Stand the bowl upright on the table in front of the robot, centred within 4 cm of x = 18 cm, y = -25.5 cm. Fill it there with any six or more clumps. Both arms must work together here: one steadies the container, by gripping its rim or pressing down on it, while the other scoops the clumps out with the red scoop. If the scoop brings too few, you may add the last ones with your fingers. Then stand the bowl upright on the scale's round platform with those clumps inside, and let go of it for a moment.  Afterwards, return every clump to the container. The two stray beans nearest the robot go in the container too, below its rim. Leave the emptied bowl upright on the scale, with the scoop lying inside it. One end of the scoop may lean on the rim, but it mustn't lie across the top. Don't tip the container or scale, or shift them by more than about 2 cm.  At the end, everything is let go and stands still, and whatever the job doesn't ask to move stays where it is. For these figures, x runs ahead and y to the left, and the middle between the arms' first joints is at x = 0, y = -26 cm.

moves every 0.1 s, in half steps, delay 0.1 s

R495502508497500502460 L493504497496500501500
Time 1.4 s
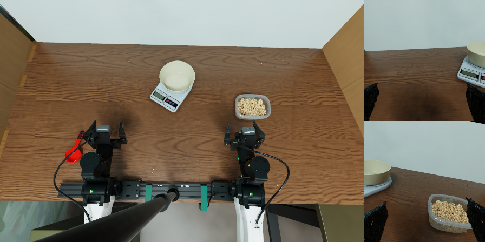C571 R558664302496507600597478506092 L431668304495514599599510504092

R491504515492500503460 L487508494492498498500
R481512534483502506468 L474514486482496498500
R478510543476504511486 L466510481479498497500
R475506557468508514493 L459508477473500496500
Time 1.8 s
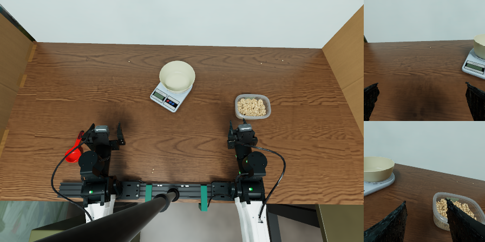C571 R554667306493515599597479510044 L427672302490523597599509508092

R473496568469512515500 L460514476467504493500
R483486554483512514500 L483508485475512495500
R482488557481514515500 L486506485476514496500
R475490564478512517500 L476512482472512497500
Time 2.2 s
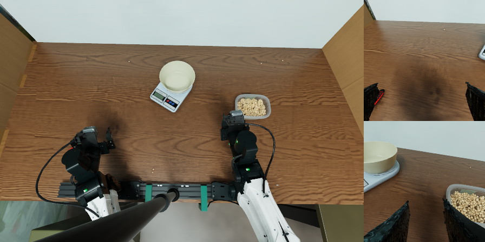C571 R549672314493534594598486512040 L417676297485542590599506514092

R476482559481510515500 L477508486477510498500
R473494558478510517500 L471510485477510501500
R467496562475508516500 L464512481473508499500
R469486558484506515500 L467508486478506500500
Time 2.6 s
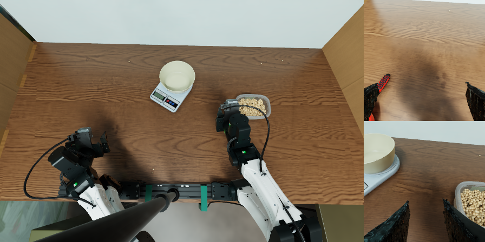C571 R545674323494550587599493511040 L411681293486558580599503515092

R465490561479506516500 L461510485477506501500
R459496565473506517500 L454512480471504500500
R460492559482504516500 L459510484477504501500
R457492562481504519500 L452514481473502503500
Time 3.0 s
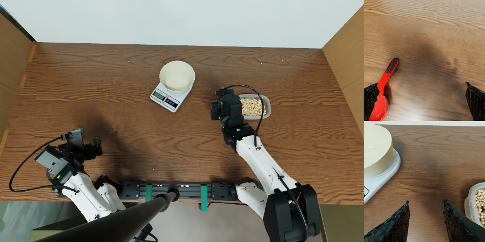C571 R541676332495563577600499508040 L404685289488571569599501516092

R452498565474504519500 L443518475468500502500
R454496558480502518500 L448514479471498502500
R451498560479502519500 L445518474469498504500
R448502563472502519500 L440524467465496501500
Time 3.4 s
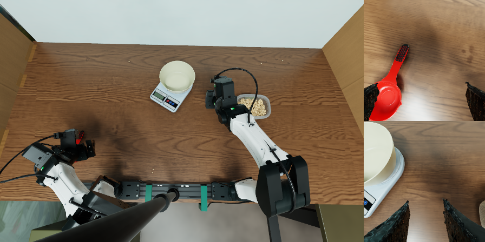C571 R535679341492575565600507505040 L397690285490583555598500517092

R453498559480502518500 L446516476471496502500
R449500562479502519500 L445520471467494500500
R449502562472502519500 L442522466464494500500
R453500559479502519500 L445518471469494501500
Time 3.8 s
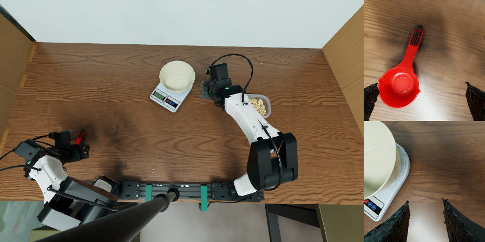C571 R530680350488585551599513501040 L388694282491592539598501520092

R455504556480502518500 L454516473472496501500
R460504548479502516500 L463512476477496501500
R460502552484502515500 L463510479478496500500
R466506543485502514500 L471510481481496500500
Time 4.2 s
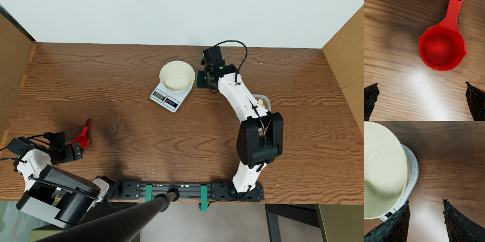C571 R524682357484590541598519499040 L383697278491596526597503522092

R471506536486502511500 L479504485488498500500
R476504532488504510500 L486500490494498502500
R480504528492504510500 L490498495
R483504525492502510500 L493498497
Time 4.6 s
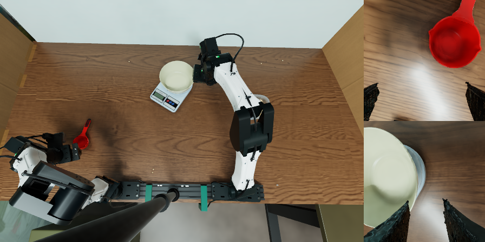C571 R521682361481592534597522496040 L381698277491597522597504523092

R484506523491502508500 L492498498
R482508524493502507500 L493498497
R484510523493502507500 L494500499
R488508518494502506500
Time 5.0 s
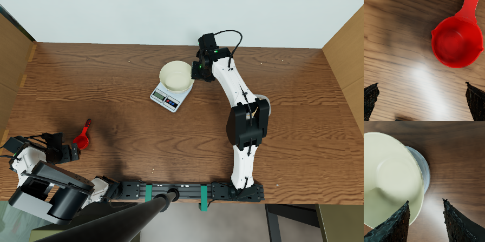C571 R519683363479593530597524495040 L380698277490597522597504524092

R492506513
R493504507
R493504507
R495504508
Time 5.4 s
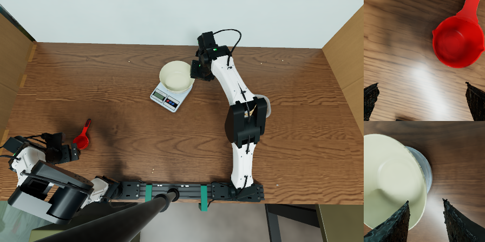C571 R518683364478593529597525495040 L380698277490597521597504523092

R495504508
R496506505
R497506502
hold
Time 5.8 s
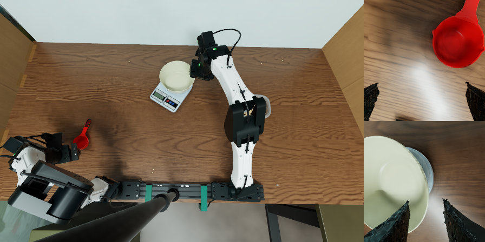C571 R518683365477593529596526494040 L380698277491597521597504523092

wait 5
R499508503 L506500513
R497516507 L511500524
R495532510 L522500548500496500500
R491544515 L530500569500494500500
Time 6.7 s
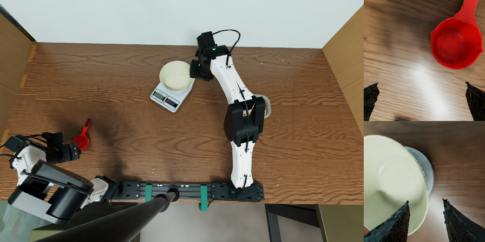C571 R518685365477593528596526494040 L381698278491597521597504523092

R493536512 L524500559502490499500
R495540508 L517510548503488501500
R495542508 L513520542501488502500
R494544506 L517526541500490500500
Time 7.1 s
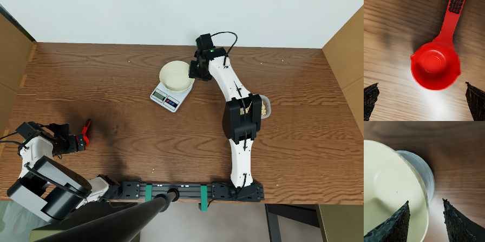C571 R517689368476593530596526494040 L385699287491597521597504523092

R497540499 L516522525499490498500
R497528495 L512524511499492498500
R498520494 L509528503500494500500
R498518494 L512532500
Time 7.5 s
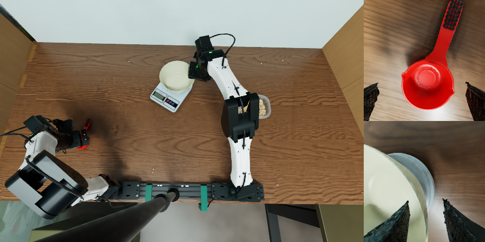C571 R516693370476593530596527494040 L385701293489597522596505526092

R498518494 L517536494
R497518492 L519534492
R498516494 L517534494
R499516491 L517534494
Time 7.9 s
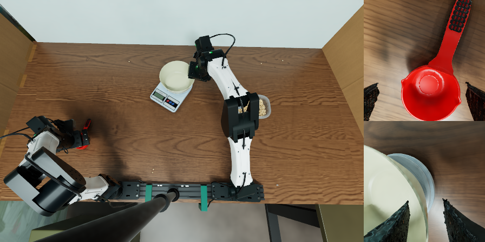C571 R516693370476592530596527494040 L385704293489597522596505527092

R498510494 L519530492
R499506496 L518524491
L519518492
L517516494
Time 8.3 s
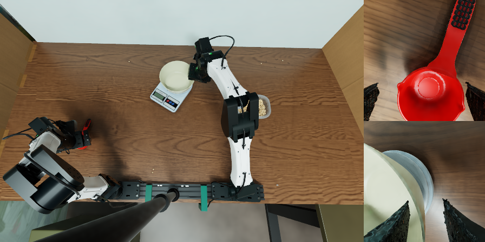C571 R517695369477593529596526493040 L385706293489597522596505527092

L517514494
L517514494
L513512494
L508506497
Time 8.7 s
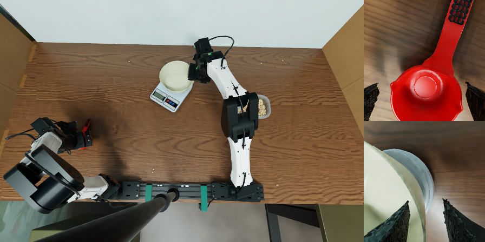C571 R516695369477593528596526493040 L386708292490597521596504527092

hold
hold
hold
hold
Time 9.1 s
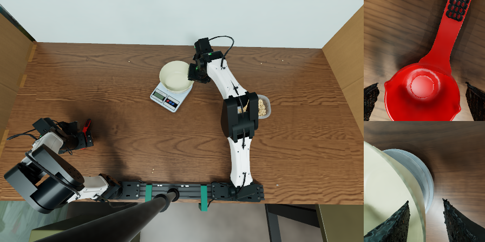C571 R516695369477593528596526493040 L387708292490597520596504527092

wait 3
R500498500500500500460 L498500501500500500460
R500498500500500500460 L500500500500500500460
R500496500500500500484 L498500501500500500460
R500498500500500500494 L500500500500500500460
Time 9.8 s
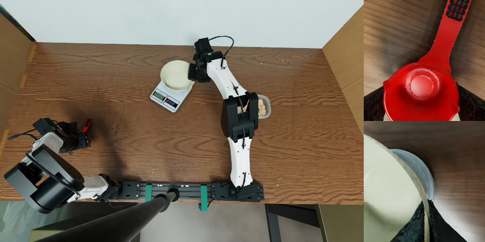C571 R516695369477593528596526494006 L387708292490597520596504527066

R500498500500500500494 L498500501500500500460
R500498500500500500494 L498500501500500500460
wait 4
R500482500
R499468498
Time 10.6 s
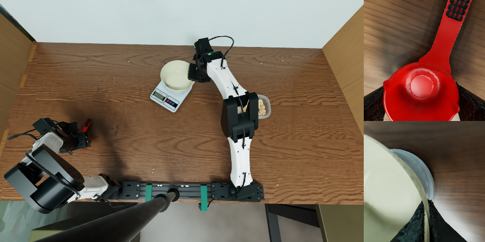C571 R516695369477593528596526493006 L387708292490597520596504527066

R487458477502490499494
R475450461504480499494
R464452437506472501494
R460452421508466502494
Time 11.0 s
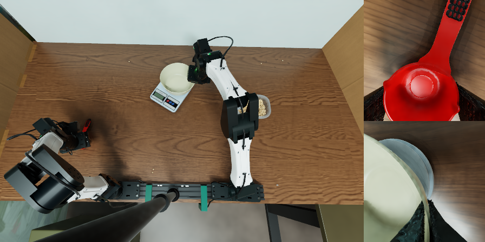C571 R515695364478595524597524496006 L387708292490597520596504527066

R461454422509464503494
R465460425509464506494
R470466424509464506494
R472472420507466507494
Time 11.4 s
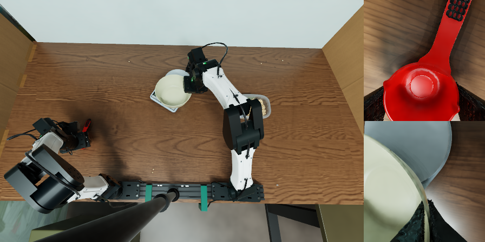C571 R510693348475595518596522514006 L387708292490597520596504527066

R474474419507466507494
R475476418508466509494
R477478417508466509494
R482482417507466507494
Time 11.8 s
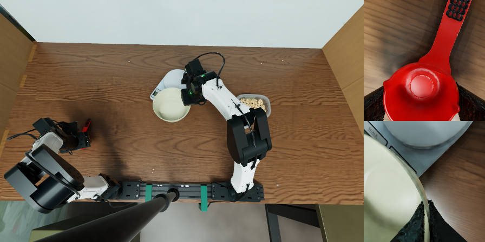C571 R508694333473595514593523529006 L387708292490597520596504527066

R484484417507466507494
R487488418507466510494
R489492417507466510494
R491496417507468510494
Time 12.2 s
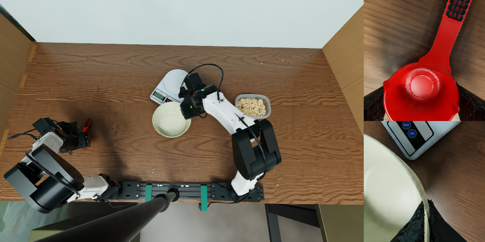C571 R507695319470595510587523543006 L387708292490597520596504527066

R493498416507468510494
R495500420504470509494
R496500428504472509494
R495500441505474511494
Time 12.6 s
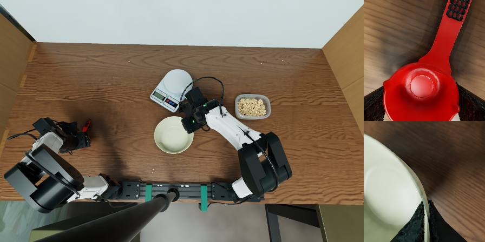C571 R508698305469595505580523555006 L387708292490597520596504527066

R493498452505478511494
R491502468504484509494
R490506480504490509494
R491510489503492508494
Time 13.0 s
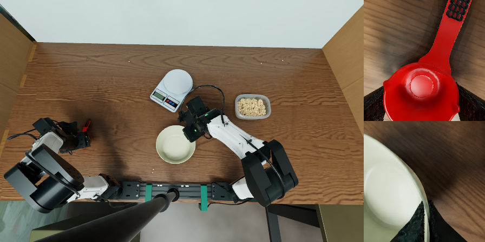C571 R509700300468595504576524561006 L387708292490597520596504527066

R492508491503494508494
R490506492503494508494
R492510491500494507494
R490512492499496506494
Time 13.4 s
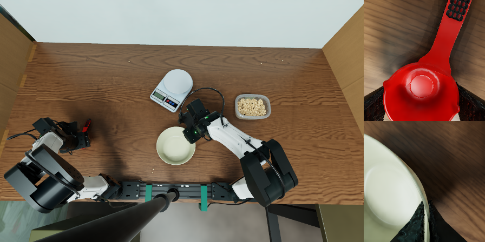C571 R509703299467594505575523562006 L387708292490597520596504527066

R491514494499496506494
R492512491497496507494
R495510489496496505494
R495508489496496505494
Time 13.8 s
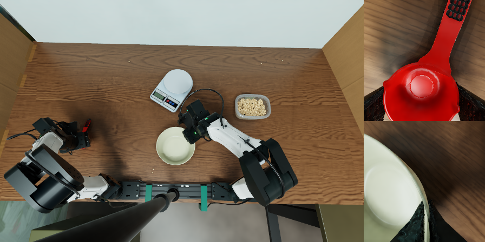C571 R508704299466594506574523563006 L387708292490597520596504527066

R496508491495496503494
R496506491495496503494
R496506491
R497506492
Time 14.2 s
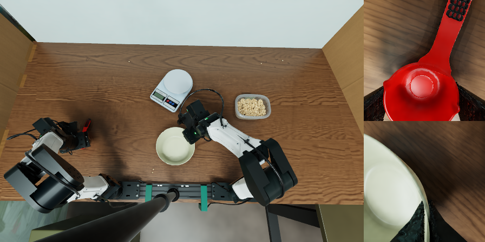C571 R508704299465593505574524563006 L387708292490597520596504527066

R498506494
R499506496
R502506496
R503504498
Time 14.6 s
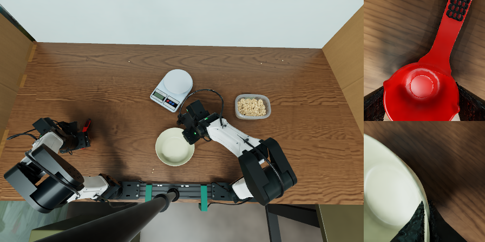C571 R507704298463593504573526564006 L387708292490597520596504527066

R503504498499502498532
R503504498499502498532
R503502501502502499521
R498492508
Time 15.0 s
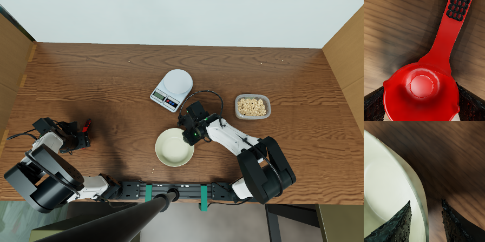C571 R508706297464593502573527563036 L387708292490597520596504527066

R498490508
R498490508
R498492508
R498492508
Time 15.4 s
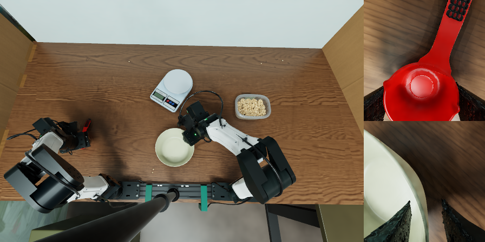C571 R508706297464593502573527563036 L387708292490597520596504527066

R499492506
R499492506
R499494503
R499496503
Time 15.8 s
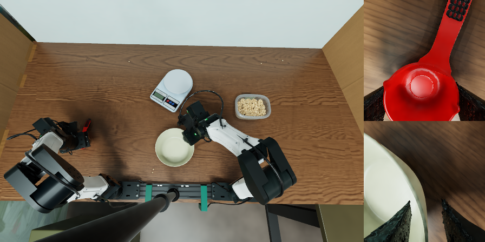C571 R508705298464593503573526563036 L387708292490597520596504527066

hold
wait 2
R503486501 L500486500
R507474500 L502472499
R516452499 L507448503504502499490
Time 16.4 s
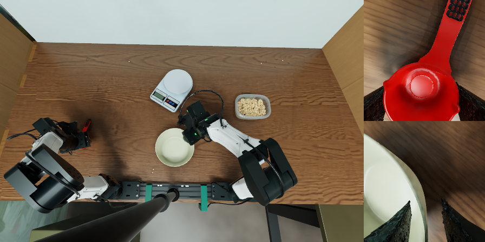C571 R508704297464593503573526563036 L388708291492598519596503527066

R519436507 L511428510508504502490
R511428524509504511507 L531430525521510499490
R502428537512508518507 L557446537527516494490
R500446529508506516500 L562468533524516489490
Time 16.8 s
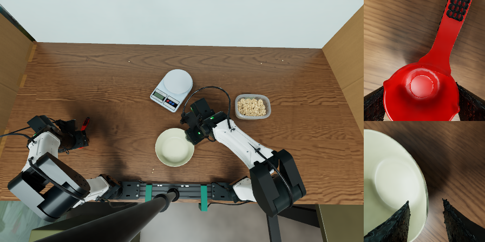C571 R511694298463592507575525562043 L390699293492597524597502524066

R492452529506508520500 L580482527522518483490
R487452532507512526500 L594492520522520479490
R487450535509514528500 L597492520524520478490
R485444539510516530500 L597488525527520475490
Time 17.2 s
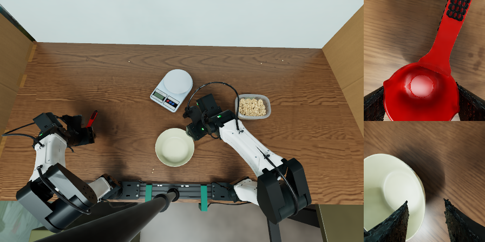C571 R511689302456589514575528559043 L400696297499594533599496515066

R484446537508518531500 L598488527527520475490
R485448536508518531500 L596488526525518476490
R487448535506518532500 L597486525527518475490
R487450532505518533500 L599486524527518475490
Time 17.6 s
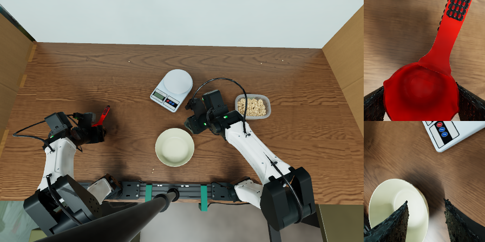C571 R509680309446580526576534555043 L412694302510589545599487503066

R490456528502516529500 L596488519524518475490
R490458525502516529500 L597488518523520473490
R491460527502518529500 L600488518523520473490
R494466523501518528500 L595488514521520474490
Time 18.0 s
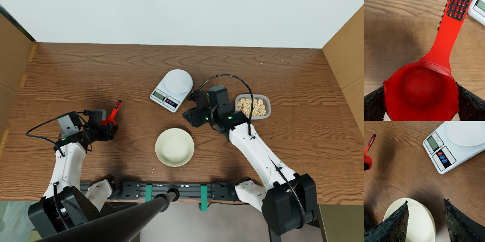C571 R506670317436566539575542551043 L427691308524579556597480487066

R497470521499518527500 L596488512520518472490
R496470524500518529500 L598488511520520472490
R498472523499518527500 L594490508516518473490
R498476518498516525500 L594492505514518474490
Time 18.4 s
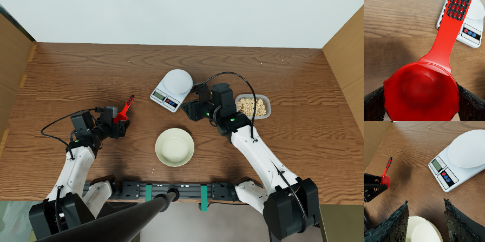C571 R505663322432555548573549548043 L438689313535569563594475475066

R499480517496514524500 L594492505516520473490
R501484516497512521500 L587498501512520475490
R503498508494508513500 L587504498508520476490
R506508501493504507500 L591504500509520477490
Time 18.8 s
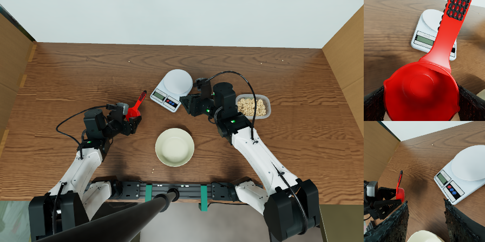C571 R504658326430545555570555544043 L452685318548556568588473460066

R506512498492502503500 L583504499507520478490
R504510499494502502500 L582508497507520478490
R504510499 L583506499509520477490
R504510499 L578508495506520480490
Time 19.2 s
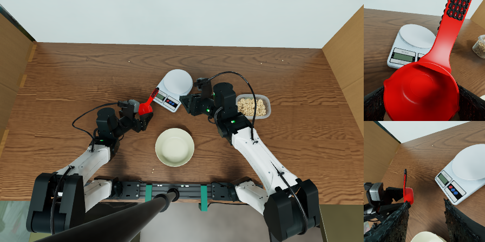C571 R504658326430545555570558542043 L466682322560541569580472447066

R504510499 L574512492504520483490
R503508498 L571508495505518485490
R502506499 L564506496506518487490
R499506498 L552502499504514488490
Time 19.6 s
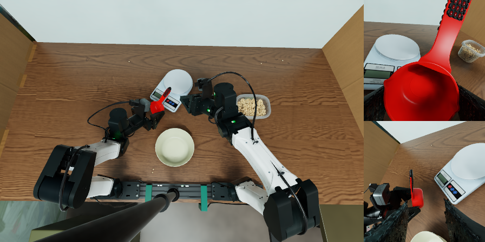C571 R505658326430545555570558541043 L479683324571529564570470436066

R499504498 L543494503505512490490
R500504500 L537488505506510491490
L532488505506510491490
L528490503506510494490
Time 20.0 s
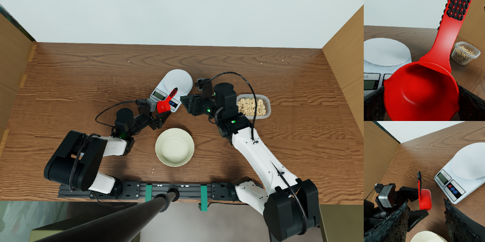C571 R504658326430545555570558541043 L484683326575524562566470432066

L526492500504508495490
L525490498506510494490
L526490500506510494490
L523492499504508495490
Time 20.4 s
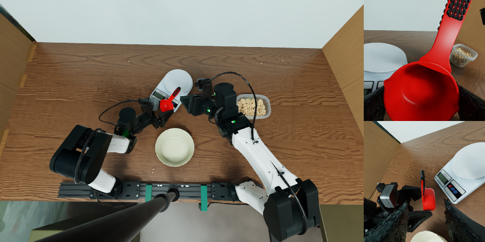C571 R504658326430545555570558541043 L487682327577521561564471429066

L521492496502508496490
L516492495502506496490
L511492495502504496490
L508494495
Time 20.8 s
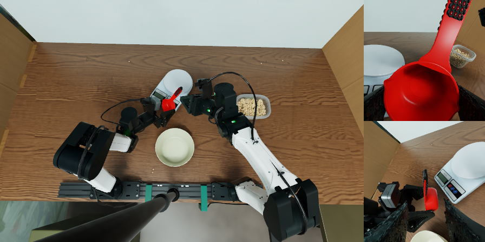C571 R505659326430545555570559541043 L489682327578519560563471428066

L508494495
L506496494
L506496494
L504496495
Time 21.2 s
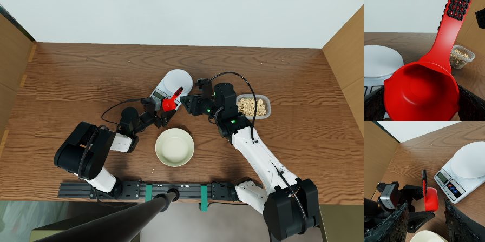C571 R505659326430546555570559541043 L489682327578518560562471428066

L502498496
hold
hold
hold
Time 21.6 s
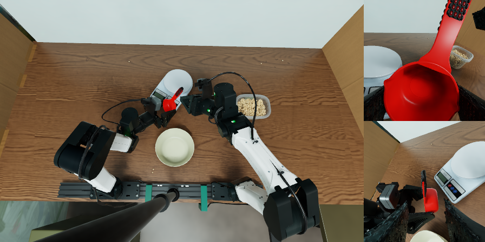C571 R505659326430546555570559541043 L490682326579518559562470427066

hold
R491506508
R481514515501498502500
R470520524
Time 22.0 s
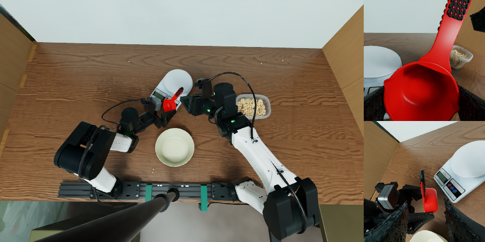C571 R504661327430546554570559540043 L490681326579518559561470427066

R464518526
R462514522
R472500519
R477490520507502500500
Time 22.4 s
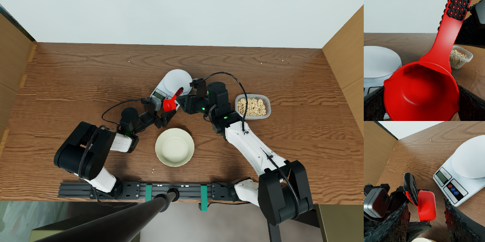C571 R500666329429547552570560540043 L490681326579518559561470427066

R476482522508502502500
R475482524508502502500
R476484522508502502500
R477484520508502502500
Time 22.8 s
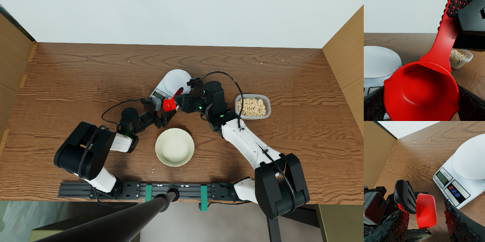C571 R498668331429548552570560540043 L490681326579518559561470427066

R477484520508502502500
R477484520508502502500
R480482518508502502500
R485478514508502502500
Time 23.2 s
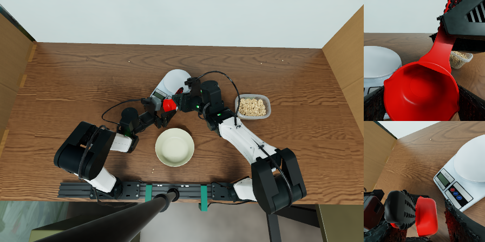C571 R496669332429547552569559540043 L490681326579518559561470427066

R489476512508502502500
R489474512508502502500
R488476510508502502500
R488476510508502502500
R491480508
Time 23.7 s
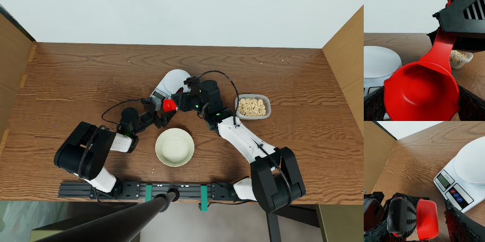C571 R495668333429546553569559541043 L490681326579518559561470427066

R496490505
R498494504
hold
hold
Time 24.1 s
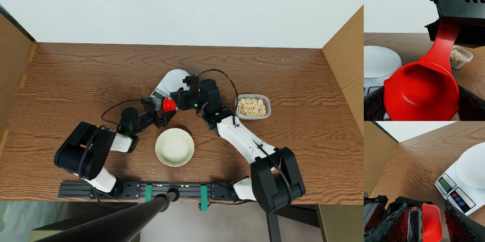C571 R495667334430545555570558541043 L490682326579518559561470427066

R500500500500498500460
R500500500500498500460
R500500500500498500479
R500500500500500500484
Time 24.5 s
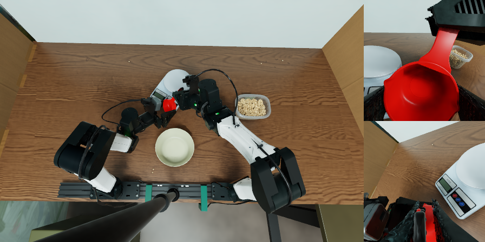C571 R494666334430545555570558542016 L490682326579518559561470427066

R500500500500500500484
R500500500500500500484
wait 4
L500500500500500500524
L500500500500500500524
L500500500500500500520
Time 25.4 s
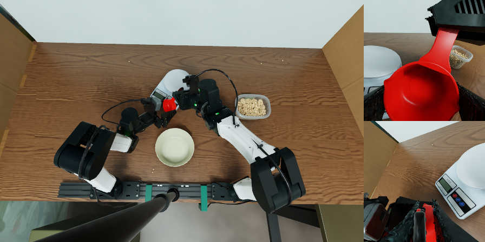C571 R494666334430545555570558542016 L490682326579518559561470427088

hold
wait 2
L492498495
L485496488
L474494479
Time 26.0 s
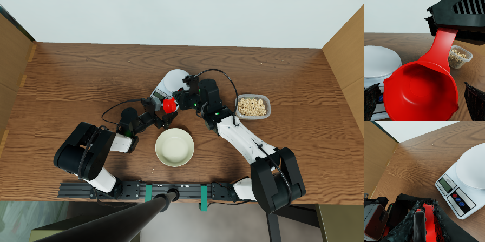C571 R494666334430545555570558542016 L489681325579518559561470427089

L466494477
L466496477
L474500479
L478504481
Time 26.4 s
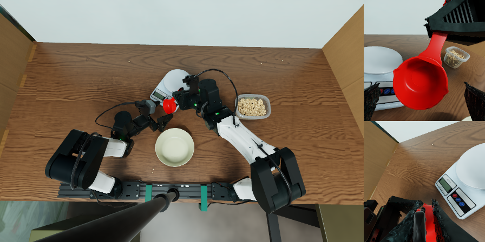C571 R494666334430545555570558542016 L485679322578517560562470427089

L482506483
L484506487
L485504488
L485506488
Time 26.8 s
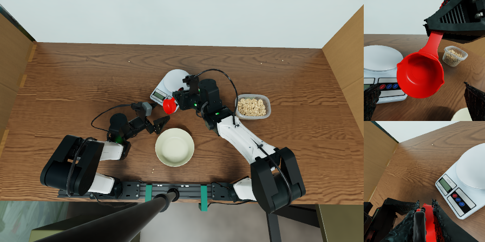C571 R494666334430545555570558542016 L481678320579517559561470427089

L484504487
L489508490
L494506494
L496510498
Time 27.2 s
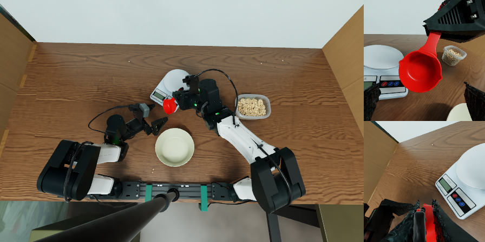C571 R494666334430545555570558542016 L480678318579516559561470427089

L496510498
L496510498
L494510499
L497508499
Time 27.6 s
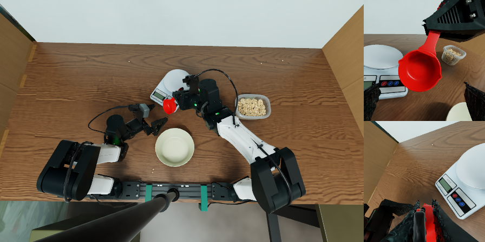C571 R494666334430545555570558542016 L480678318579517559561470426089

L497506499
L500504500
hold
hold
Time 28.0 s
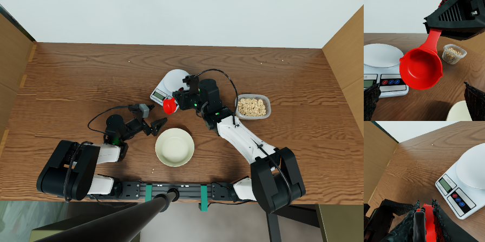C571 R494666334430545555570558542016 L479678318579518559561471426089

hold
R512500500502502496490
R521498499506502494490
R543496496511506488490
R561492491517510482490
R587490487522514476490 L511502502498504501500
R598490486525516469490 L522502505501506502500
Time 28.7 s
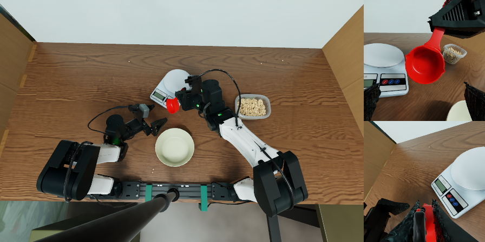C571 R500665334434545560574551543016 L479679318579518558561470427089

R581498488520514472490 L523498506503506501500
R581502488521514470490 L546492513507510500500
R588508485521514467490 L564486518513512501500
R581510485518514472490 L558484520513510501500
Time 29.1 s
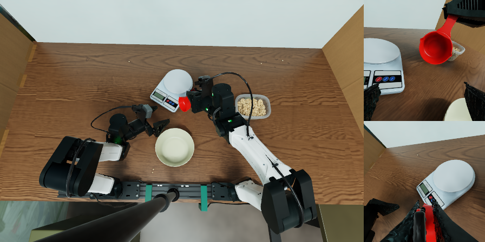C571 R510663333443545568582538543016 L484681317582520554558469425089

R575506487518512472490 L560486523514510500500
R574510485515512471490 L572486527514512500500
R578512485516514470490 L583490525514514500500
R578512485515514469490 L586488525514514500500
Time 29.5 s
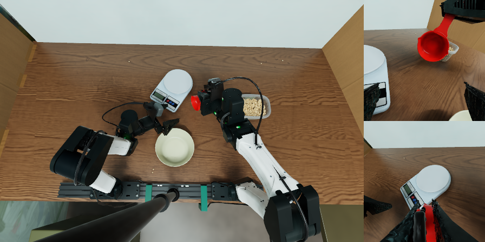C571 R521662332453545576588523541016 L494681319586518547551472418089

R577514486515514469490 L587490524514514500500
R577512486515514469490 L591488527516514502500
R577514486514514467490 L592492524516516502500
R578510488516514466490 L592492524516516502500
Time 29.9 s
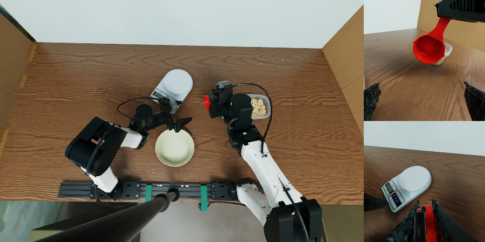C571 R533662331466544583594506535016 L510681322591516537540478411089

R576510489517514467490 L591494522514516500500
R575512487514514467490 L591494519513516501500
R572516486511514466490 L593494518513518501500
R572516486511512466490 L595494517514518500500
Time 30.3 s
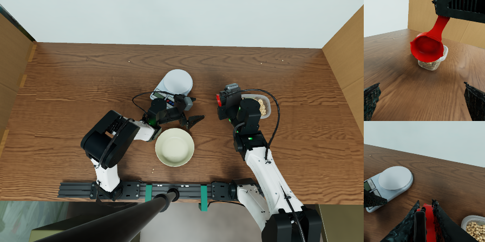C571 R543662331477540589595491529016 L523681325594516530533482407089

R573518488513512465490 L596492516514518500500
R573518488511512466490 L599494512514520500500
R569522486509514466490 L598492511514522500500
R568522487509514466490 L596492509514522500500
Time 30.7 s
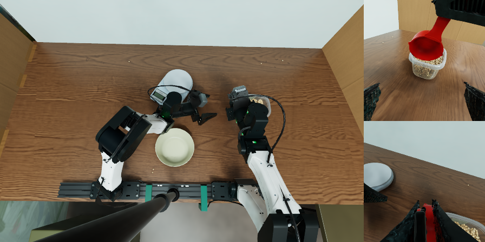C571 R554662331489535593594474521016 L537682328596516522524487404089

R568522487509514466490 L598494508513524498500
R571524487506514465490 L599492505515524497500
R569532489504514466490 L599494505513524498500
R564536489501512468490 L592494502513522498500
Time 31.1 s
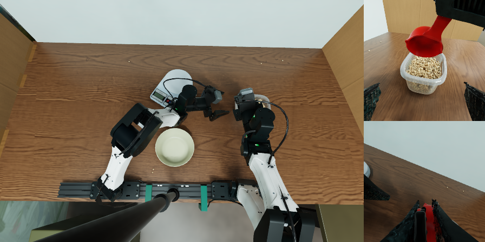C571 R564661332501527596590458511016 L552682331598517512514492401089

R556540487496512472490 L582492501513520498500
R547536488496510476490 L570492497512518497500
R538532489497508481490 L560494497511516498500
R533532488496506483490 L552496495509514499500
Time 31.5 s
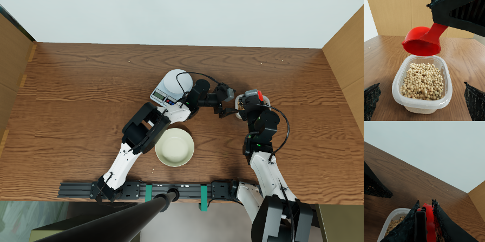C571 R572663332510523597584446504016 L563682333598517504505496400089

R527532487496506486490 L543496493508512497500
R522528486495504489490 L538496492508510497500
R517528486495504492490 L535498492506510498500
R517526486496504493490 L533498493505508497500
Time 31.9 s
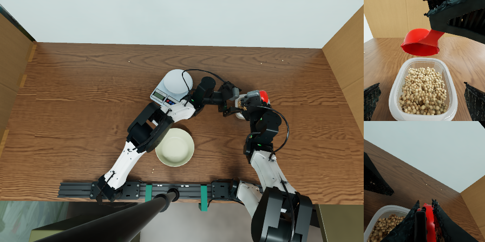C571 R576664332513521597580440502016 L568682333598517500500499400089

R517526486496504493490 L533498493505508497500
R517528486494504494490 L533500493503508498500
R513526487494504494490 L530498490503508498500
R508524487495502496490 L524498489503506498500
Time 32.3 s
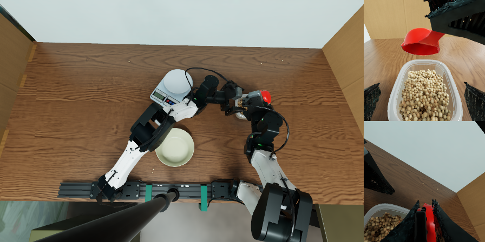C571 R578664332516519597578437500016 L571682334598517498498500400089

R507524486 L520498490
R505524485494502499490 L517500489
R505524485494502502490 L515500490
R505522485494502502490 L517500489
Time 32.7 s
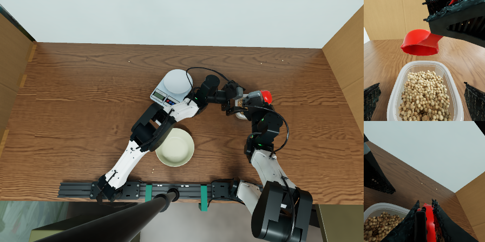C571 R579665332516520597577436500016 L571682334599517497497501400089

R502516489 L513500491
R500508493 L508500495
R501504497
R501500497
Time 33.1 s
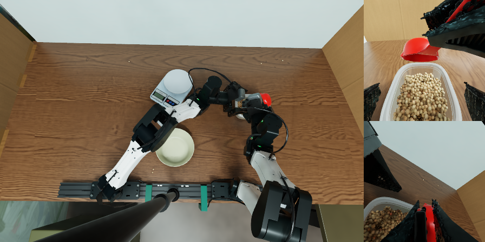C571 R579667331517521596577437501016 L573682332599516496496501400089

hold
hold
hold
hold
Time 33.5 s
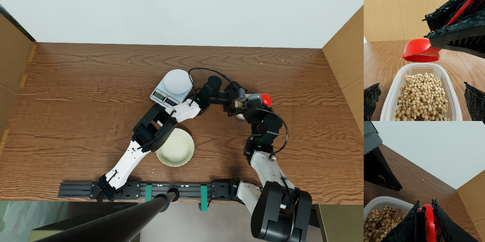C571 R579667331517522596577437501016 L573682332599516496496501400089

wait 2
R498516501 L498512501
R494534502500496500490 L497526502
R495534503 L497544502500496500500
R496532501496496501490 L494556502
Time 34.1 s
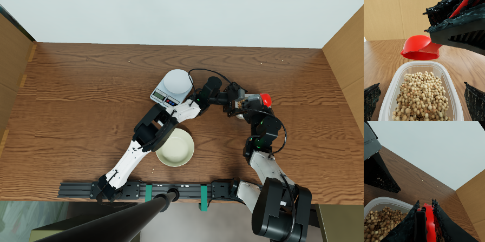C571 R579669331517520596577436500016 L573684333599516496496502400089

R497510502 L494554502
R496504505 L493552500496496505500
R496506505 L489556498494496506500
R496506505 L486554497494496506500
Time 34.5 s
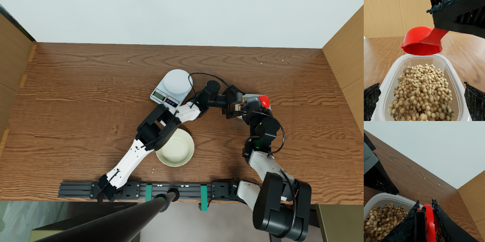C571 R579671330517521596577436501016 L573690333599516496496502400089

R497504502 L485552495494494506500
L482560495493494507500
L481568493492494510500
L481574493489494512500
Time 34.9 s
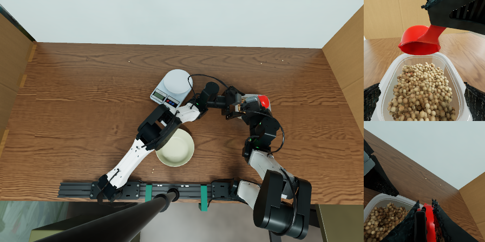C571 R579672331515521597577436502016 L573691332599514496496504400089

L480580491487494513500
L478584493487494513500
L477590491487496516500
L477596491487496516500
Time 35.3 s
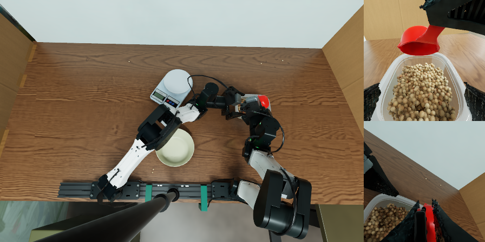C571 R579672331515521597577436502016 L573691332599513496496504400089

L478598488487496516500
L478598488487494516500
L478598488485494517500
L476600489486494519500
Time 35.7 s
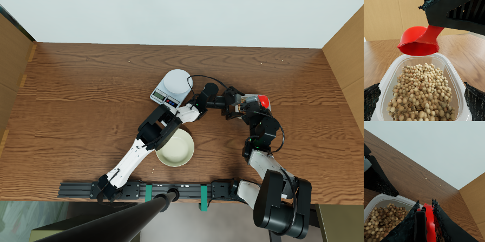C571 R579672331515521597577436502016 L573691332599512496496504400089

L477598491486494519500
L477598491486494519500
L477598491486494519500
L477598491486494519500
L477598491486494519500
R499516496501492497490 L477598491486494519500
R498534489501484494490 L477598491486494519500
R493560485498476497490 L477598491486494519500
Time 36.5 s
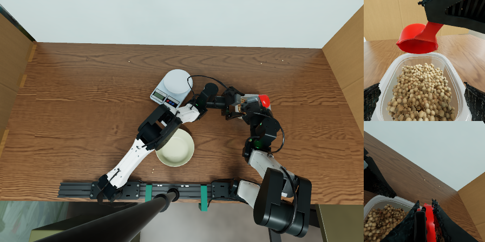C571 R580672330515518597576435500016 L573691332599512496496504400089

R484574487494470499490 L477598491486494519500
R481568489493466500490 L477598491486494519500
R476558489493464500490 L477598491486494519500
R479530497494476509490 L477598491486494519500
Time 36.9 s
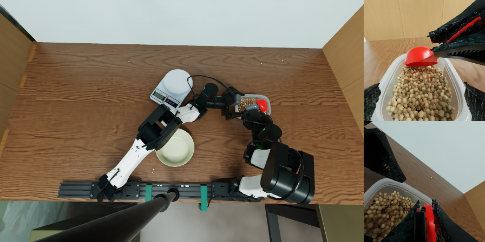C571 R581681329505518598574434509016 L573691332599512496496504400089

R481524500489486519490 L477598491486494519500
R491512508484500534490 L477598491486494519500
R499502513482512545490 L477598491486494519500
R506498513480518554490 L477598491486494519500
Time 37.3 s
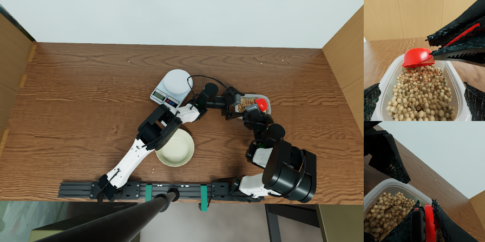C571 R579683329497524597579441517016 L573691332599512496496504400089

R516488518483526554490 L477598491486494519500
R522482519486530552490 L477598491486494519500
R524484518486530552490 L477598491486494519500
R525486517488530551490 L477598491486494519500
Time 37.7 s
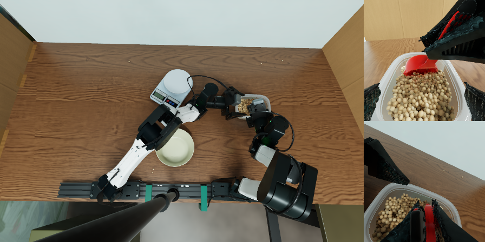C571 R582681331501533594592463512016 L573691332599512496495504400089

R526486514488530551490 L477598491486494519500
R521490517480528546490 L477598491486494519500
R515492519475524542490 L477598491486494519500
R506496520472520535490 L477598491486494519500
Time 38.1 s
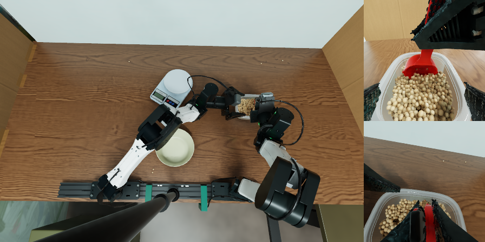C571 R585680334504542591598483504016 L573691332599512496495504400089

R496500519471514529490 L477598491486494519500
R489500505495508525490 L477598491486494519500
R489498490521504522490 L477598491486494519500
R486504475536500522490 L477598494486494519500
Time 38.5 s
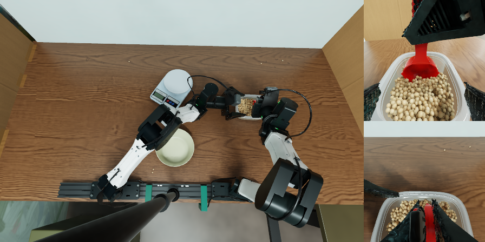C571 R586678336504546589600495498016 L573691332599512496495504400089

R482514464535496528490 L477598494486494519500
R479520468527494530490 L477596491486494519500
R478524474519492533490 L477598491486494519500
R478520493495492537490 L477598491486494519500
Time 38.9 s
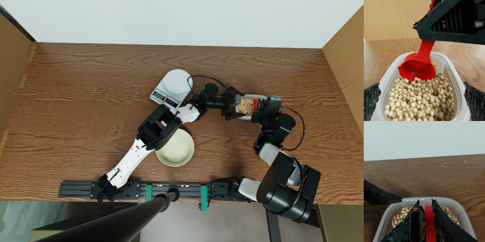C571 R587678332503527596600502497016 L573691332599512496495504400089

R479518509474490541490 L477598491486494519500
R482504524466488539490 L477598491486494519500
R480508525463488538490 L477598491486494519500
R483510518472488537490 L477598491486494519500
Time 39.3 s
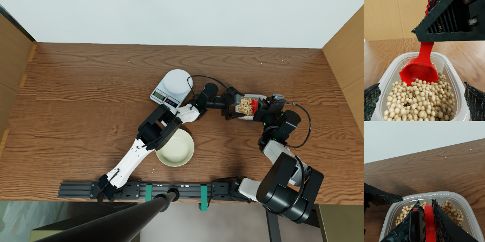C571 R588680334496541591598519496016 L573691332599512496495504400089

R486510511484488537490 L477596491486494519500
R492514498503492541490 L477598491486494519500
R494514487516496547490 L477596491486494519500
R497520485512496554490 L478596493486494519500
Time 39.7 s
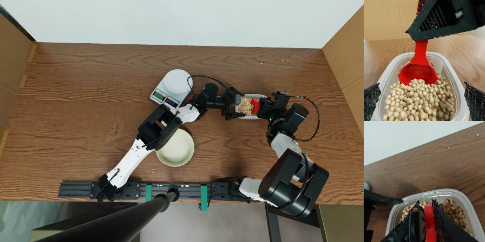C571 R591680335490539591595532497016 L573692332599512495495504400089

R498526487503492563490 L478596493486494519500
R499528491498490566490 L478596493486494519500
R499530496494490568490 L478596493488494518500
R499532496494490568490 L478596493488494518500
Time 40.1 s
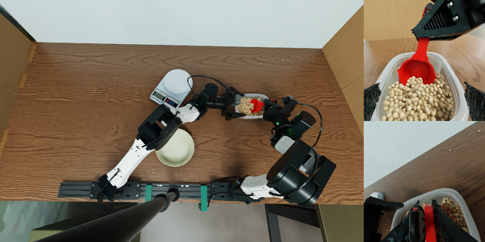C571 R596682334482530593584555499016 L573692332599512495495504400089

R497532495493490569490 L478596493486494519500
R498530494493490569490 L480596491486494519500
R498528494493490569490 L480596491486494519500
R498522497493490569490 L478594493488494518500
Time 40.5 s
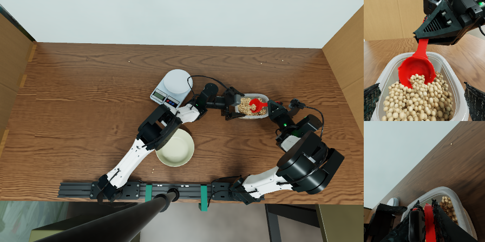C571 R600684334474524594568573500016 L573692332599512495495504400089

R498516497493488569490 L478594493488494518500
R499504498495488565490 L478596493486494519500
R499492498497488562490 L478596493486494519500
R497484499498488552490 L478596493486494519500
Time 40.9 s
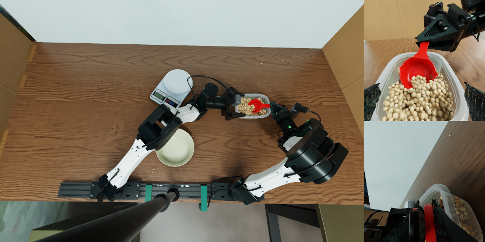C571 R602687333466515593541591500016 L573692332599512495495504400089

R508476502497492550490 L478596493488494518500
R517468504498494549490 L478596493488494518500
R514476503496494538490 L478596493486494519500
R506490501492494532490 L478596493486494519500
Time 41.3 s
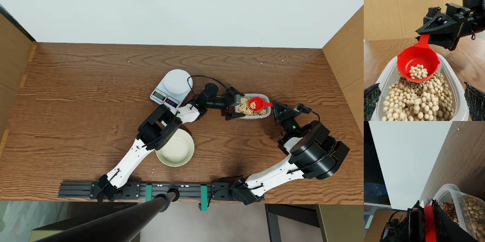C571 R604684333463506593523597503016 L573692332599512495495504400089

R499494503493494519490 L478596493486494519500
R502496506497496509490 L478596493486494519500
R504496507 L480596491488494518500
R504494507 L480594491488494518500
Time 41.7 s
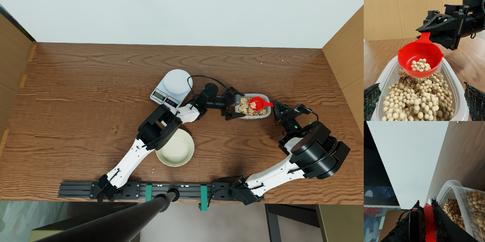C571 R604683333461506592516599501016 L573692332599512495495504400089

R503498505 L478596493486494519500
L478596493486494519500
L478596493486494519500
L478596493486494519500
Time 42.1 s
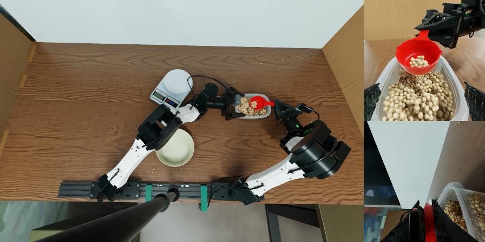C571 R604683333460506592515599501016 L573692332599512495495504400089

L478594493488494518500
L478594493488494518500
L480596491486494519500
R494486499497502499490 L480596491486494519500
R492474498494502502490 L478596493486494519500
R485436495492504495490 L478594493488494518500
R481398493492506488490 L478596493488494518500
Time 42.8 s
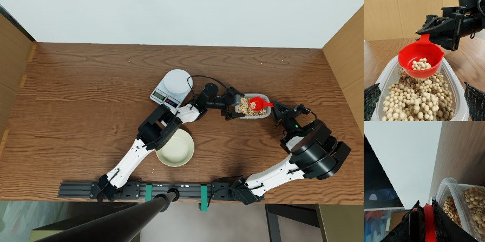C571 R603684333460509591506600493016 L573692332599512495495504400089

R471364492492508481490 L478596493486494519500
R465350494490510478490 L478596493486494519500
R462344493487510477490 L478596493486494519500
R463344491486510475490 L478596493488494518500
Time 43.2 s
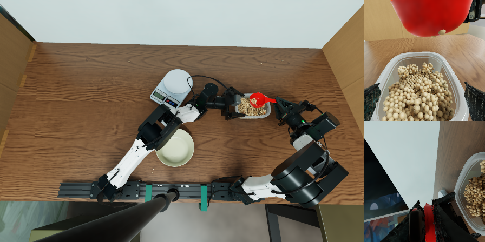C571 R597667330461521590500597477016 L573692332599512495495504400089

R449362476485506477490 L478594493488494518500
R433382463484502479490 L478596493486494519500
R428430459491496479490 L478596493486494519500
R432470458500492478490 L480596491486494519500
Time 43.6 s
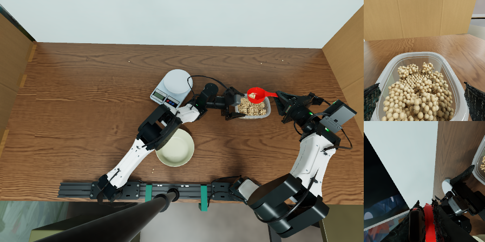C571 R585645323461535585501593462016 L573692332599512495495504400089

R434500457501490483490 L480596491486494519500
R448514464500490488490 L478596493488494518500
R447532466501488490490 L478594493488494518500
R442544466503486491490 L478596493486494519500
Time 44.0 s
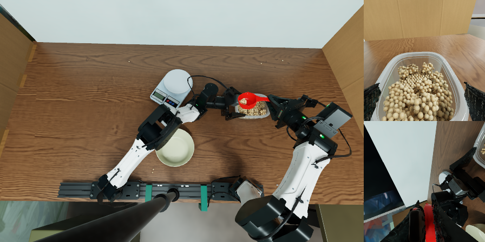C571 R577645318459537583507592462016 L573692332599512495495504400089

R429556458505482492490 L478596493486494519500
R446538468507486493490 L478596493486494519500
R446536468509484492490 L478596493486494519500
R439542468512480492490 L478594493488494518500
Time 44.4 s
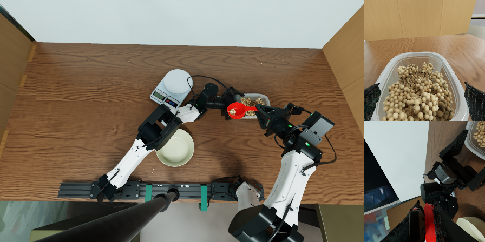C571 R568653313455538581511592463016 L573692332599512495495504400089

R428552463513476494490 L480594491488494518500
R443540471511480495490 L480596491486494519500
R441540472513478494490 L478596493486494519500
R437544472516476495490 L478596493486494519500
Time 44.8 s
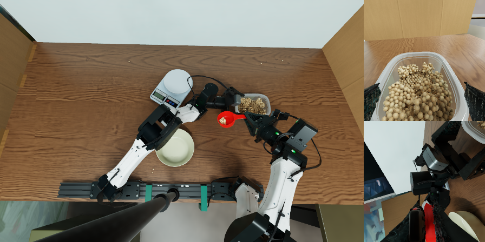C571 R560660309448536578516593467016 L573692332599512495495504400089

R426554467516474495490 L478596493488494518500
R441542472512480497490 L478594493488494518500
R439540473512478497490 L478596493486494519500
R433542474515476497490 L478596493486494519500
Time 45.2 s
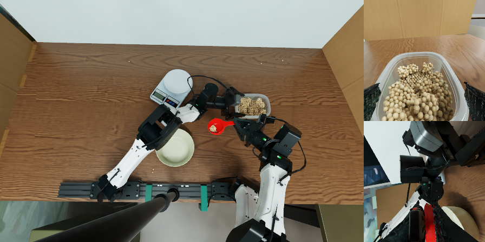C571 R551667305441533574521595475016 L573692332599512495495504400089

R421552470513472498490 L478596493486494519500
R438542471506480501490 L478596493488494518500
R438540474506480501490 L478594493488494518500
R429536479512478500490 L480596491486494519500
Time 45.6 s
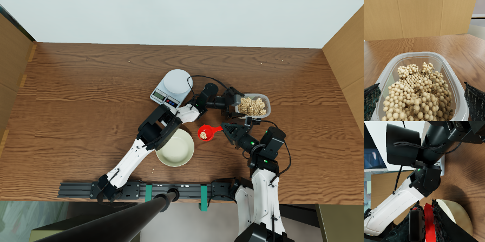C571 R540673302431527567527596489016 L573692332599512495495504400089

R421544477512474500490 L480596491486494519500
R419546479504476499490 L478596493486494519500
R419548481502478499490 L478594493488494518500
R426538486503480498490 L478594493488494518500
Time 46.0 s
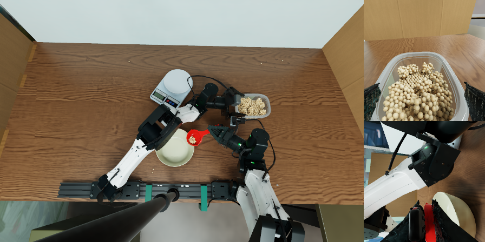C571 R525676300419520556529595508016 L573692332599512495495504400089

R427536488506482494490 L478596493486494519500
R426534486510484489490 L478596493486494519500
R443526489512488490490 L478596493486494519500
R469518489517502479490 L478596493486494519500
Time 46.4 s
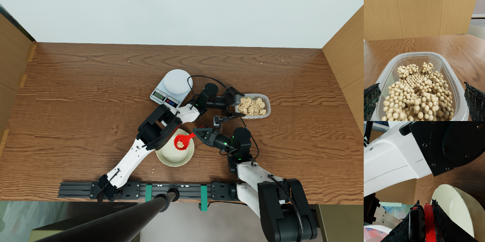C571 R513679299413519545529594516016 L573692332599512495495504400089

R486506490528512470490 L478596493486494519500
R492488491541516464490 L480594491488494518500
R498484494549518461490 L480594491488494518500
R502490496548520457490 L478596493486494519500
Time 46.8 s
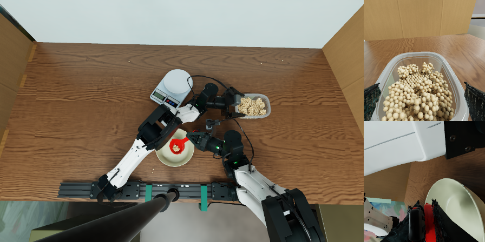C571 R507680295415527546541588524016 L573692332599512495495504400089

R504492499548522457490 L478596493486494519500
R505490504551524457490 L478596493486494519500
R507486507549526458490 L478596493486494519500
R511486510548526457490 L478596493488494518500
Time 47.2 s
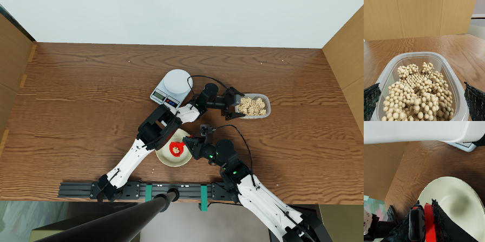C571 R504680290423533554558572539016 L573692332599512495495504400089

R511480514549528458490 L478594493488494518500
R506474513551526462490 L478596493486494519500
R502472511554524465490 L478596493486494519500
R502478506554524465490 L478596493486494519500
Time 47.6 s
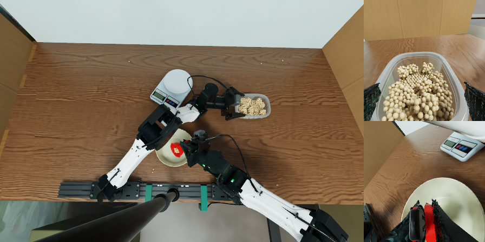C571 R501679286432535565573546551016 L573692332599512495495504400089

R502482503554522465490 L478596493486494519500
R506488501551522462490 L480596491488494518500
R507490500550522463490 L480594491488494518500
R513490506539520472490 L478596493486494519500
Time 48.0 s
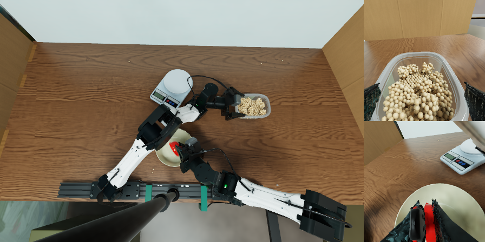C571 R497679283439530573579520558016 L573692332599512495495504400089

R514488507534520475490 L478596493486494519500
R512484504532516479490 L478596493486494519500
R506484498531514482490 L478596493486494519500
R506482501526512485490 L478596493488494518500
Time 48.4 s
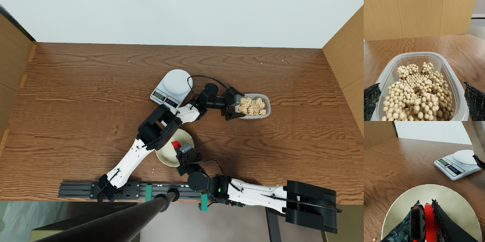C571 R496679282445526579582502557016 L573692332599512495495504400089

R507486500525512484490 L478594493488494518500
R503482498525510486490 L478596493486494519500
R499484496526510485490 L478596493486494519500
R503484501520510490490 L480596491486494519500
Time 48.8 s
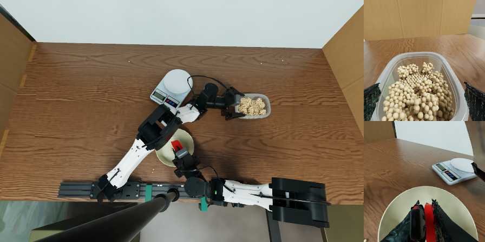C571 R495680280447522582582489556016 L573692332599512495495504400089

R508484505515510493490 L480596491486494519500
R510482505509508499490 L478596493488494518500
R508482505507506503490 L478594493488494518500
R507484503505506504490 L478596493486494519500
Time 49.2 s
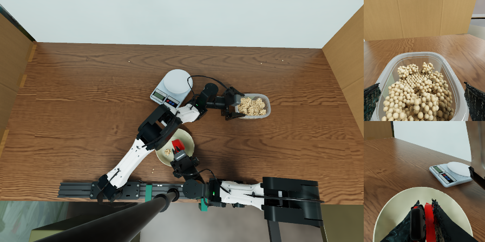C571 R495680280450521584583483554016 L573692332599512495495504400089

R507484503505506504490 L478596493486494519500
R504486502503504505490 L478596493486494519500
R503488501503504505490 L478596493486494519500
R500492500 L478594493488494518500
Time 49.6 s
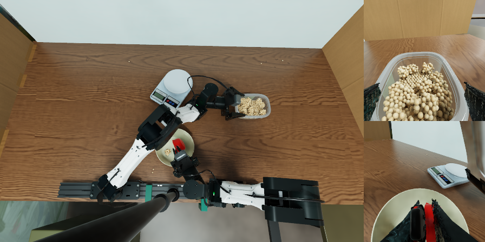C571 R496678281451519585584483552016 L573692332599512495495504400089

L480594491488494518500
L480596491486494519500
L478596493486494519500
L478596493486494519500
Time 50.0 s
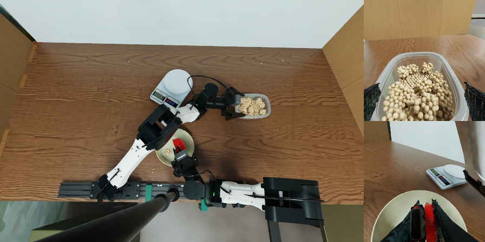C571 R496678281452518586584483551016 L573692332599512495495504400089

R500486500 L478596493486494519500
R500472500 L478594493488494518500
R500446500 L478594493488494518500
R497430499 L478596493486494519500
R507426507496498501490 L478596493486494519500
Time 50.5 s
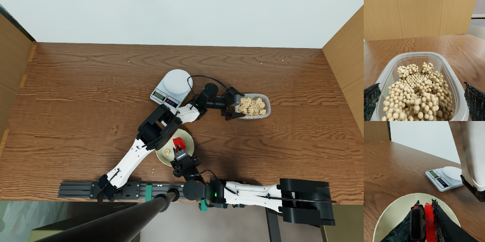C571 R496671281452519586584482551016 L573692332599512495495504400089

R517430515492498495490 L478596493486494519500
R537454531482494488490 L480596491486494519500
R548476540476492482490 L480594491488494518500
R532494527479488485490 L478594493488494518500
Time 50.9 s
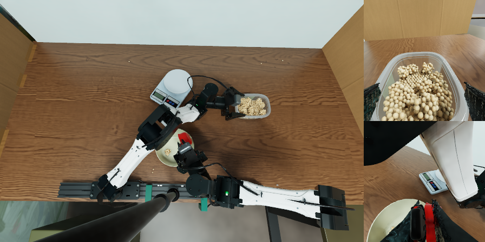C571 R505662286458529586584477549016 L573692332599512495495504400089

R530494516478484488490 L478596493486494519500
R540500514475484483490 L478596493486494519500
R556494521475486483490 L478596493486494519500
R527488509481484493490 L478596493486494519500
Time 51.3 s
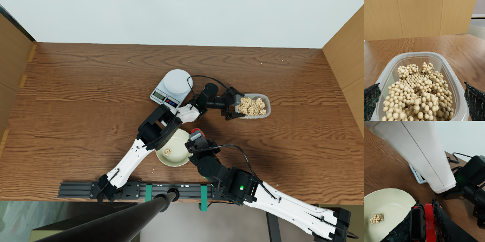C571 R514662291462541583582475551016 L573692332599512495495504400089

R527492501484484494490 L478596493488494518500
R540496500480486491490 L478594493488494518500
R562490507480492491490 L478596493486494519500
R538484504486488497490 L478596493486494519500
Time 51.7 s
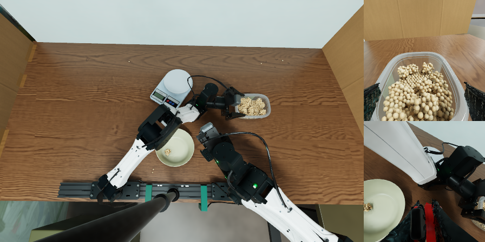C571 R524660294466552579582475552016 L573692332599512495495504400089

R535486499489486498490 L480596491486494519500
R545490499489488498490 L480596491486494519500
R560486504488492496490 L478594493488494518500
R536486500492488498490 L478594493488492518500
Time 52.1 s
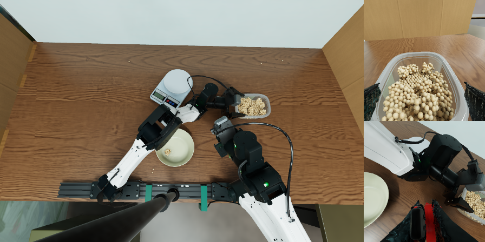C571 R539657296474559577584475548016 L573692332599512495495504400089

R531488504493486500490 L478596493486494519500
R542494506493490500490 L478596493486494519500
R557494511492496498490 L477596494486492519500
R534494509496490501490 L478596493486494519500
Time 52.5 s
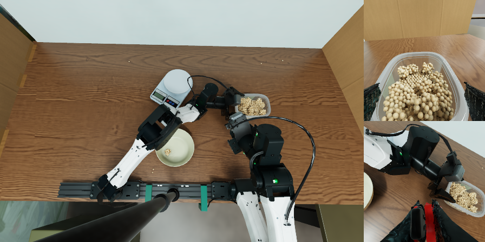C571 R550655298479562576586475545016 L573692332599512495495504400089

R533494514498490501490 L478596493486494519500
R544498519501496502490 L478596493486494519500
R558498527503502501490 L478596493488494518500
R539498520 L478596493486494519500
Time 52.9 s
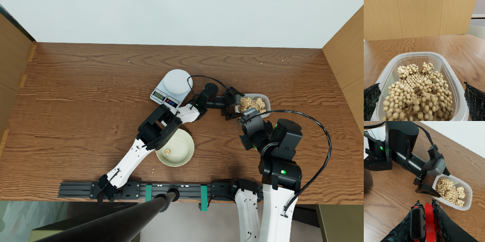C571 R561655302484563576587472541016 L573692332599512495495504400089

R537500531513500501490 L478596493486494519500
R540502543520504501490 L478596493486494519500
R551520548518510502490 L478594493488494518500
R528544525501506509490 L478594493488494518500
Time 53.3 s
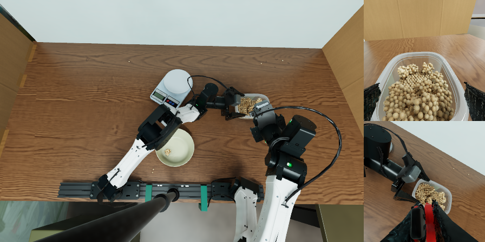C571 R569650309491553584587463533016 L573692332599512495495504400089

R521558529505510511490 L478596493486494519500
R524556544517514508490 L478596493486494519500
R522560538514516510490 L478596493486494519500
R517576534507516515490 L480596491486494519500
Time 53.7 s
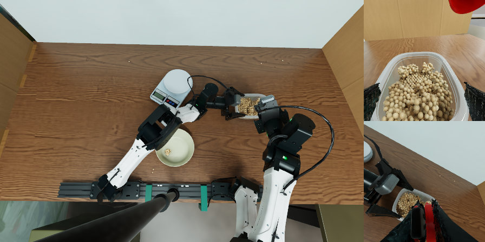C571 R576653318499539592587455520016 L573692332599512495495504400089

R513574535509514513490 L480596491486494519500
R511572531508514512490 L478594493488494518500
R509570521502514513490 L478594493488494518500
R507562515500512512490 L478596493486494519500
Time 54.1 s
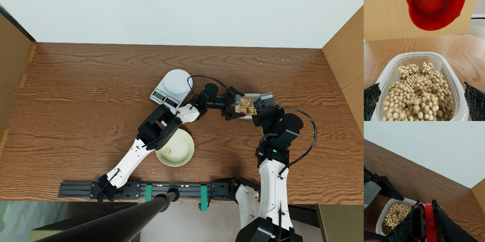C571 R579658326504528596588454510016 L573692332599512495495504400089

R507556510499510510490 L478596493486494519500
R504554507498508511490 L478596493486494519500
R501552504495506510490 L478596493486494519500
R501550504497506509490 L478594493488494518500
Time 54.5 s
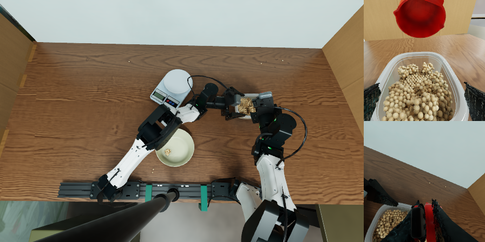C571 R581661329509523597589454503016 L573692332599512495495504400089

R501546504498504508490 L478594493488494518500
R499550503497504509490 L480596491486494519500
R499548498494504509490 L480596491486494519500
R496544493491502508490 L478596493486494519500
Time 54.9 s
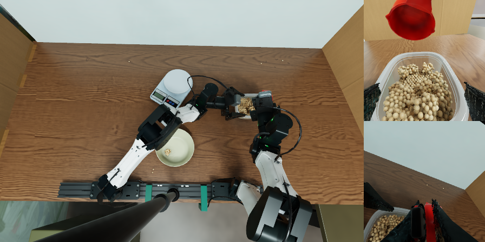C571 R581662331511519598588453499016 L573692332599512495495504400089

R495538492491500508490 L478594493488492518500
R493534490491500508490 L478594493488494518500
R492534491491498508490 L478596493486494519500
R492534491493498507490 L477596494486492519500
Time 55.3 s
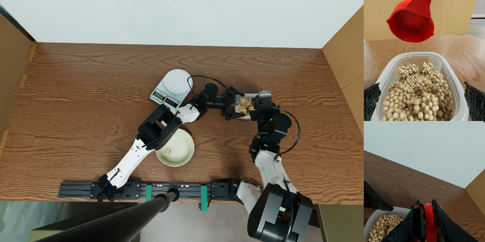C571 R582663331512520597589454498016 L573692332599512495495504400089

R493530493493498507490 L478596493486494519500
R494520494496498505490 L478596493486494519500
R496504498 L478596493486494519500
L478596493486494519500
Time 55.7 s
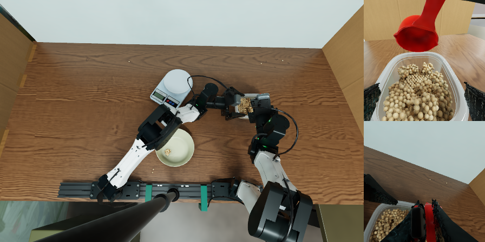C571 R581667330512523597590456499016 L573692332599512495495504400089

L478594493488494518500
L478594493488494518500
R493522500501486504490 L478596493486494519500
R487544499501474509490 L478596493486494519500
R487568494497468509490 L478596493486494519500
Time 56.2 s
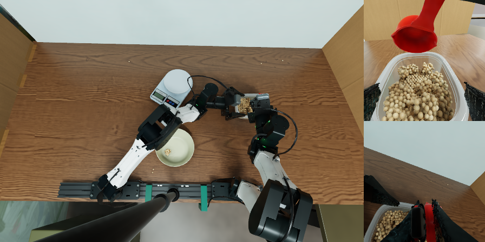C571 R581669331507521598590457503016 L573692332599512495495504400089

R487574492494466509490 L480596491486494519500
R489558490495466508490 L480594491488494518500
R490546492497466507490 L478594493488494518500
R493524497496476512490 L478596493486494519500
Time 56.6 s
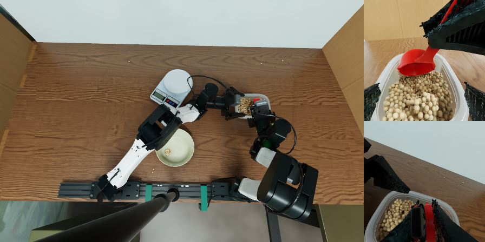C571 R581679330494524597592463515016 L573692332599512495495504400089

R498508504494486516490 L478596493486494519500
R503496512486504523490 L478596493486494519500
R508494516482518528490 L478596493486494519500
R515488519479532530490 L478594493488494518500
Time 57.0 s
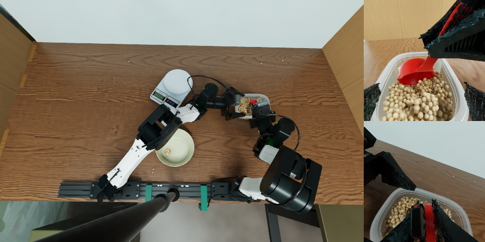C571 R580681331486528595594474521016 L573692332599512495495504400089

R518492520476540530490 L478594493488492518500
R520492516484538530490 L478596493486492519500
R517494508494532530490 L478596493486492519500
R511498495510520534490 L477596494486492519500
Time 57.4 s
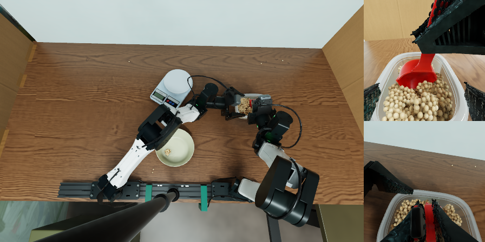C571 R581680333497536593599488508016 L573692332599512495495504400089

R504500483525510534490 L477596494486492519500
R490512492501506528490 L477596494486492519500
R481522503469504525490 L477596494486492519500
R475504524458504516490 L477596494486492519500
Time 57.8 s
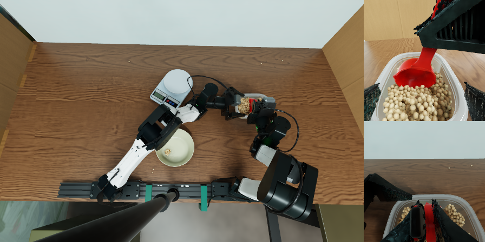C571 R581679332499529596600499502016 L573692332599512495495504400089

R467498531458502508490 L477596494486492519500
R471498526468502506490 L477596494486492519500
R482498516479504504490 L477596494486492519500
R479500497504500507490 L477596494486492519500
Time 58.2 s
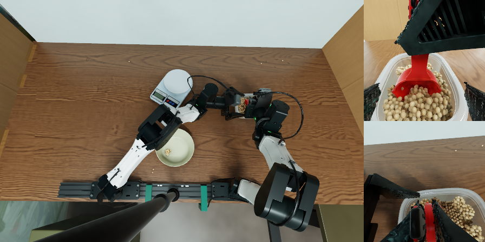C571 R578680336499551586600503499016 L573692332599512495495504400089

R477498484525498510490 L478596493486492519500
R474502471538494514490 L478596493486492519500
R472504464541492516490 L478596493486494519500
R479510478517490522490 L478596493484494520500
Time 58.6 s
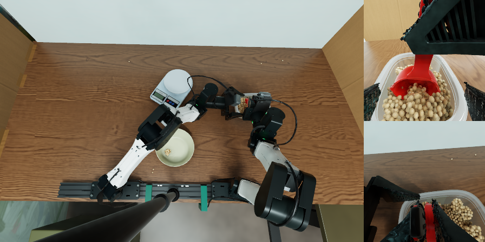C571 R577677333501529596600502498016 L573692332599512496495505400089

R487526492488490529490 L478596493486494519500
R495514510471488533490 L478594493485494517500
R499500524467488533490 L478594493485492517500
R508502519475488538490 L478596493483492518500
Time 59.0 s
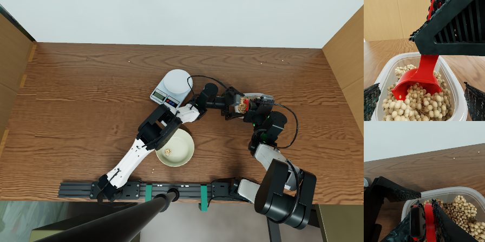C571 R578679333497537593599513498016 L573692332599512495495505400089

R517502511487490542490 L478596493483494518500
R525508502497490550490 L478596493483494518500
R531508499501492552490 L478596493483492518500
R531510496504494554490 L478596493483494518500
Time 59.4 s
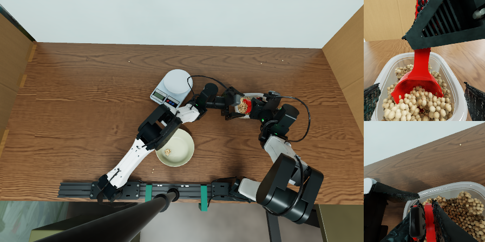C571 R583681335484541590593537500016 L573692332599512495495505400089

R531512496504496554490 L478596493483494518500
R532514498501498557490 L478596493483492518500
R531516499499498558490 L478596493483494518500
R531516499497496557490 L478596493483494518500
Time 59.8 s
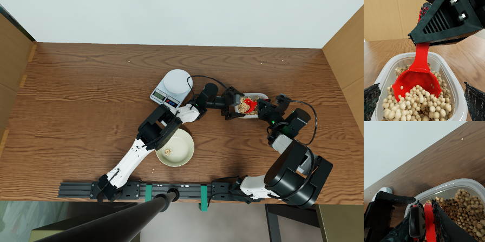C571 R588682334475533591582557501016 L573692332599512495495505400089

R528516499497496557490 L478596493483494518500
R528512499497496557490 L480596491483494518500
R529510500497496557490 L480596491483494518500
R532502501497496557490 L478596493483494518500
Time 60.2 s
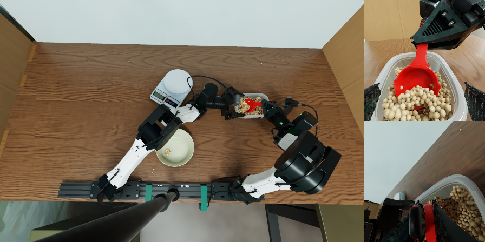C571 R594686334466525591560580500016 L573692332599512495495505400089

R534494501498496556490 L478596493483492518500
R536482500500496555490 L478596493483494518500
R533476503499496550490 L478596493483494518500
R527478501500496543490 L478596493483494518500
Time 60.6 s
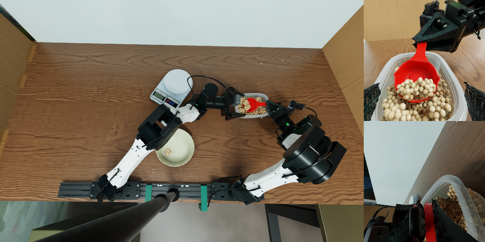C571 R599686335461516591537593500016 L573692332599512495495505400089

R527472501498496542490 L480596491483494518500
R532468501498496544490 L480596491483494518500
R526472500497496535490 L480596491483494518500
R519484500495498525490 L478596493483494518500
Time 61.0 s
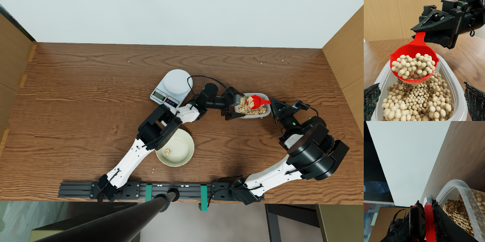C571 R601682335458508590521598501016 L573692332599512495495505400089

R513494498497498514490 L478596493483492518500
R514494500 L478596493483494518500
R516494502 L478596493483494518500
R516494502 L478596493483494518500
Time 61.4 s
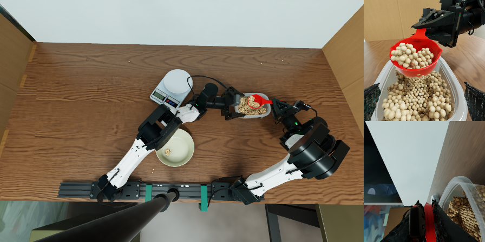C571 R601682335456506590512599499016 L573692332599512495495505400089

R514494503 L480596491483494518500
R508498502 L480596491483494518500
L478596493483494518500
L478596493483494518500
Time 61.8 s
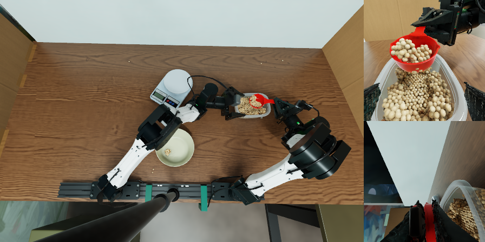C571 R603681335457506590512599500016 L573692332599512495495505400089

L480596491483494518500
L479596490483494518500
R496486498497502499490 L480596491483494518500
R493474497493502500490 L478596493483494518500
R486440493489504498490 L478596493483492518500
R481398493492506488490 L478596493483494518500
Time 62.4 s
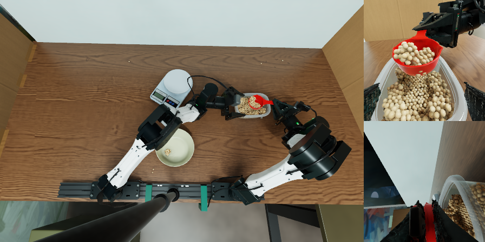C571 R602682334456509589504600492016 L573692332599512495495505400089

R477362494491510479490 L478596493483494518500
R472348494489510479490 L478596493483494518500
R461346492486510475490 L480596491483494518500
R456350488485508477490 L480596491483494518500
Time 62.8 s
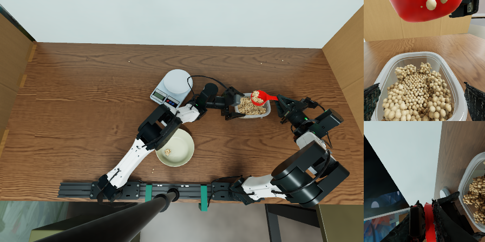C571 R597661331459522588500597476016 L573692332599512495495505400089

R438376471481506479490 L480596491483494518500
R424396456481502481490 L478596493483492518500
R421444451488498482490 L478596493483492518500
R427480454497494481490 L478596493483492518500
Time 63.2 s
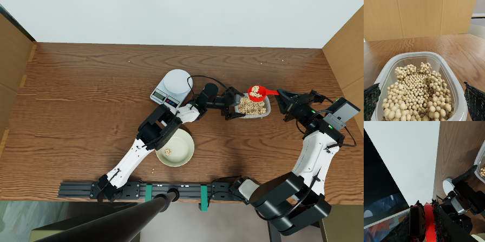C571 R585644324460535585502593463016 L573692332599512495495505400089

R429512453497492485490 L478596493483492518500
R442530462496492493490 L478596493483492518500
R442542462497490495490 L478596493483492518500
R438550459499486496490 L478596493483492518500
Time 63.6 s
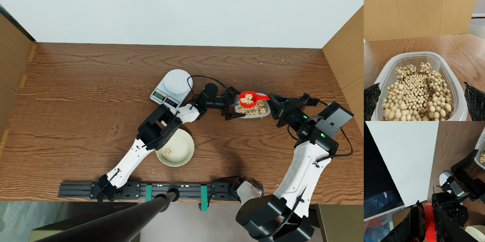C571 R577644319460536584508593464016 L573692332599512495495505400089

R427558454501482494490 L478596493483492518500
R441542464503484493490 L478596493483492518500
R440542467506482494490 L478596493483492518500
R435546466508480495490 L478596493483492518500
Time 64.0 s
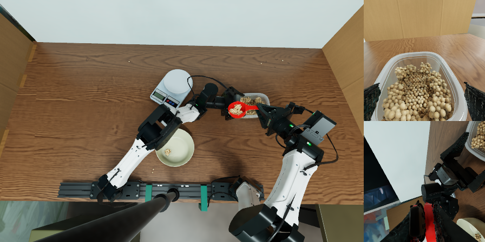C571 R570652313456538581511592463016 L573692332599512495495505400089

R423558459509476496490 L478596493483492518500
R437544465508480497490 L478596493484492520500
R435542466509478499490 L478596493483492518500
R429546468511476498490 L478596493483492518500
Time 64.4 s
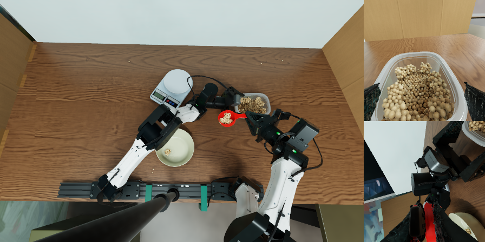C571 R561659309450536579516593467016 L573692332599512495495505400089

R420556461511474498490 L478596493483492518500
R436546468507478500490 L478596493483492518500
R435544470507478500490 L478596493483492518500
R427546471512476500490 L478596493483492518500
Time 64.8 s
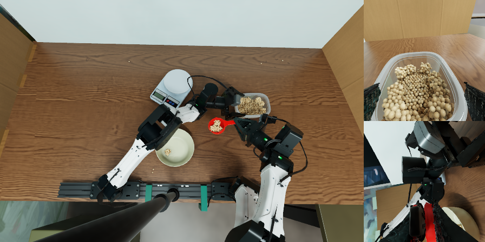C571 R551666305442532575523595477016 L573692332599512495495505400089

R415554465510472501490 L478596493484492520500
R434546469501480504490 L478596493483492518500
R434544472501480504490 L478596493483492518500
R427542476506476501490 L478596493483492518500
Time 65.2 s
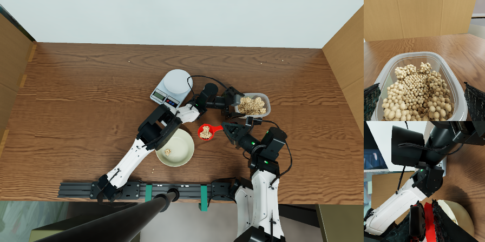C571 R541671303433527569526596488016 L573692332599512495495505400089

R417550471504474499490 L478596493483492518500
R414548475503474501490 L478596493483492518500
R415548479500476500490 L478596493483492518500
R423546484497480499490 L478596493483492518500
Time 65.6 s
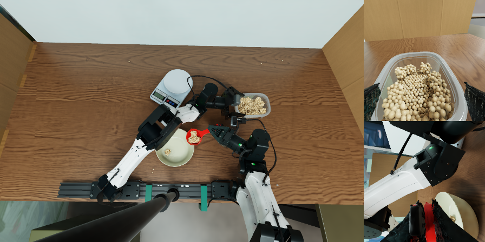C571 R525674300420519557529595509016 L573692332599512495495505400089

R424542483500482493490 L478596493483492518500
R424538483505484490490 L478596493483492518500
R442530485508490490490 L478596493483492518500
R469526485513502480490 L478596493483492518500
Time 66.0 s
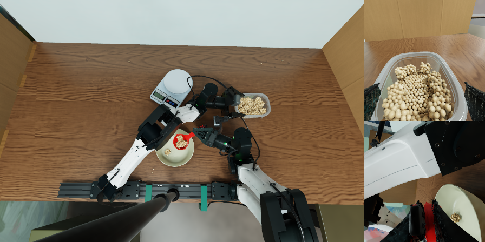C571 R511677298412518545529594518016 L573692332599512495495505400089

R485518484520512468490 L478596493483492518500
R491504482533516462490 L478596493483492518500
R495494489545518459490 L478596493483492518500
R499500496545522459490 L478596493483492518500
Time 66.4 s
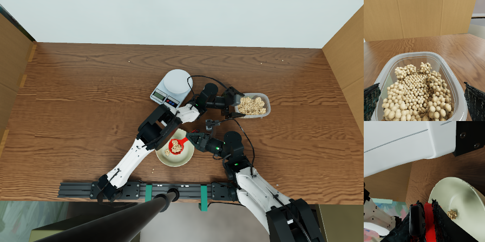C571 R507678294415526546540588523016 L573692332599512495495505400089

R503502498544524457490 L478596493483492518500
R506504501543526456490 L478596493483492518500
R507500503544526454490 L478596493483492518500
R509494506545528456490 L478596493483492518500
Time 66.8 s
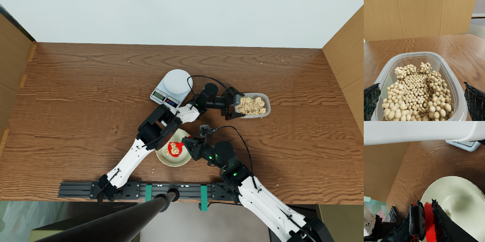C571 R503678289423533554557573538016 L573692332599512495495505400089

R511488510547528458490 L478596493483492518500
R508482509549526461490 L478596493483492518500
R504482507551524462490 L478596493483492518500
R502484503551522462490 L478596493483492518500
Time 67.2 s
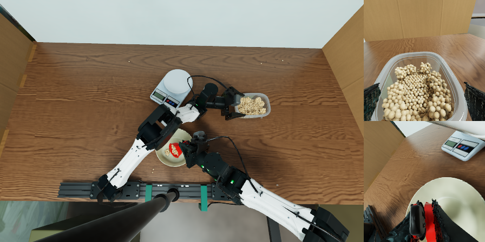C571 R501679286432534564571551548016 L573692332599512495495505400089

R503490501551522462490 L478596493483492518500
R503492498551522462490 L478596493484492520500
R505494497549522461490 L478596493484492520500
R515498505537520469490 L478596493483492518500
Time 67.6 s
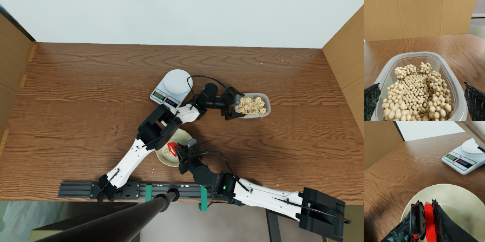C571 R496678282438529573578526556016 L573692332599512495495505400089

R516494506533520474490 L478594493485492517500
R508486502532516479490 L478596493483492518500
R505492497528512477490 L478596493483492518500
R506490498526512481490 L478596493484492520500
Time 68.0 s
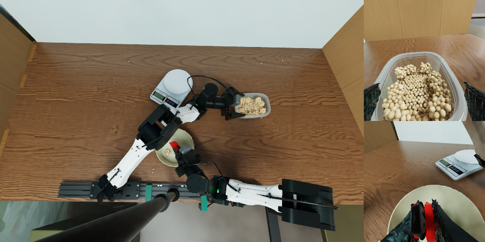C571 R495680281446526580583504555016 L573692332599512495495505400089

R505486497525510484490 L478596493484492520500
R502490496524510482490 L478596493483492518500
R501492494526510481490 L478594493485492517500
R505490497519510485490 L478596493483492518500
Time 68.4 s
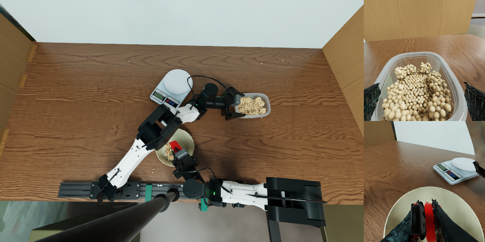C571 R494679280448521582584494555016 L573692332599512495495505400089

R510492501514508489490 L478596493483492518500
R512490504508508495490 L478596493483492518500
R511492502505506497490 L478596493484492520500
R510492501506506498490 L478596493483492518500
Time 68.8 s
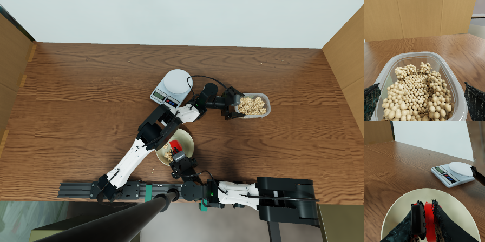C571 R494679279450520584584487553016 L573692332599512495495505400089

R510492501504506499490 L478596493483492518500
R507492500 L478596493483492518500
R506494501 L478596493483492518500
R503498501 L478596493484492520500
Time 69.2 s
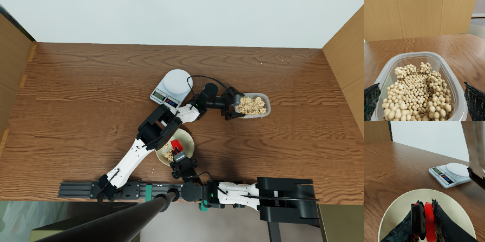C571 R495678279452518586585486551016 L573692332599512495495505400089

L478596493483492518500
L478596493483492518500
L478596493483492518500
R499488498 L480584494485494517500
R499474498 L481570493487494516500
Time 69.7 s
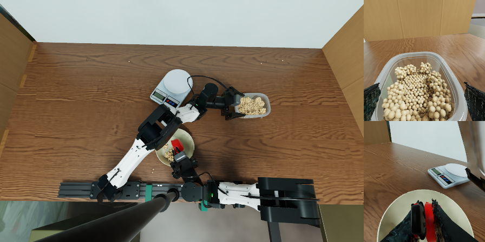C571 R495678280452518586585485550016 L573692332599512495495505400089

R497446499 L485546495489496512500
R494426499500500507490 L488520496492496510500
R499418503497500509490 L491494497494496506500
R503418505492502510490 L494470499498498504500
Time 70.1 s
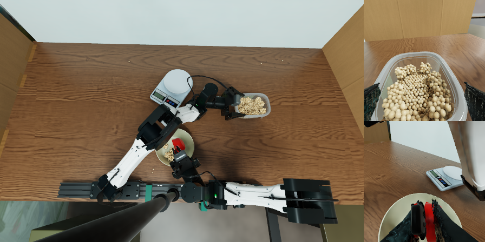C571 R496670279453520586585482550016 L573692332599513495495505400089

R516442513480508513490 L485452503497498502460
R523464521468514516490 L476434506499498498460
R528482525462516522490 L448440508497498499471
R524486522461516528490 L424448511497498502490
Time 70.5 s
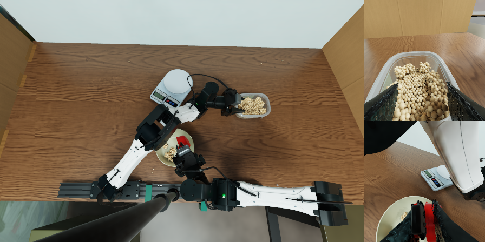C571 R500663281458529586587483547016 L572690331599516495494503400047

R518490517464514526490 L412454519497496502495
R517494515466512525490 L407460522497496502500
R517496515466512525490 L408466512497498502500
R520498516465512523490 L407468508498498504500
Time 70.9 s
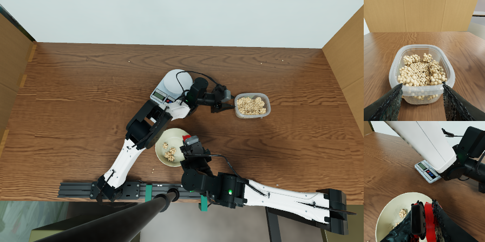C571 R506662285465540584592496540016 L559689334598519497497498400040

R508498509474506519490 L433464503
R510500508474506519490 L431462504503500501500
R517506511472508516490 L426464503501500502500
R523504514469510518490 L411468506499500503500
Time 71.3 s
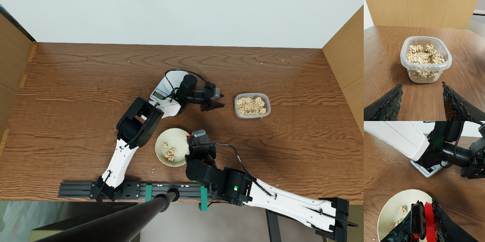C571 R512663288468550580594507533016 L546690336597523497498493400040

R510500508478506517490 L431464507
R510502505476504518490 L429464505503500501500
R517506508473506517490 L425468499501500502500
R525508512469510518490 L412470500499500503500
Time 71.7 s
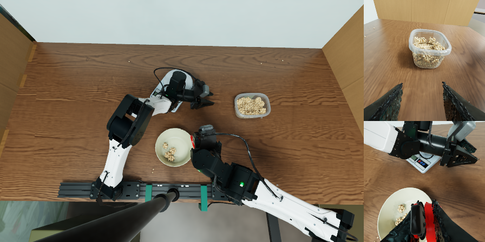C571 R516663290469556577595515527016 L536691339597526498500490401040

R510504505477504515490 L431466504
R515506505474504519490 L431466504504502499500
R527512509468508521490 L425470499503502501500
R523510506472506519490 L437468495504502499500
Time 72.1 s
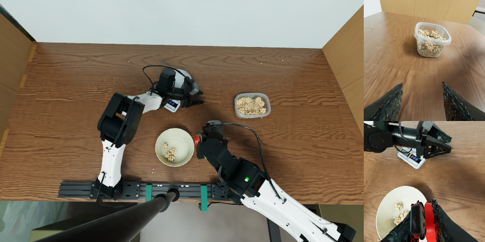C571 R522665292472564571596523516016 L525691341595530498502485401040

R520510506469504522490 L457464497509502496500
R526516507464506526490 L482464490511504495500
R538524511461508528490 L493468485507504496500
R536528508460506531490 L495470484505502497500
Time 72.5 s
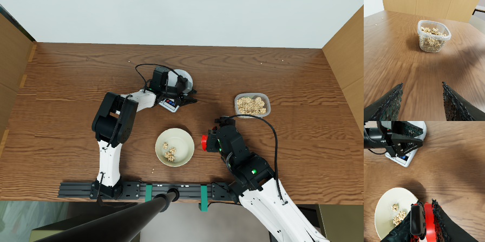C571 R532669295475574562594534497016 L519691342595530498502487401040

R534530504461504535490 L496470486
R531526504462502537490 L496470486
R531526504466502539490 L497472492
R531524504470502541490 L498482494
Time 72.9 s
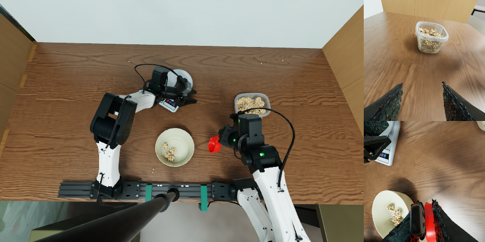C571 R544676296471584546587543477016 L518688341596529498502488401040

R533526503472504542490 L498496497
R534524504475506542490
R535528506478508543490
R539526508480510542490
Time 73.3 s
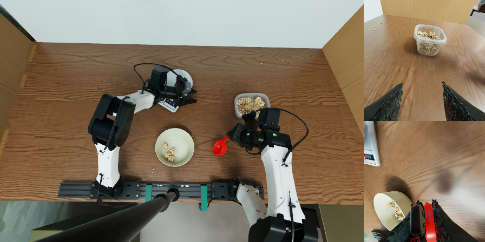C571 R552683295462586533577550460016 L518687340596529498502488401040

R540530507481510544490
R540532507482512543490
R541534504485514543490
R543536503485516543490
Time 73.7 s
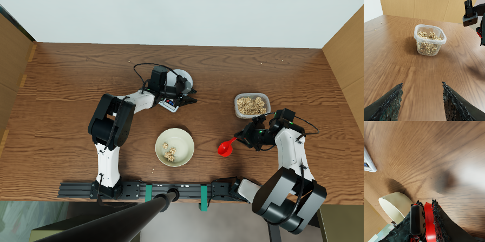C571 R561691295448583523562554444016 L518687340596529498502488401040

R543538503487518542490
R537534505489516538490
R525524505495512532490
R514522507499510524490
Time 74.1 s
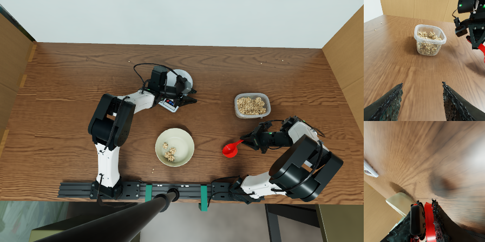C571 R568698293436575517546556431016 L518687340596529498502488401040

R508522509502508518490
R503522508503508515490
R504520509503508512490
R504516509505508511490
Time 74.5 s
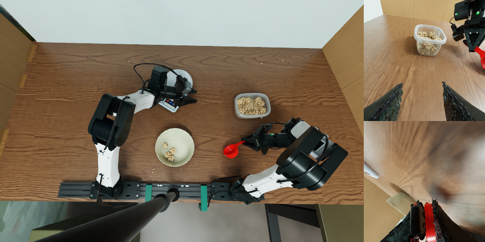C571 R570703293432571516542556429016 L518687340596529498502488401040

R503516508505508511490
R501516509507508510490
R498516508505508511490
R495514508505508511490
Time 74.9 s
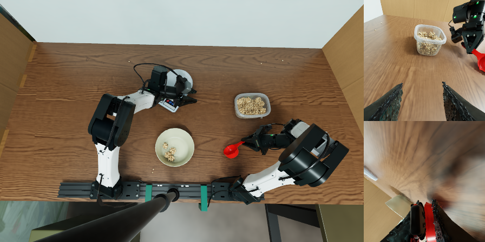C571 R571705293431571517541557429016 L518687340596529498502488401040

R496512505504506509490
R497510502503506508490
R497510502503506508490
R497510502503506508490
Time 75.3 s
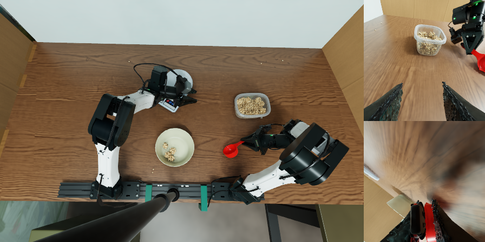C571 R571706294430570518539558428016 L518687340596529498502488401040

R497510502503506508490
R498510501502506506490
R497508499502504506490
R496504498
R496504498
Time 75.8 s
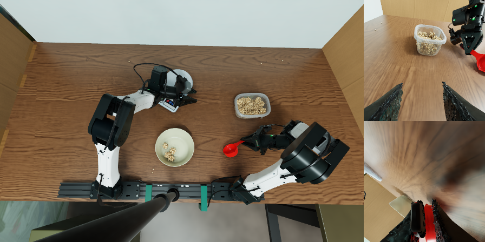C571 R571707294429567520536559428016 L518687340596529498502488401040

R496502498
R498502497
R498500497
R498500497
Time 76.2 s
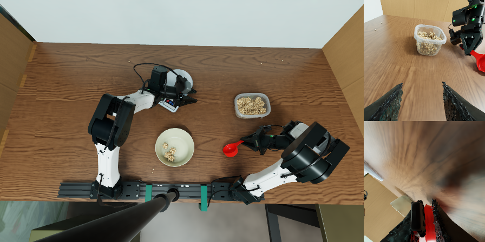C571 R570707294429567521535560428016 L518687340596529498502488401040

R498502497
R498500497
R498500497
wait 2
R501502497499498498516
R501502497499500498516
R502500499499500498513
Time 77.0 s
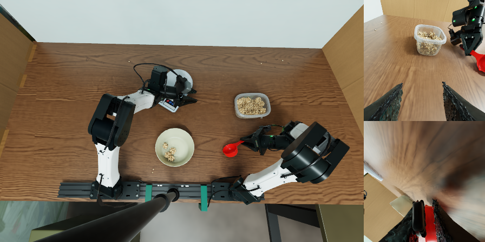C571 R571708294429568520537560429030 L518687340596529498502488401040

R499496503
R501494504
R501494504
R501494504
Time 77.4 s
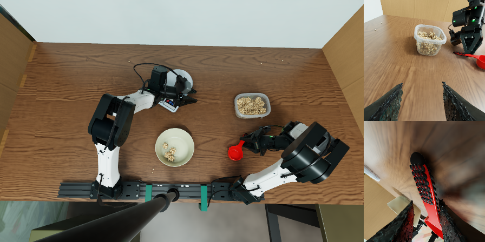C571 R571708294429568519537559428030 L518687340596529498502488401040

R501494504
R501494504
R501494504
R501494504
R501496504
R501496504
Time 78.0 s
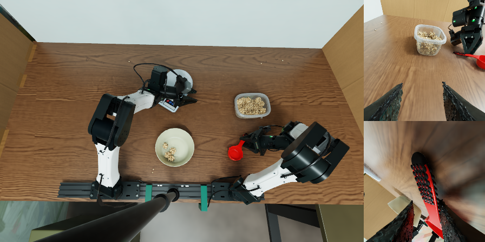C571 R570708294429568520537559428030 L518687340596529498502488401040

R502496503
hold
hold
R502498503
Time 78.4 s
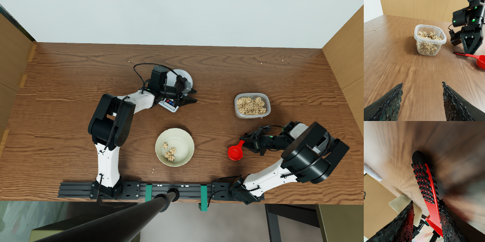C571 R570707294429567520536559428030 L518687340596529498502488401040

R502498503
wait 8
R509492496
R518484495
R534472490
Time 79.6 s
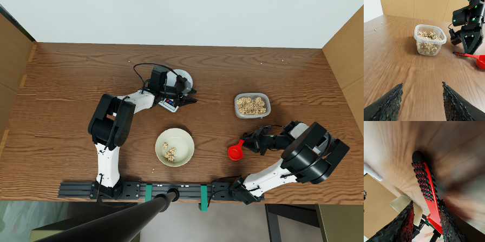C571 R571706294428567520535559427030 L518687340596529498502488401040

R546464487
R542454499500500493505
R534448511498504487505
R513440539492516484500
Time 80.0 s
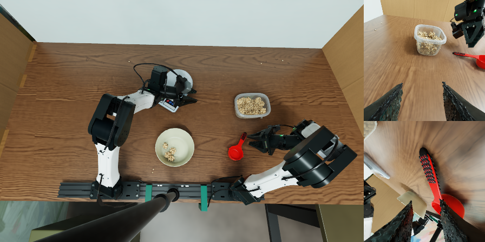C571 R578697294430567523533560427035 L518687340596529498502488401040

R499436558483528485500
R486444571475534488500
R487456575472542490500
R491476556475536495500
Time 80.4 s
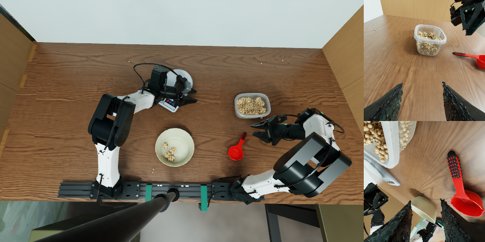C571 R577687304439574527531554421035 L518687340596529498502488401040

R491486556472540494500
R494492564472544490500
R496494548477534491500
R497500550475538490500
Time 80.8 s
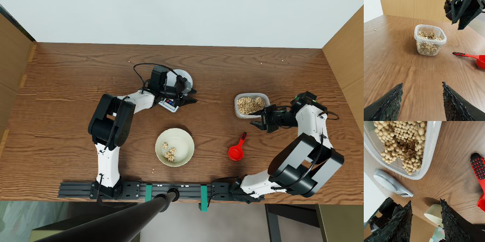C571 R575684315447579530518545413035 L518687340596529498502488401040

R499508560474542486500
R499510550478532488500
R501524545476534492500
R506540542475534490500
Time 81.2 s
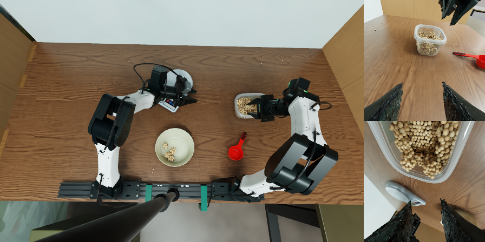C571 R573681324456584532505538408035 L518687340596529498502488401040

R502546547476530489500
R502544532477524491500
R506542527482522490500
R508542523485518491500
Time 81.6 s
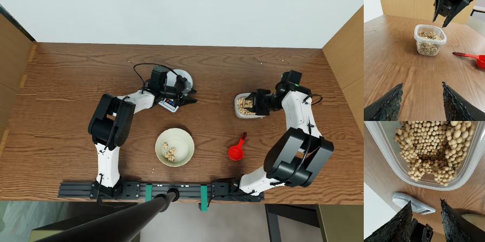C571 R572684330462587531496532405035 L518687340596529498502488401040

R507540522486516493500
R506540517486512493500
R506538517487510492500
R505536518489510490500
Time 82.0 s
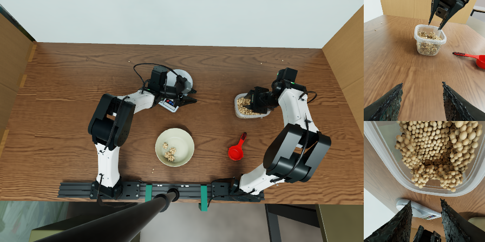C571 R572686333465589530490528405035 L518687340596529498502488401040

R505536518490510492500
R505536516490508492500
R508532512491506494500
R507530507491504494500
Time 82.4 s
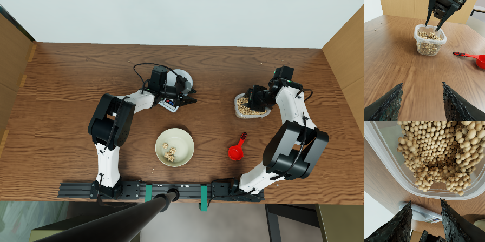C571 R571688335468590530486527405035 L518687340596529498502488401040

R508526505493502493500
R508526505493500493500
R506526506494500494500
R506526506494500494500
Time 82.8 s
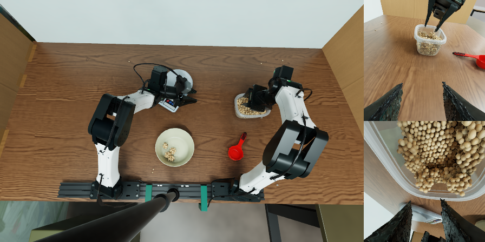C571 R572688335468590530485526405035 L518687340596529498502488401040

R504524502494500494500
R503514501
R503504501
hold
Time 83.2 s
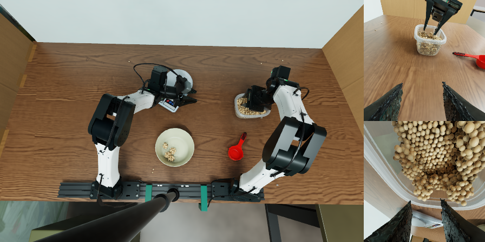C571 R572691335471592527486524404035 L518687340596529498502488401040

hold
hold
hold
R500498500506498501500
R502498499510496501500
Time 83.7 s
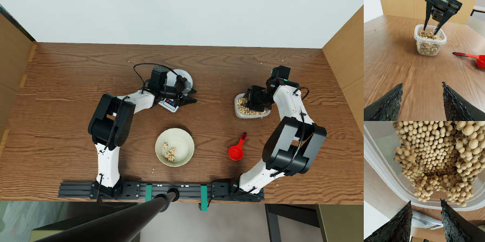C571 R573691336471592528486525404035 L518687340596529498502488401040

R501496490517494501500
R500496478522490500500
R495494477526488500500
R494492487529488500500
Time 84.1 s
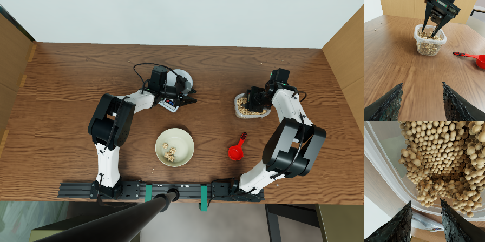C571 R573693337472589535489533406035 L518687340596529498502488401040

R487504492518490502500
R485514491508492505500
R487510492505494504500
R487514492502496503500
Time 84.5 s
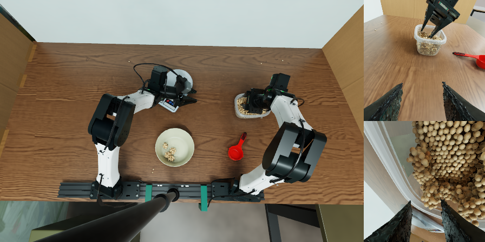C571 R573693338472586543492543410035 L518687340596529498502488401040

R486520490
R486524490498496504500
R483528489496496505500
R481532489494496506500
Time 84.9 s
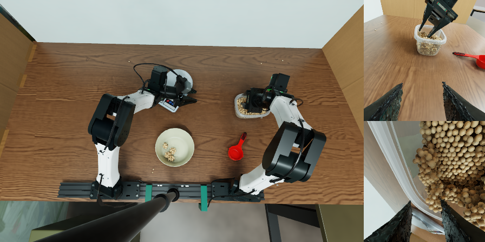C571 R573694340473585546493546411035 L518687340596529498502488401040

R481534489494498506500
R482530488494498506500
R484524482494498506500
R486518483494498506500
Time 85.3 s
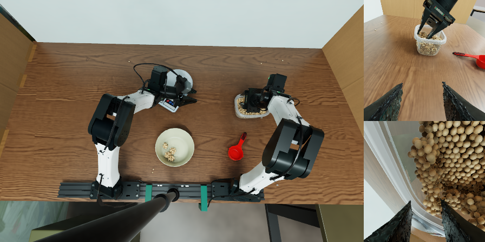C571 R572696341472585546493546411035 L518687340596529498502488401040

R486518483494498506500
R488518482494498506500
R488518482494498506500
R488516482493498504500
R491510489
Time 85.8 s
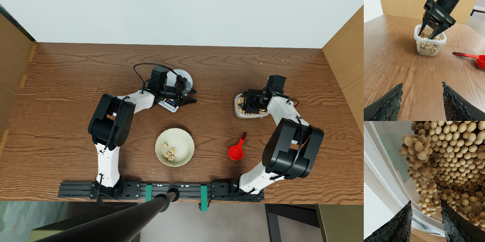C571 R571698340471585544493544411035 L518687340596529498502488401040

R494504494
R495504496
R495504496
R495502496
R495502496
R498502497
R498502497
hold
R499502498500500500465
R499502498500500500465
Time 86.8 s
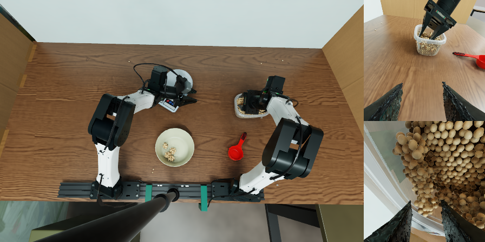C571 R570698339470585543493543410026 L518687340596529498502488401040

R503498501502500499482
R506492506503502501482
R504492507504502499482
R504492507
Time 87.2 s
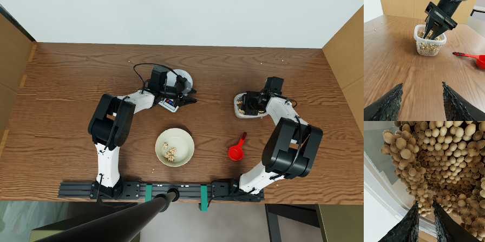C571 R570699338469585542493542410018 L518687340596529498502488401040

R503492505
R503494505
R505494504
R505494504
R504494502
R504494502
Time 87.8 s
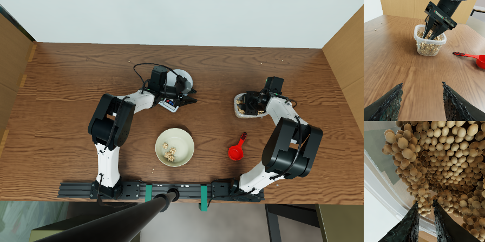C571 R570699339469585543493543410018 L518687340596529498502488401040

R503494501
R503494501
R501496502
R501496502
R501494502
R501494502
R501496502
R501496502
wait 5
R503486501
R504472499
R508448497
R514426503
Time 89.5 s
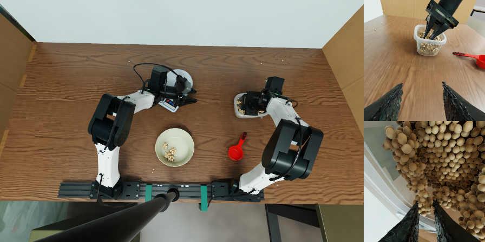C571 R569697337469586541492541409018 L518687340596529498502488401040

R494428494506490491490
R470442479506482484490
R472468480503484486490
R458494468499480484490
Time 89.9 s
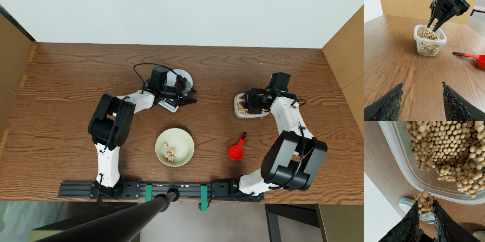C571 R566685335470584544498546411018 L518687340596529498502488401040

R448518453494478480490
R435524440492474477490
R456516457495480482490
R459514460497482481490
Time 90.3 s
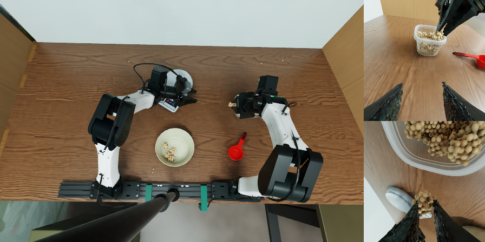C571 R557685329470587540510545411018 L518687340596529498502488401040

R455518453495480477490
R440518444495476474490
R459514460497482478490
R464516459497484478490
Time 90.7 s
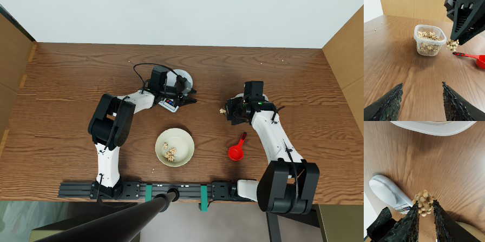C571 R546686321472589537526544414018 L518687340596529498502488401040

R458518453495482477490
R445518445495478474490
R464516459496486479490
R467518457495488477490
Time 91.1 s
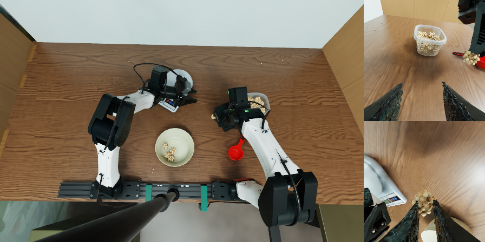C571 R536686314475590534541542419018 L518687340596529498502488401040

R462520453494486476490
R448518443494482473490
R467516460497490478490
R469516460497490478490
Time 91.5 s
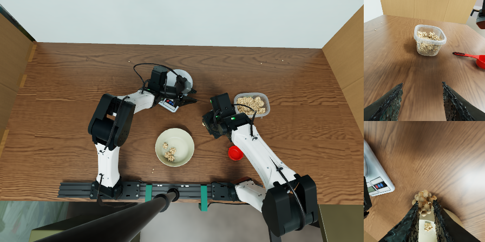C571 R528687308478592531553538424018 L518687340596529498502488401040

R464516456498488475490
R452516448497484473490
R469514463499490477490
R469512467501492476490
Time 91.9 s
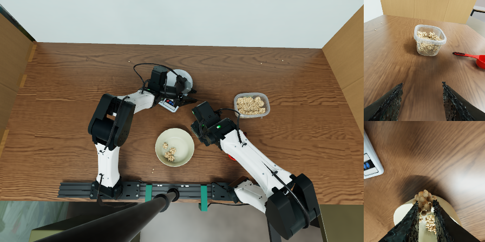C571 R517688298482594528565532432018 L518687340596529498502488401040

R461512466501488473490
R448510460501484473490
R461504480505490478490
R459502481506490480490
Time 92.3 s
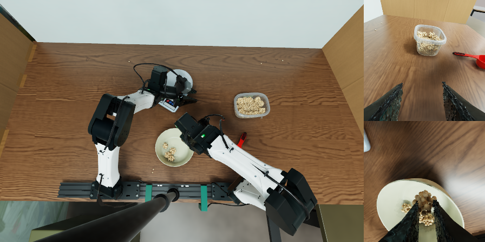C571 R509689290488596525575525439018 L518687340596529498502488401040

R453502476506488477490
R439506465505484475490
R454504480506490480490
R466522491507492481490
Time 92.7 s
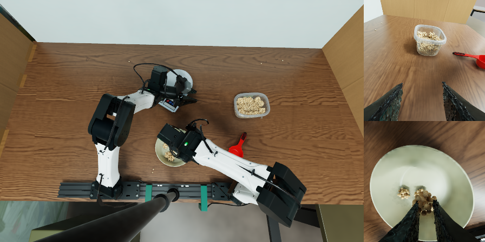C571 R501690284492597524583520447018 L518687340596529498502488401040

R475538498508494483490
R476546496505494482490
R482536502506496487490
R492532510507500488490
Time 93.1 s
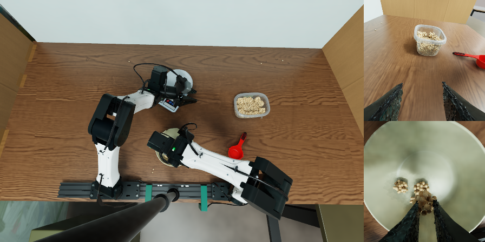C571 R496695281497597523586514452018 L518687340596529498502488401040

R497530514507500493490
R502534511506500491490
R512538507504500488490
R515542505503500486490
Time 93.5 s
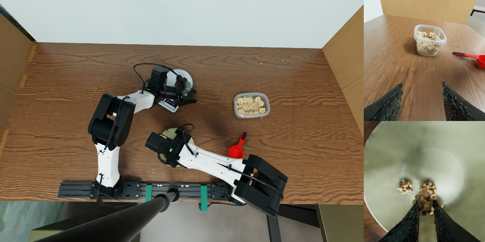C571 R493697282494597525586518452018 L518687340596529498502488401040

R516540506503500486490
R516538506503500486490
R518538505503500486490
R518534505503500486490
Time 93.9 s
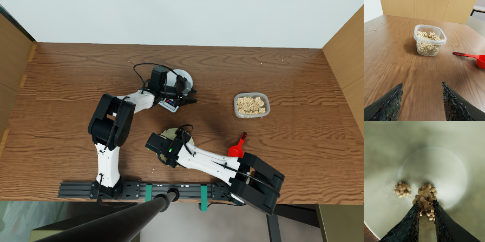C571 R493700282494597525586518452018 L518687340596529498502488401040

R518528505502500484490
R518522505503500486490
R516522506503500486490
R516522506503500486490
R516520506503500486490
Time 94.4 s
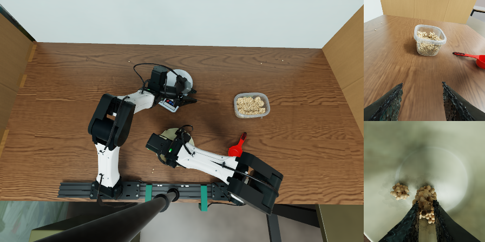C571 R494701283495596526586517452018 L518687340596529498502488401040

R514520503501500487490
R508508502503500493490
R504500502
hold
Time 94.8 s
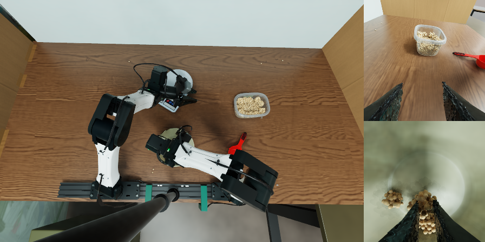C571 R495704283500596526586513452018 L518687340596529498502488401040

hold
hold
hold
R499500498498500501514
R499500498498500501514
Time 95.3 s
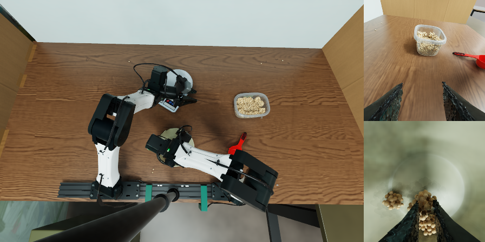C571 R495704283500596527587513452019 L518687340596529498502488401040

R499500498498500501512
hold
hold
hold
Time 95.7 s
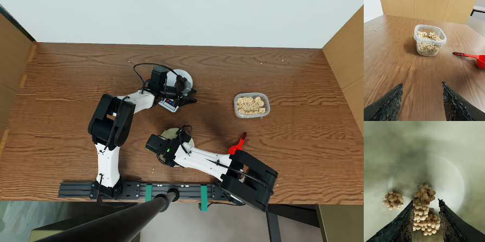C571 R495704283500596527587513452030 L518687340596529498502488401040

hold
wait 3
R501486497
R501472497
R498446497
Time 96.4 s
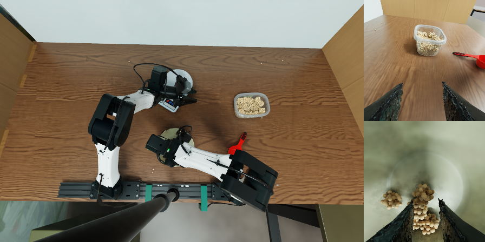C571 R497704282503597525587510452030 L518687340596529498502488401040

R486420500504500507500
R485402514507502515500
R496400524504506517500
R524418537500512514500
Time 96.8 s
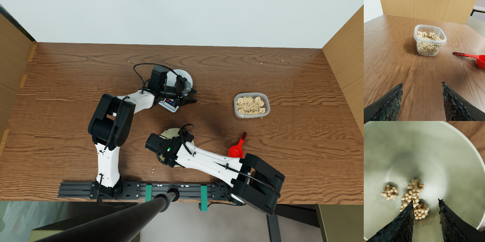C571 R499695281505597524587508451030 L518687340596529498502488401040

R539432549498514516500
R548442552495514515500
R550446551494512513500
R551450553493510514500
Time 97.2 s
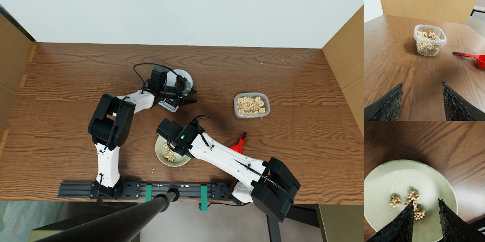C571 R510687288504598518580508441030 L518687340596529498502488401040

R551452553493510514500
R533460540497504514500
R532464541499504513500
R541466545497506514500
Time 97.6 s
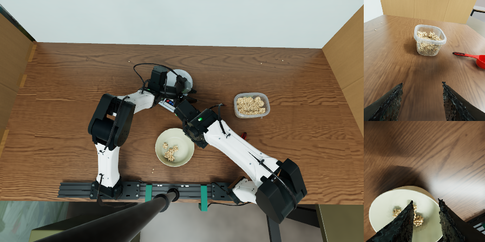C571 R519684294502599512575506434030 L518687340596529498502488401040

R558464556496512512500
R540470543499506510500
R538476544498504511500
R547484546494506509500
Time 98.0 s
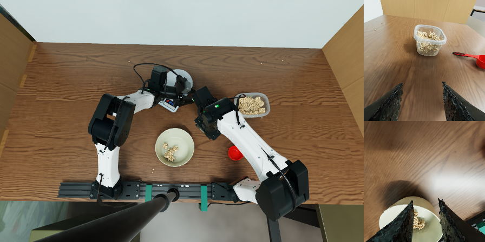C571 R528681300499600508569506428030 L518687340596529498502488401040

R562486555492510510500
R543488544495506508500
R543490544497506509500
R551492548495508508500
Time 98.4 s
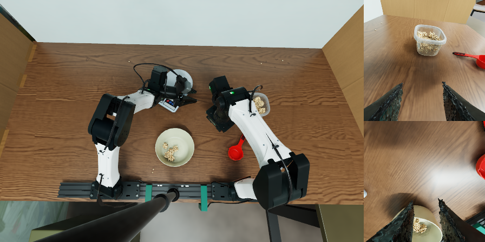C571 R538681306497600503564504423030 L518687340596529498502488401040

R563494557494512509500
R547494546497506507500
R547496546495506508500
R553500549495508508500
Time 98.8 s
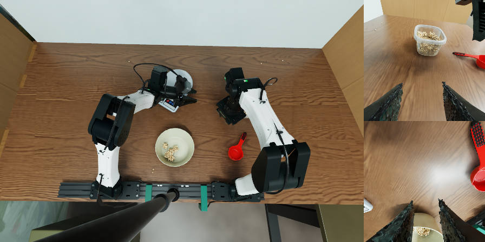C571 R548681312494600497558500418030 L518687340596529498502488401040

R566506557494512509500
R549504542497508507500
R547508543497508507500
R549508547497510507500
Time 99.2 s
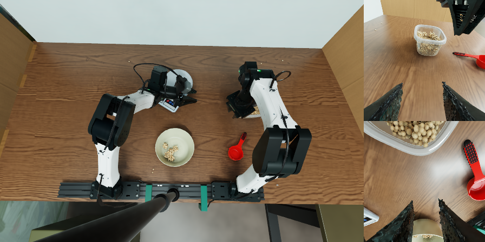C571 R557684318492599492552497414030 L518687340596529498502488401040

R554514551497510507500
R552516543496510505500
R542512535498508504500
R532508531501506504500
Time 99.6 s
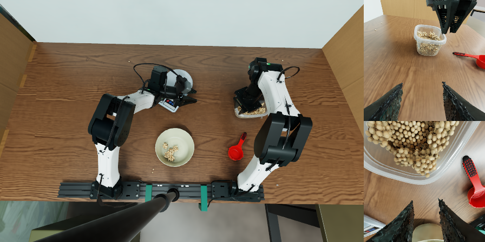C571 R565687323489599488546495412030 L518687340596529498502488401040

R527506527501504504500
R524504525501504504500
R520502523
R519502521501504502500
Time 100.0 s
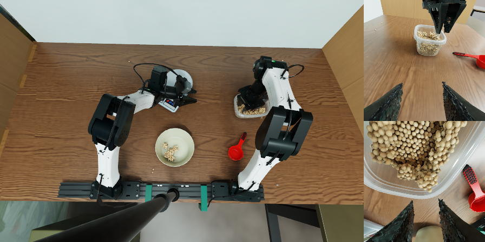C571 R569689326487598487544494410030 L518687340596529498502488401040

R518502520499504503500
R519504521
R518504520
R513500516
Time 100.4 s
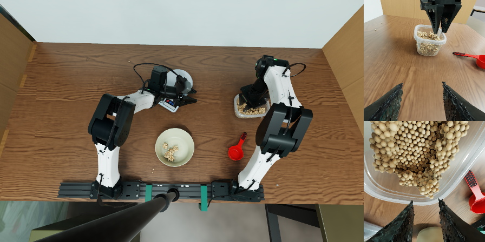C571 R571690328487598485543492410030 L518687340596529498502488401040

R509496513
R508496512
R508496512
R507498510
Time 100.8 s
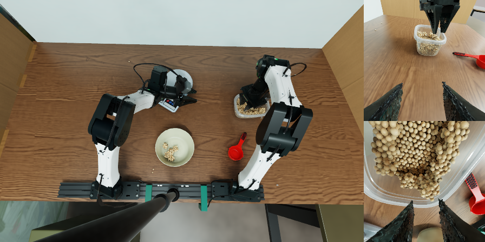C571 R572690328487598485543492410030 L518687340596529498502488401040

R505496511
R504498509
R502498506
hold
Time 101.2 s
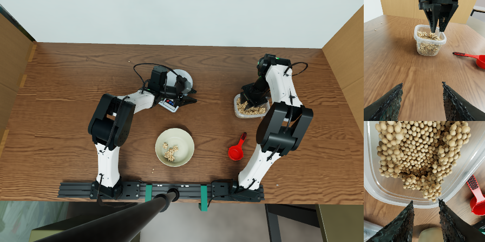C571 R572690329486598487542494410030 L518687340596529498502488401040

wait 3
R502502499500498500500
R501504497500494500500
R499506496500484500500
R499508491500476500500
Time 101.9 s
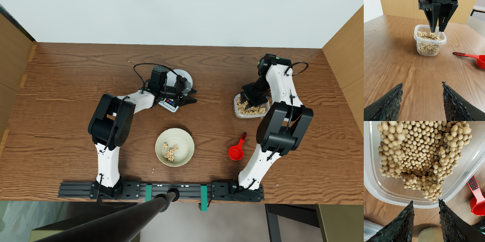C571 R572690329486598487544494410030 L518687340596529498502488401040

R498514489499470498500
R496518486497466499500
R497528485496474498500
R496536483496482498500
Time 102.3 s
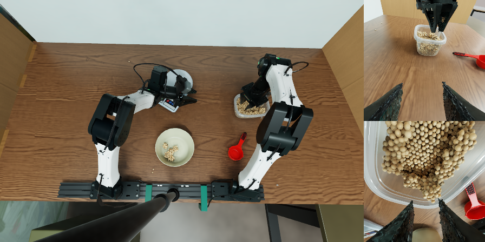C571 R572690329486598486556496417030 L518687340596529498502488401040

R496532483495490496500
R496530486495494496500
R495528489497494495500
R494528487497496495500
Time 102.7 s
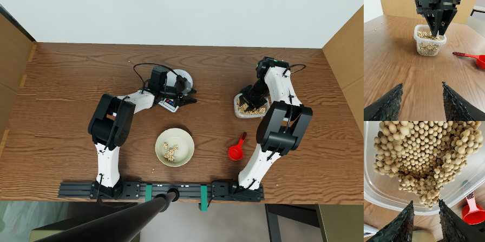C571 R572693328486598486558496418030 L518687340596529498502488401040

R493530485495496496500
R493528485495496496500
R492528488495496496500
R492524488495496496500
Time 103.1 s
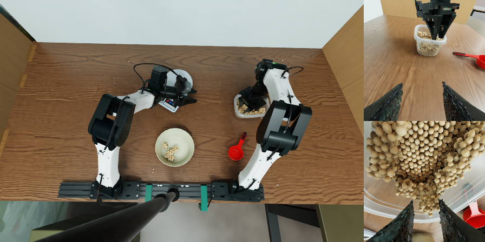C571 R572696328486598485558496418030 L518687340596529498502488401040

R492520488495496496500
R493516490498496497500
R493514490
R493512490498496497500
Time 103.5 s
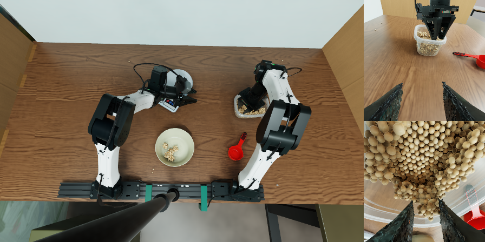C571 R572697327486598485558496419030 L518687340596529498502488401040

R493510490498496497500
R496506493
R499502496
hold
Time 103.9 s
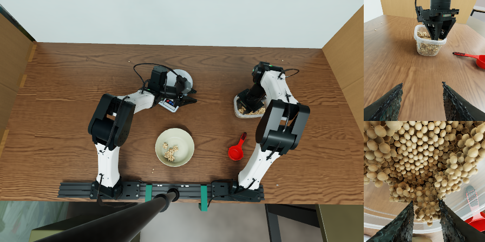C571 R572699326488598484559494419030 L518687340596529498502488401040

R499496498
R497496499
R498496501
R498494501
R498494501
R499494503
R499494503
R499494503
R499494503
R499494503
R499496503
R499496503
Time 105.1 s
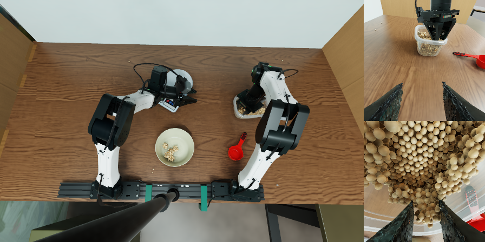C571 R571699326488598484559494420030 L518687340596529498502488401040

hold
hold
R501500502500500500469
R501500502500500500469
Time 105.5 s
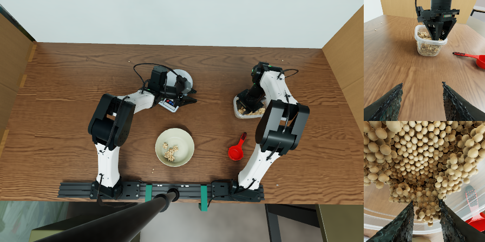C571 R571699326488598484559494420025 L518687340596529498502488401040

R501500502500500500480
R501500502500500500480
R501500502500500500480
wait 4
R504486502
R505472504
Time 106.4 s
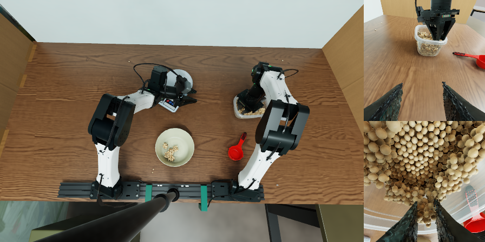C571 R571699326488598484560494420020 L518687340596529498502488401040

R509450506
R513434508
R493440497508492497490
R470454484512482497490
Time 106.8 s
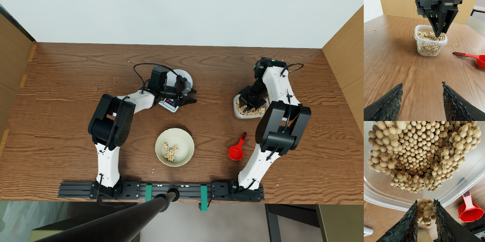C571 R571690327488598484560494421020 L518687340596529498502488401040

R447474463512474497490
R431494452509466496490
R436510453507468496490
R440514451507470496490
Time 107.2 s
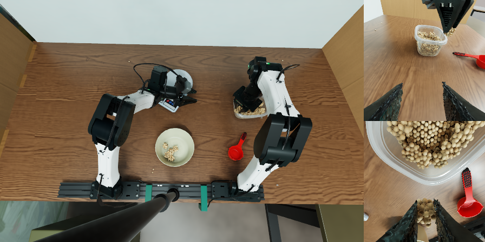C571 R562686323491599490571500429020 L518687340596529498502488401040

R440514448508470495490
R443510449506470494490
R441510450507470493490
R441512450509470492490
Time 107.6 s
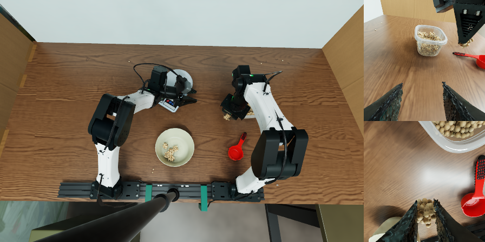C571 R549686315493600497583504444020 L518687340596529498502488401040

R446514449507472493490
R444512451507472493490
R444514451509470492490
R448516453507472493490
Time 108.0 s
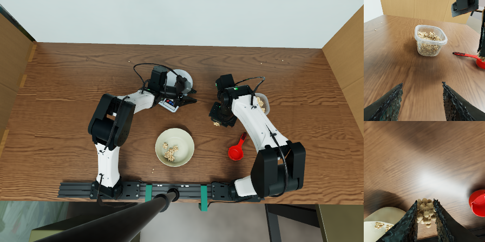C571 R537687308494600503592506461020 L518687340596529498502488401040

R448514453509474492490
R446516454509474492490
R449516455509476492490
R449516455509476492490
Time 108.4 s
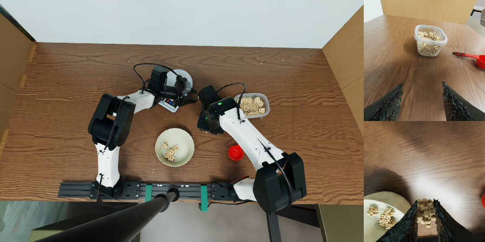C571 R527687302494600508597508478020 L518687340596529498502488401040

R448516453511476491490
R450516456511478491490
R451516458511480491490
R451516458512480490490
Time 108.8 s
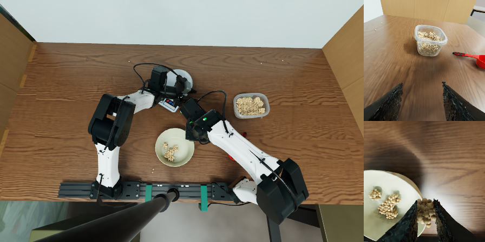C571 R514688294493599514600507498020 L518687340596529498502488401040

R455516460512480490490
R453516461513480491490
R451516461515478490490
R454518463512480490490
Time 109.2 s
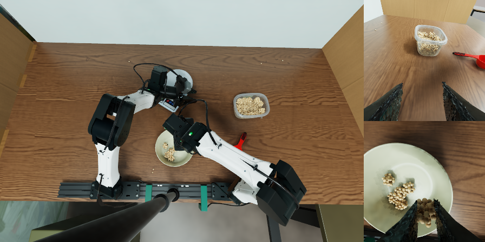C571 R502688287491597520599506516020 L518687340596529498502488401040

R466540474510486489490
R476556489510492489490
R489566490507494488490
R506558491503498486490
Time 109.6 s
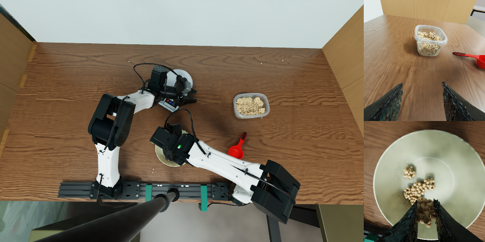C571 R494690283487596525596506526020 L518687340596529498502488401040

R514554496501502487490
R516552502501504487490
R519554500498504487490
R521550499498504487490
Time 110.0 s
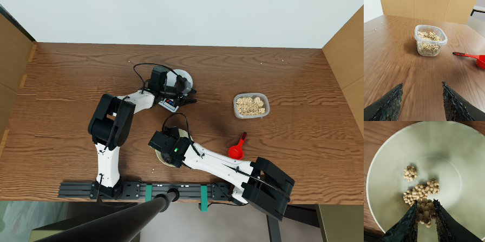C571 R493696283488596526596505528020 L518687340596529498502488401040

R519546500500504488490
R519544500501504490490
R520546501500504488490
R522546500500504488490
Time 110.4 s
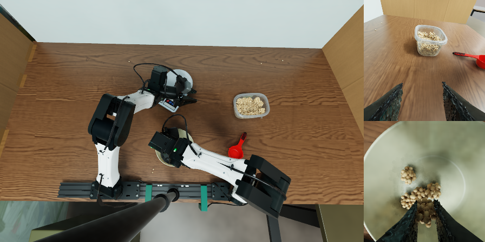C571 R493699283488596526596505528020 L518687340596529498502488401040

R521540499498504489490
R522534497498504489490
R521528499498504489490
R521528499498504489490
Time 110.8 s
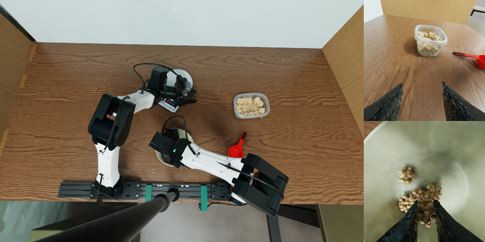C571 R493701283488596526596504528020 L518687340596529498502488401040

R521528499498504489490
R521528499498504489490
R519522500499502491490
R511512502
R504504502
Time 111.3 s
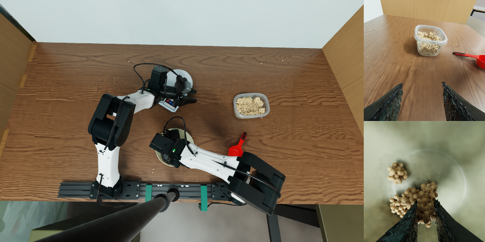C571 R495704283492597525596501527020 L518687340596529498502488401040

hold
hold
hold
R500500500500500500514
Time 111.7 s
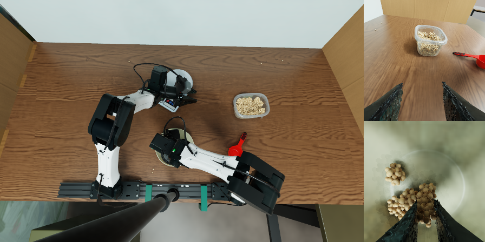C571 R495704283493596525596500527020 L518687340596529498502488401040

R500500500500500500514
R500500500500500500512
hold
hold
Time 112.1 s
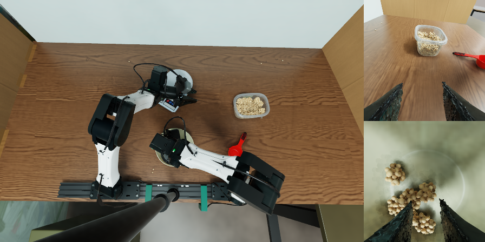C571 R495704283493596525596500527033 L518687340596529498502488401040

hold
hold
hold
hold
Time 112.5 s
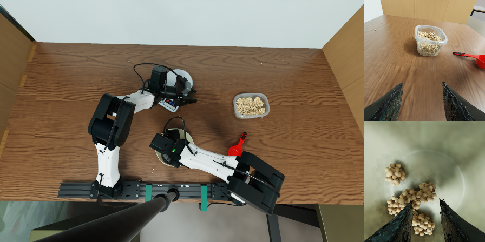C571 R495704283493596525596500527033 L518687340596529498502488401040

hold
R502488499 L493498490498500504500
R502476496 L486494483497500507500
R501452494 L472486464498498516500
R495428496 L458472451501498521500
R493412507507504510511 L451462446508496523500
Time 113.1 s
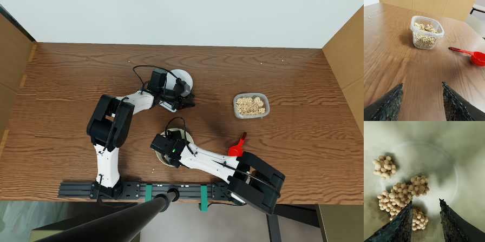C571 R499703281498597523596496527033 L515690335594535495503479402040

R493412512510506515511 L446464447514498525500
R504426509508508512505 L448480450511498524500
R528444513508514509500 L447496448507498526500
R547454522510520508500 L445504445506496527500
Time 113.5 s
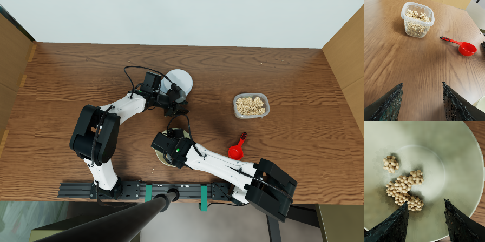C571 R500694281497597524597497524043 L507686325588547495507477403040

R563462523509524506500 L446506442504496528500
R580478517507524503500 L445508445504498528500
R585488514507526500500 L445514445504498528500
R591490512507526500500 L444522443504498528500
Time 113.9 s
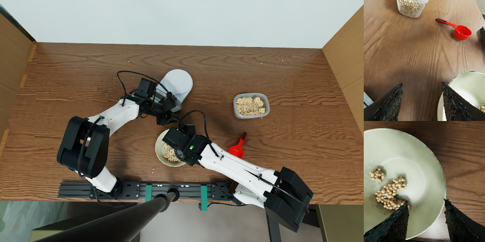C571 R512690285498596529600499509043 L498688314579561495513475404040

R590492513507526500500 L450526449503498527500
R591494515507526500500 L454526456504498524500
R590498513506524498500 L458526461503498522500
R559496507503512498500 L470516472503500515500
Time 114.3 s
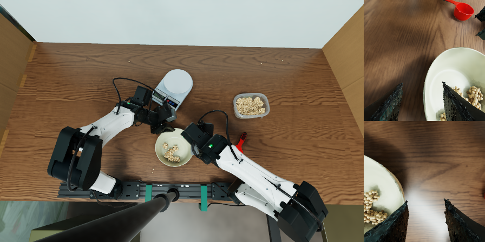C571 R528690287503595531600499491043 L491693305570571495517476405040

R559498507503510498500 L481506486504500509500
R568502509503512498500 L490498495
R583504510506518498500 L493496493
R553498508504508499500 L493496493
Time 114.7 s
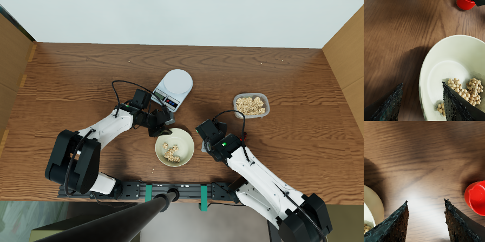C571 R539692289509594532598498479043 L489694305568573495519477405040

R551500509506508501500 L495496492
R561506513507512500500 L497496495
R576510510507516500500
R548506504503506501500
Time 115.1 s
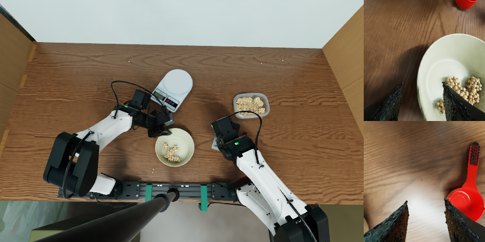C571 R551693291513593534594498467043 L489693304568574496518478404040

R547508506503504501500
R548512512504506502500
R555514507504510502500
R544512505502506503500
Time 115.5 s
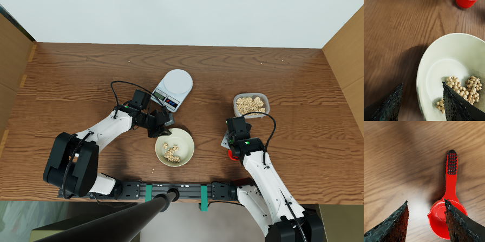C571 R560695293517593534591498459043 L489694304567574496518478404040

R523506502
R515506505501496502500
R515508505501498502500
R517510504
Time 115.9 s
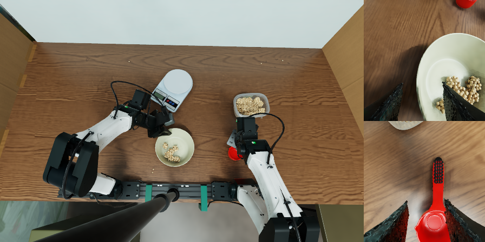C571 R566697294519592534589499454043 L489694304567574496518478404040

R514508500499500503500
R511506502
R509506503501498504500
R509506503501498504500
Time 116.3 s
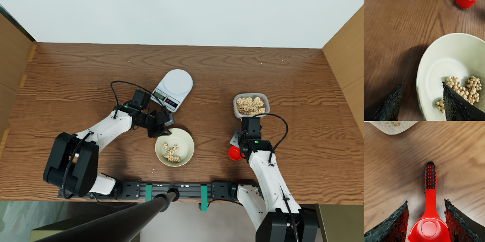C571 R570698294521592534587498451043 L489694304567574496518478404040

R508506502501498504500
R504504502
hold
R494500502502496503500
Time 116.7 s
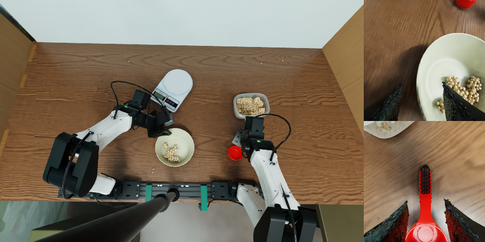C571 R572699294521592533587498450043 L489694304567574496518478404040

R492500503
R492498503
R494498502
R495496503
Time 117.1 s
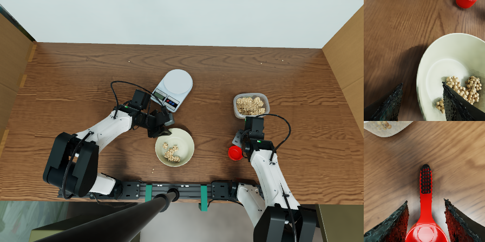C571 R571700294520592533587499450043 L489694304567574496518478404040

R497496502
R498496501
hold
hold
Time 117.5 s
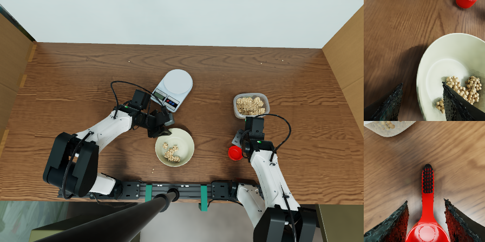C571 R571699294519592535587500451043 L489694304567574496518478404040

hold
hold
R502510499 L510510501
R502518499500502500500 L518520502
R502528499498504501500 L528534503
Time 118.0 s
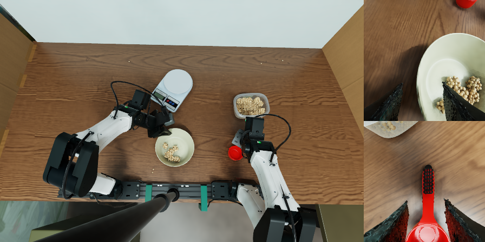C571 R571700295519591536587501451043 L489694305568573498519480404040

R501532497496506501500 L533544500
R501532494496506501500 L533550493491500504500
R503528493496508501500 L526544493491500504500
R504526495497508499500 L517532494492498503500
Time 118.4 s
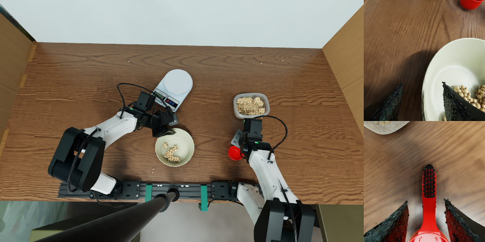C571 R571704295519592535587501450043 L494698305569573498518480404040

R504524495497508499500 L510524493495498503500
R504524495497508499500 L507520493495500503500
R504524495496508498500 L506518494
R506524494496508498500 L507516496
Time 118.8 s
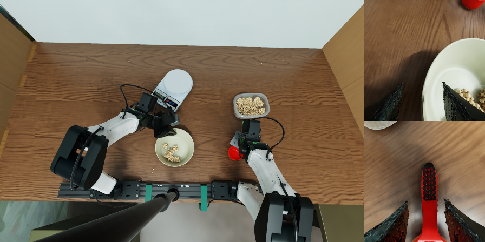C571 R571707295519592535586502449043 L494699305569573498519479404040

R506522494496508498500 L507516496
R504514495496506498500 L505514497
R504510495496506498500 L503506501
R505506497498504497500
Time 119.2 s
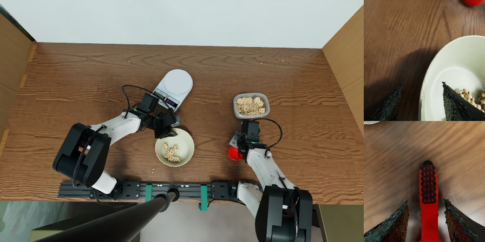C571 R571710295519592534585502447043 L495701304568574496518478404040

R505506497
R504504495
R504504495
R503504498
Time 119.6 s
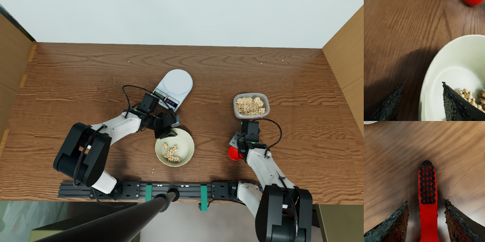C571 R571710295520592534585501447043 L495701304567574496518478404040

R502502499
R502502499
hold
hold
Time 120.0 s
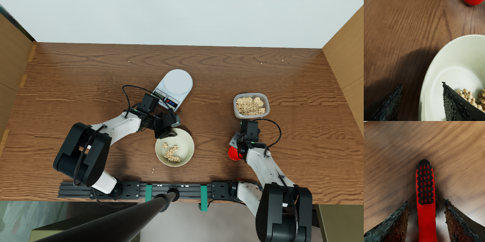C571 R572710294521592533584500446043 L495701304567574496518478404040

hold
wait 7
R500500500500500500460 L501498502500500500460
R500500500500500500460 L501498502500500500460
R500500500500500500479 L501500502500500500484
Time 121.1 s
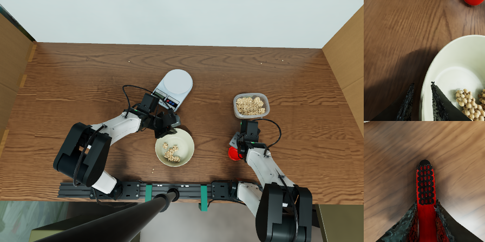C571 R572710294521592533584500446019 L495701305568574496518478404008

R498500501500500500481 L500500500500500500492
R498500501500500500481 L500500500500500500492
R500500500500500500481 L500500500500500500492
hold
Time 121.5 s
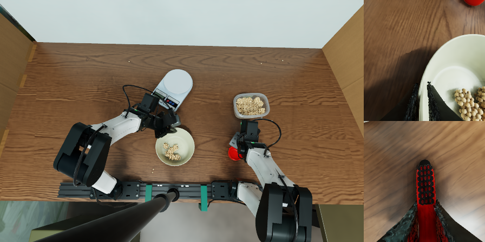C571 R572710294521592533584500446019 L495701305567574496518478404008

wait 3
R500488500 L500488500
R500476500 L501474502
R499452503 L498456523500492500492
R500428512 L496438545502488496492
R508420516515500505490 L494434571506480494492
R517424511520500509490 L488440584506474494492
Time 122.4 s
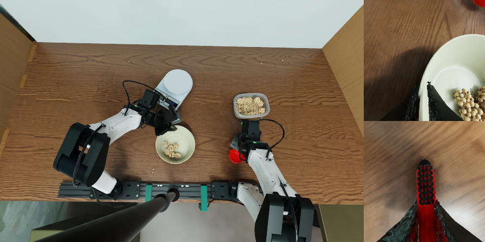C571 R572706291521593529584498446019 L495697308566575497521477405008

R518434495518498512490 L483450587502470496492
R510450501512494511490 L486470559496478498492
R512446497516490513490 L483482559494476499492
R518440484516490518490 L482486567492474498492
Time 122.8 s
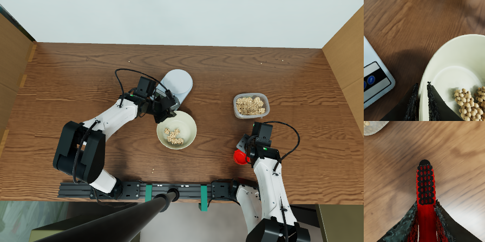C571 R575699288518593533582504443019 L494690321567573508531481407008

R522428476523488521490 L480480582494470499492
R513436494523484516490 L482480567496476498492
R507440500523478514490 L482482564496476498492
R507442496521480515490 L481486570496474498492
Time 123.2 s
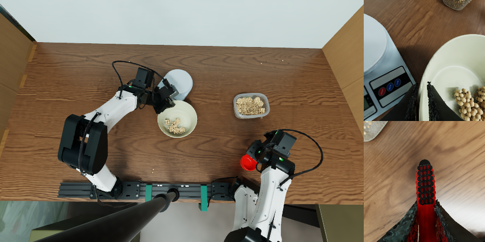C571 R580692281510592537579515440019 L493688332566573515542480411008

R512438490523482514490 L478486584496470498492
R508444502523482509490 L479486566496474498492
R503456515521480503490 L479486571496474498492
R498468518516482499490 L479486578496472498492
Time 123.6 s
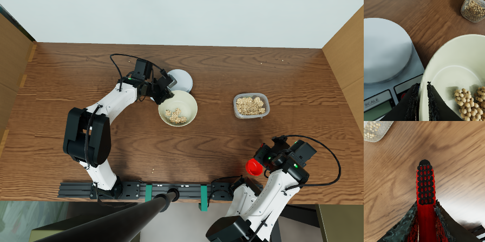C571 R582687277503591541578524443019 L491686344564573522552480417008

R495474515512488500490 L477486589496468498492
R499476513510492501490 L476490566496474498492
R500476512510494501490 L476494566496474498492
R500476512509496499490 L477494575496472498492
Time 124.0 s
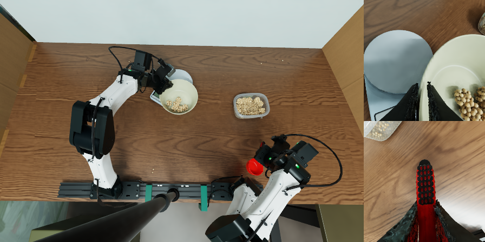C571 R582686278500590544581525447019 L490685356561573530561480424008

R499480510509496499490 L474494588496468498492
R499488506 L473496568496472498492
R499494503 L473498568496472498492
L474498570496472498492
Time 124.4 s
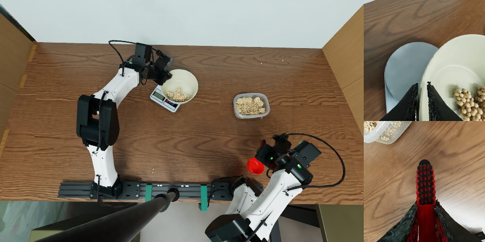C571 R581684279499589546582527449019 L488685368558573537570479431008

L476500573499474498492
L472502563497474499492
L474500541497480499492
L478506529496486498492
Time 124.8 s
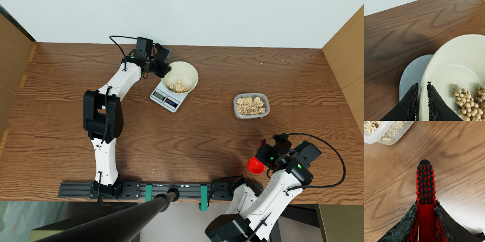C571 R581684279499588547582528450019 L487686378554573542576479439008

L481512522498488497492
L483518521499490498492
L483518518499490498492
L482514516499492498492
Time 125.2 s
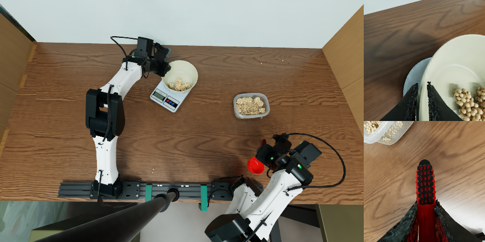C571 R582684279499588547582528450019 L486690380552574543579478442008

L483510514502492499492
L484508513502494499492
L482512509
L483516504
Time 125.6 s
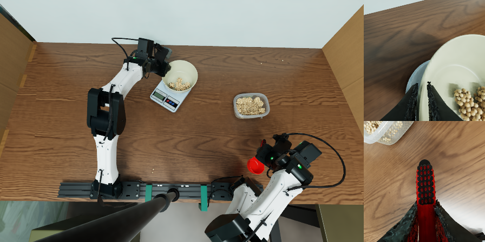C571 R582684279499588547582528450019 L486691382552573545579479443008

L483516504497494499492
L482512502497494499492
L482512502497494499492
L484512501497496499492
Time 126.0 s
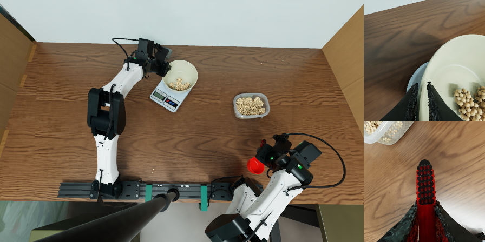C571 R582684279499588547582528450019 L486691382552573545579479443008

L483512499497496499492
L484512498
L489510498
L496506498
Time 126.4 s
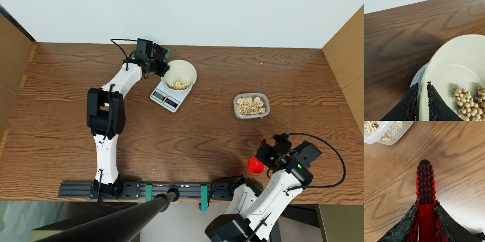C571 R582684279499588547582528450019 L485692383551573546580478445008

L498506497
L498506497
L498506497
L498506497
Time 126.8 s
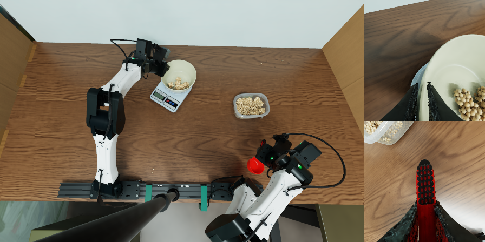C571 R582684279499588547582528450019 L485692383552572546580478445008

L498506497
L498506497
L498504497
L498506497
L498506497
L498504497499500503530
L499504498499500503530
L500500500499500503521
L503490505
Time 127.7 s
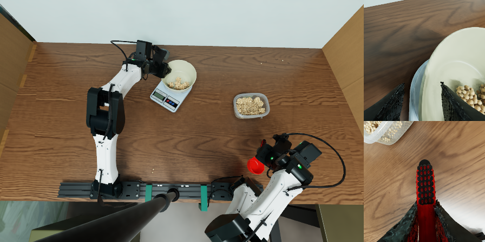C571 R582684279499588547582528450019 L484694382551574545581478445037

L504488507
L505486508
L505486508
L505488508
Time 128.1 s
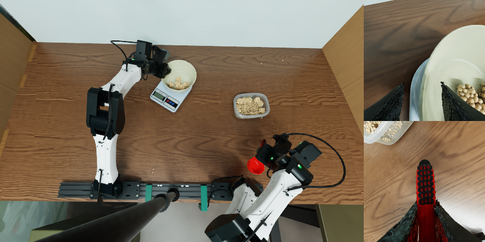C571 R582684279499588547582528450019 L484694382550574545581478445037

L503492505
L503498501
hold
hold
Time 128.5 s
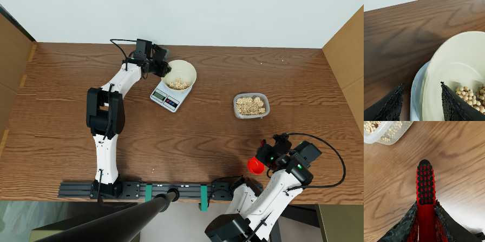C571 R582684279499588547582528450019 L484693382551573546581479445037

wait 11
L502500499499500498462
L500500500499500498462
L500500500499500498486
L498502501500500500492
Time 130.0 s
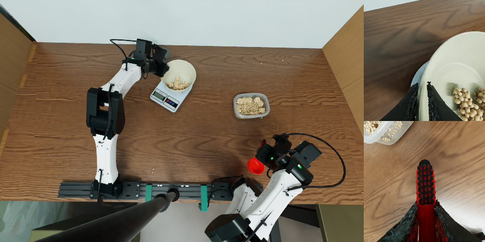C571 R582684279499588547582528450019 L484692382551573545580478445008

L500502500500500500492
L500502500500500500492
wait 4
L502484499
L503468498
L527448490507498503492
L551426483516496506492
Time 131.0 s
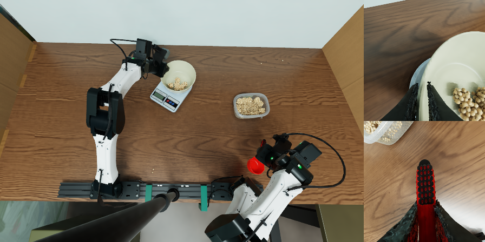C571 R582684279499588547582528450019 L484693381551574544581477445008

L570414476522496507492
L582404465524496508492
L578398466526494507492
L548408478522490505492
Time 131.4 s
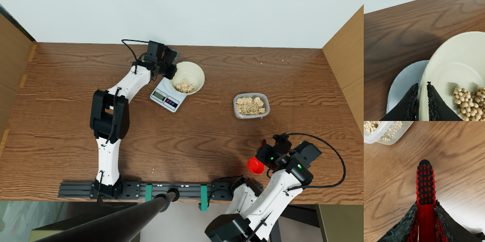C571 R582684279499588547582528450019 L496689377548574548581484443008

L539412479522488505492
L544414476525488505492
L554408472526488507492
L547412474524492504492
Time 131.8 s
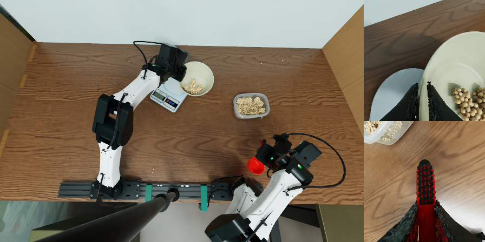C571 R582684279499588547582528450019 L507683373543572555583494444008

L549406476525492502492
L547402477525488502492
L550398474527486504492
L542400480524488501492
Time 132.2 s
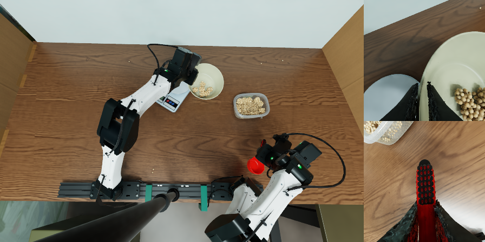C571 R582684279499588547582528450019 L517680368539570560583502444008

L547388481528490499492
L550378484531488499492
L554370484533488500492
L545382485529490498492
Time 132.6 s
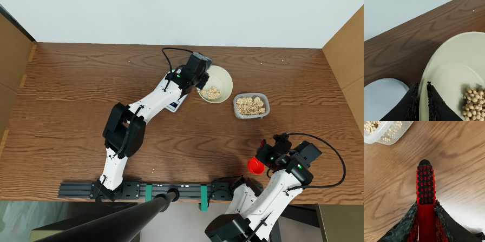C571 R582684279499588547582528450019 L526676364537567564583508445008

L546392482528488499492
L543400482527486501492
L553398482528486503492
L542418484523488502492
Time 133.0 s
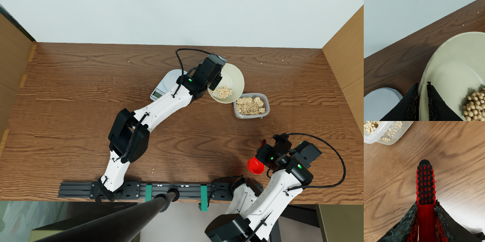C571 R582684279499588547582528450019 L536665360535560572583515447008

L548444490531490504492
L553458497540490507492
L535464503536490508492
L536464500538492511492
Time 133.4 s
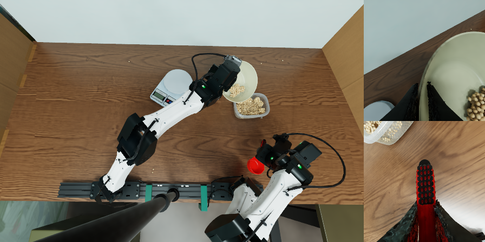C571 R582684279499588547582528450019 L548660357534548581583525450008

L542452506547494510492
L548450507554494510492
L553462501554494517492
L547470491547496524492
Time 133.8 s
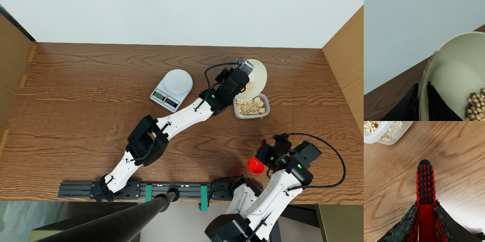C571 R582684279499588547582528450019 L557657359535529589583534457008

L535468484541498530492
L526458481539498534492
L523446480538500533492
L524446478538500533492
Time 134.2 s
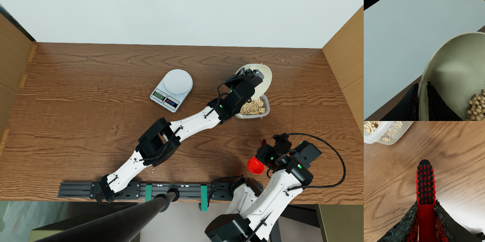C571 R582684279499588547582528450019 L565658356535515593576553463008

L526452474536502534492
L521460470534500530492
L516466466532498524492
L509472463532494520492
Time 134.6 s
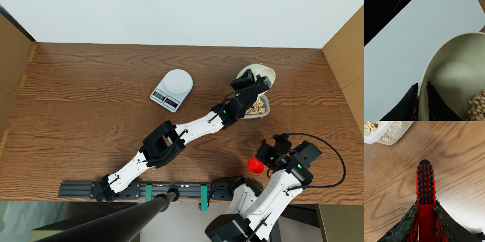C571 R582684279499588547582528450019 L570654353537503593567569471008

L505490461530494521492
L505510461528492525492
L505518461525492527492
L509518458526492526492
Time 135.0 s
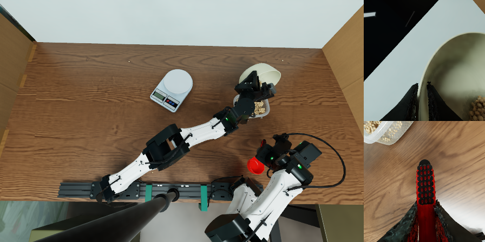C571 R582684279499588547582528450019 L572650347537487592564575485008

L509510456528492525492
L509508456530492524492
L509512458525492524492
L509516466520494523492
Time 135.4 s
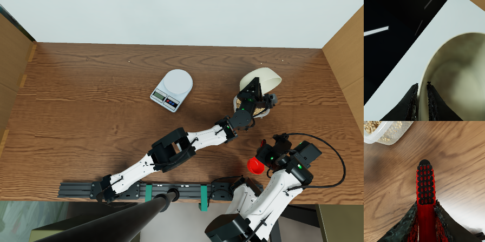C571 R582684279499588547582528450019 L574651340535473590559581501008

L507514474515494519492
L505510478513496516492
L505506478513496513492
L508502476513498513492
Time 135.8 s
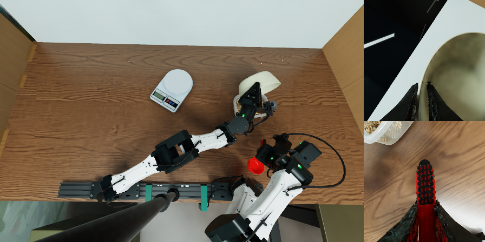C571 R582684279499588547582528450019 L575653337535469588554584507008

L510504475513500513492
L513500472514500510492
L511496476510500508492
L510494482507502507492
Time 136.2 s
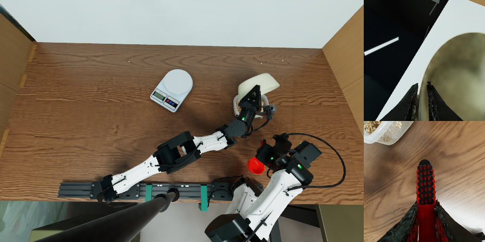C571 R582684279499588547582528450019 L575656335536466587550586513008

L506486487507502503492
L503480491
L503484491
L505486492
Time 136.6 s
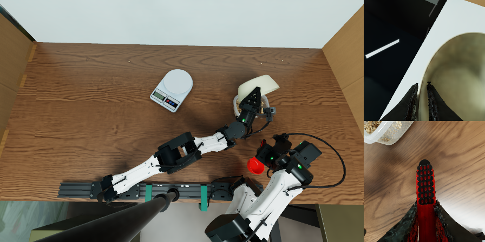C571 R582684279499588547582528450019 L576656334536465586549586514008

L503486493
L503486493
L501488494
L501488497
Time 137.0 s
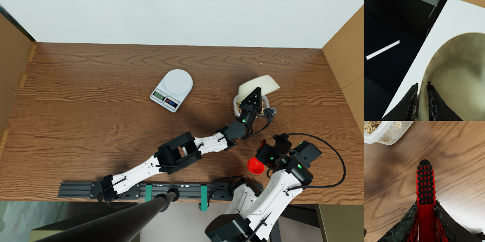C571 R582684279499588547582528450019 L576655333537464586548586515008

L499488498
L498490501
L498490501
L498490501
L498490501
L498490501
L498490501
L498490501
L498490501
L498492501
L498492501
L498492501
L497492499
L498492501
L498494501
L497494499
L498494501
L500494500
L496492505495500496492
L495492510492500495492
L489488524483500492492
L482488535473500489492
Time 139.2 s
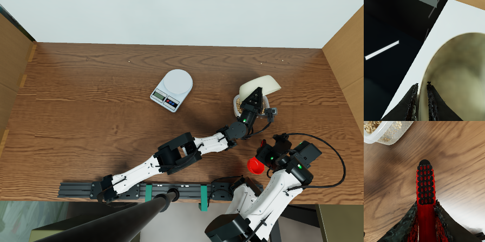C571 R582684279499588547582528450019 L577654333538466586548587513008

L476486547465500482492
L464488562459498477492
L457496573452494474492
L455502574451494472492
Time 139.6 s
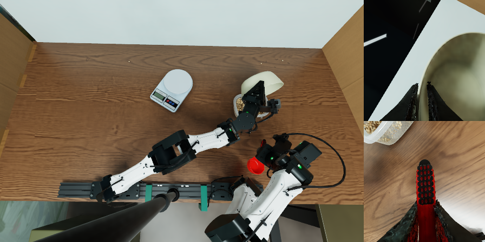C571 R582684279499588547582528450019 L577651339539481590550586497008

L458498571452494467492
L460482567453494461492
L458476556459492452492
L456474546465490446492
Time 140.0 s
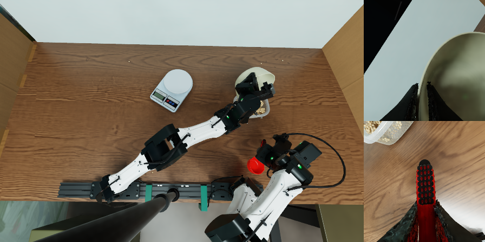C571 R582684279499588547582528450019 L571654349535504593555580475008

L454486539467488445492
L454502535466488448492
L440514537465490454492
L427522538464492459492
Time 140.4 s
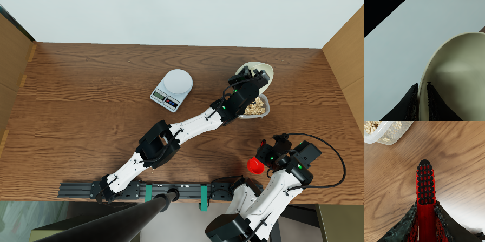C571 R582684279499588547582528450019 L565652355533513594572560466008

L433526532469494470492
L429540530470496479492
L428558525470498486492
L423570524466502491492
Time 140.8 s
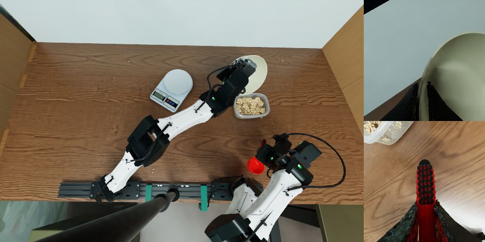C571 R582684279499588547582528450019 L554652360533521592582543461008

L441558519474500493492
L438552519476500492492
L434554516473502491492
L424560519467504493492
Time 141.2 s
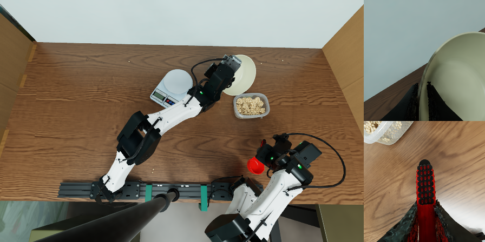C571 R582684279499588547582528450019 L543658364535532588583533455008

L437552517475502495492
L435552518475502495492
L433558515472504494492
L427564512467504493492
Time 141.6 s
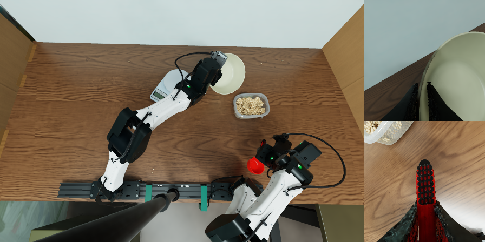C571 R582684279499588547582528450019 L534661368537540584584526451008

L440554510473502496492
L438554512472502494492
L434558509471504492492
L426564510467504493492
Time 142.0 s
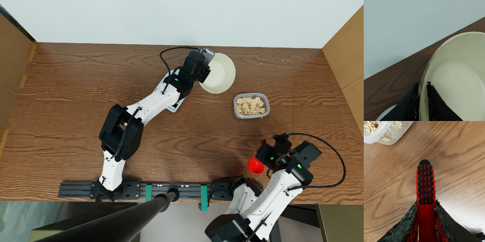C571 R582684279499588547582528450019 L524666372539548579584517448008

L436556508473502496492
L436554508473502496492
L435558506470504494492
L429562505466506491492
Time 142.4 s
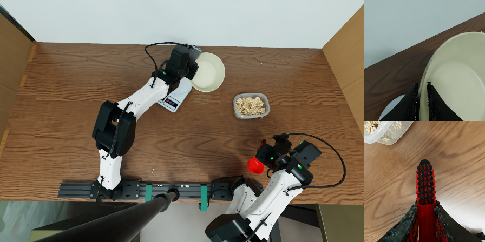C571 R582684279499588547582528450019 L513670375541556572584508446008

L442550509474504493492
L441548512474504493492
L444552513471506492492
L439558516470506491492
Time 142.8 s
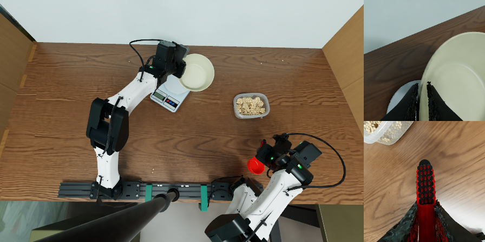C571 R582684279499588547582528450019 L501674377545564563583496444008

L450560518477504494492
L446580516472506497492
L450590511467508497492
L453586512471508495492
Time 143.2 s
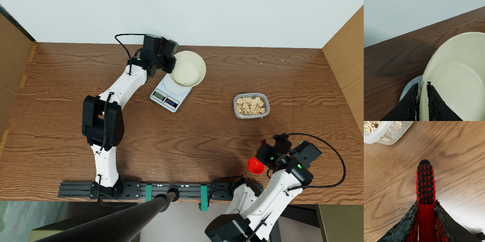C571 R582684279499588547582528450019 L492675380547567557583488445008

L450578516475506495492
L467578507479506497492
L482580502483506499492
L492584495484506501492
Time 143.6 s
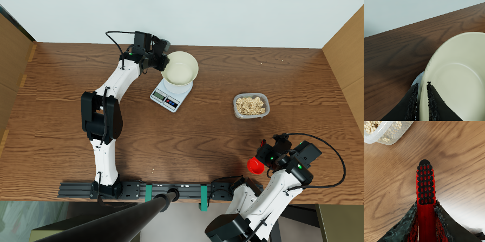C571 R582684279499588547582528450019 L485679383550570552582482445008

L494582494484504501492
L491580497486502500492
L489578498487502502492
L489582498487502502492
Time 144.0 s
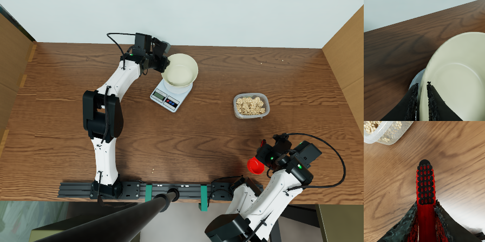C571 R582684279499588547582528450019 L486682383551570550581480444008

L490586495487502502492
L488584493487500502492
L489580490485500503492
L487582487483500504492
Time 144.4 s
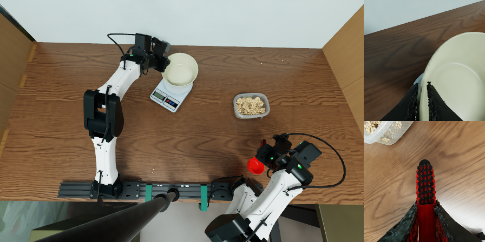C571 R582684279499588547582528450019 L486682384552569551580481444008

L486584485483500504492
L487584484483500504492
L487584484482500505492
L489574486483500504492
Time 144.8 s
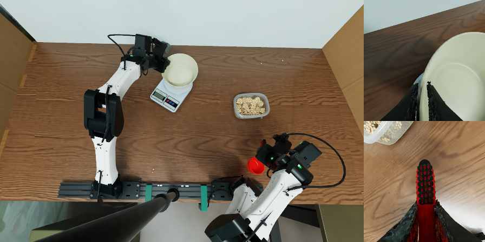C571 R582684279499588547582528450019 L485687384552570549580480444008

L491548489489500502492
L496518493
L499506496
L499506496
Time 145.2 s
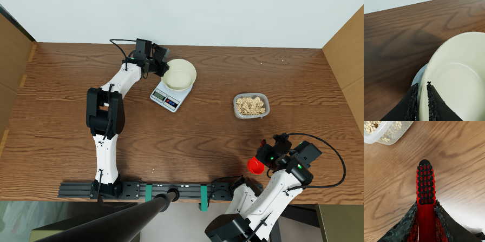C571 R582684279499588547582528450019 L484692383552572546580477445008

L499506496
L499506496
L498506497
L499506498499500503530
L499506498499500503530
L500500500499500503521
L501492504
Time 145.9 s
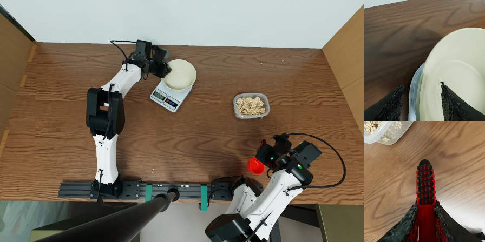C571 R582684279499588547582528450019 L484694382551573545580477445036

L502490506
L503488508
L503488508
L503488508
L503488508
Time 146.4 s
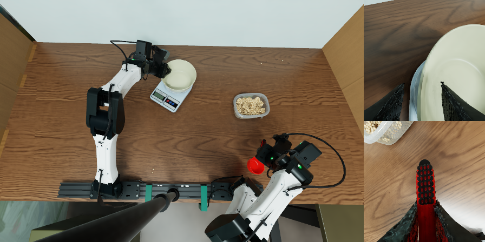C571 R582684279499588547582528450019 L484694381551574545581478445037

L502492506
L502496503
hold
hold
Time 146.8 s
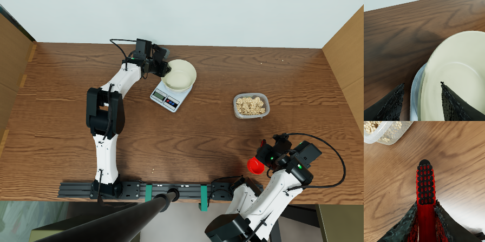C571 R582684279499588547582528450019 L484692382551573546581478445037

hold
hold
hold
hold
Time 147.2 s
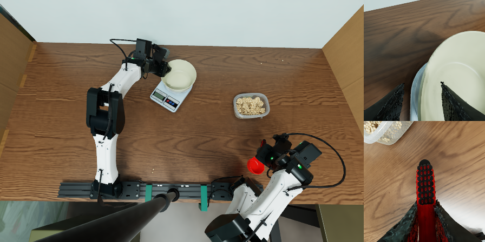C571 R582684279499588547582528450019 L484693382551573545581478445037

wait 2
R504492509498500497490 L491490494
R510484520497498495490 L484480487
R523464542495496489490 L474462474
R534452559493496485490 L463442465
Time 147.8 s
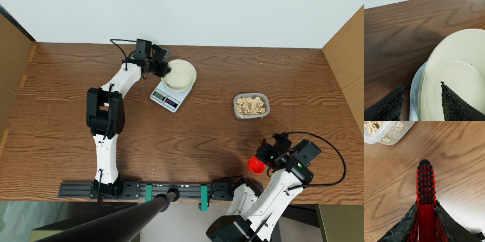C571 R582683280499589546583526451019 L483693381550574544581478445037

R537448571494498483490 L453428457509494499540
R535452573494500483490 L453418457516492499540
R534456571492502481490 L454424456517488501522
R528466551495504484490 L467446467513490501500
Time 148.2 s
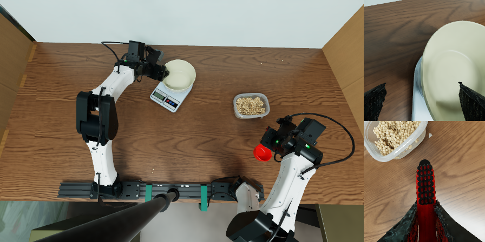C571 R586675292503591542587519455019 L477688375549574547583478448077

R522470555499504484490 L457456459512484504500
R518470565499502484490 L443458449516478506500
R515464581500500481490 L431452438517472508500
R514472562500504486490 L443450456516476506500
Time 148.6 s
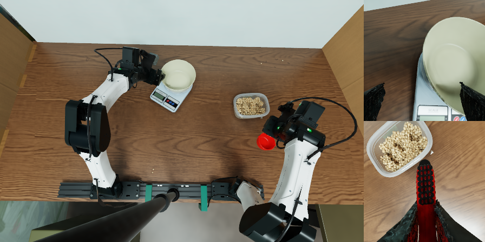C571 R588670304508591541590511457019 L470683367542572555587484454079

R510476563502504484490 L442452454516476506500
R505476571502504484490 L437462448516474506500
R501472585504502483490 L428464433516470506500
R502478565503504486490 L441464450515476505500
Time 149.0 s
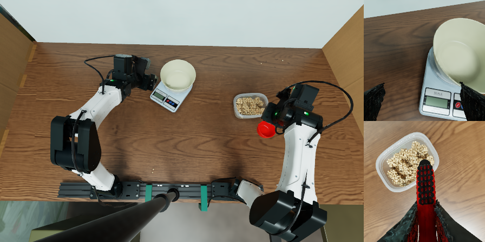C571 R587667315513590542591506459019 L463678359533569565592490463079

R497480564505506485490 L441464450516474506500
R491478570506504484490 L438470445517472508500
R485478586508502483490 L428472433517468508500
R492484565506504487490 L438472449516474506500
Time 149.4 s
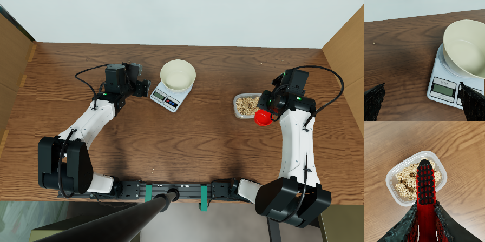C571 R585664324518588544592501460019 L456674352525565572596495471079

R487486564507506488490 L438474449516474506500
R480484568508506487490 L436480442514472507500
R468482583510504486490 L428480430515468509500
R478488562507504488490 L440478448516474506500
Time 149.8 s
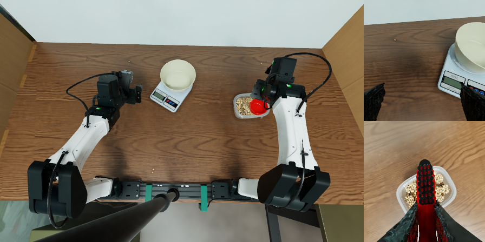C571 R580662336522586547592498462019 L447670343512559580599501485079

R474490560510506489490 L440478448516474506500
R469488566511506488490 L435486440514472507500
R456486576511504488490 L427484428517468508500
R469492558508504490490 L442486447513474506500
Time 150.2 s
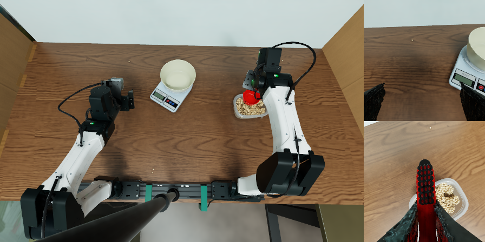C571 R575661345524583550593495463019 L440667336502554584600504495079

R467494555511506491490 L442488447513474506500
R459492558512506490490 L437494441514472507500
R445492569515504490490 L429492427517468508500
R460496552511504491490 L442494444513474506500
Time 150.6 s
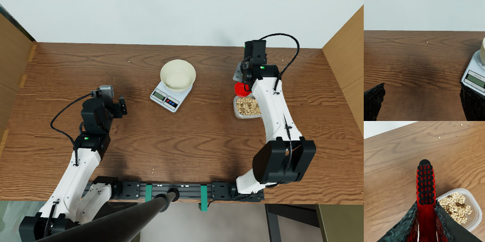C571 R566661355527579555593494464019 L430663327488546588599508510079

R460498548512506492490 L442496444512474507500
R452496551513506491490 L440504437510474508500
R436496559516504492490 L430504426513470508500
R450500544512504492490 L447504444510476508500
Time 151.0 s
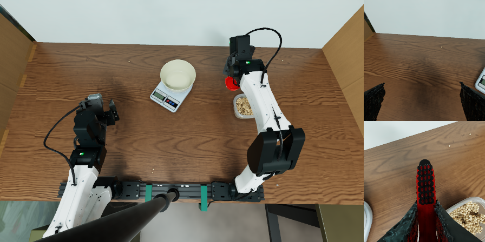C571 R559661361528576558593493464019 L422660319477538589597509522079

R452502541510506493490 L450508445507476507500
R447500544513508494490 L444510439508476509500
R432502549517506494490 L433512427511472510500
R445504536513504494490 L452512445508478509500
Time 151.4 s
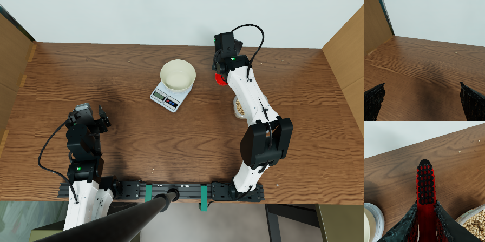C571 R547662369529572563593494465019 L412657309461528588592509538079

R446506530513506494490 L457512449508482509500
R441504534516506495490 L451518443505480508500
R425504539517506496490 L441516431509476511500
R441508527512504497490 L465514454507486507500
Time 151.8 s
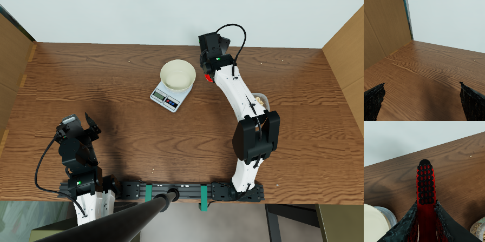C571 R536663374529568567594494466019 L402655299447520582585509553079

R441510524512506497490 L474518464504490507500
R439508523515506497490 L475520466504492507500
R422510527518506498490 L467520457507488507500
R438512519514504496490 L479518471503494505500
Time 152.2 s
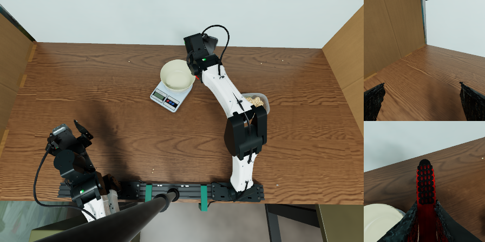C571 R527665376528565571594496466019 L397655292439515578579509561079

R439514516514506496490 L496520491
R440512515515506497490 L507522503497508502500
R434510516516506499490 L507522503497506502500
R436514511513504498490 L504522502
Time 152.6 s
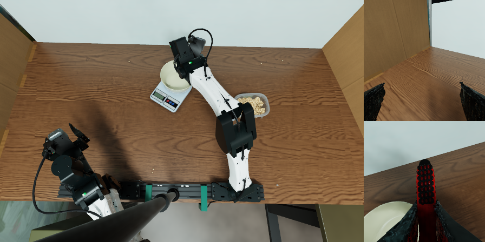C571 R516667378527561575595497467019 L395655290437513576578509563079

R461508509511506498490 L503522501
R472506509511508498490 L503522501
R475502509511508498490 L503514501
R470504510511506498490 L500506500
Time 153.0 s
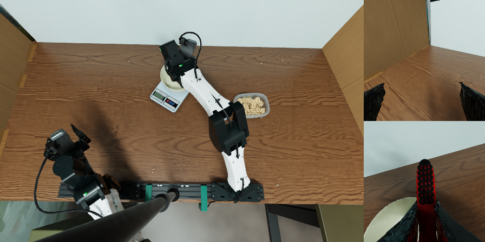C571 R509668379527558577595499467019 L395657290438513577578510562079

R468508506509504499490
R473510506509504499490
R476508506509504499490
R478506507508506497490
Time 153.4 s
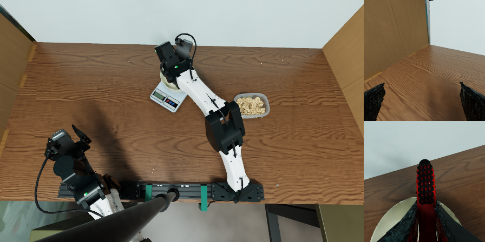C571 R505669380526556578595500468019 L395657290438514577578511561079

R476506506506504498490
R479506504506504498490
R485508503505504497490
R489506502505506497490
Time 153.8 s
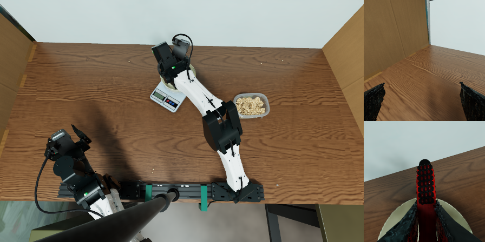C571 R503669380526555579595501468019 L395657290438514577578511561079

R492506503503506498490
R494506502503504498490
R494506502
R494508499
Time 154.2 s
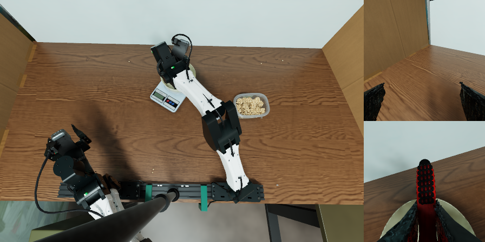C571 R502669381527555579595501468019 L395657290438514577578511561079

R496508501
R496504501
hold
R501496502
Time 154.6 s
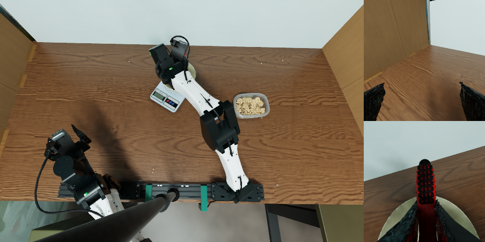C571 R502671380528554579594500467019 L395657290438513577578511561079

R501496502
hold
hold
hold
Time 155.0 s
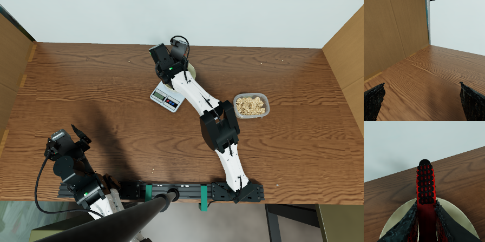C571 R502670381528554580594500466019 L395657290438513577578511561079

R500510500
R500522500
R501548497
R503572493495500496490
R507580488491500494490
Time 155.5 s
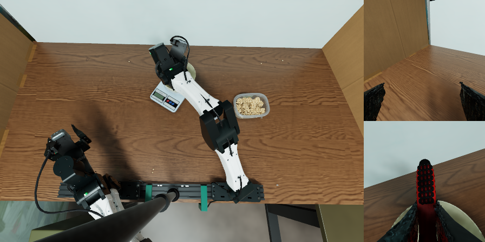C571 R501671382527551582594504466019 L395657290438513577578511561079

R507578488490500495490
R507568488491500494490
R505558490492500495490
R505554490492500495490
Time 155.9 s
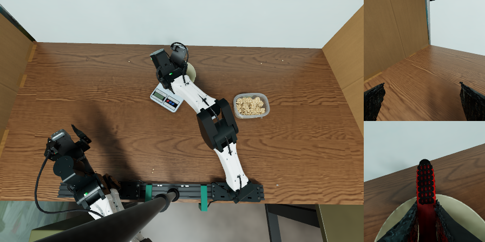C571 R501679382527551581594503466019 L395657290438513577578511561079

R505552490492500495490
R505550490492500495490
R506550487492500495490
R506550487492500495490
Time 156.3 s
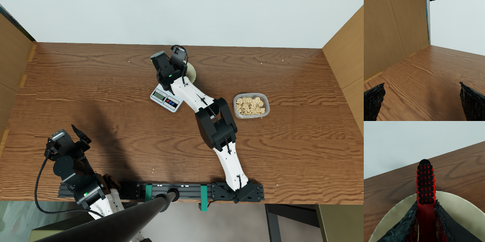C571 R501682382527551581594504466019 L395657290438513577578511561079

R506548487492500495490
R506542487492500495490
R506536487492500495490
R507532488492500495490
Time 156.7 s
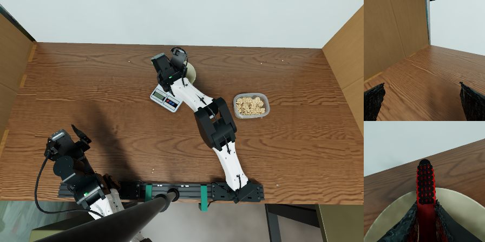C571 R501684382528552581594503466019 L395657290438513577578511561079

R505530490494500494490
R505530490494500494490
R505526490494500494490
R503518493
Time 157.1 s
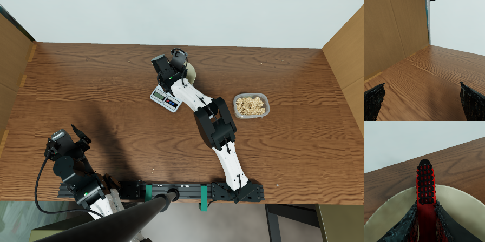C571 R501687381529553580594501466019 L395657290438513577578511561079

R501506497
hold
hold
R502500499500498500517
R499500498500498500517
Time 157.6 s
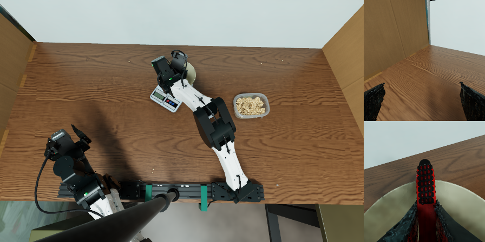C571 R502688381529553580594500466020 L395657290438513577578511561079

R500498500500498500514
R498492501
R497492502
R498492501
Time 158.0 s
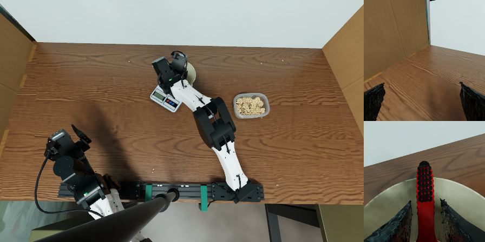C571 R502689380529553579594500466035 L395657290438513577578511561079

R498492501
R498494501
R498494501
R498494501
R498494501
R498494501
R498494501
R500494500
R500494500
R500494500
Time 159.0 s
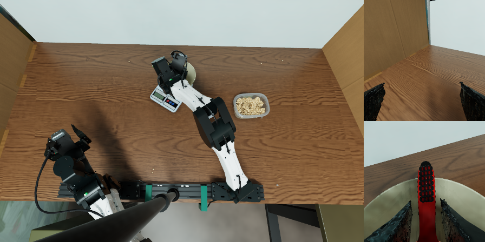C571 R502688381528553580594500466035 L395657290438513577578511561079

R500494500
R500494500
R500494500
R500494500
R500494500
R500494500
R500494500
R501494502
R500494500
R500496500
R500496500
R500496500
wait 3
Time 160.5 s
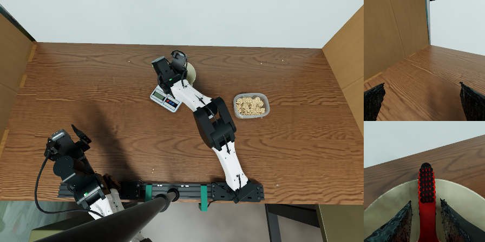C571 R501688381528553580594500466035 L395657290438513577578511561079

hold
R498494489
R493486478
R484472460
R478462448
R477462436498502501493
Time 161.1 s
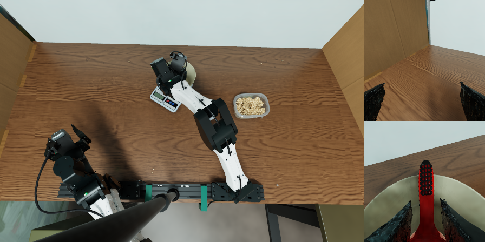C571 R499685375527554580595500468035 L395657290438513577578511561079

R482466433497504502493
R485478426489502502500
R485486422484502505500
R484492424483500506500
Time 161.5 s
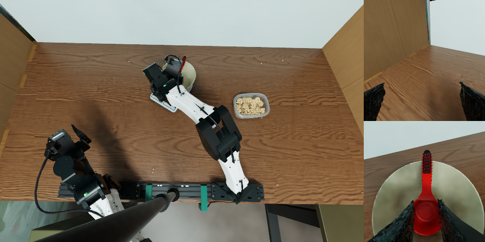C571 R496679363526559576595496470029 L395657290438513577578511561079

R479498423482498509500
R476504420479496509500
R473508415478496510500
R478510440484498508500
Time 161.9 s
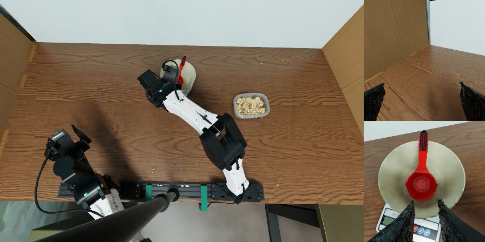C571 R493677349523568570596495474029 L395657290438513577578511561079

R478514440484498508500
R481520431481498508500
R479522416476496506500
R480514437481498508500
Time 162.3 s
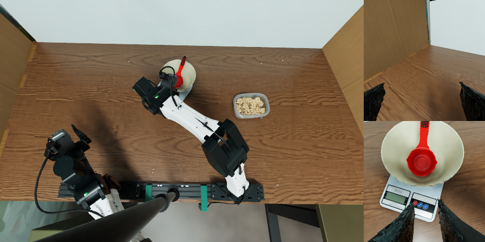C571 R490678340520574565597494477029 L395657290438513577578511561079

R478516438482498509500
R481522431480500506500
R479528413474498505500
R479524435482498505500
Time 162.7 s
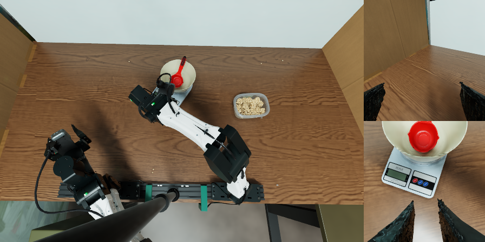C571 R487679327516581556598494481029 L395657290438513577578511561079

R482524435481498508500
R485526429479498504500
R482530414474498505500
R482526433481498503500
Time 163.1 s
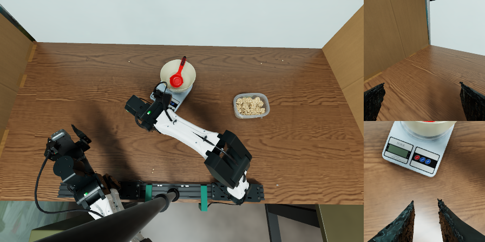C571 R484682315512587549599495485029 L395657290438513577578511561079

R484528434479500504500
R485532429478498503500
R483536415476498504500
R485528433481498503500
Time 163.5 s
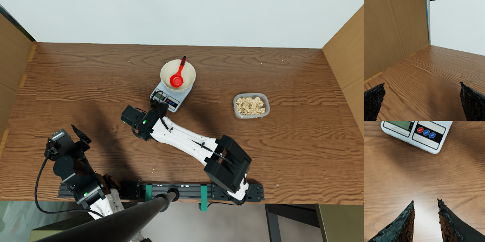C571 R481685306508590542599496488029 L395657290438513577578511561079

R487530432478500503500
R487534429478500503500
R485540414475498502500
R489534431478498500500
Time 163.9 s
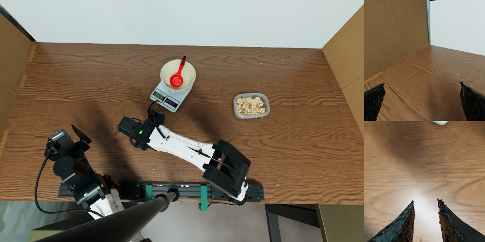C571 R478688295505594533600498492029 L395657290438513577578511561079

R488534434478498500500
R487538429477500501500
R486548416474498500500
R490540433478500500500
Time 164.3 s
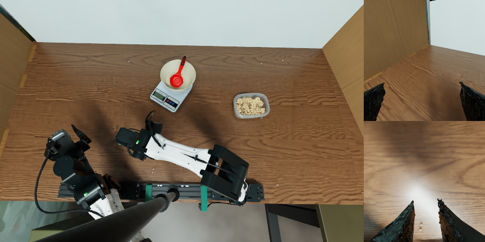C571 R475692284503597524600498495029 L395657290438513577578511561079

R487544437479500501500
R486550438479500501500
R489554431477498498500
R489552436479498497500
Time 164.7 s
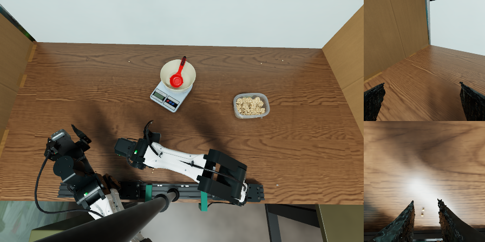C571 R473697275499599515600501498029 L395657290438513577578511561079

R496544457485500495500
R500546464486502493500
R501548466487502492500
R500550467487502492500
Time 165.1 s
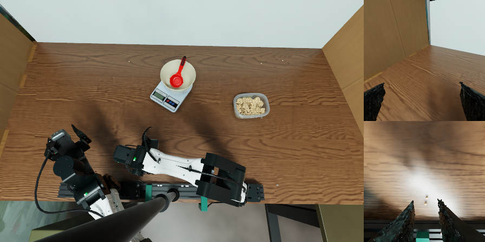C571 R470699268496600509600504500029 L395657290438513577578511561079

R503550467486500490500
R506550472488502489500
R505546475489502490500
R505546475491502489500
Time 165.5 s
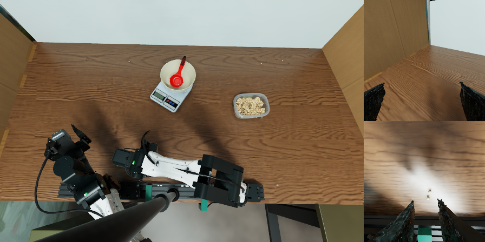C571 R469701264496600506600504501029 L395657290438513577578511561079

R505546475491500489500
R505546478491500489500
R508544483491502489500
R510540489493502490500
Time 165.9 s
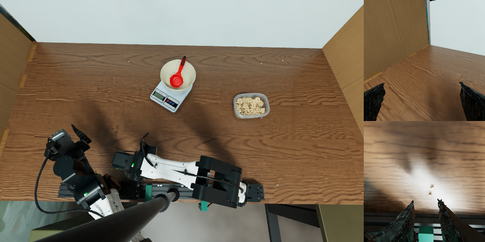C571 R469702262495600504600505502029 L395657290438513577578511561079

R511538491495502489500
R511536491495502489500
R509536492495502489500
R508530495496502491500
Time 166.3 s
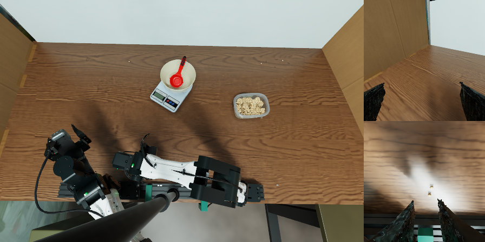C571 R469704261497600502600503501029 L395657290438513577578511561079

R505516497
R502506499
hold
hold
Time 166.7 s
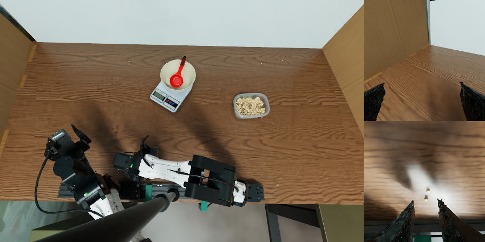C571 R470707261500600501600500500029 L395657290438513577578511561079

R501512494
R501520490
R503520491
R506520494
R503516498
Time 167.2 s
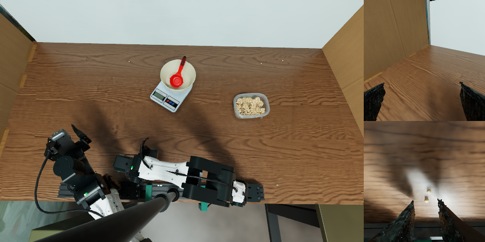C571 R470710259500600501600500501029 L395657290438513577578511561079

R502518499
R502516499
R503518501
R503518501
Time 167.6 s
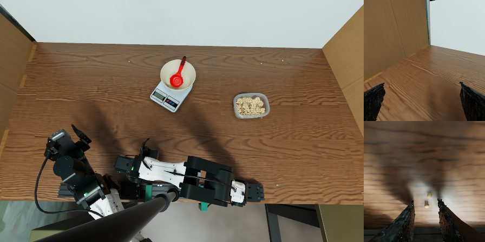C571 R470712259500600501600500500029 L395657290438513577578511561079

R504514499
R504510499
R504510499
R504510499
R504510499
R504510499
R504510499
R504510499
R504510499499500498471
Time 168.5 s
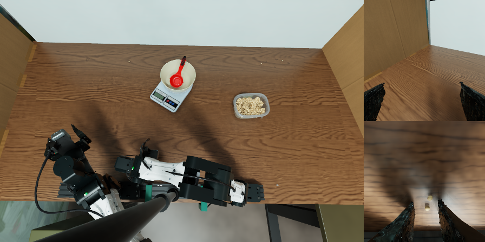C571 R470713259500600501600500500029 L395657290438513577578511561079

R504510499500500500471
R503510501500500500491
R504510499
R504510499
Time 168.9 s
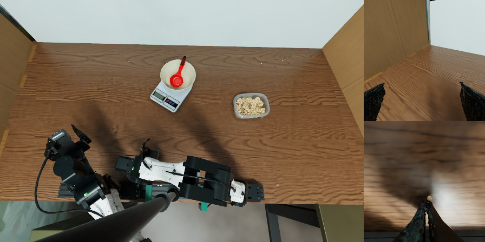C571 R470713259500600501600500500004 L395657290438513577578511561079

R504510499
R504510499
R504510499
R504510499
R504510499
R504510499
R504510499
R504510499
R504510499
R504494499
R504480499
R508456505
R510432508
R522422526501496509496
R523416547502492518496
R533426550502490518496
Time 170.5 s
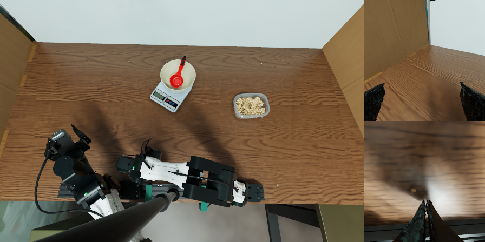C571 R474708259503600500600497501004 L395657290438513577578511561079

R553448549502488511496
R566460546500484507496
R572460551500484507496
R549460542501486509496
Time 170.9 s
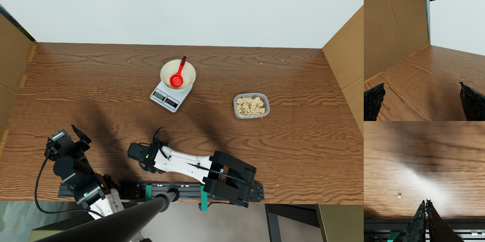C571 R485702268499600499600501503004 L395657290438513577578511561079

R549462539502484511496
R558464541501482509496
R570464550501482509496
R549466539501484509496
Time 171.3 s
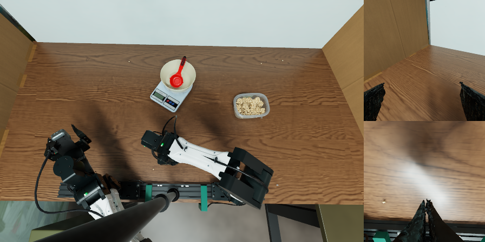C571 R492700274497600498600503507004 L395657290438513577578511561079

R552468536501482509496
R558470538501482509496
R571468547502482511496
R553470537504484509496
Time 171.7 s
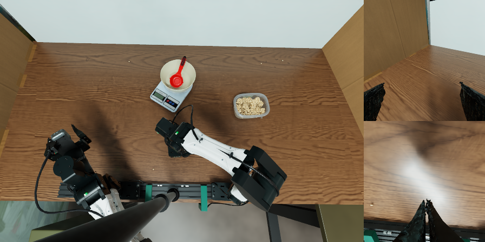C571 R504697282494600497599506511004 L395657290438513577578511561079

R553472534503482508496
R559472536503480508496
R572472544503480508496
R553472534504482509496
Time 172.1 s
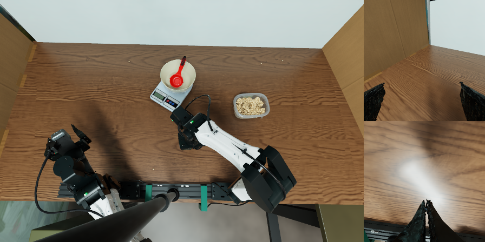C571 R512696288493600496599508515004 L395657290438513577578511561079

R552474533504480509496
R557472537504480509496
R568470546504480509496
R548470538507482510496
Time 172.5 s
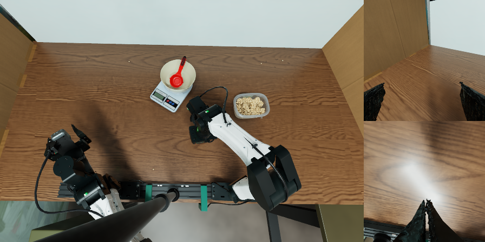C571 R524695294491599493598510519004 L395657290438513577578511561079

R544468545508480512496
R550466551508480512496
R562466562508480512496
R547474546505482508496
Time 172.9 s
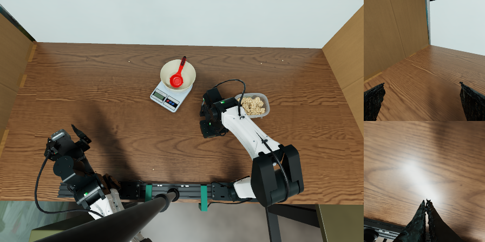C571 R534693300488599493596513523004 L395657290438513577578511561079

R547478546505480508496
R553476549505480508496
R567474559507482510496
R549476547505482508496
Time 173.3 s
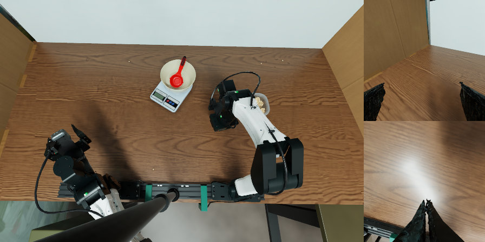C571 R543692306486599492595516528004 L395657290438513577578511561079

R549478547505482508496
R556478549505482508496
R569478558507482510496
R554478546507484507496
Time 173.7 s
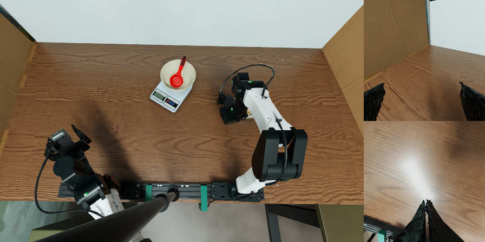C571 R551691312484598490593518532004 L395657290438513577578511561079

R551480545507482507496
R558478548507482507496
R570480557507484507496
R557482544507486507496
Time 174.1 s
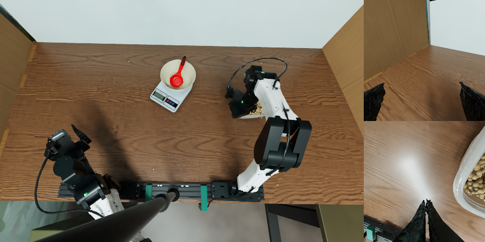C571 R560691319482598489590521537004 L395657290438513577578511561079

R554484543507484507496
R561482546505484508496
R572484556507484507496
R558486541506488506496
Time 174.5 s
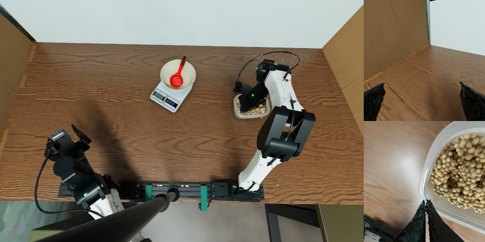C571 R572691327480597487588524542004 L395657290438513577578511561079

R547498536506486506496
R542506532506488506496
R542512532506488506496
R536508519505492504496
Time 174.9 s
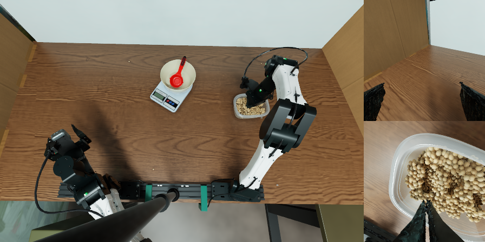C571 R577693331479597487585525546004 L395657290438513577578511561079

R523506514505494504496
R511506510507496503496
R509508511506496501496
R506510506
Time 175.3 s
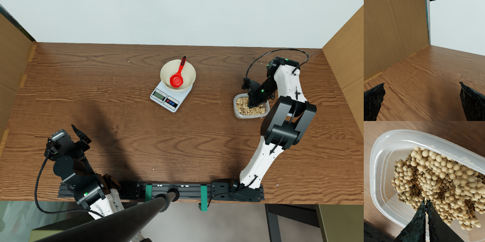C571 R580696333478597487584526548004 L395657290438513577578511561079

R504514499
R503516498
R504516495
R504514495
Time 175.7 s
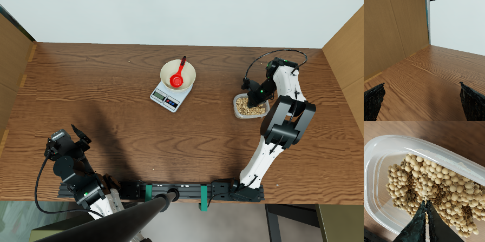C571 R580699333478597487584525548004 L395657290438513577578511561079

R504508495
R503504498
R505500497
R506500498
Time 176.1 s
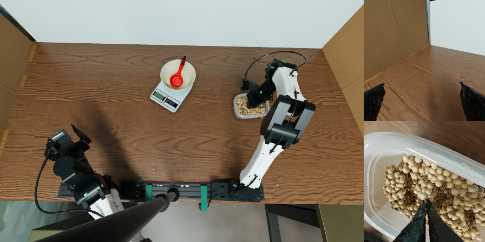C571 R580700333478597487584526548004 L395657290438513577578511561079

R506500498
R504500499
hold
hold
hold
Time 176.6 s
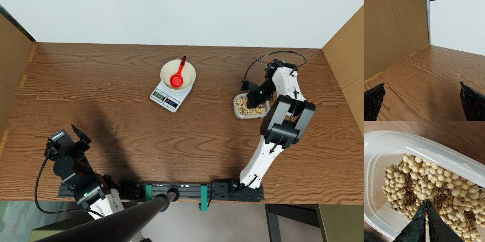C571 R580700333478597486583526549004 L395657290438513577578511561079

hold
hold
R500498500501500502514
R500498500501500502514
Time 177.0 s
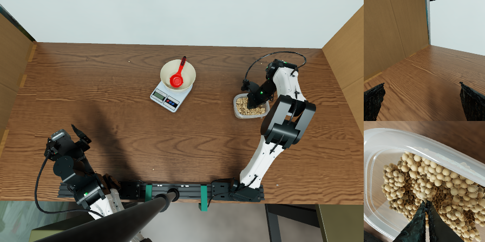C571 R581700333478597487583526549005 L395657290438513577578511561079

R500498500500500500511
hold
hold
hold
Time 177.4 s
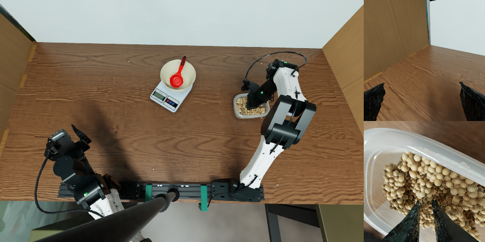C571 R581700333477596487583526549017 L395657290438513577578511561079

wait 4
R501484502
R504470502
R501446502502498499511
R499428503504496499511
R475432488509486499505
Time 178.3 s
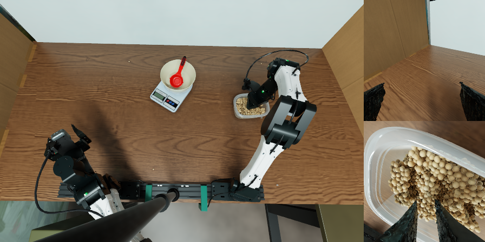C571 R580697332476596485583528548024 L395657290438513577578511561079

R456438476513476498500
R450446471512474500500
R439452468514468500500
R433462460513466501500
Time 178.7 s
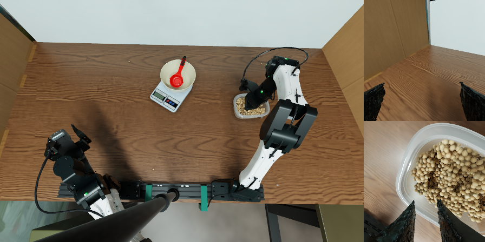C571 R574690327477596484577528557027 L395657290438513577578511561079

R428468451511464502500
R425468451514462503500
R425470451515462505500
R426472453513464506500
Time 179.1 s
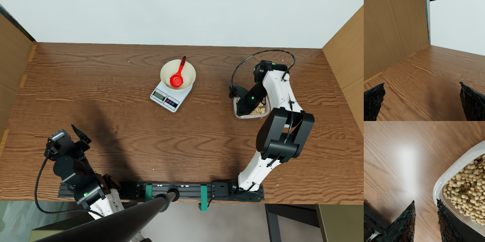C571 R562688319479596483564527572027 L395657290438513577578511561079

R423476452513464506500
R422482450513464506500
R424484449510464505500
R424484449510464505500
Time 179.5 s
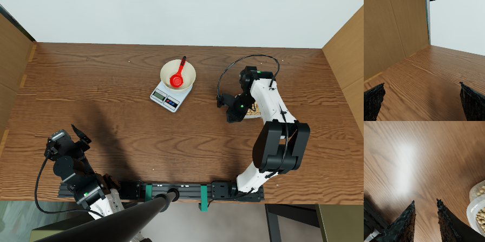C571 R550687311481596482549525584027 L395657290438513577578511561079

R425488451513464506500
R427490450512466507500
R426492448512466507500
R426494448510466505500
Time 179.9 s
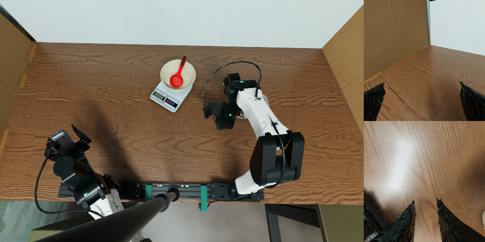C571 R538687304482597483531522592027 L395657290438513577578511561079

R427496447509466506500
R427496447509466506500
R427498447509468506500
R428500444509468506500
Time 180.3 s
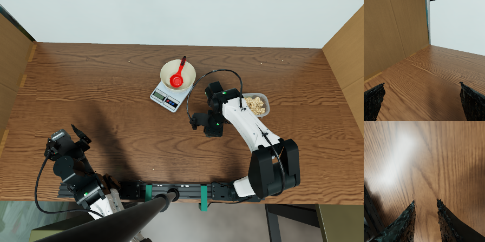C571 R528689297484597483514520597027 L395657290438513577578511561079

R429502446509470506500
R431502445509470506500
R431502445507472507500
R431504445507472507500
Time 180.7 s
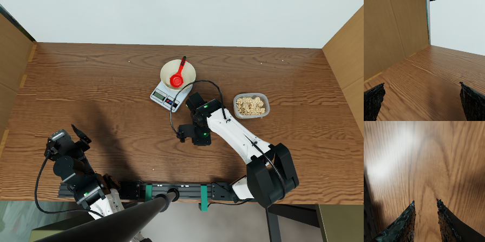C571 R515691288486598483494516599027 L395657290438513577578511561079

R431506445507472507500
R432508444506472506500
R435512444505472504500
R435518444505472504500
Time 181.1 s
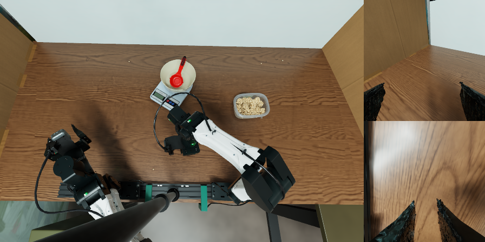C571 R501692279485598486472510596027 L395657290438513577578511561079

R438524445504472502500
R464520459502484499500
R463520462502484499500
R453524461504480499500
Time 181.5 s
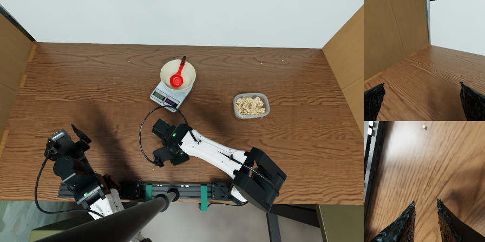C571 R493695273485598485460507591027 L395657290438513577578511561079

R441530453506474498500
R458518468504482499500
R450512475507482503500
R440510477509480506500
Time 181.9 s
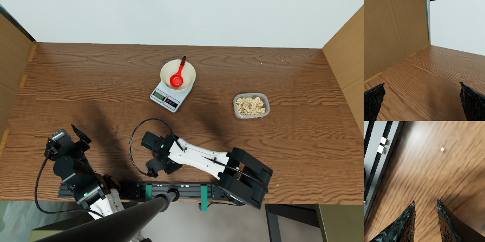C571 R486701265488598483448508585027 L395657290438513577578511561079

R434516469510476505500
R445516471509478503500
R454510480508482505500
R458506487508484505500
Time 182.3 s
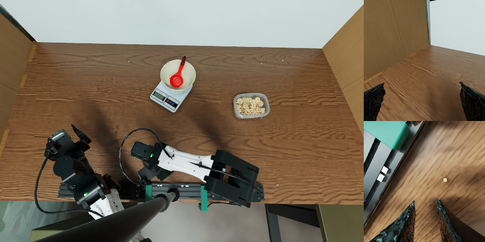C571 R478705260489598484438506579027 L395657290438513577578511561079

R465502490508486505500
R467500490508488505500
R471500492508490505500
R472498494506490506500
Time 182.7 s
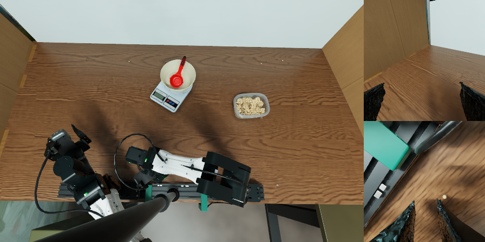C571 R474707257489598485434504575027 L395657290438513577578511561079

R475498495506490506500
R472498494506490506500
R474498493505492504500
R479496497505494504500
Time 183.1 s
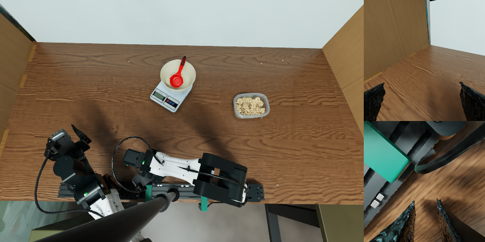C571 R471708256489598485431503572027 L395657290438513577578511561079

R484494501505496504500
R485492503505496504500
R485492503505496504500
R485492503505498504500
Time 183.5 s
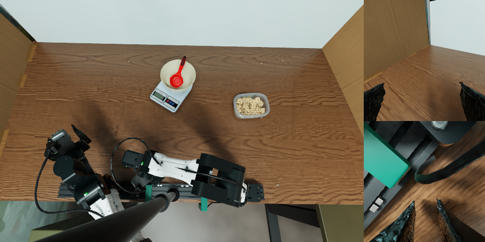C571 R471708256489598486430502571027 L395657290438513577578511561079

R491494501
R496496501
hold
hold
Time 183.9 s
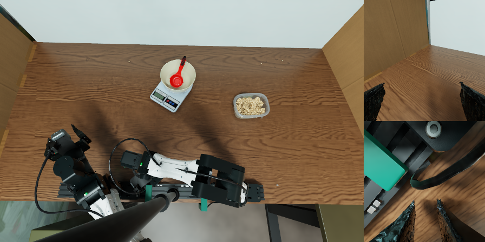C571 R470708256488598487429501571027 L395657290438513577578511561079

hold
hold
R503504491
R507510481
R512512482
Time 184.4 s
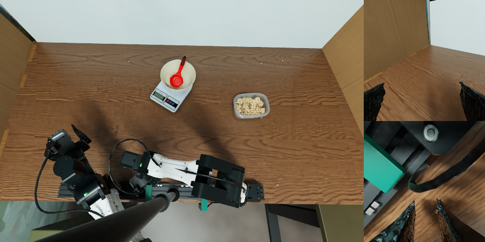C571 R468708256486598488429499570027 L395657290438513577578511561079

R523520485
R524522489498504494500
R524524489498502494500
R524526489498502494500
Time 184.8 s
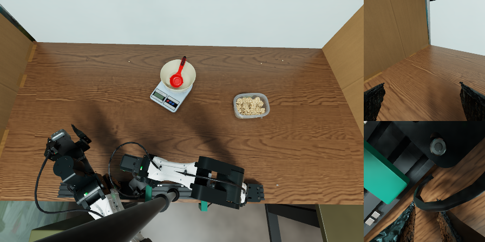C571 R468709254485598488428498569027 L395657290438513577578511561079

R524530494498504494500
R526532495497504492500
R527530494496504491500
R527528494496504491500
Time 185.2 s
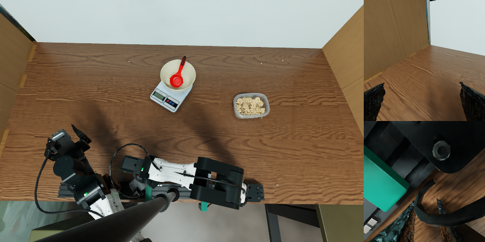C571 R468711253484598488428497569027 L395657290438513577578511561079

R527524494496504491500
R526520495496504491500
R526520495496504491500
R526520495497504492500
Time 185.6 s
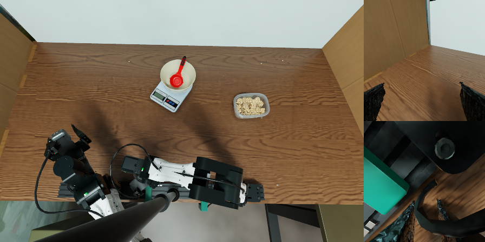C571 R468712253485598488428497570027 L395657290438513577578511561079

R523516495497502492500
R519514497498502494500
R518514495498502494500
R518514495498502494473
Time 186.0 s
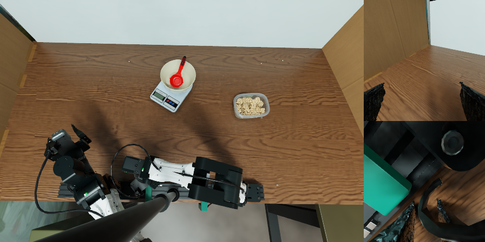C571 R468712253485598488429498570027 L395657290438513577578511561079

R518514495498502494473
R516512499499500496491
R516512502
R516512502
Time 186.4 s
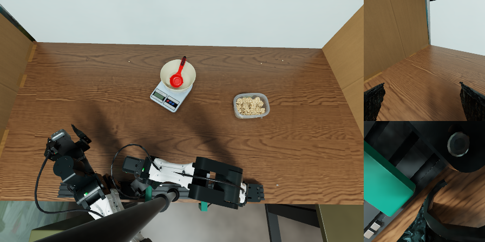C571 R469712252485598487429499570000 L395657290438513577578511561079

R516512502
R516512502
R516512502
R516512502
R516512502
R516512502
R516512502
R516512502
R516512502
R516500502
R516488502
R514464503
R509442503
R495442522508500497528
R476448540516500502528
R470458546517500504517
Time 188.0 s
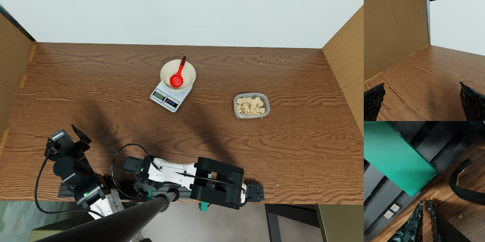C571 R473709253494599488429504571026 L395657290438513577578511561079

R481474544516500499500
R488486541514498496500
R491494537511498495500
R491496534509498496500
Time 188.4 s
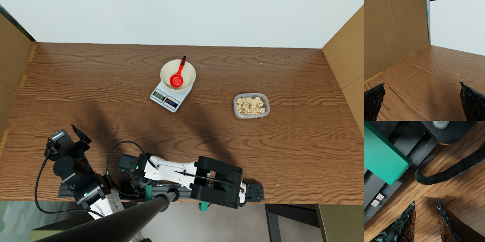C571 R471707257496600493429502571026 L395657290438513577578511561079

R491492534511500498500
R490492533511500498500
R491492530509498496500
R490490525506498498500
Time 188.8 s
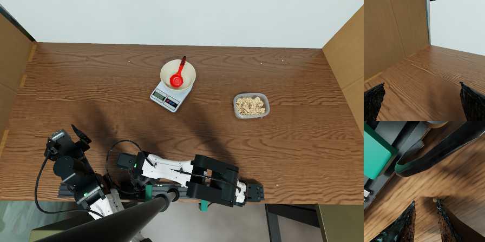C571 R471708260500600498429501571026 L395657290438513577578511561079

R491488520
R492486517
R491486515
R490486514
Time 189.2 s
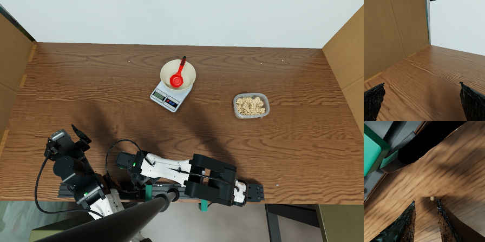C571 R472709261500600499429501570026 L395657290438513577578511561079

R490486514
R490490511
R497494507
hold
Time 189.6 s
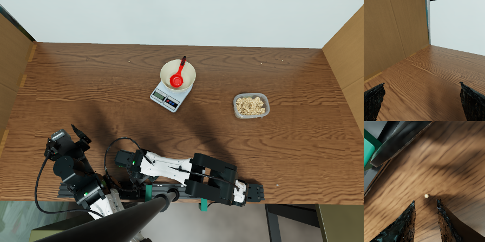C571 R470707262499600499429500570026 L395657290438513577578511561079

hold
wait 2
R503508501
R507516503
R508518502
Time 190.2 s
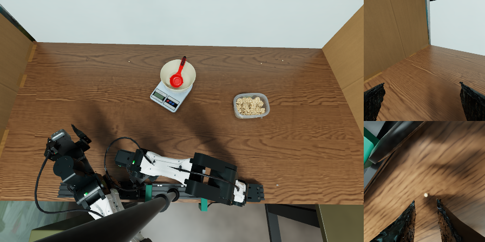C571 R470707263499600499429500570026 L395657290438513577578511561079

R512524500
R517530496
R517534496
R518532495
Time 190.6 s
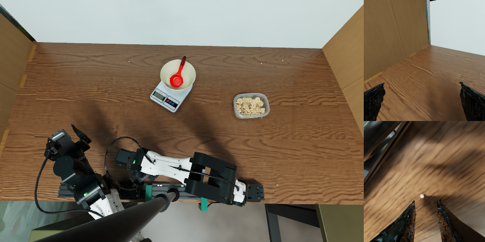C571 R470709263498600500429499570026 L395657290438513577578511561079

R517532496
R517532496
R517528496
R518524495
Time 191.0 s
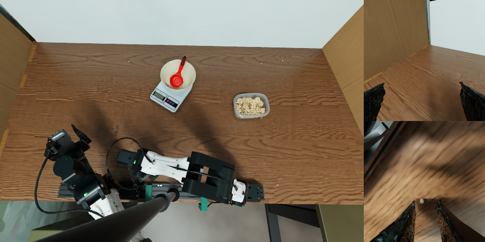C571 R470711263498600500429499570026 L395657290438513577578511561079

R516518495
R514518496
R512514497
R508508497
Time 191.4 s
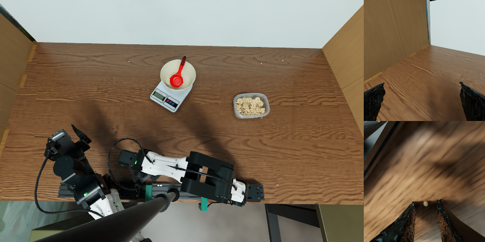C571 R471713263499600499429500570026 L395657290438513577578511561079

R506506498
R506506498
R506506498499500498473
R506506498499500498473
R504506499500500500491
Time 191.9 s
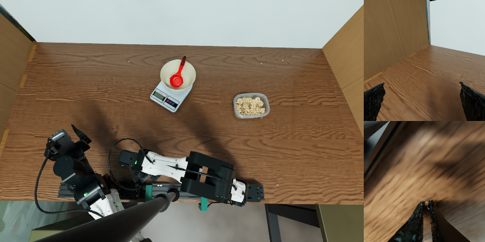C571 R471713263499600499429500570003 L395657290438513577578511561079

R504506499
R504506499
R506506498
R506506498
R506506498
R506506498
R506506498
R506506498
R506506498
R506506498
R506506498
R504494499
R503480498
R508456502500502500497
R509432506
R519422526500510507497
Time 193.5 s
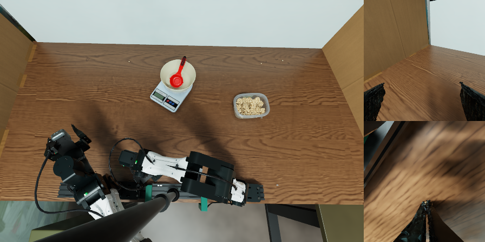C571 R476712262506600497429506570003 L395657290438513577578511561079

R523418542501516516497
R523430540501514516497
R545448533499514510497
R559462528495514508497
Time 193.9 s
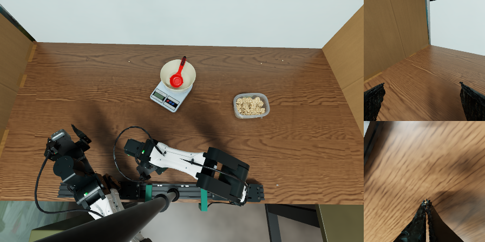C571 R480703270500600499436501577003 L395657290438513577578511561079

R568462535494516506497
R544464524495512508497
R542466520495510510497
R550468522494512509497
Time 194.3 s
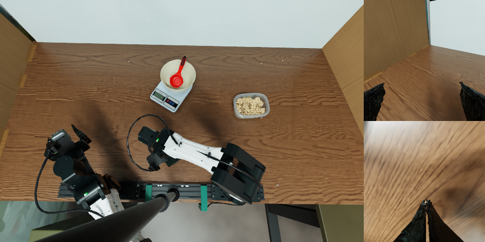C571 R490700276500600497443502582003 L395657290438513577578511561079

R564466532494516509497
R543468522497510509497
R542472520497508509497
R550472522494510509497
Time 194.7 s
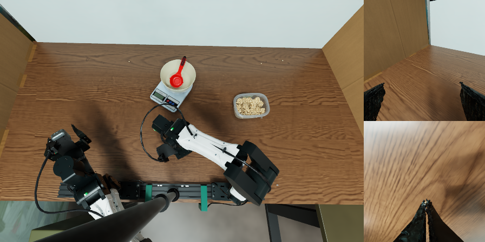C571 R500698283498600496451503587003 L395657290438513577578511561079

R563470531494514509497
R543472522497510509497
R542474520498508511497
R549476523495510510497
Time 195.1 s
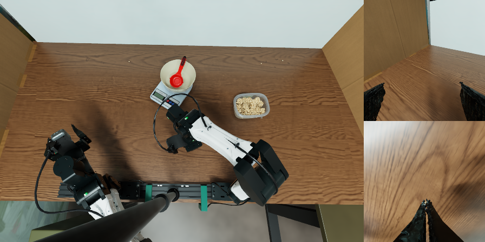C571 R510696289497600493459505591003 L395657290438513577578511561079

R563474531495514510497
R542476520497508509497
R539474523499508510497
R545472528498510511497
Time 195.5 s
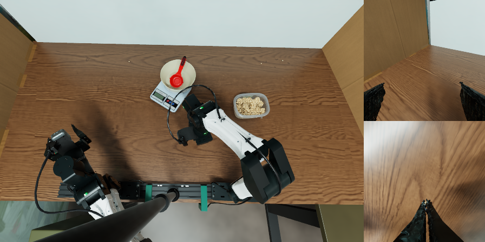C571 R519695294496599490468508594003 L395657290438513577578511561079

R557468539499514513497
R533470533502508511497
R530468538505508511497
R539470541502510511497
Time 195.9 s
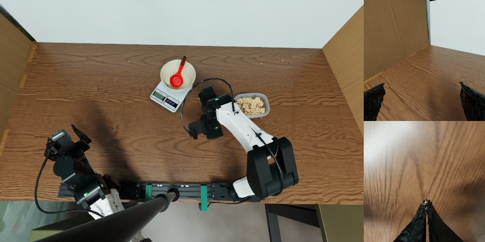C571 R530694299493599488476510597003 L395657290438513577578511561079

R554472551499516510497
R535478539501510509497
R534482538501508509497
R542480542499510510497
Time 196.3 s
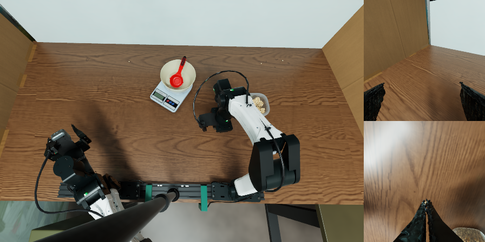C571 R539692304491599488485510598003 L395657290438513577578511561079

R555478552499516510497
R538482540501510509497
R535482539501510509497
R542482542500512507497
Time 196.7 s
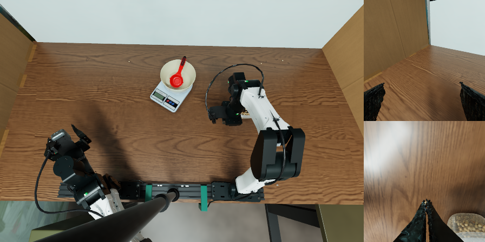C571 R549691311488598487494513599003 L395657290438513577578511561079

R557482554501516509497
R541484540502510506497
R540484539502510506497
R544482543500512507497
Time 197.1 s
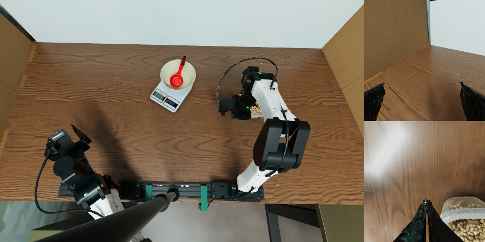C571 R558691317485598486502514599003 L395657290438513577578511561079

R559484554501518509497
R542488542502514506497
R539488541502512506497
R543486544500514507497
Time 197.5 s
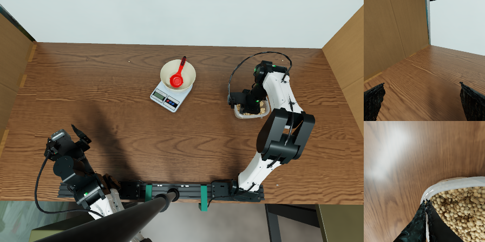C571 R568690323483597485511517598003 L395657290438513577578511561079

R558488556503516508497
R545490540502514506497
R532504534503510505497
R524512530502510506497
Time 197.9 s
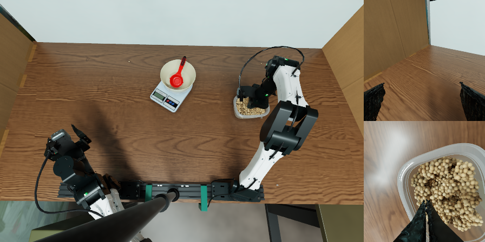C571 R578691329481597485520518596003 L395657290438513577578511561079

R522516531502510506497
R518512524502508506497
R505510516503506505497
R494508513505502504497
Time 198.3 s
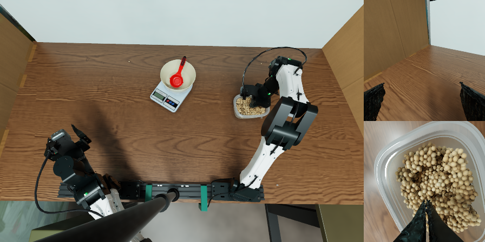C571 R582695332479597485522520595003 L395657290438513577578511561079

R492512513505502504497
R487516506503502505497
R486520500499502506497
R484520498499502506497
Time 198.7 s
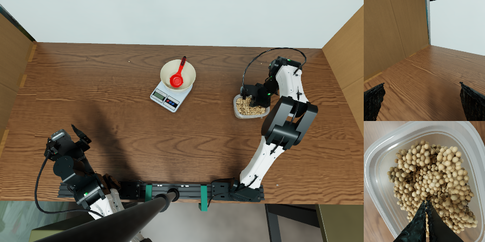C571 R582697333480597486523518596003 L395657290438513577578511561079

R487518502499502506497
R486516500499502506497
R487510502499502506497
R487506499499502506497
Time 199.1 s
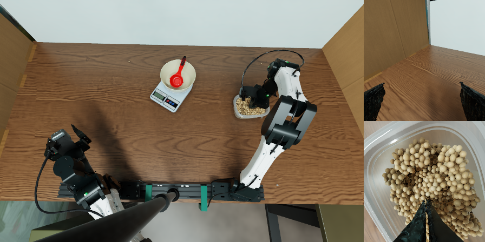C571 R582699333480597486523518596003 L395657290438513577578511561079

R488504500502502506497
R488502500502502506497
R487500502
R488498503
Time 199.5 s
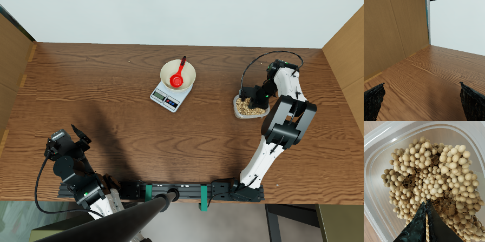C571 R582700332479597486523519596003 L395657290438513577578511561079

R491498504
R494498502
R496498501
hold
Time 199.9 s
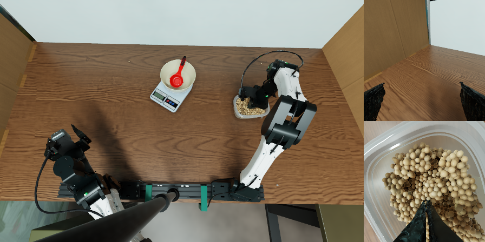C571 R581700333477596487523519596003 L395657290438513577578511561079

hold
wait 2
R501498502499500498515
R501498502499500498515
R502498503502500499511
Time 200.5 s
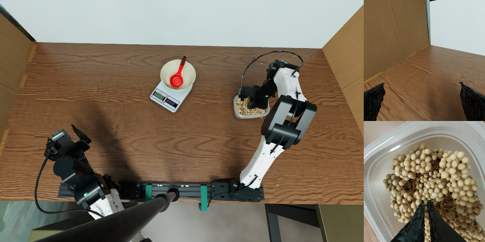C571 R581700332476596487523519595011 L395657290438513577578511561079

R502498503
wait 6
R501488502
R504478502
R506458506
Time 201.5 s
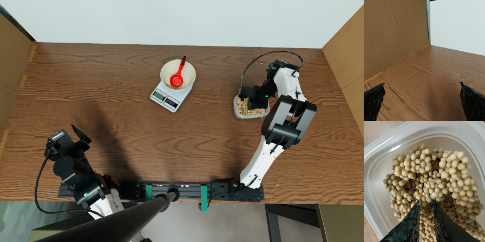C571 R581700333476596487523519595017 L395657290438513577578511561079

R506440506
R506432498503500498540
R505428490503500498540
R497416466503500498540
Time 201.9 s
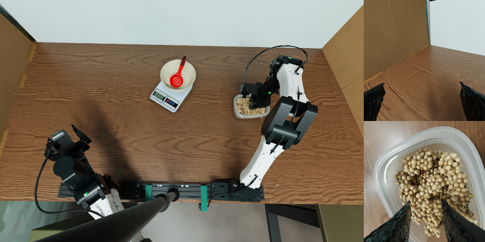C571 R581694332476596485523521595046 L395657290438513577578511561079

R493400452508498497524
R491398446509498496513
R491414439
R495452456
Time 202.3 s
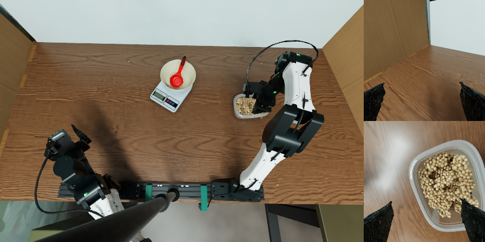C571 R579680326477596487523518595079 L395657290438513577578511561079

R499480469
R501494480
R501494483
R502492484
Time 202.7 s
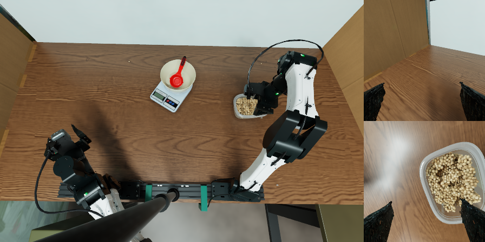C571 R578677324477597488523518596079 L395657290438513577578511561079

R502492484
R503492486
R502492492
R502494496
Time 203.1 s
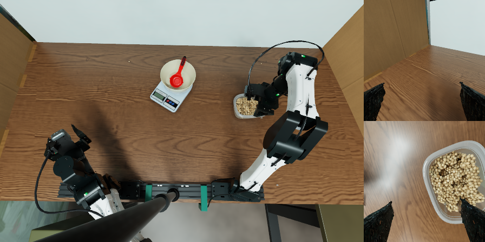C571 R578676322477596487523518596079 L395657290438513577578511561079

hold
hold
hold
hold
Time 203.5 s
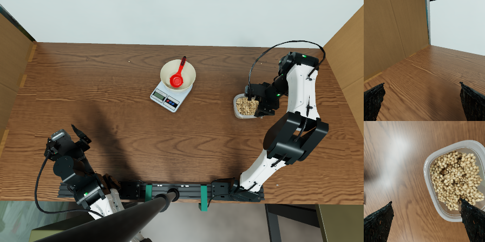C571 R578676322477596487523518596079 L395657290438513577578511561079

hold
hold
hold
hold
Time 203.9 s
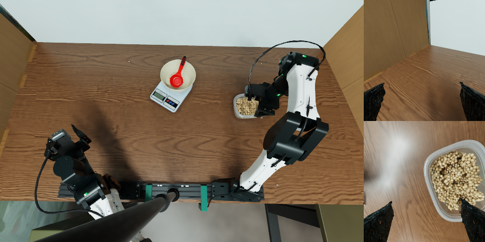C571 R579675322477596487523518596079 L395657290438513577578511561079

hold
hold
hold
hold
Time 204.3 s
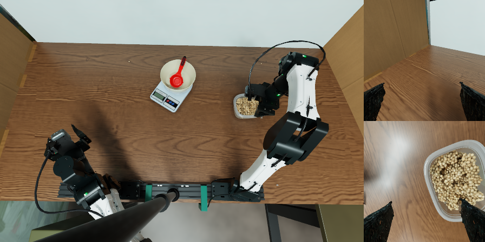C571 R579675322477596487523518596079 L395657290438513577578511561079

hold
hold
hold
hold
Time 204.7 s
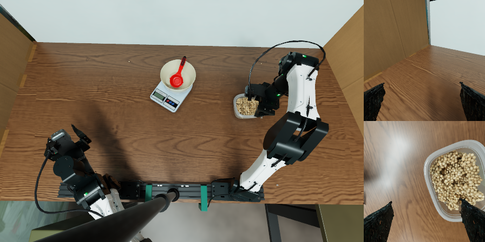C571 R579675322477596487523518596079 L395657290438513577578511561079

done
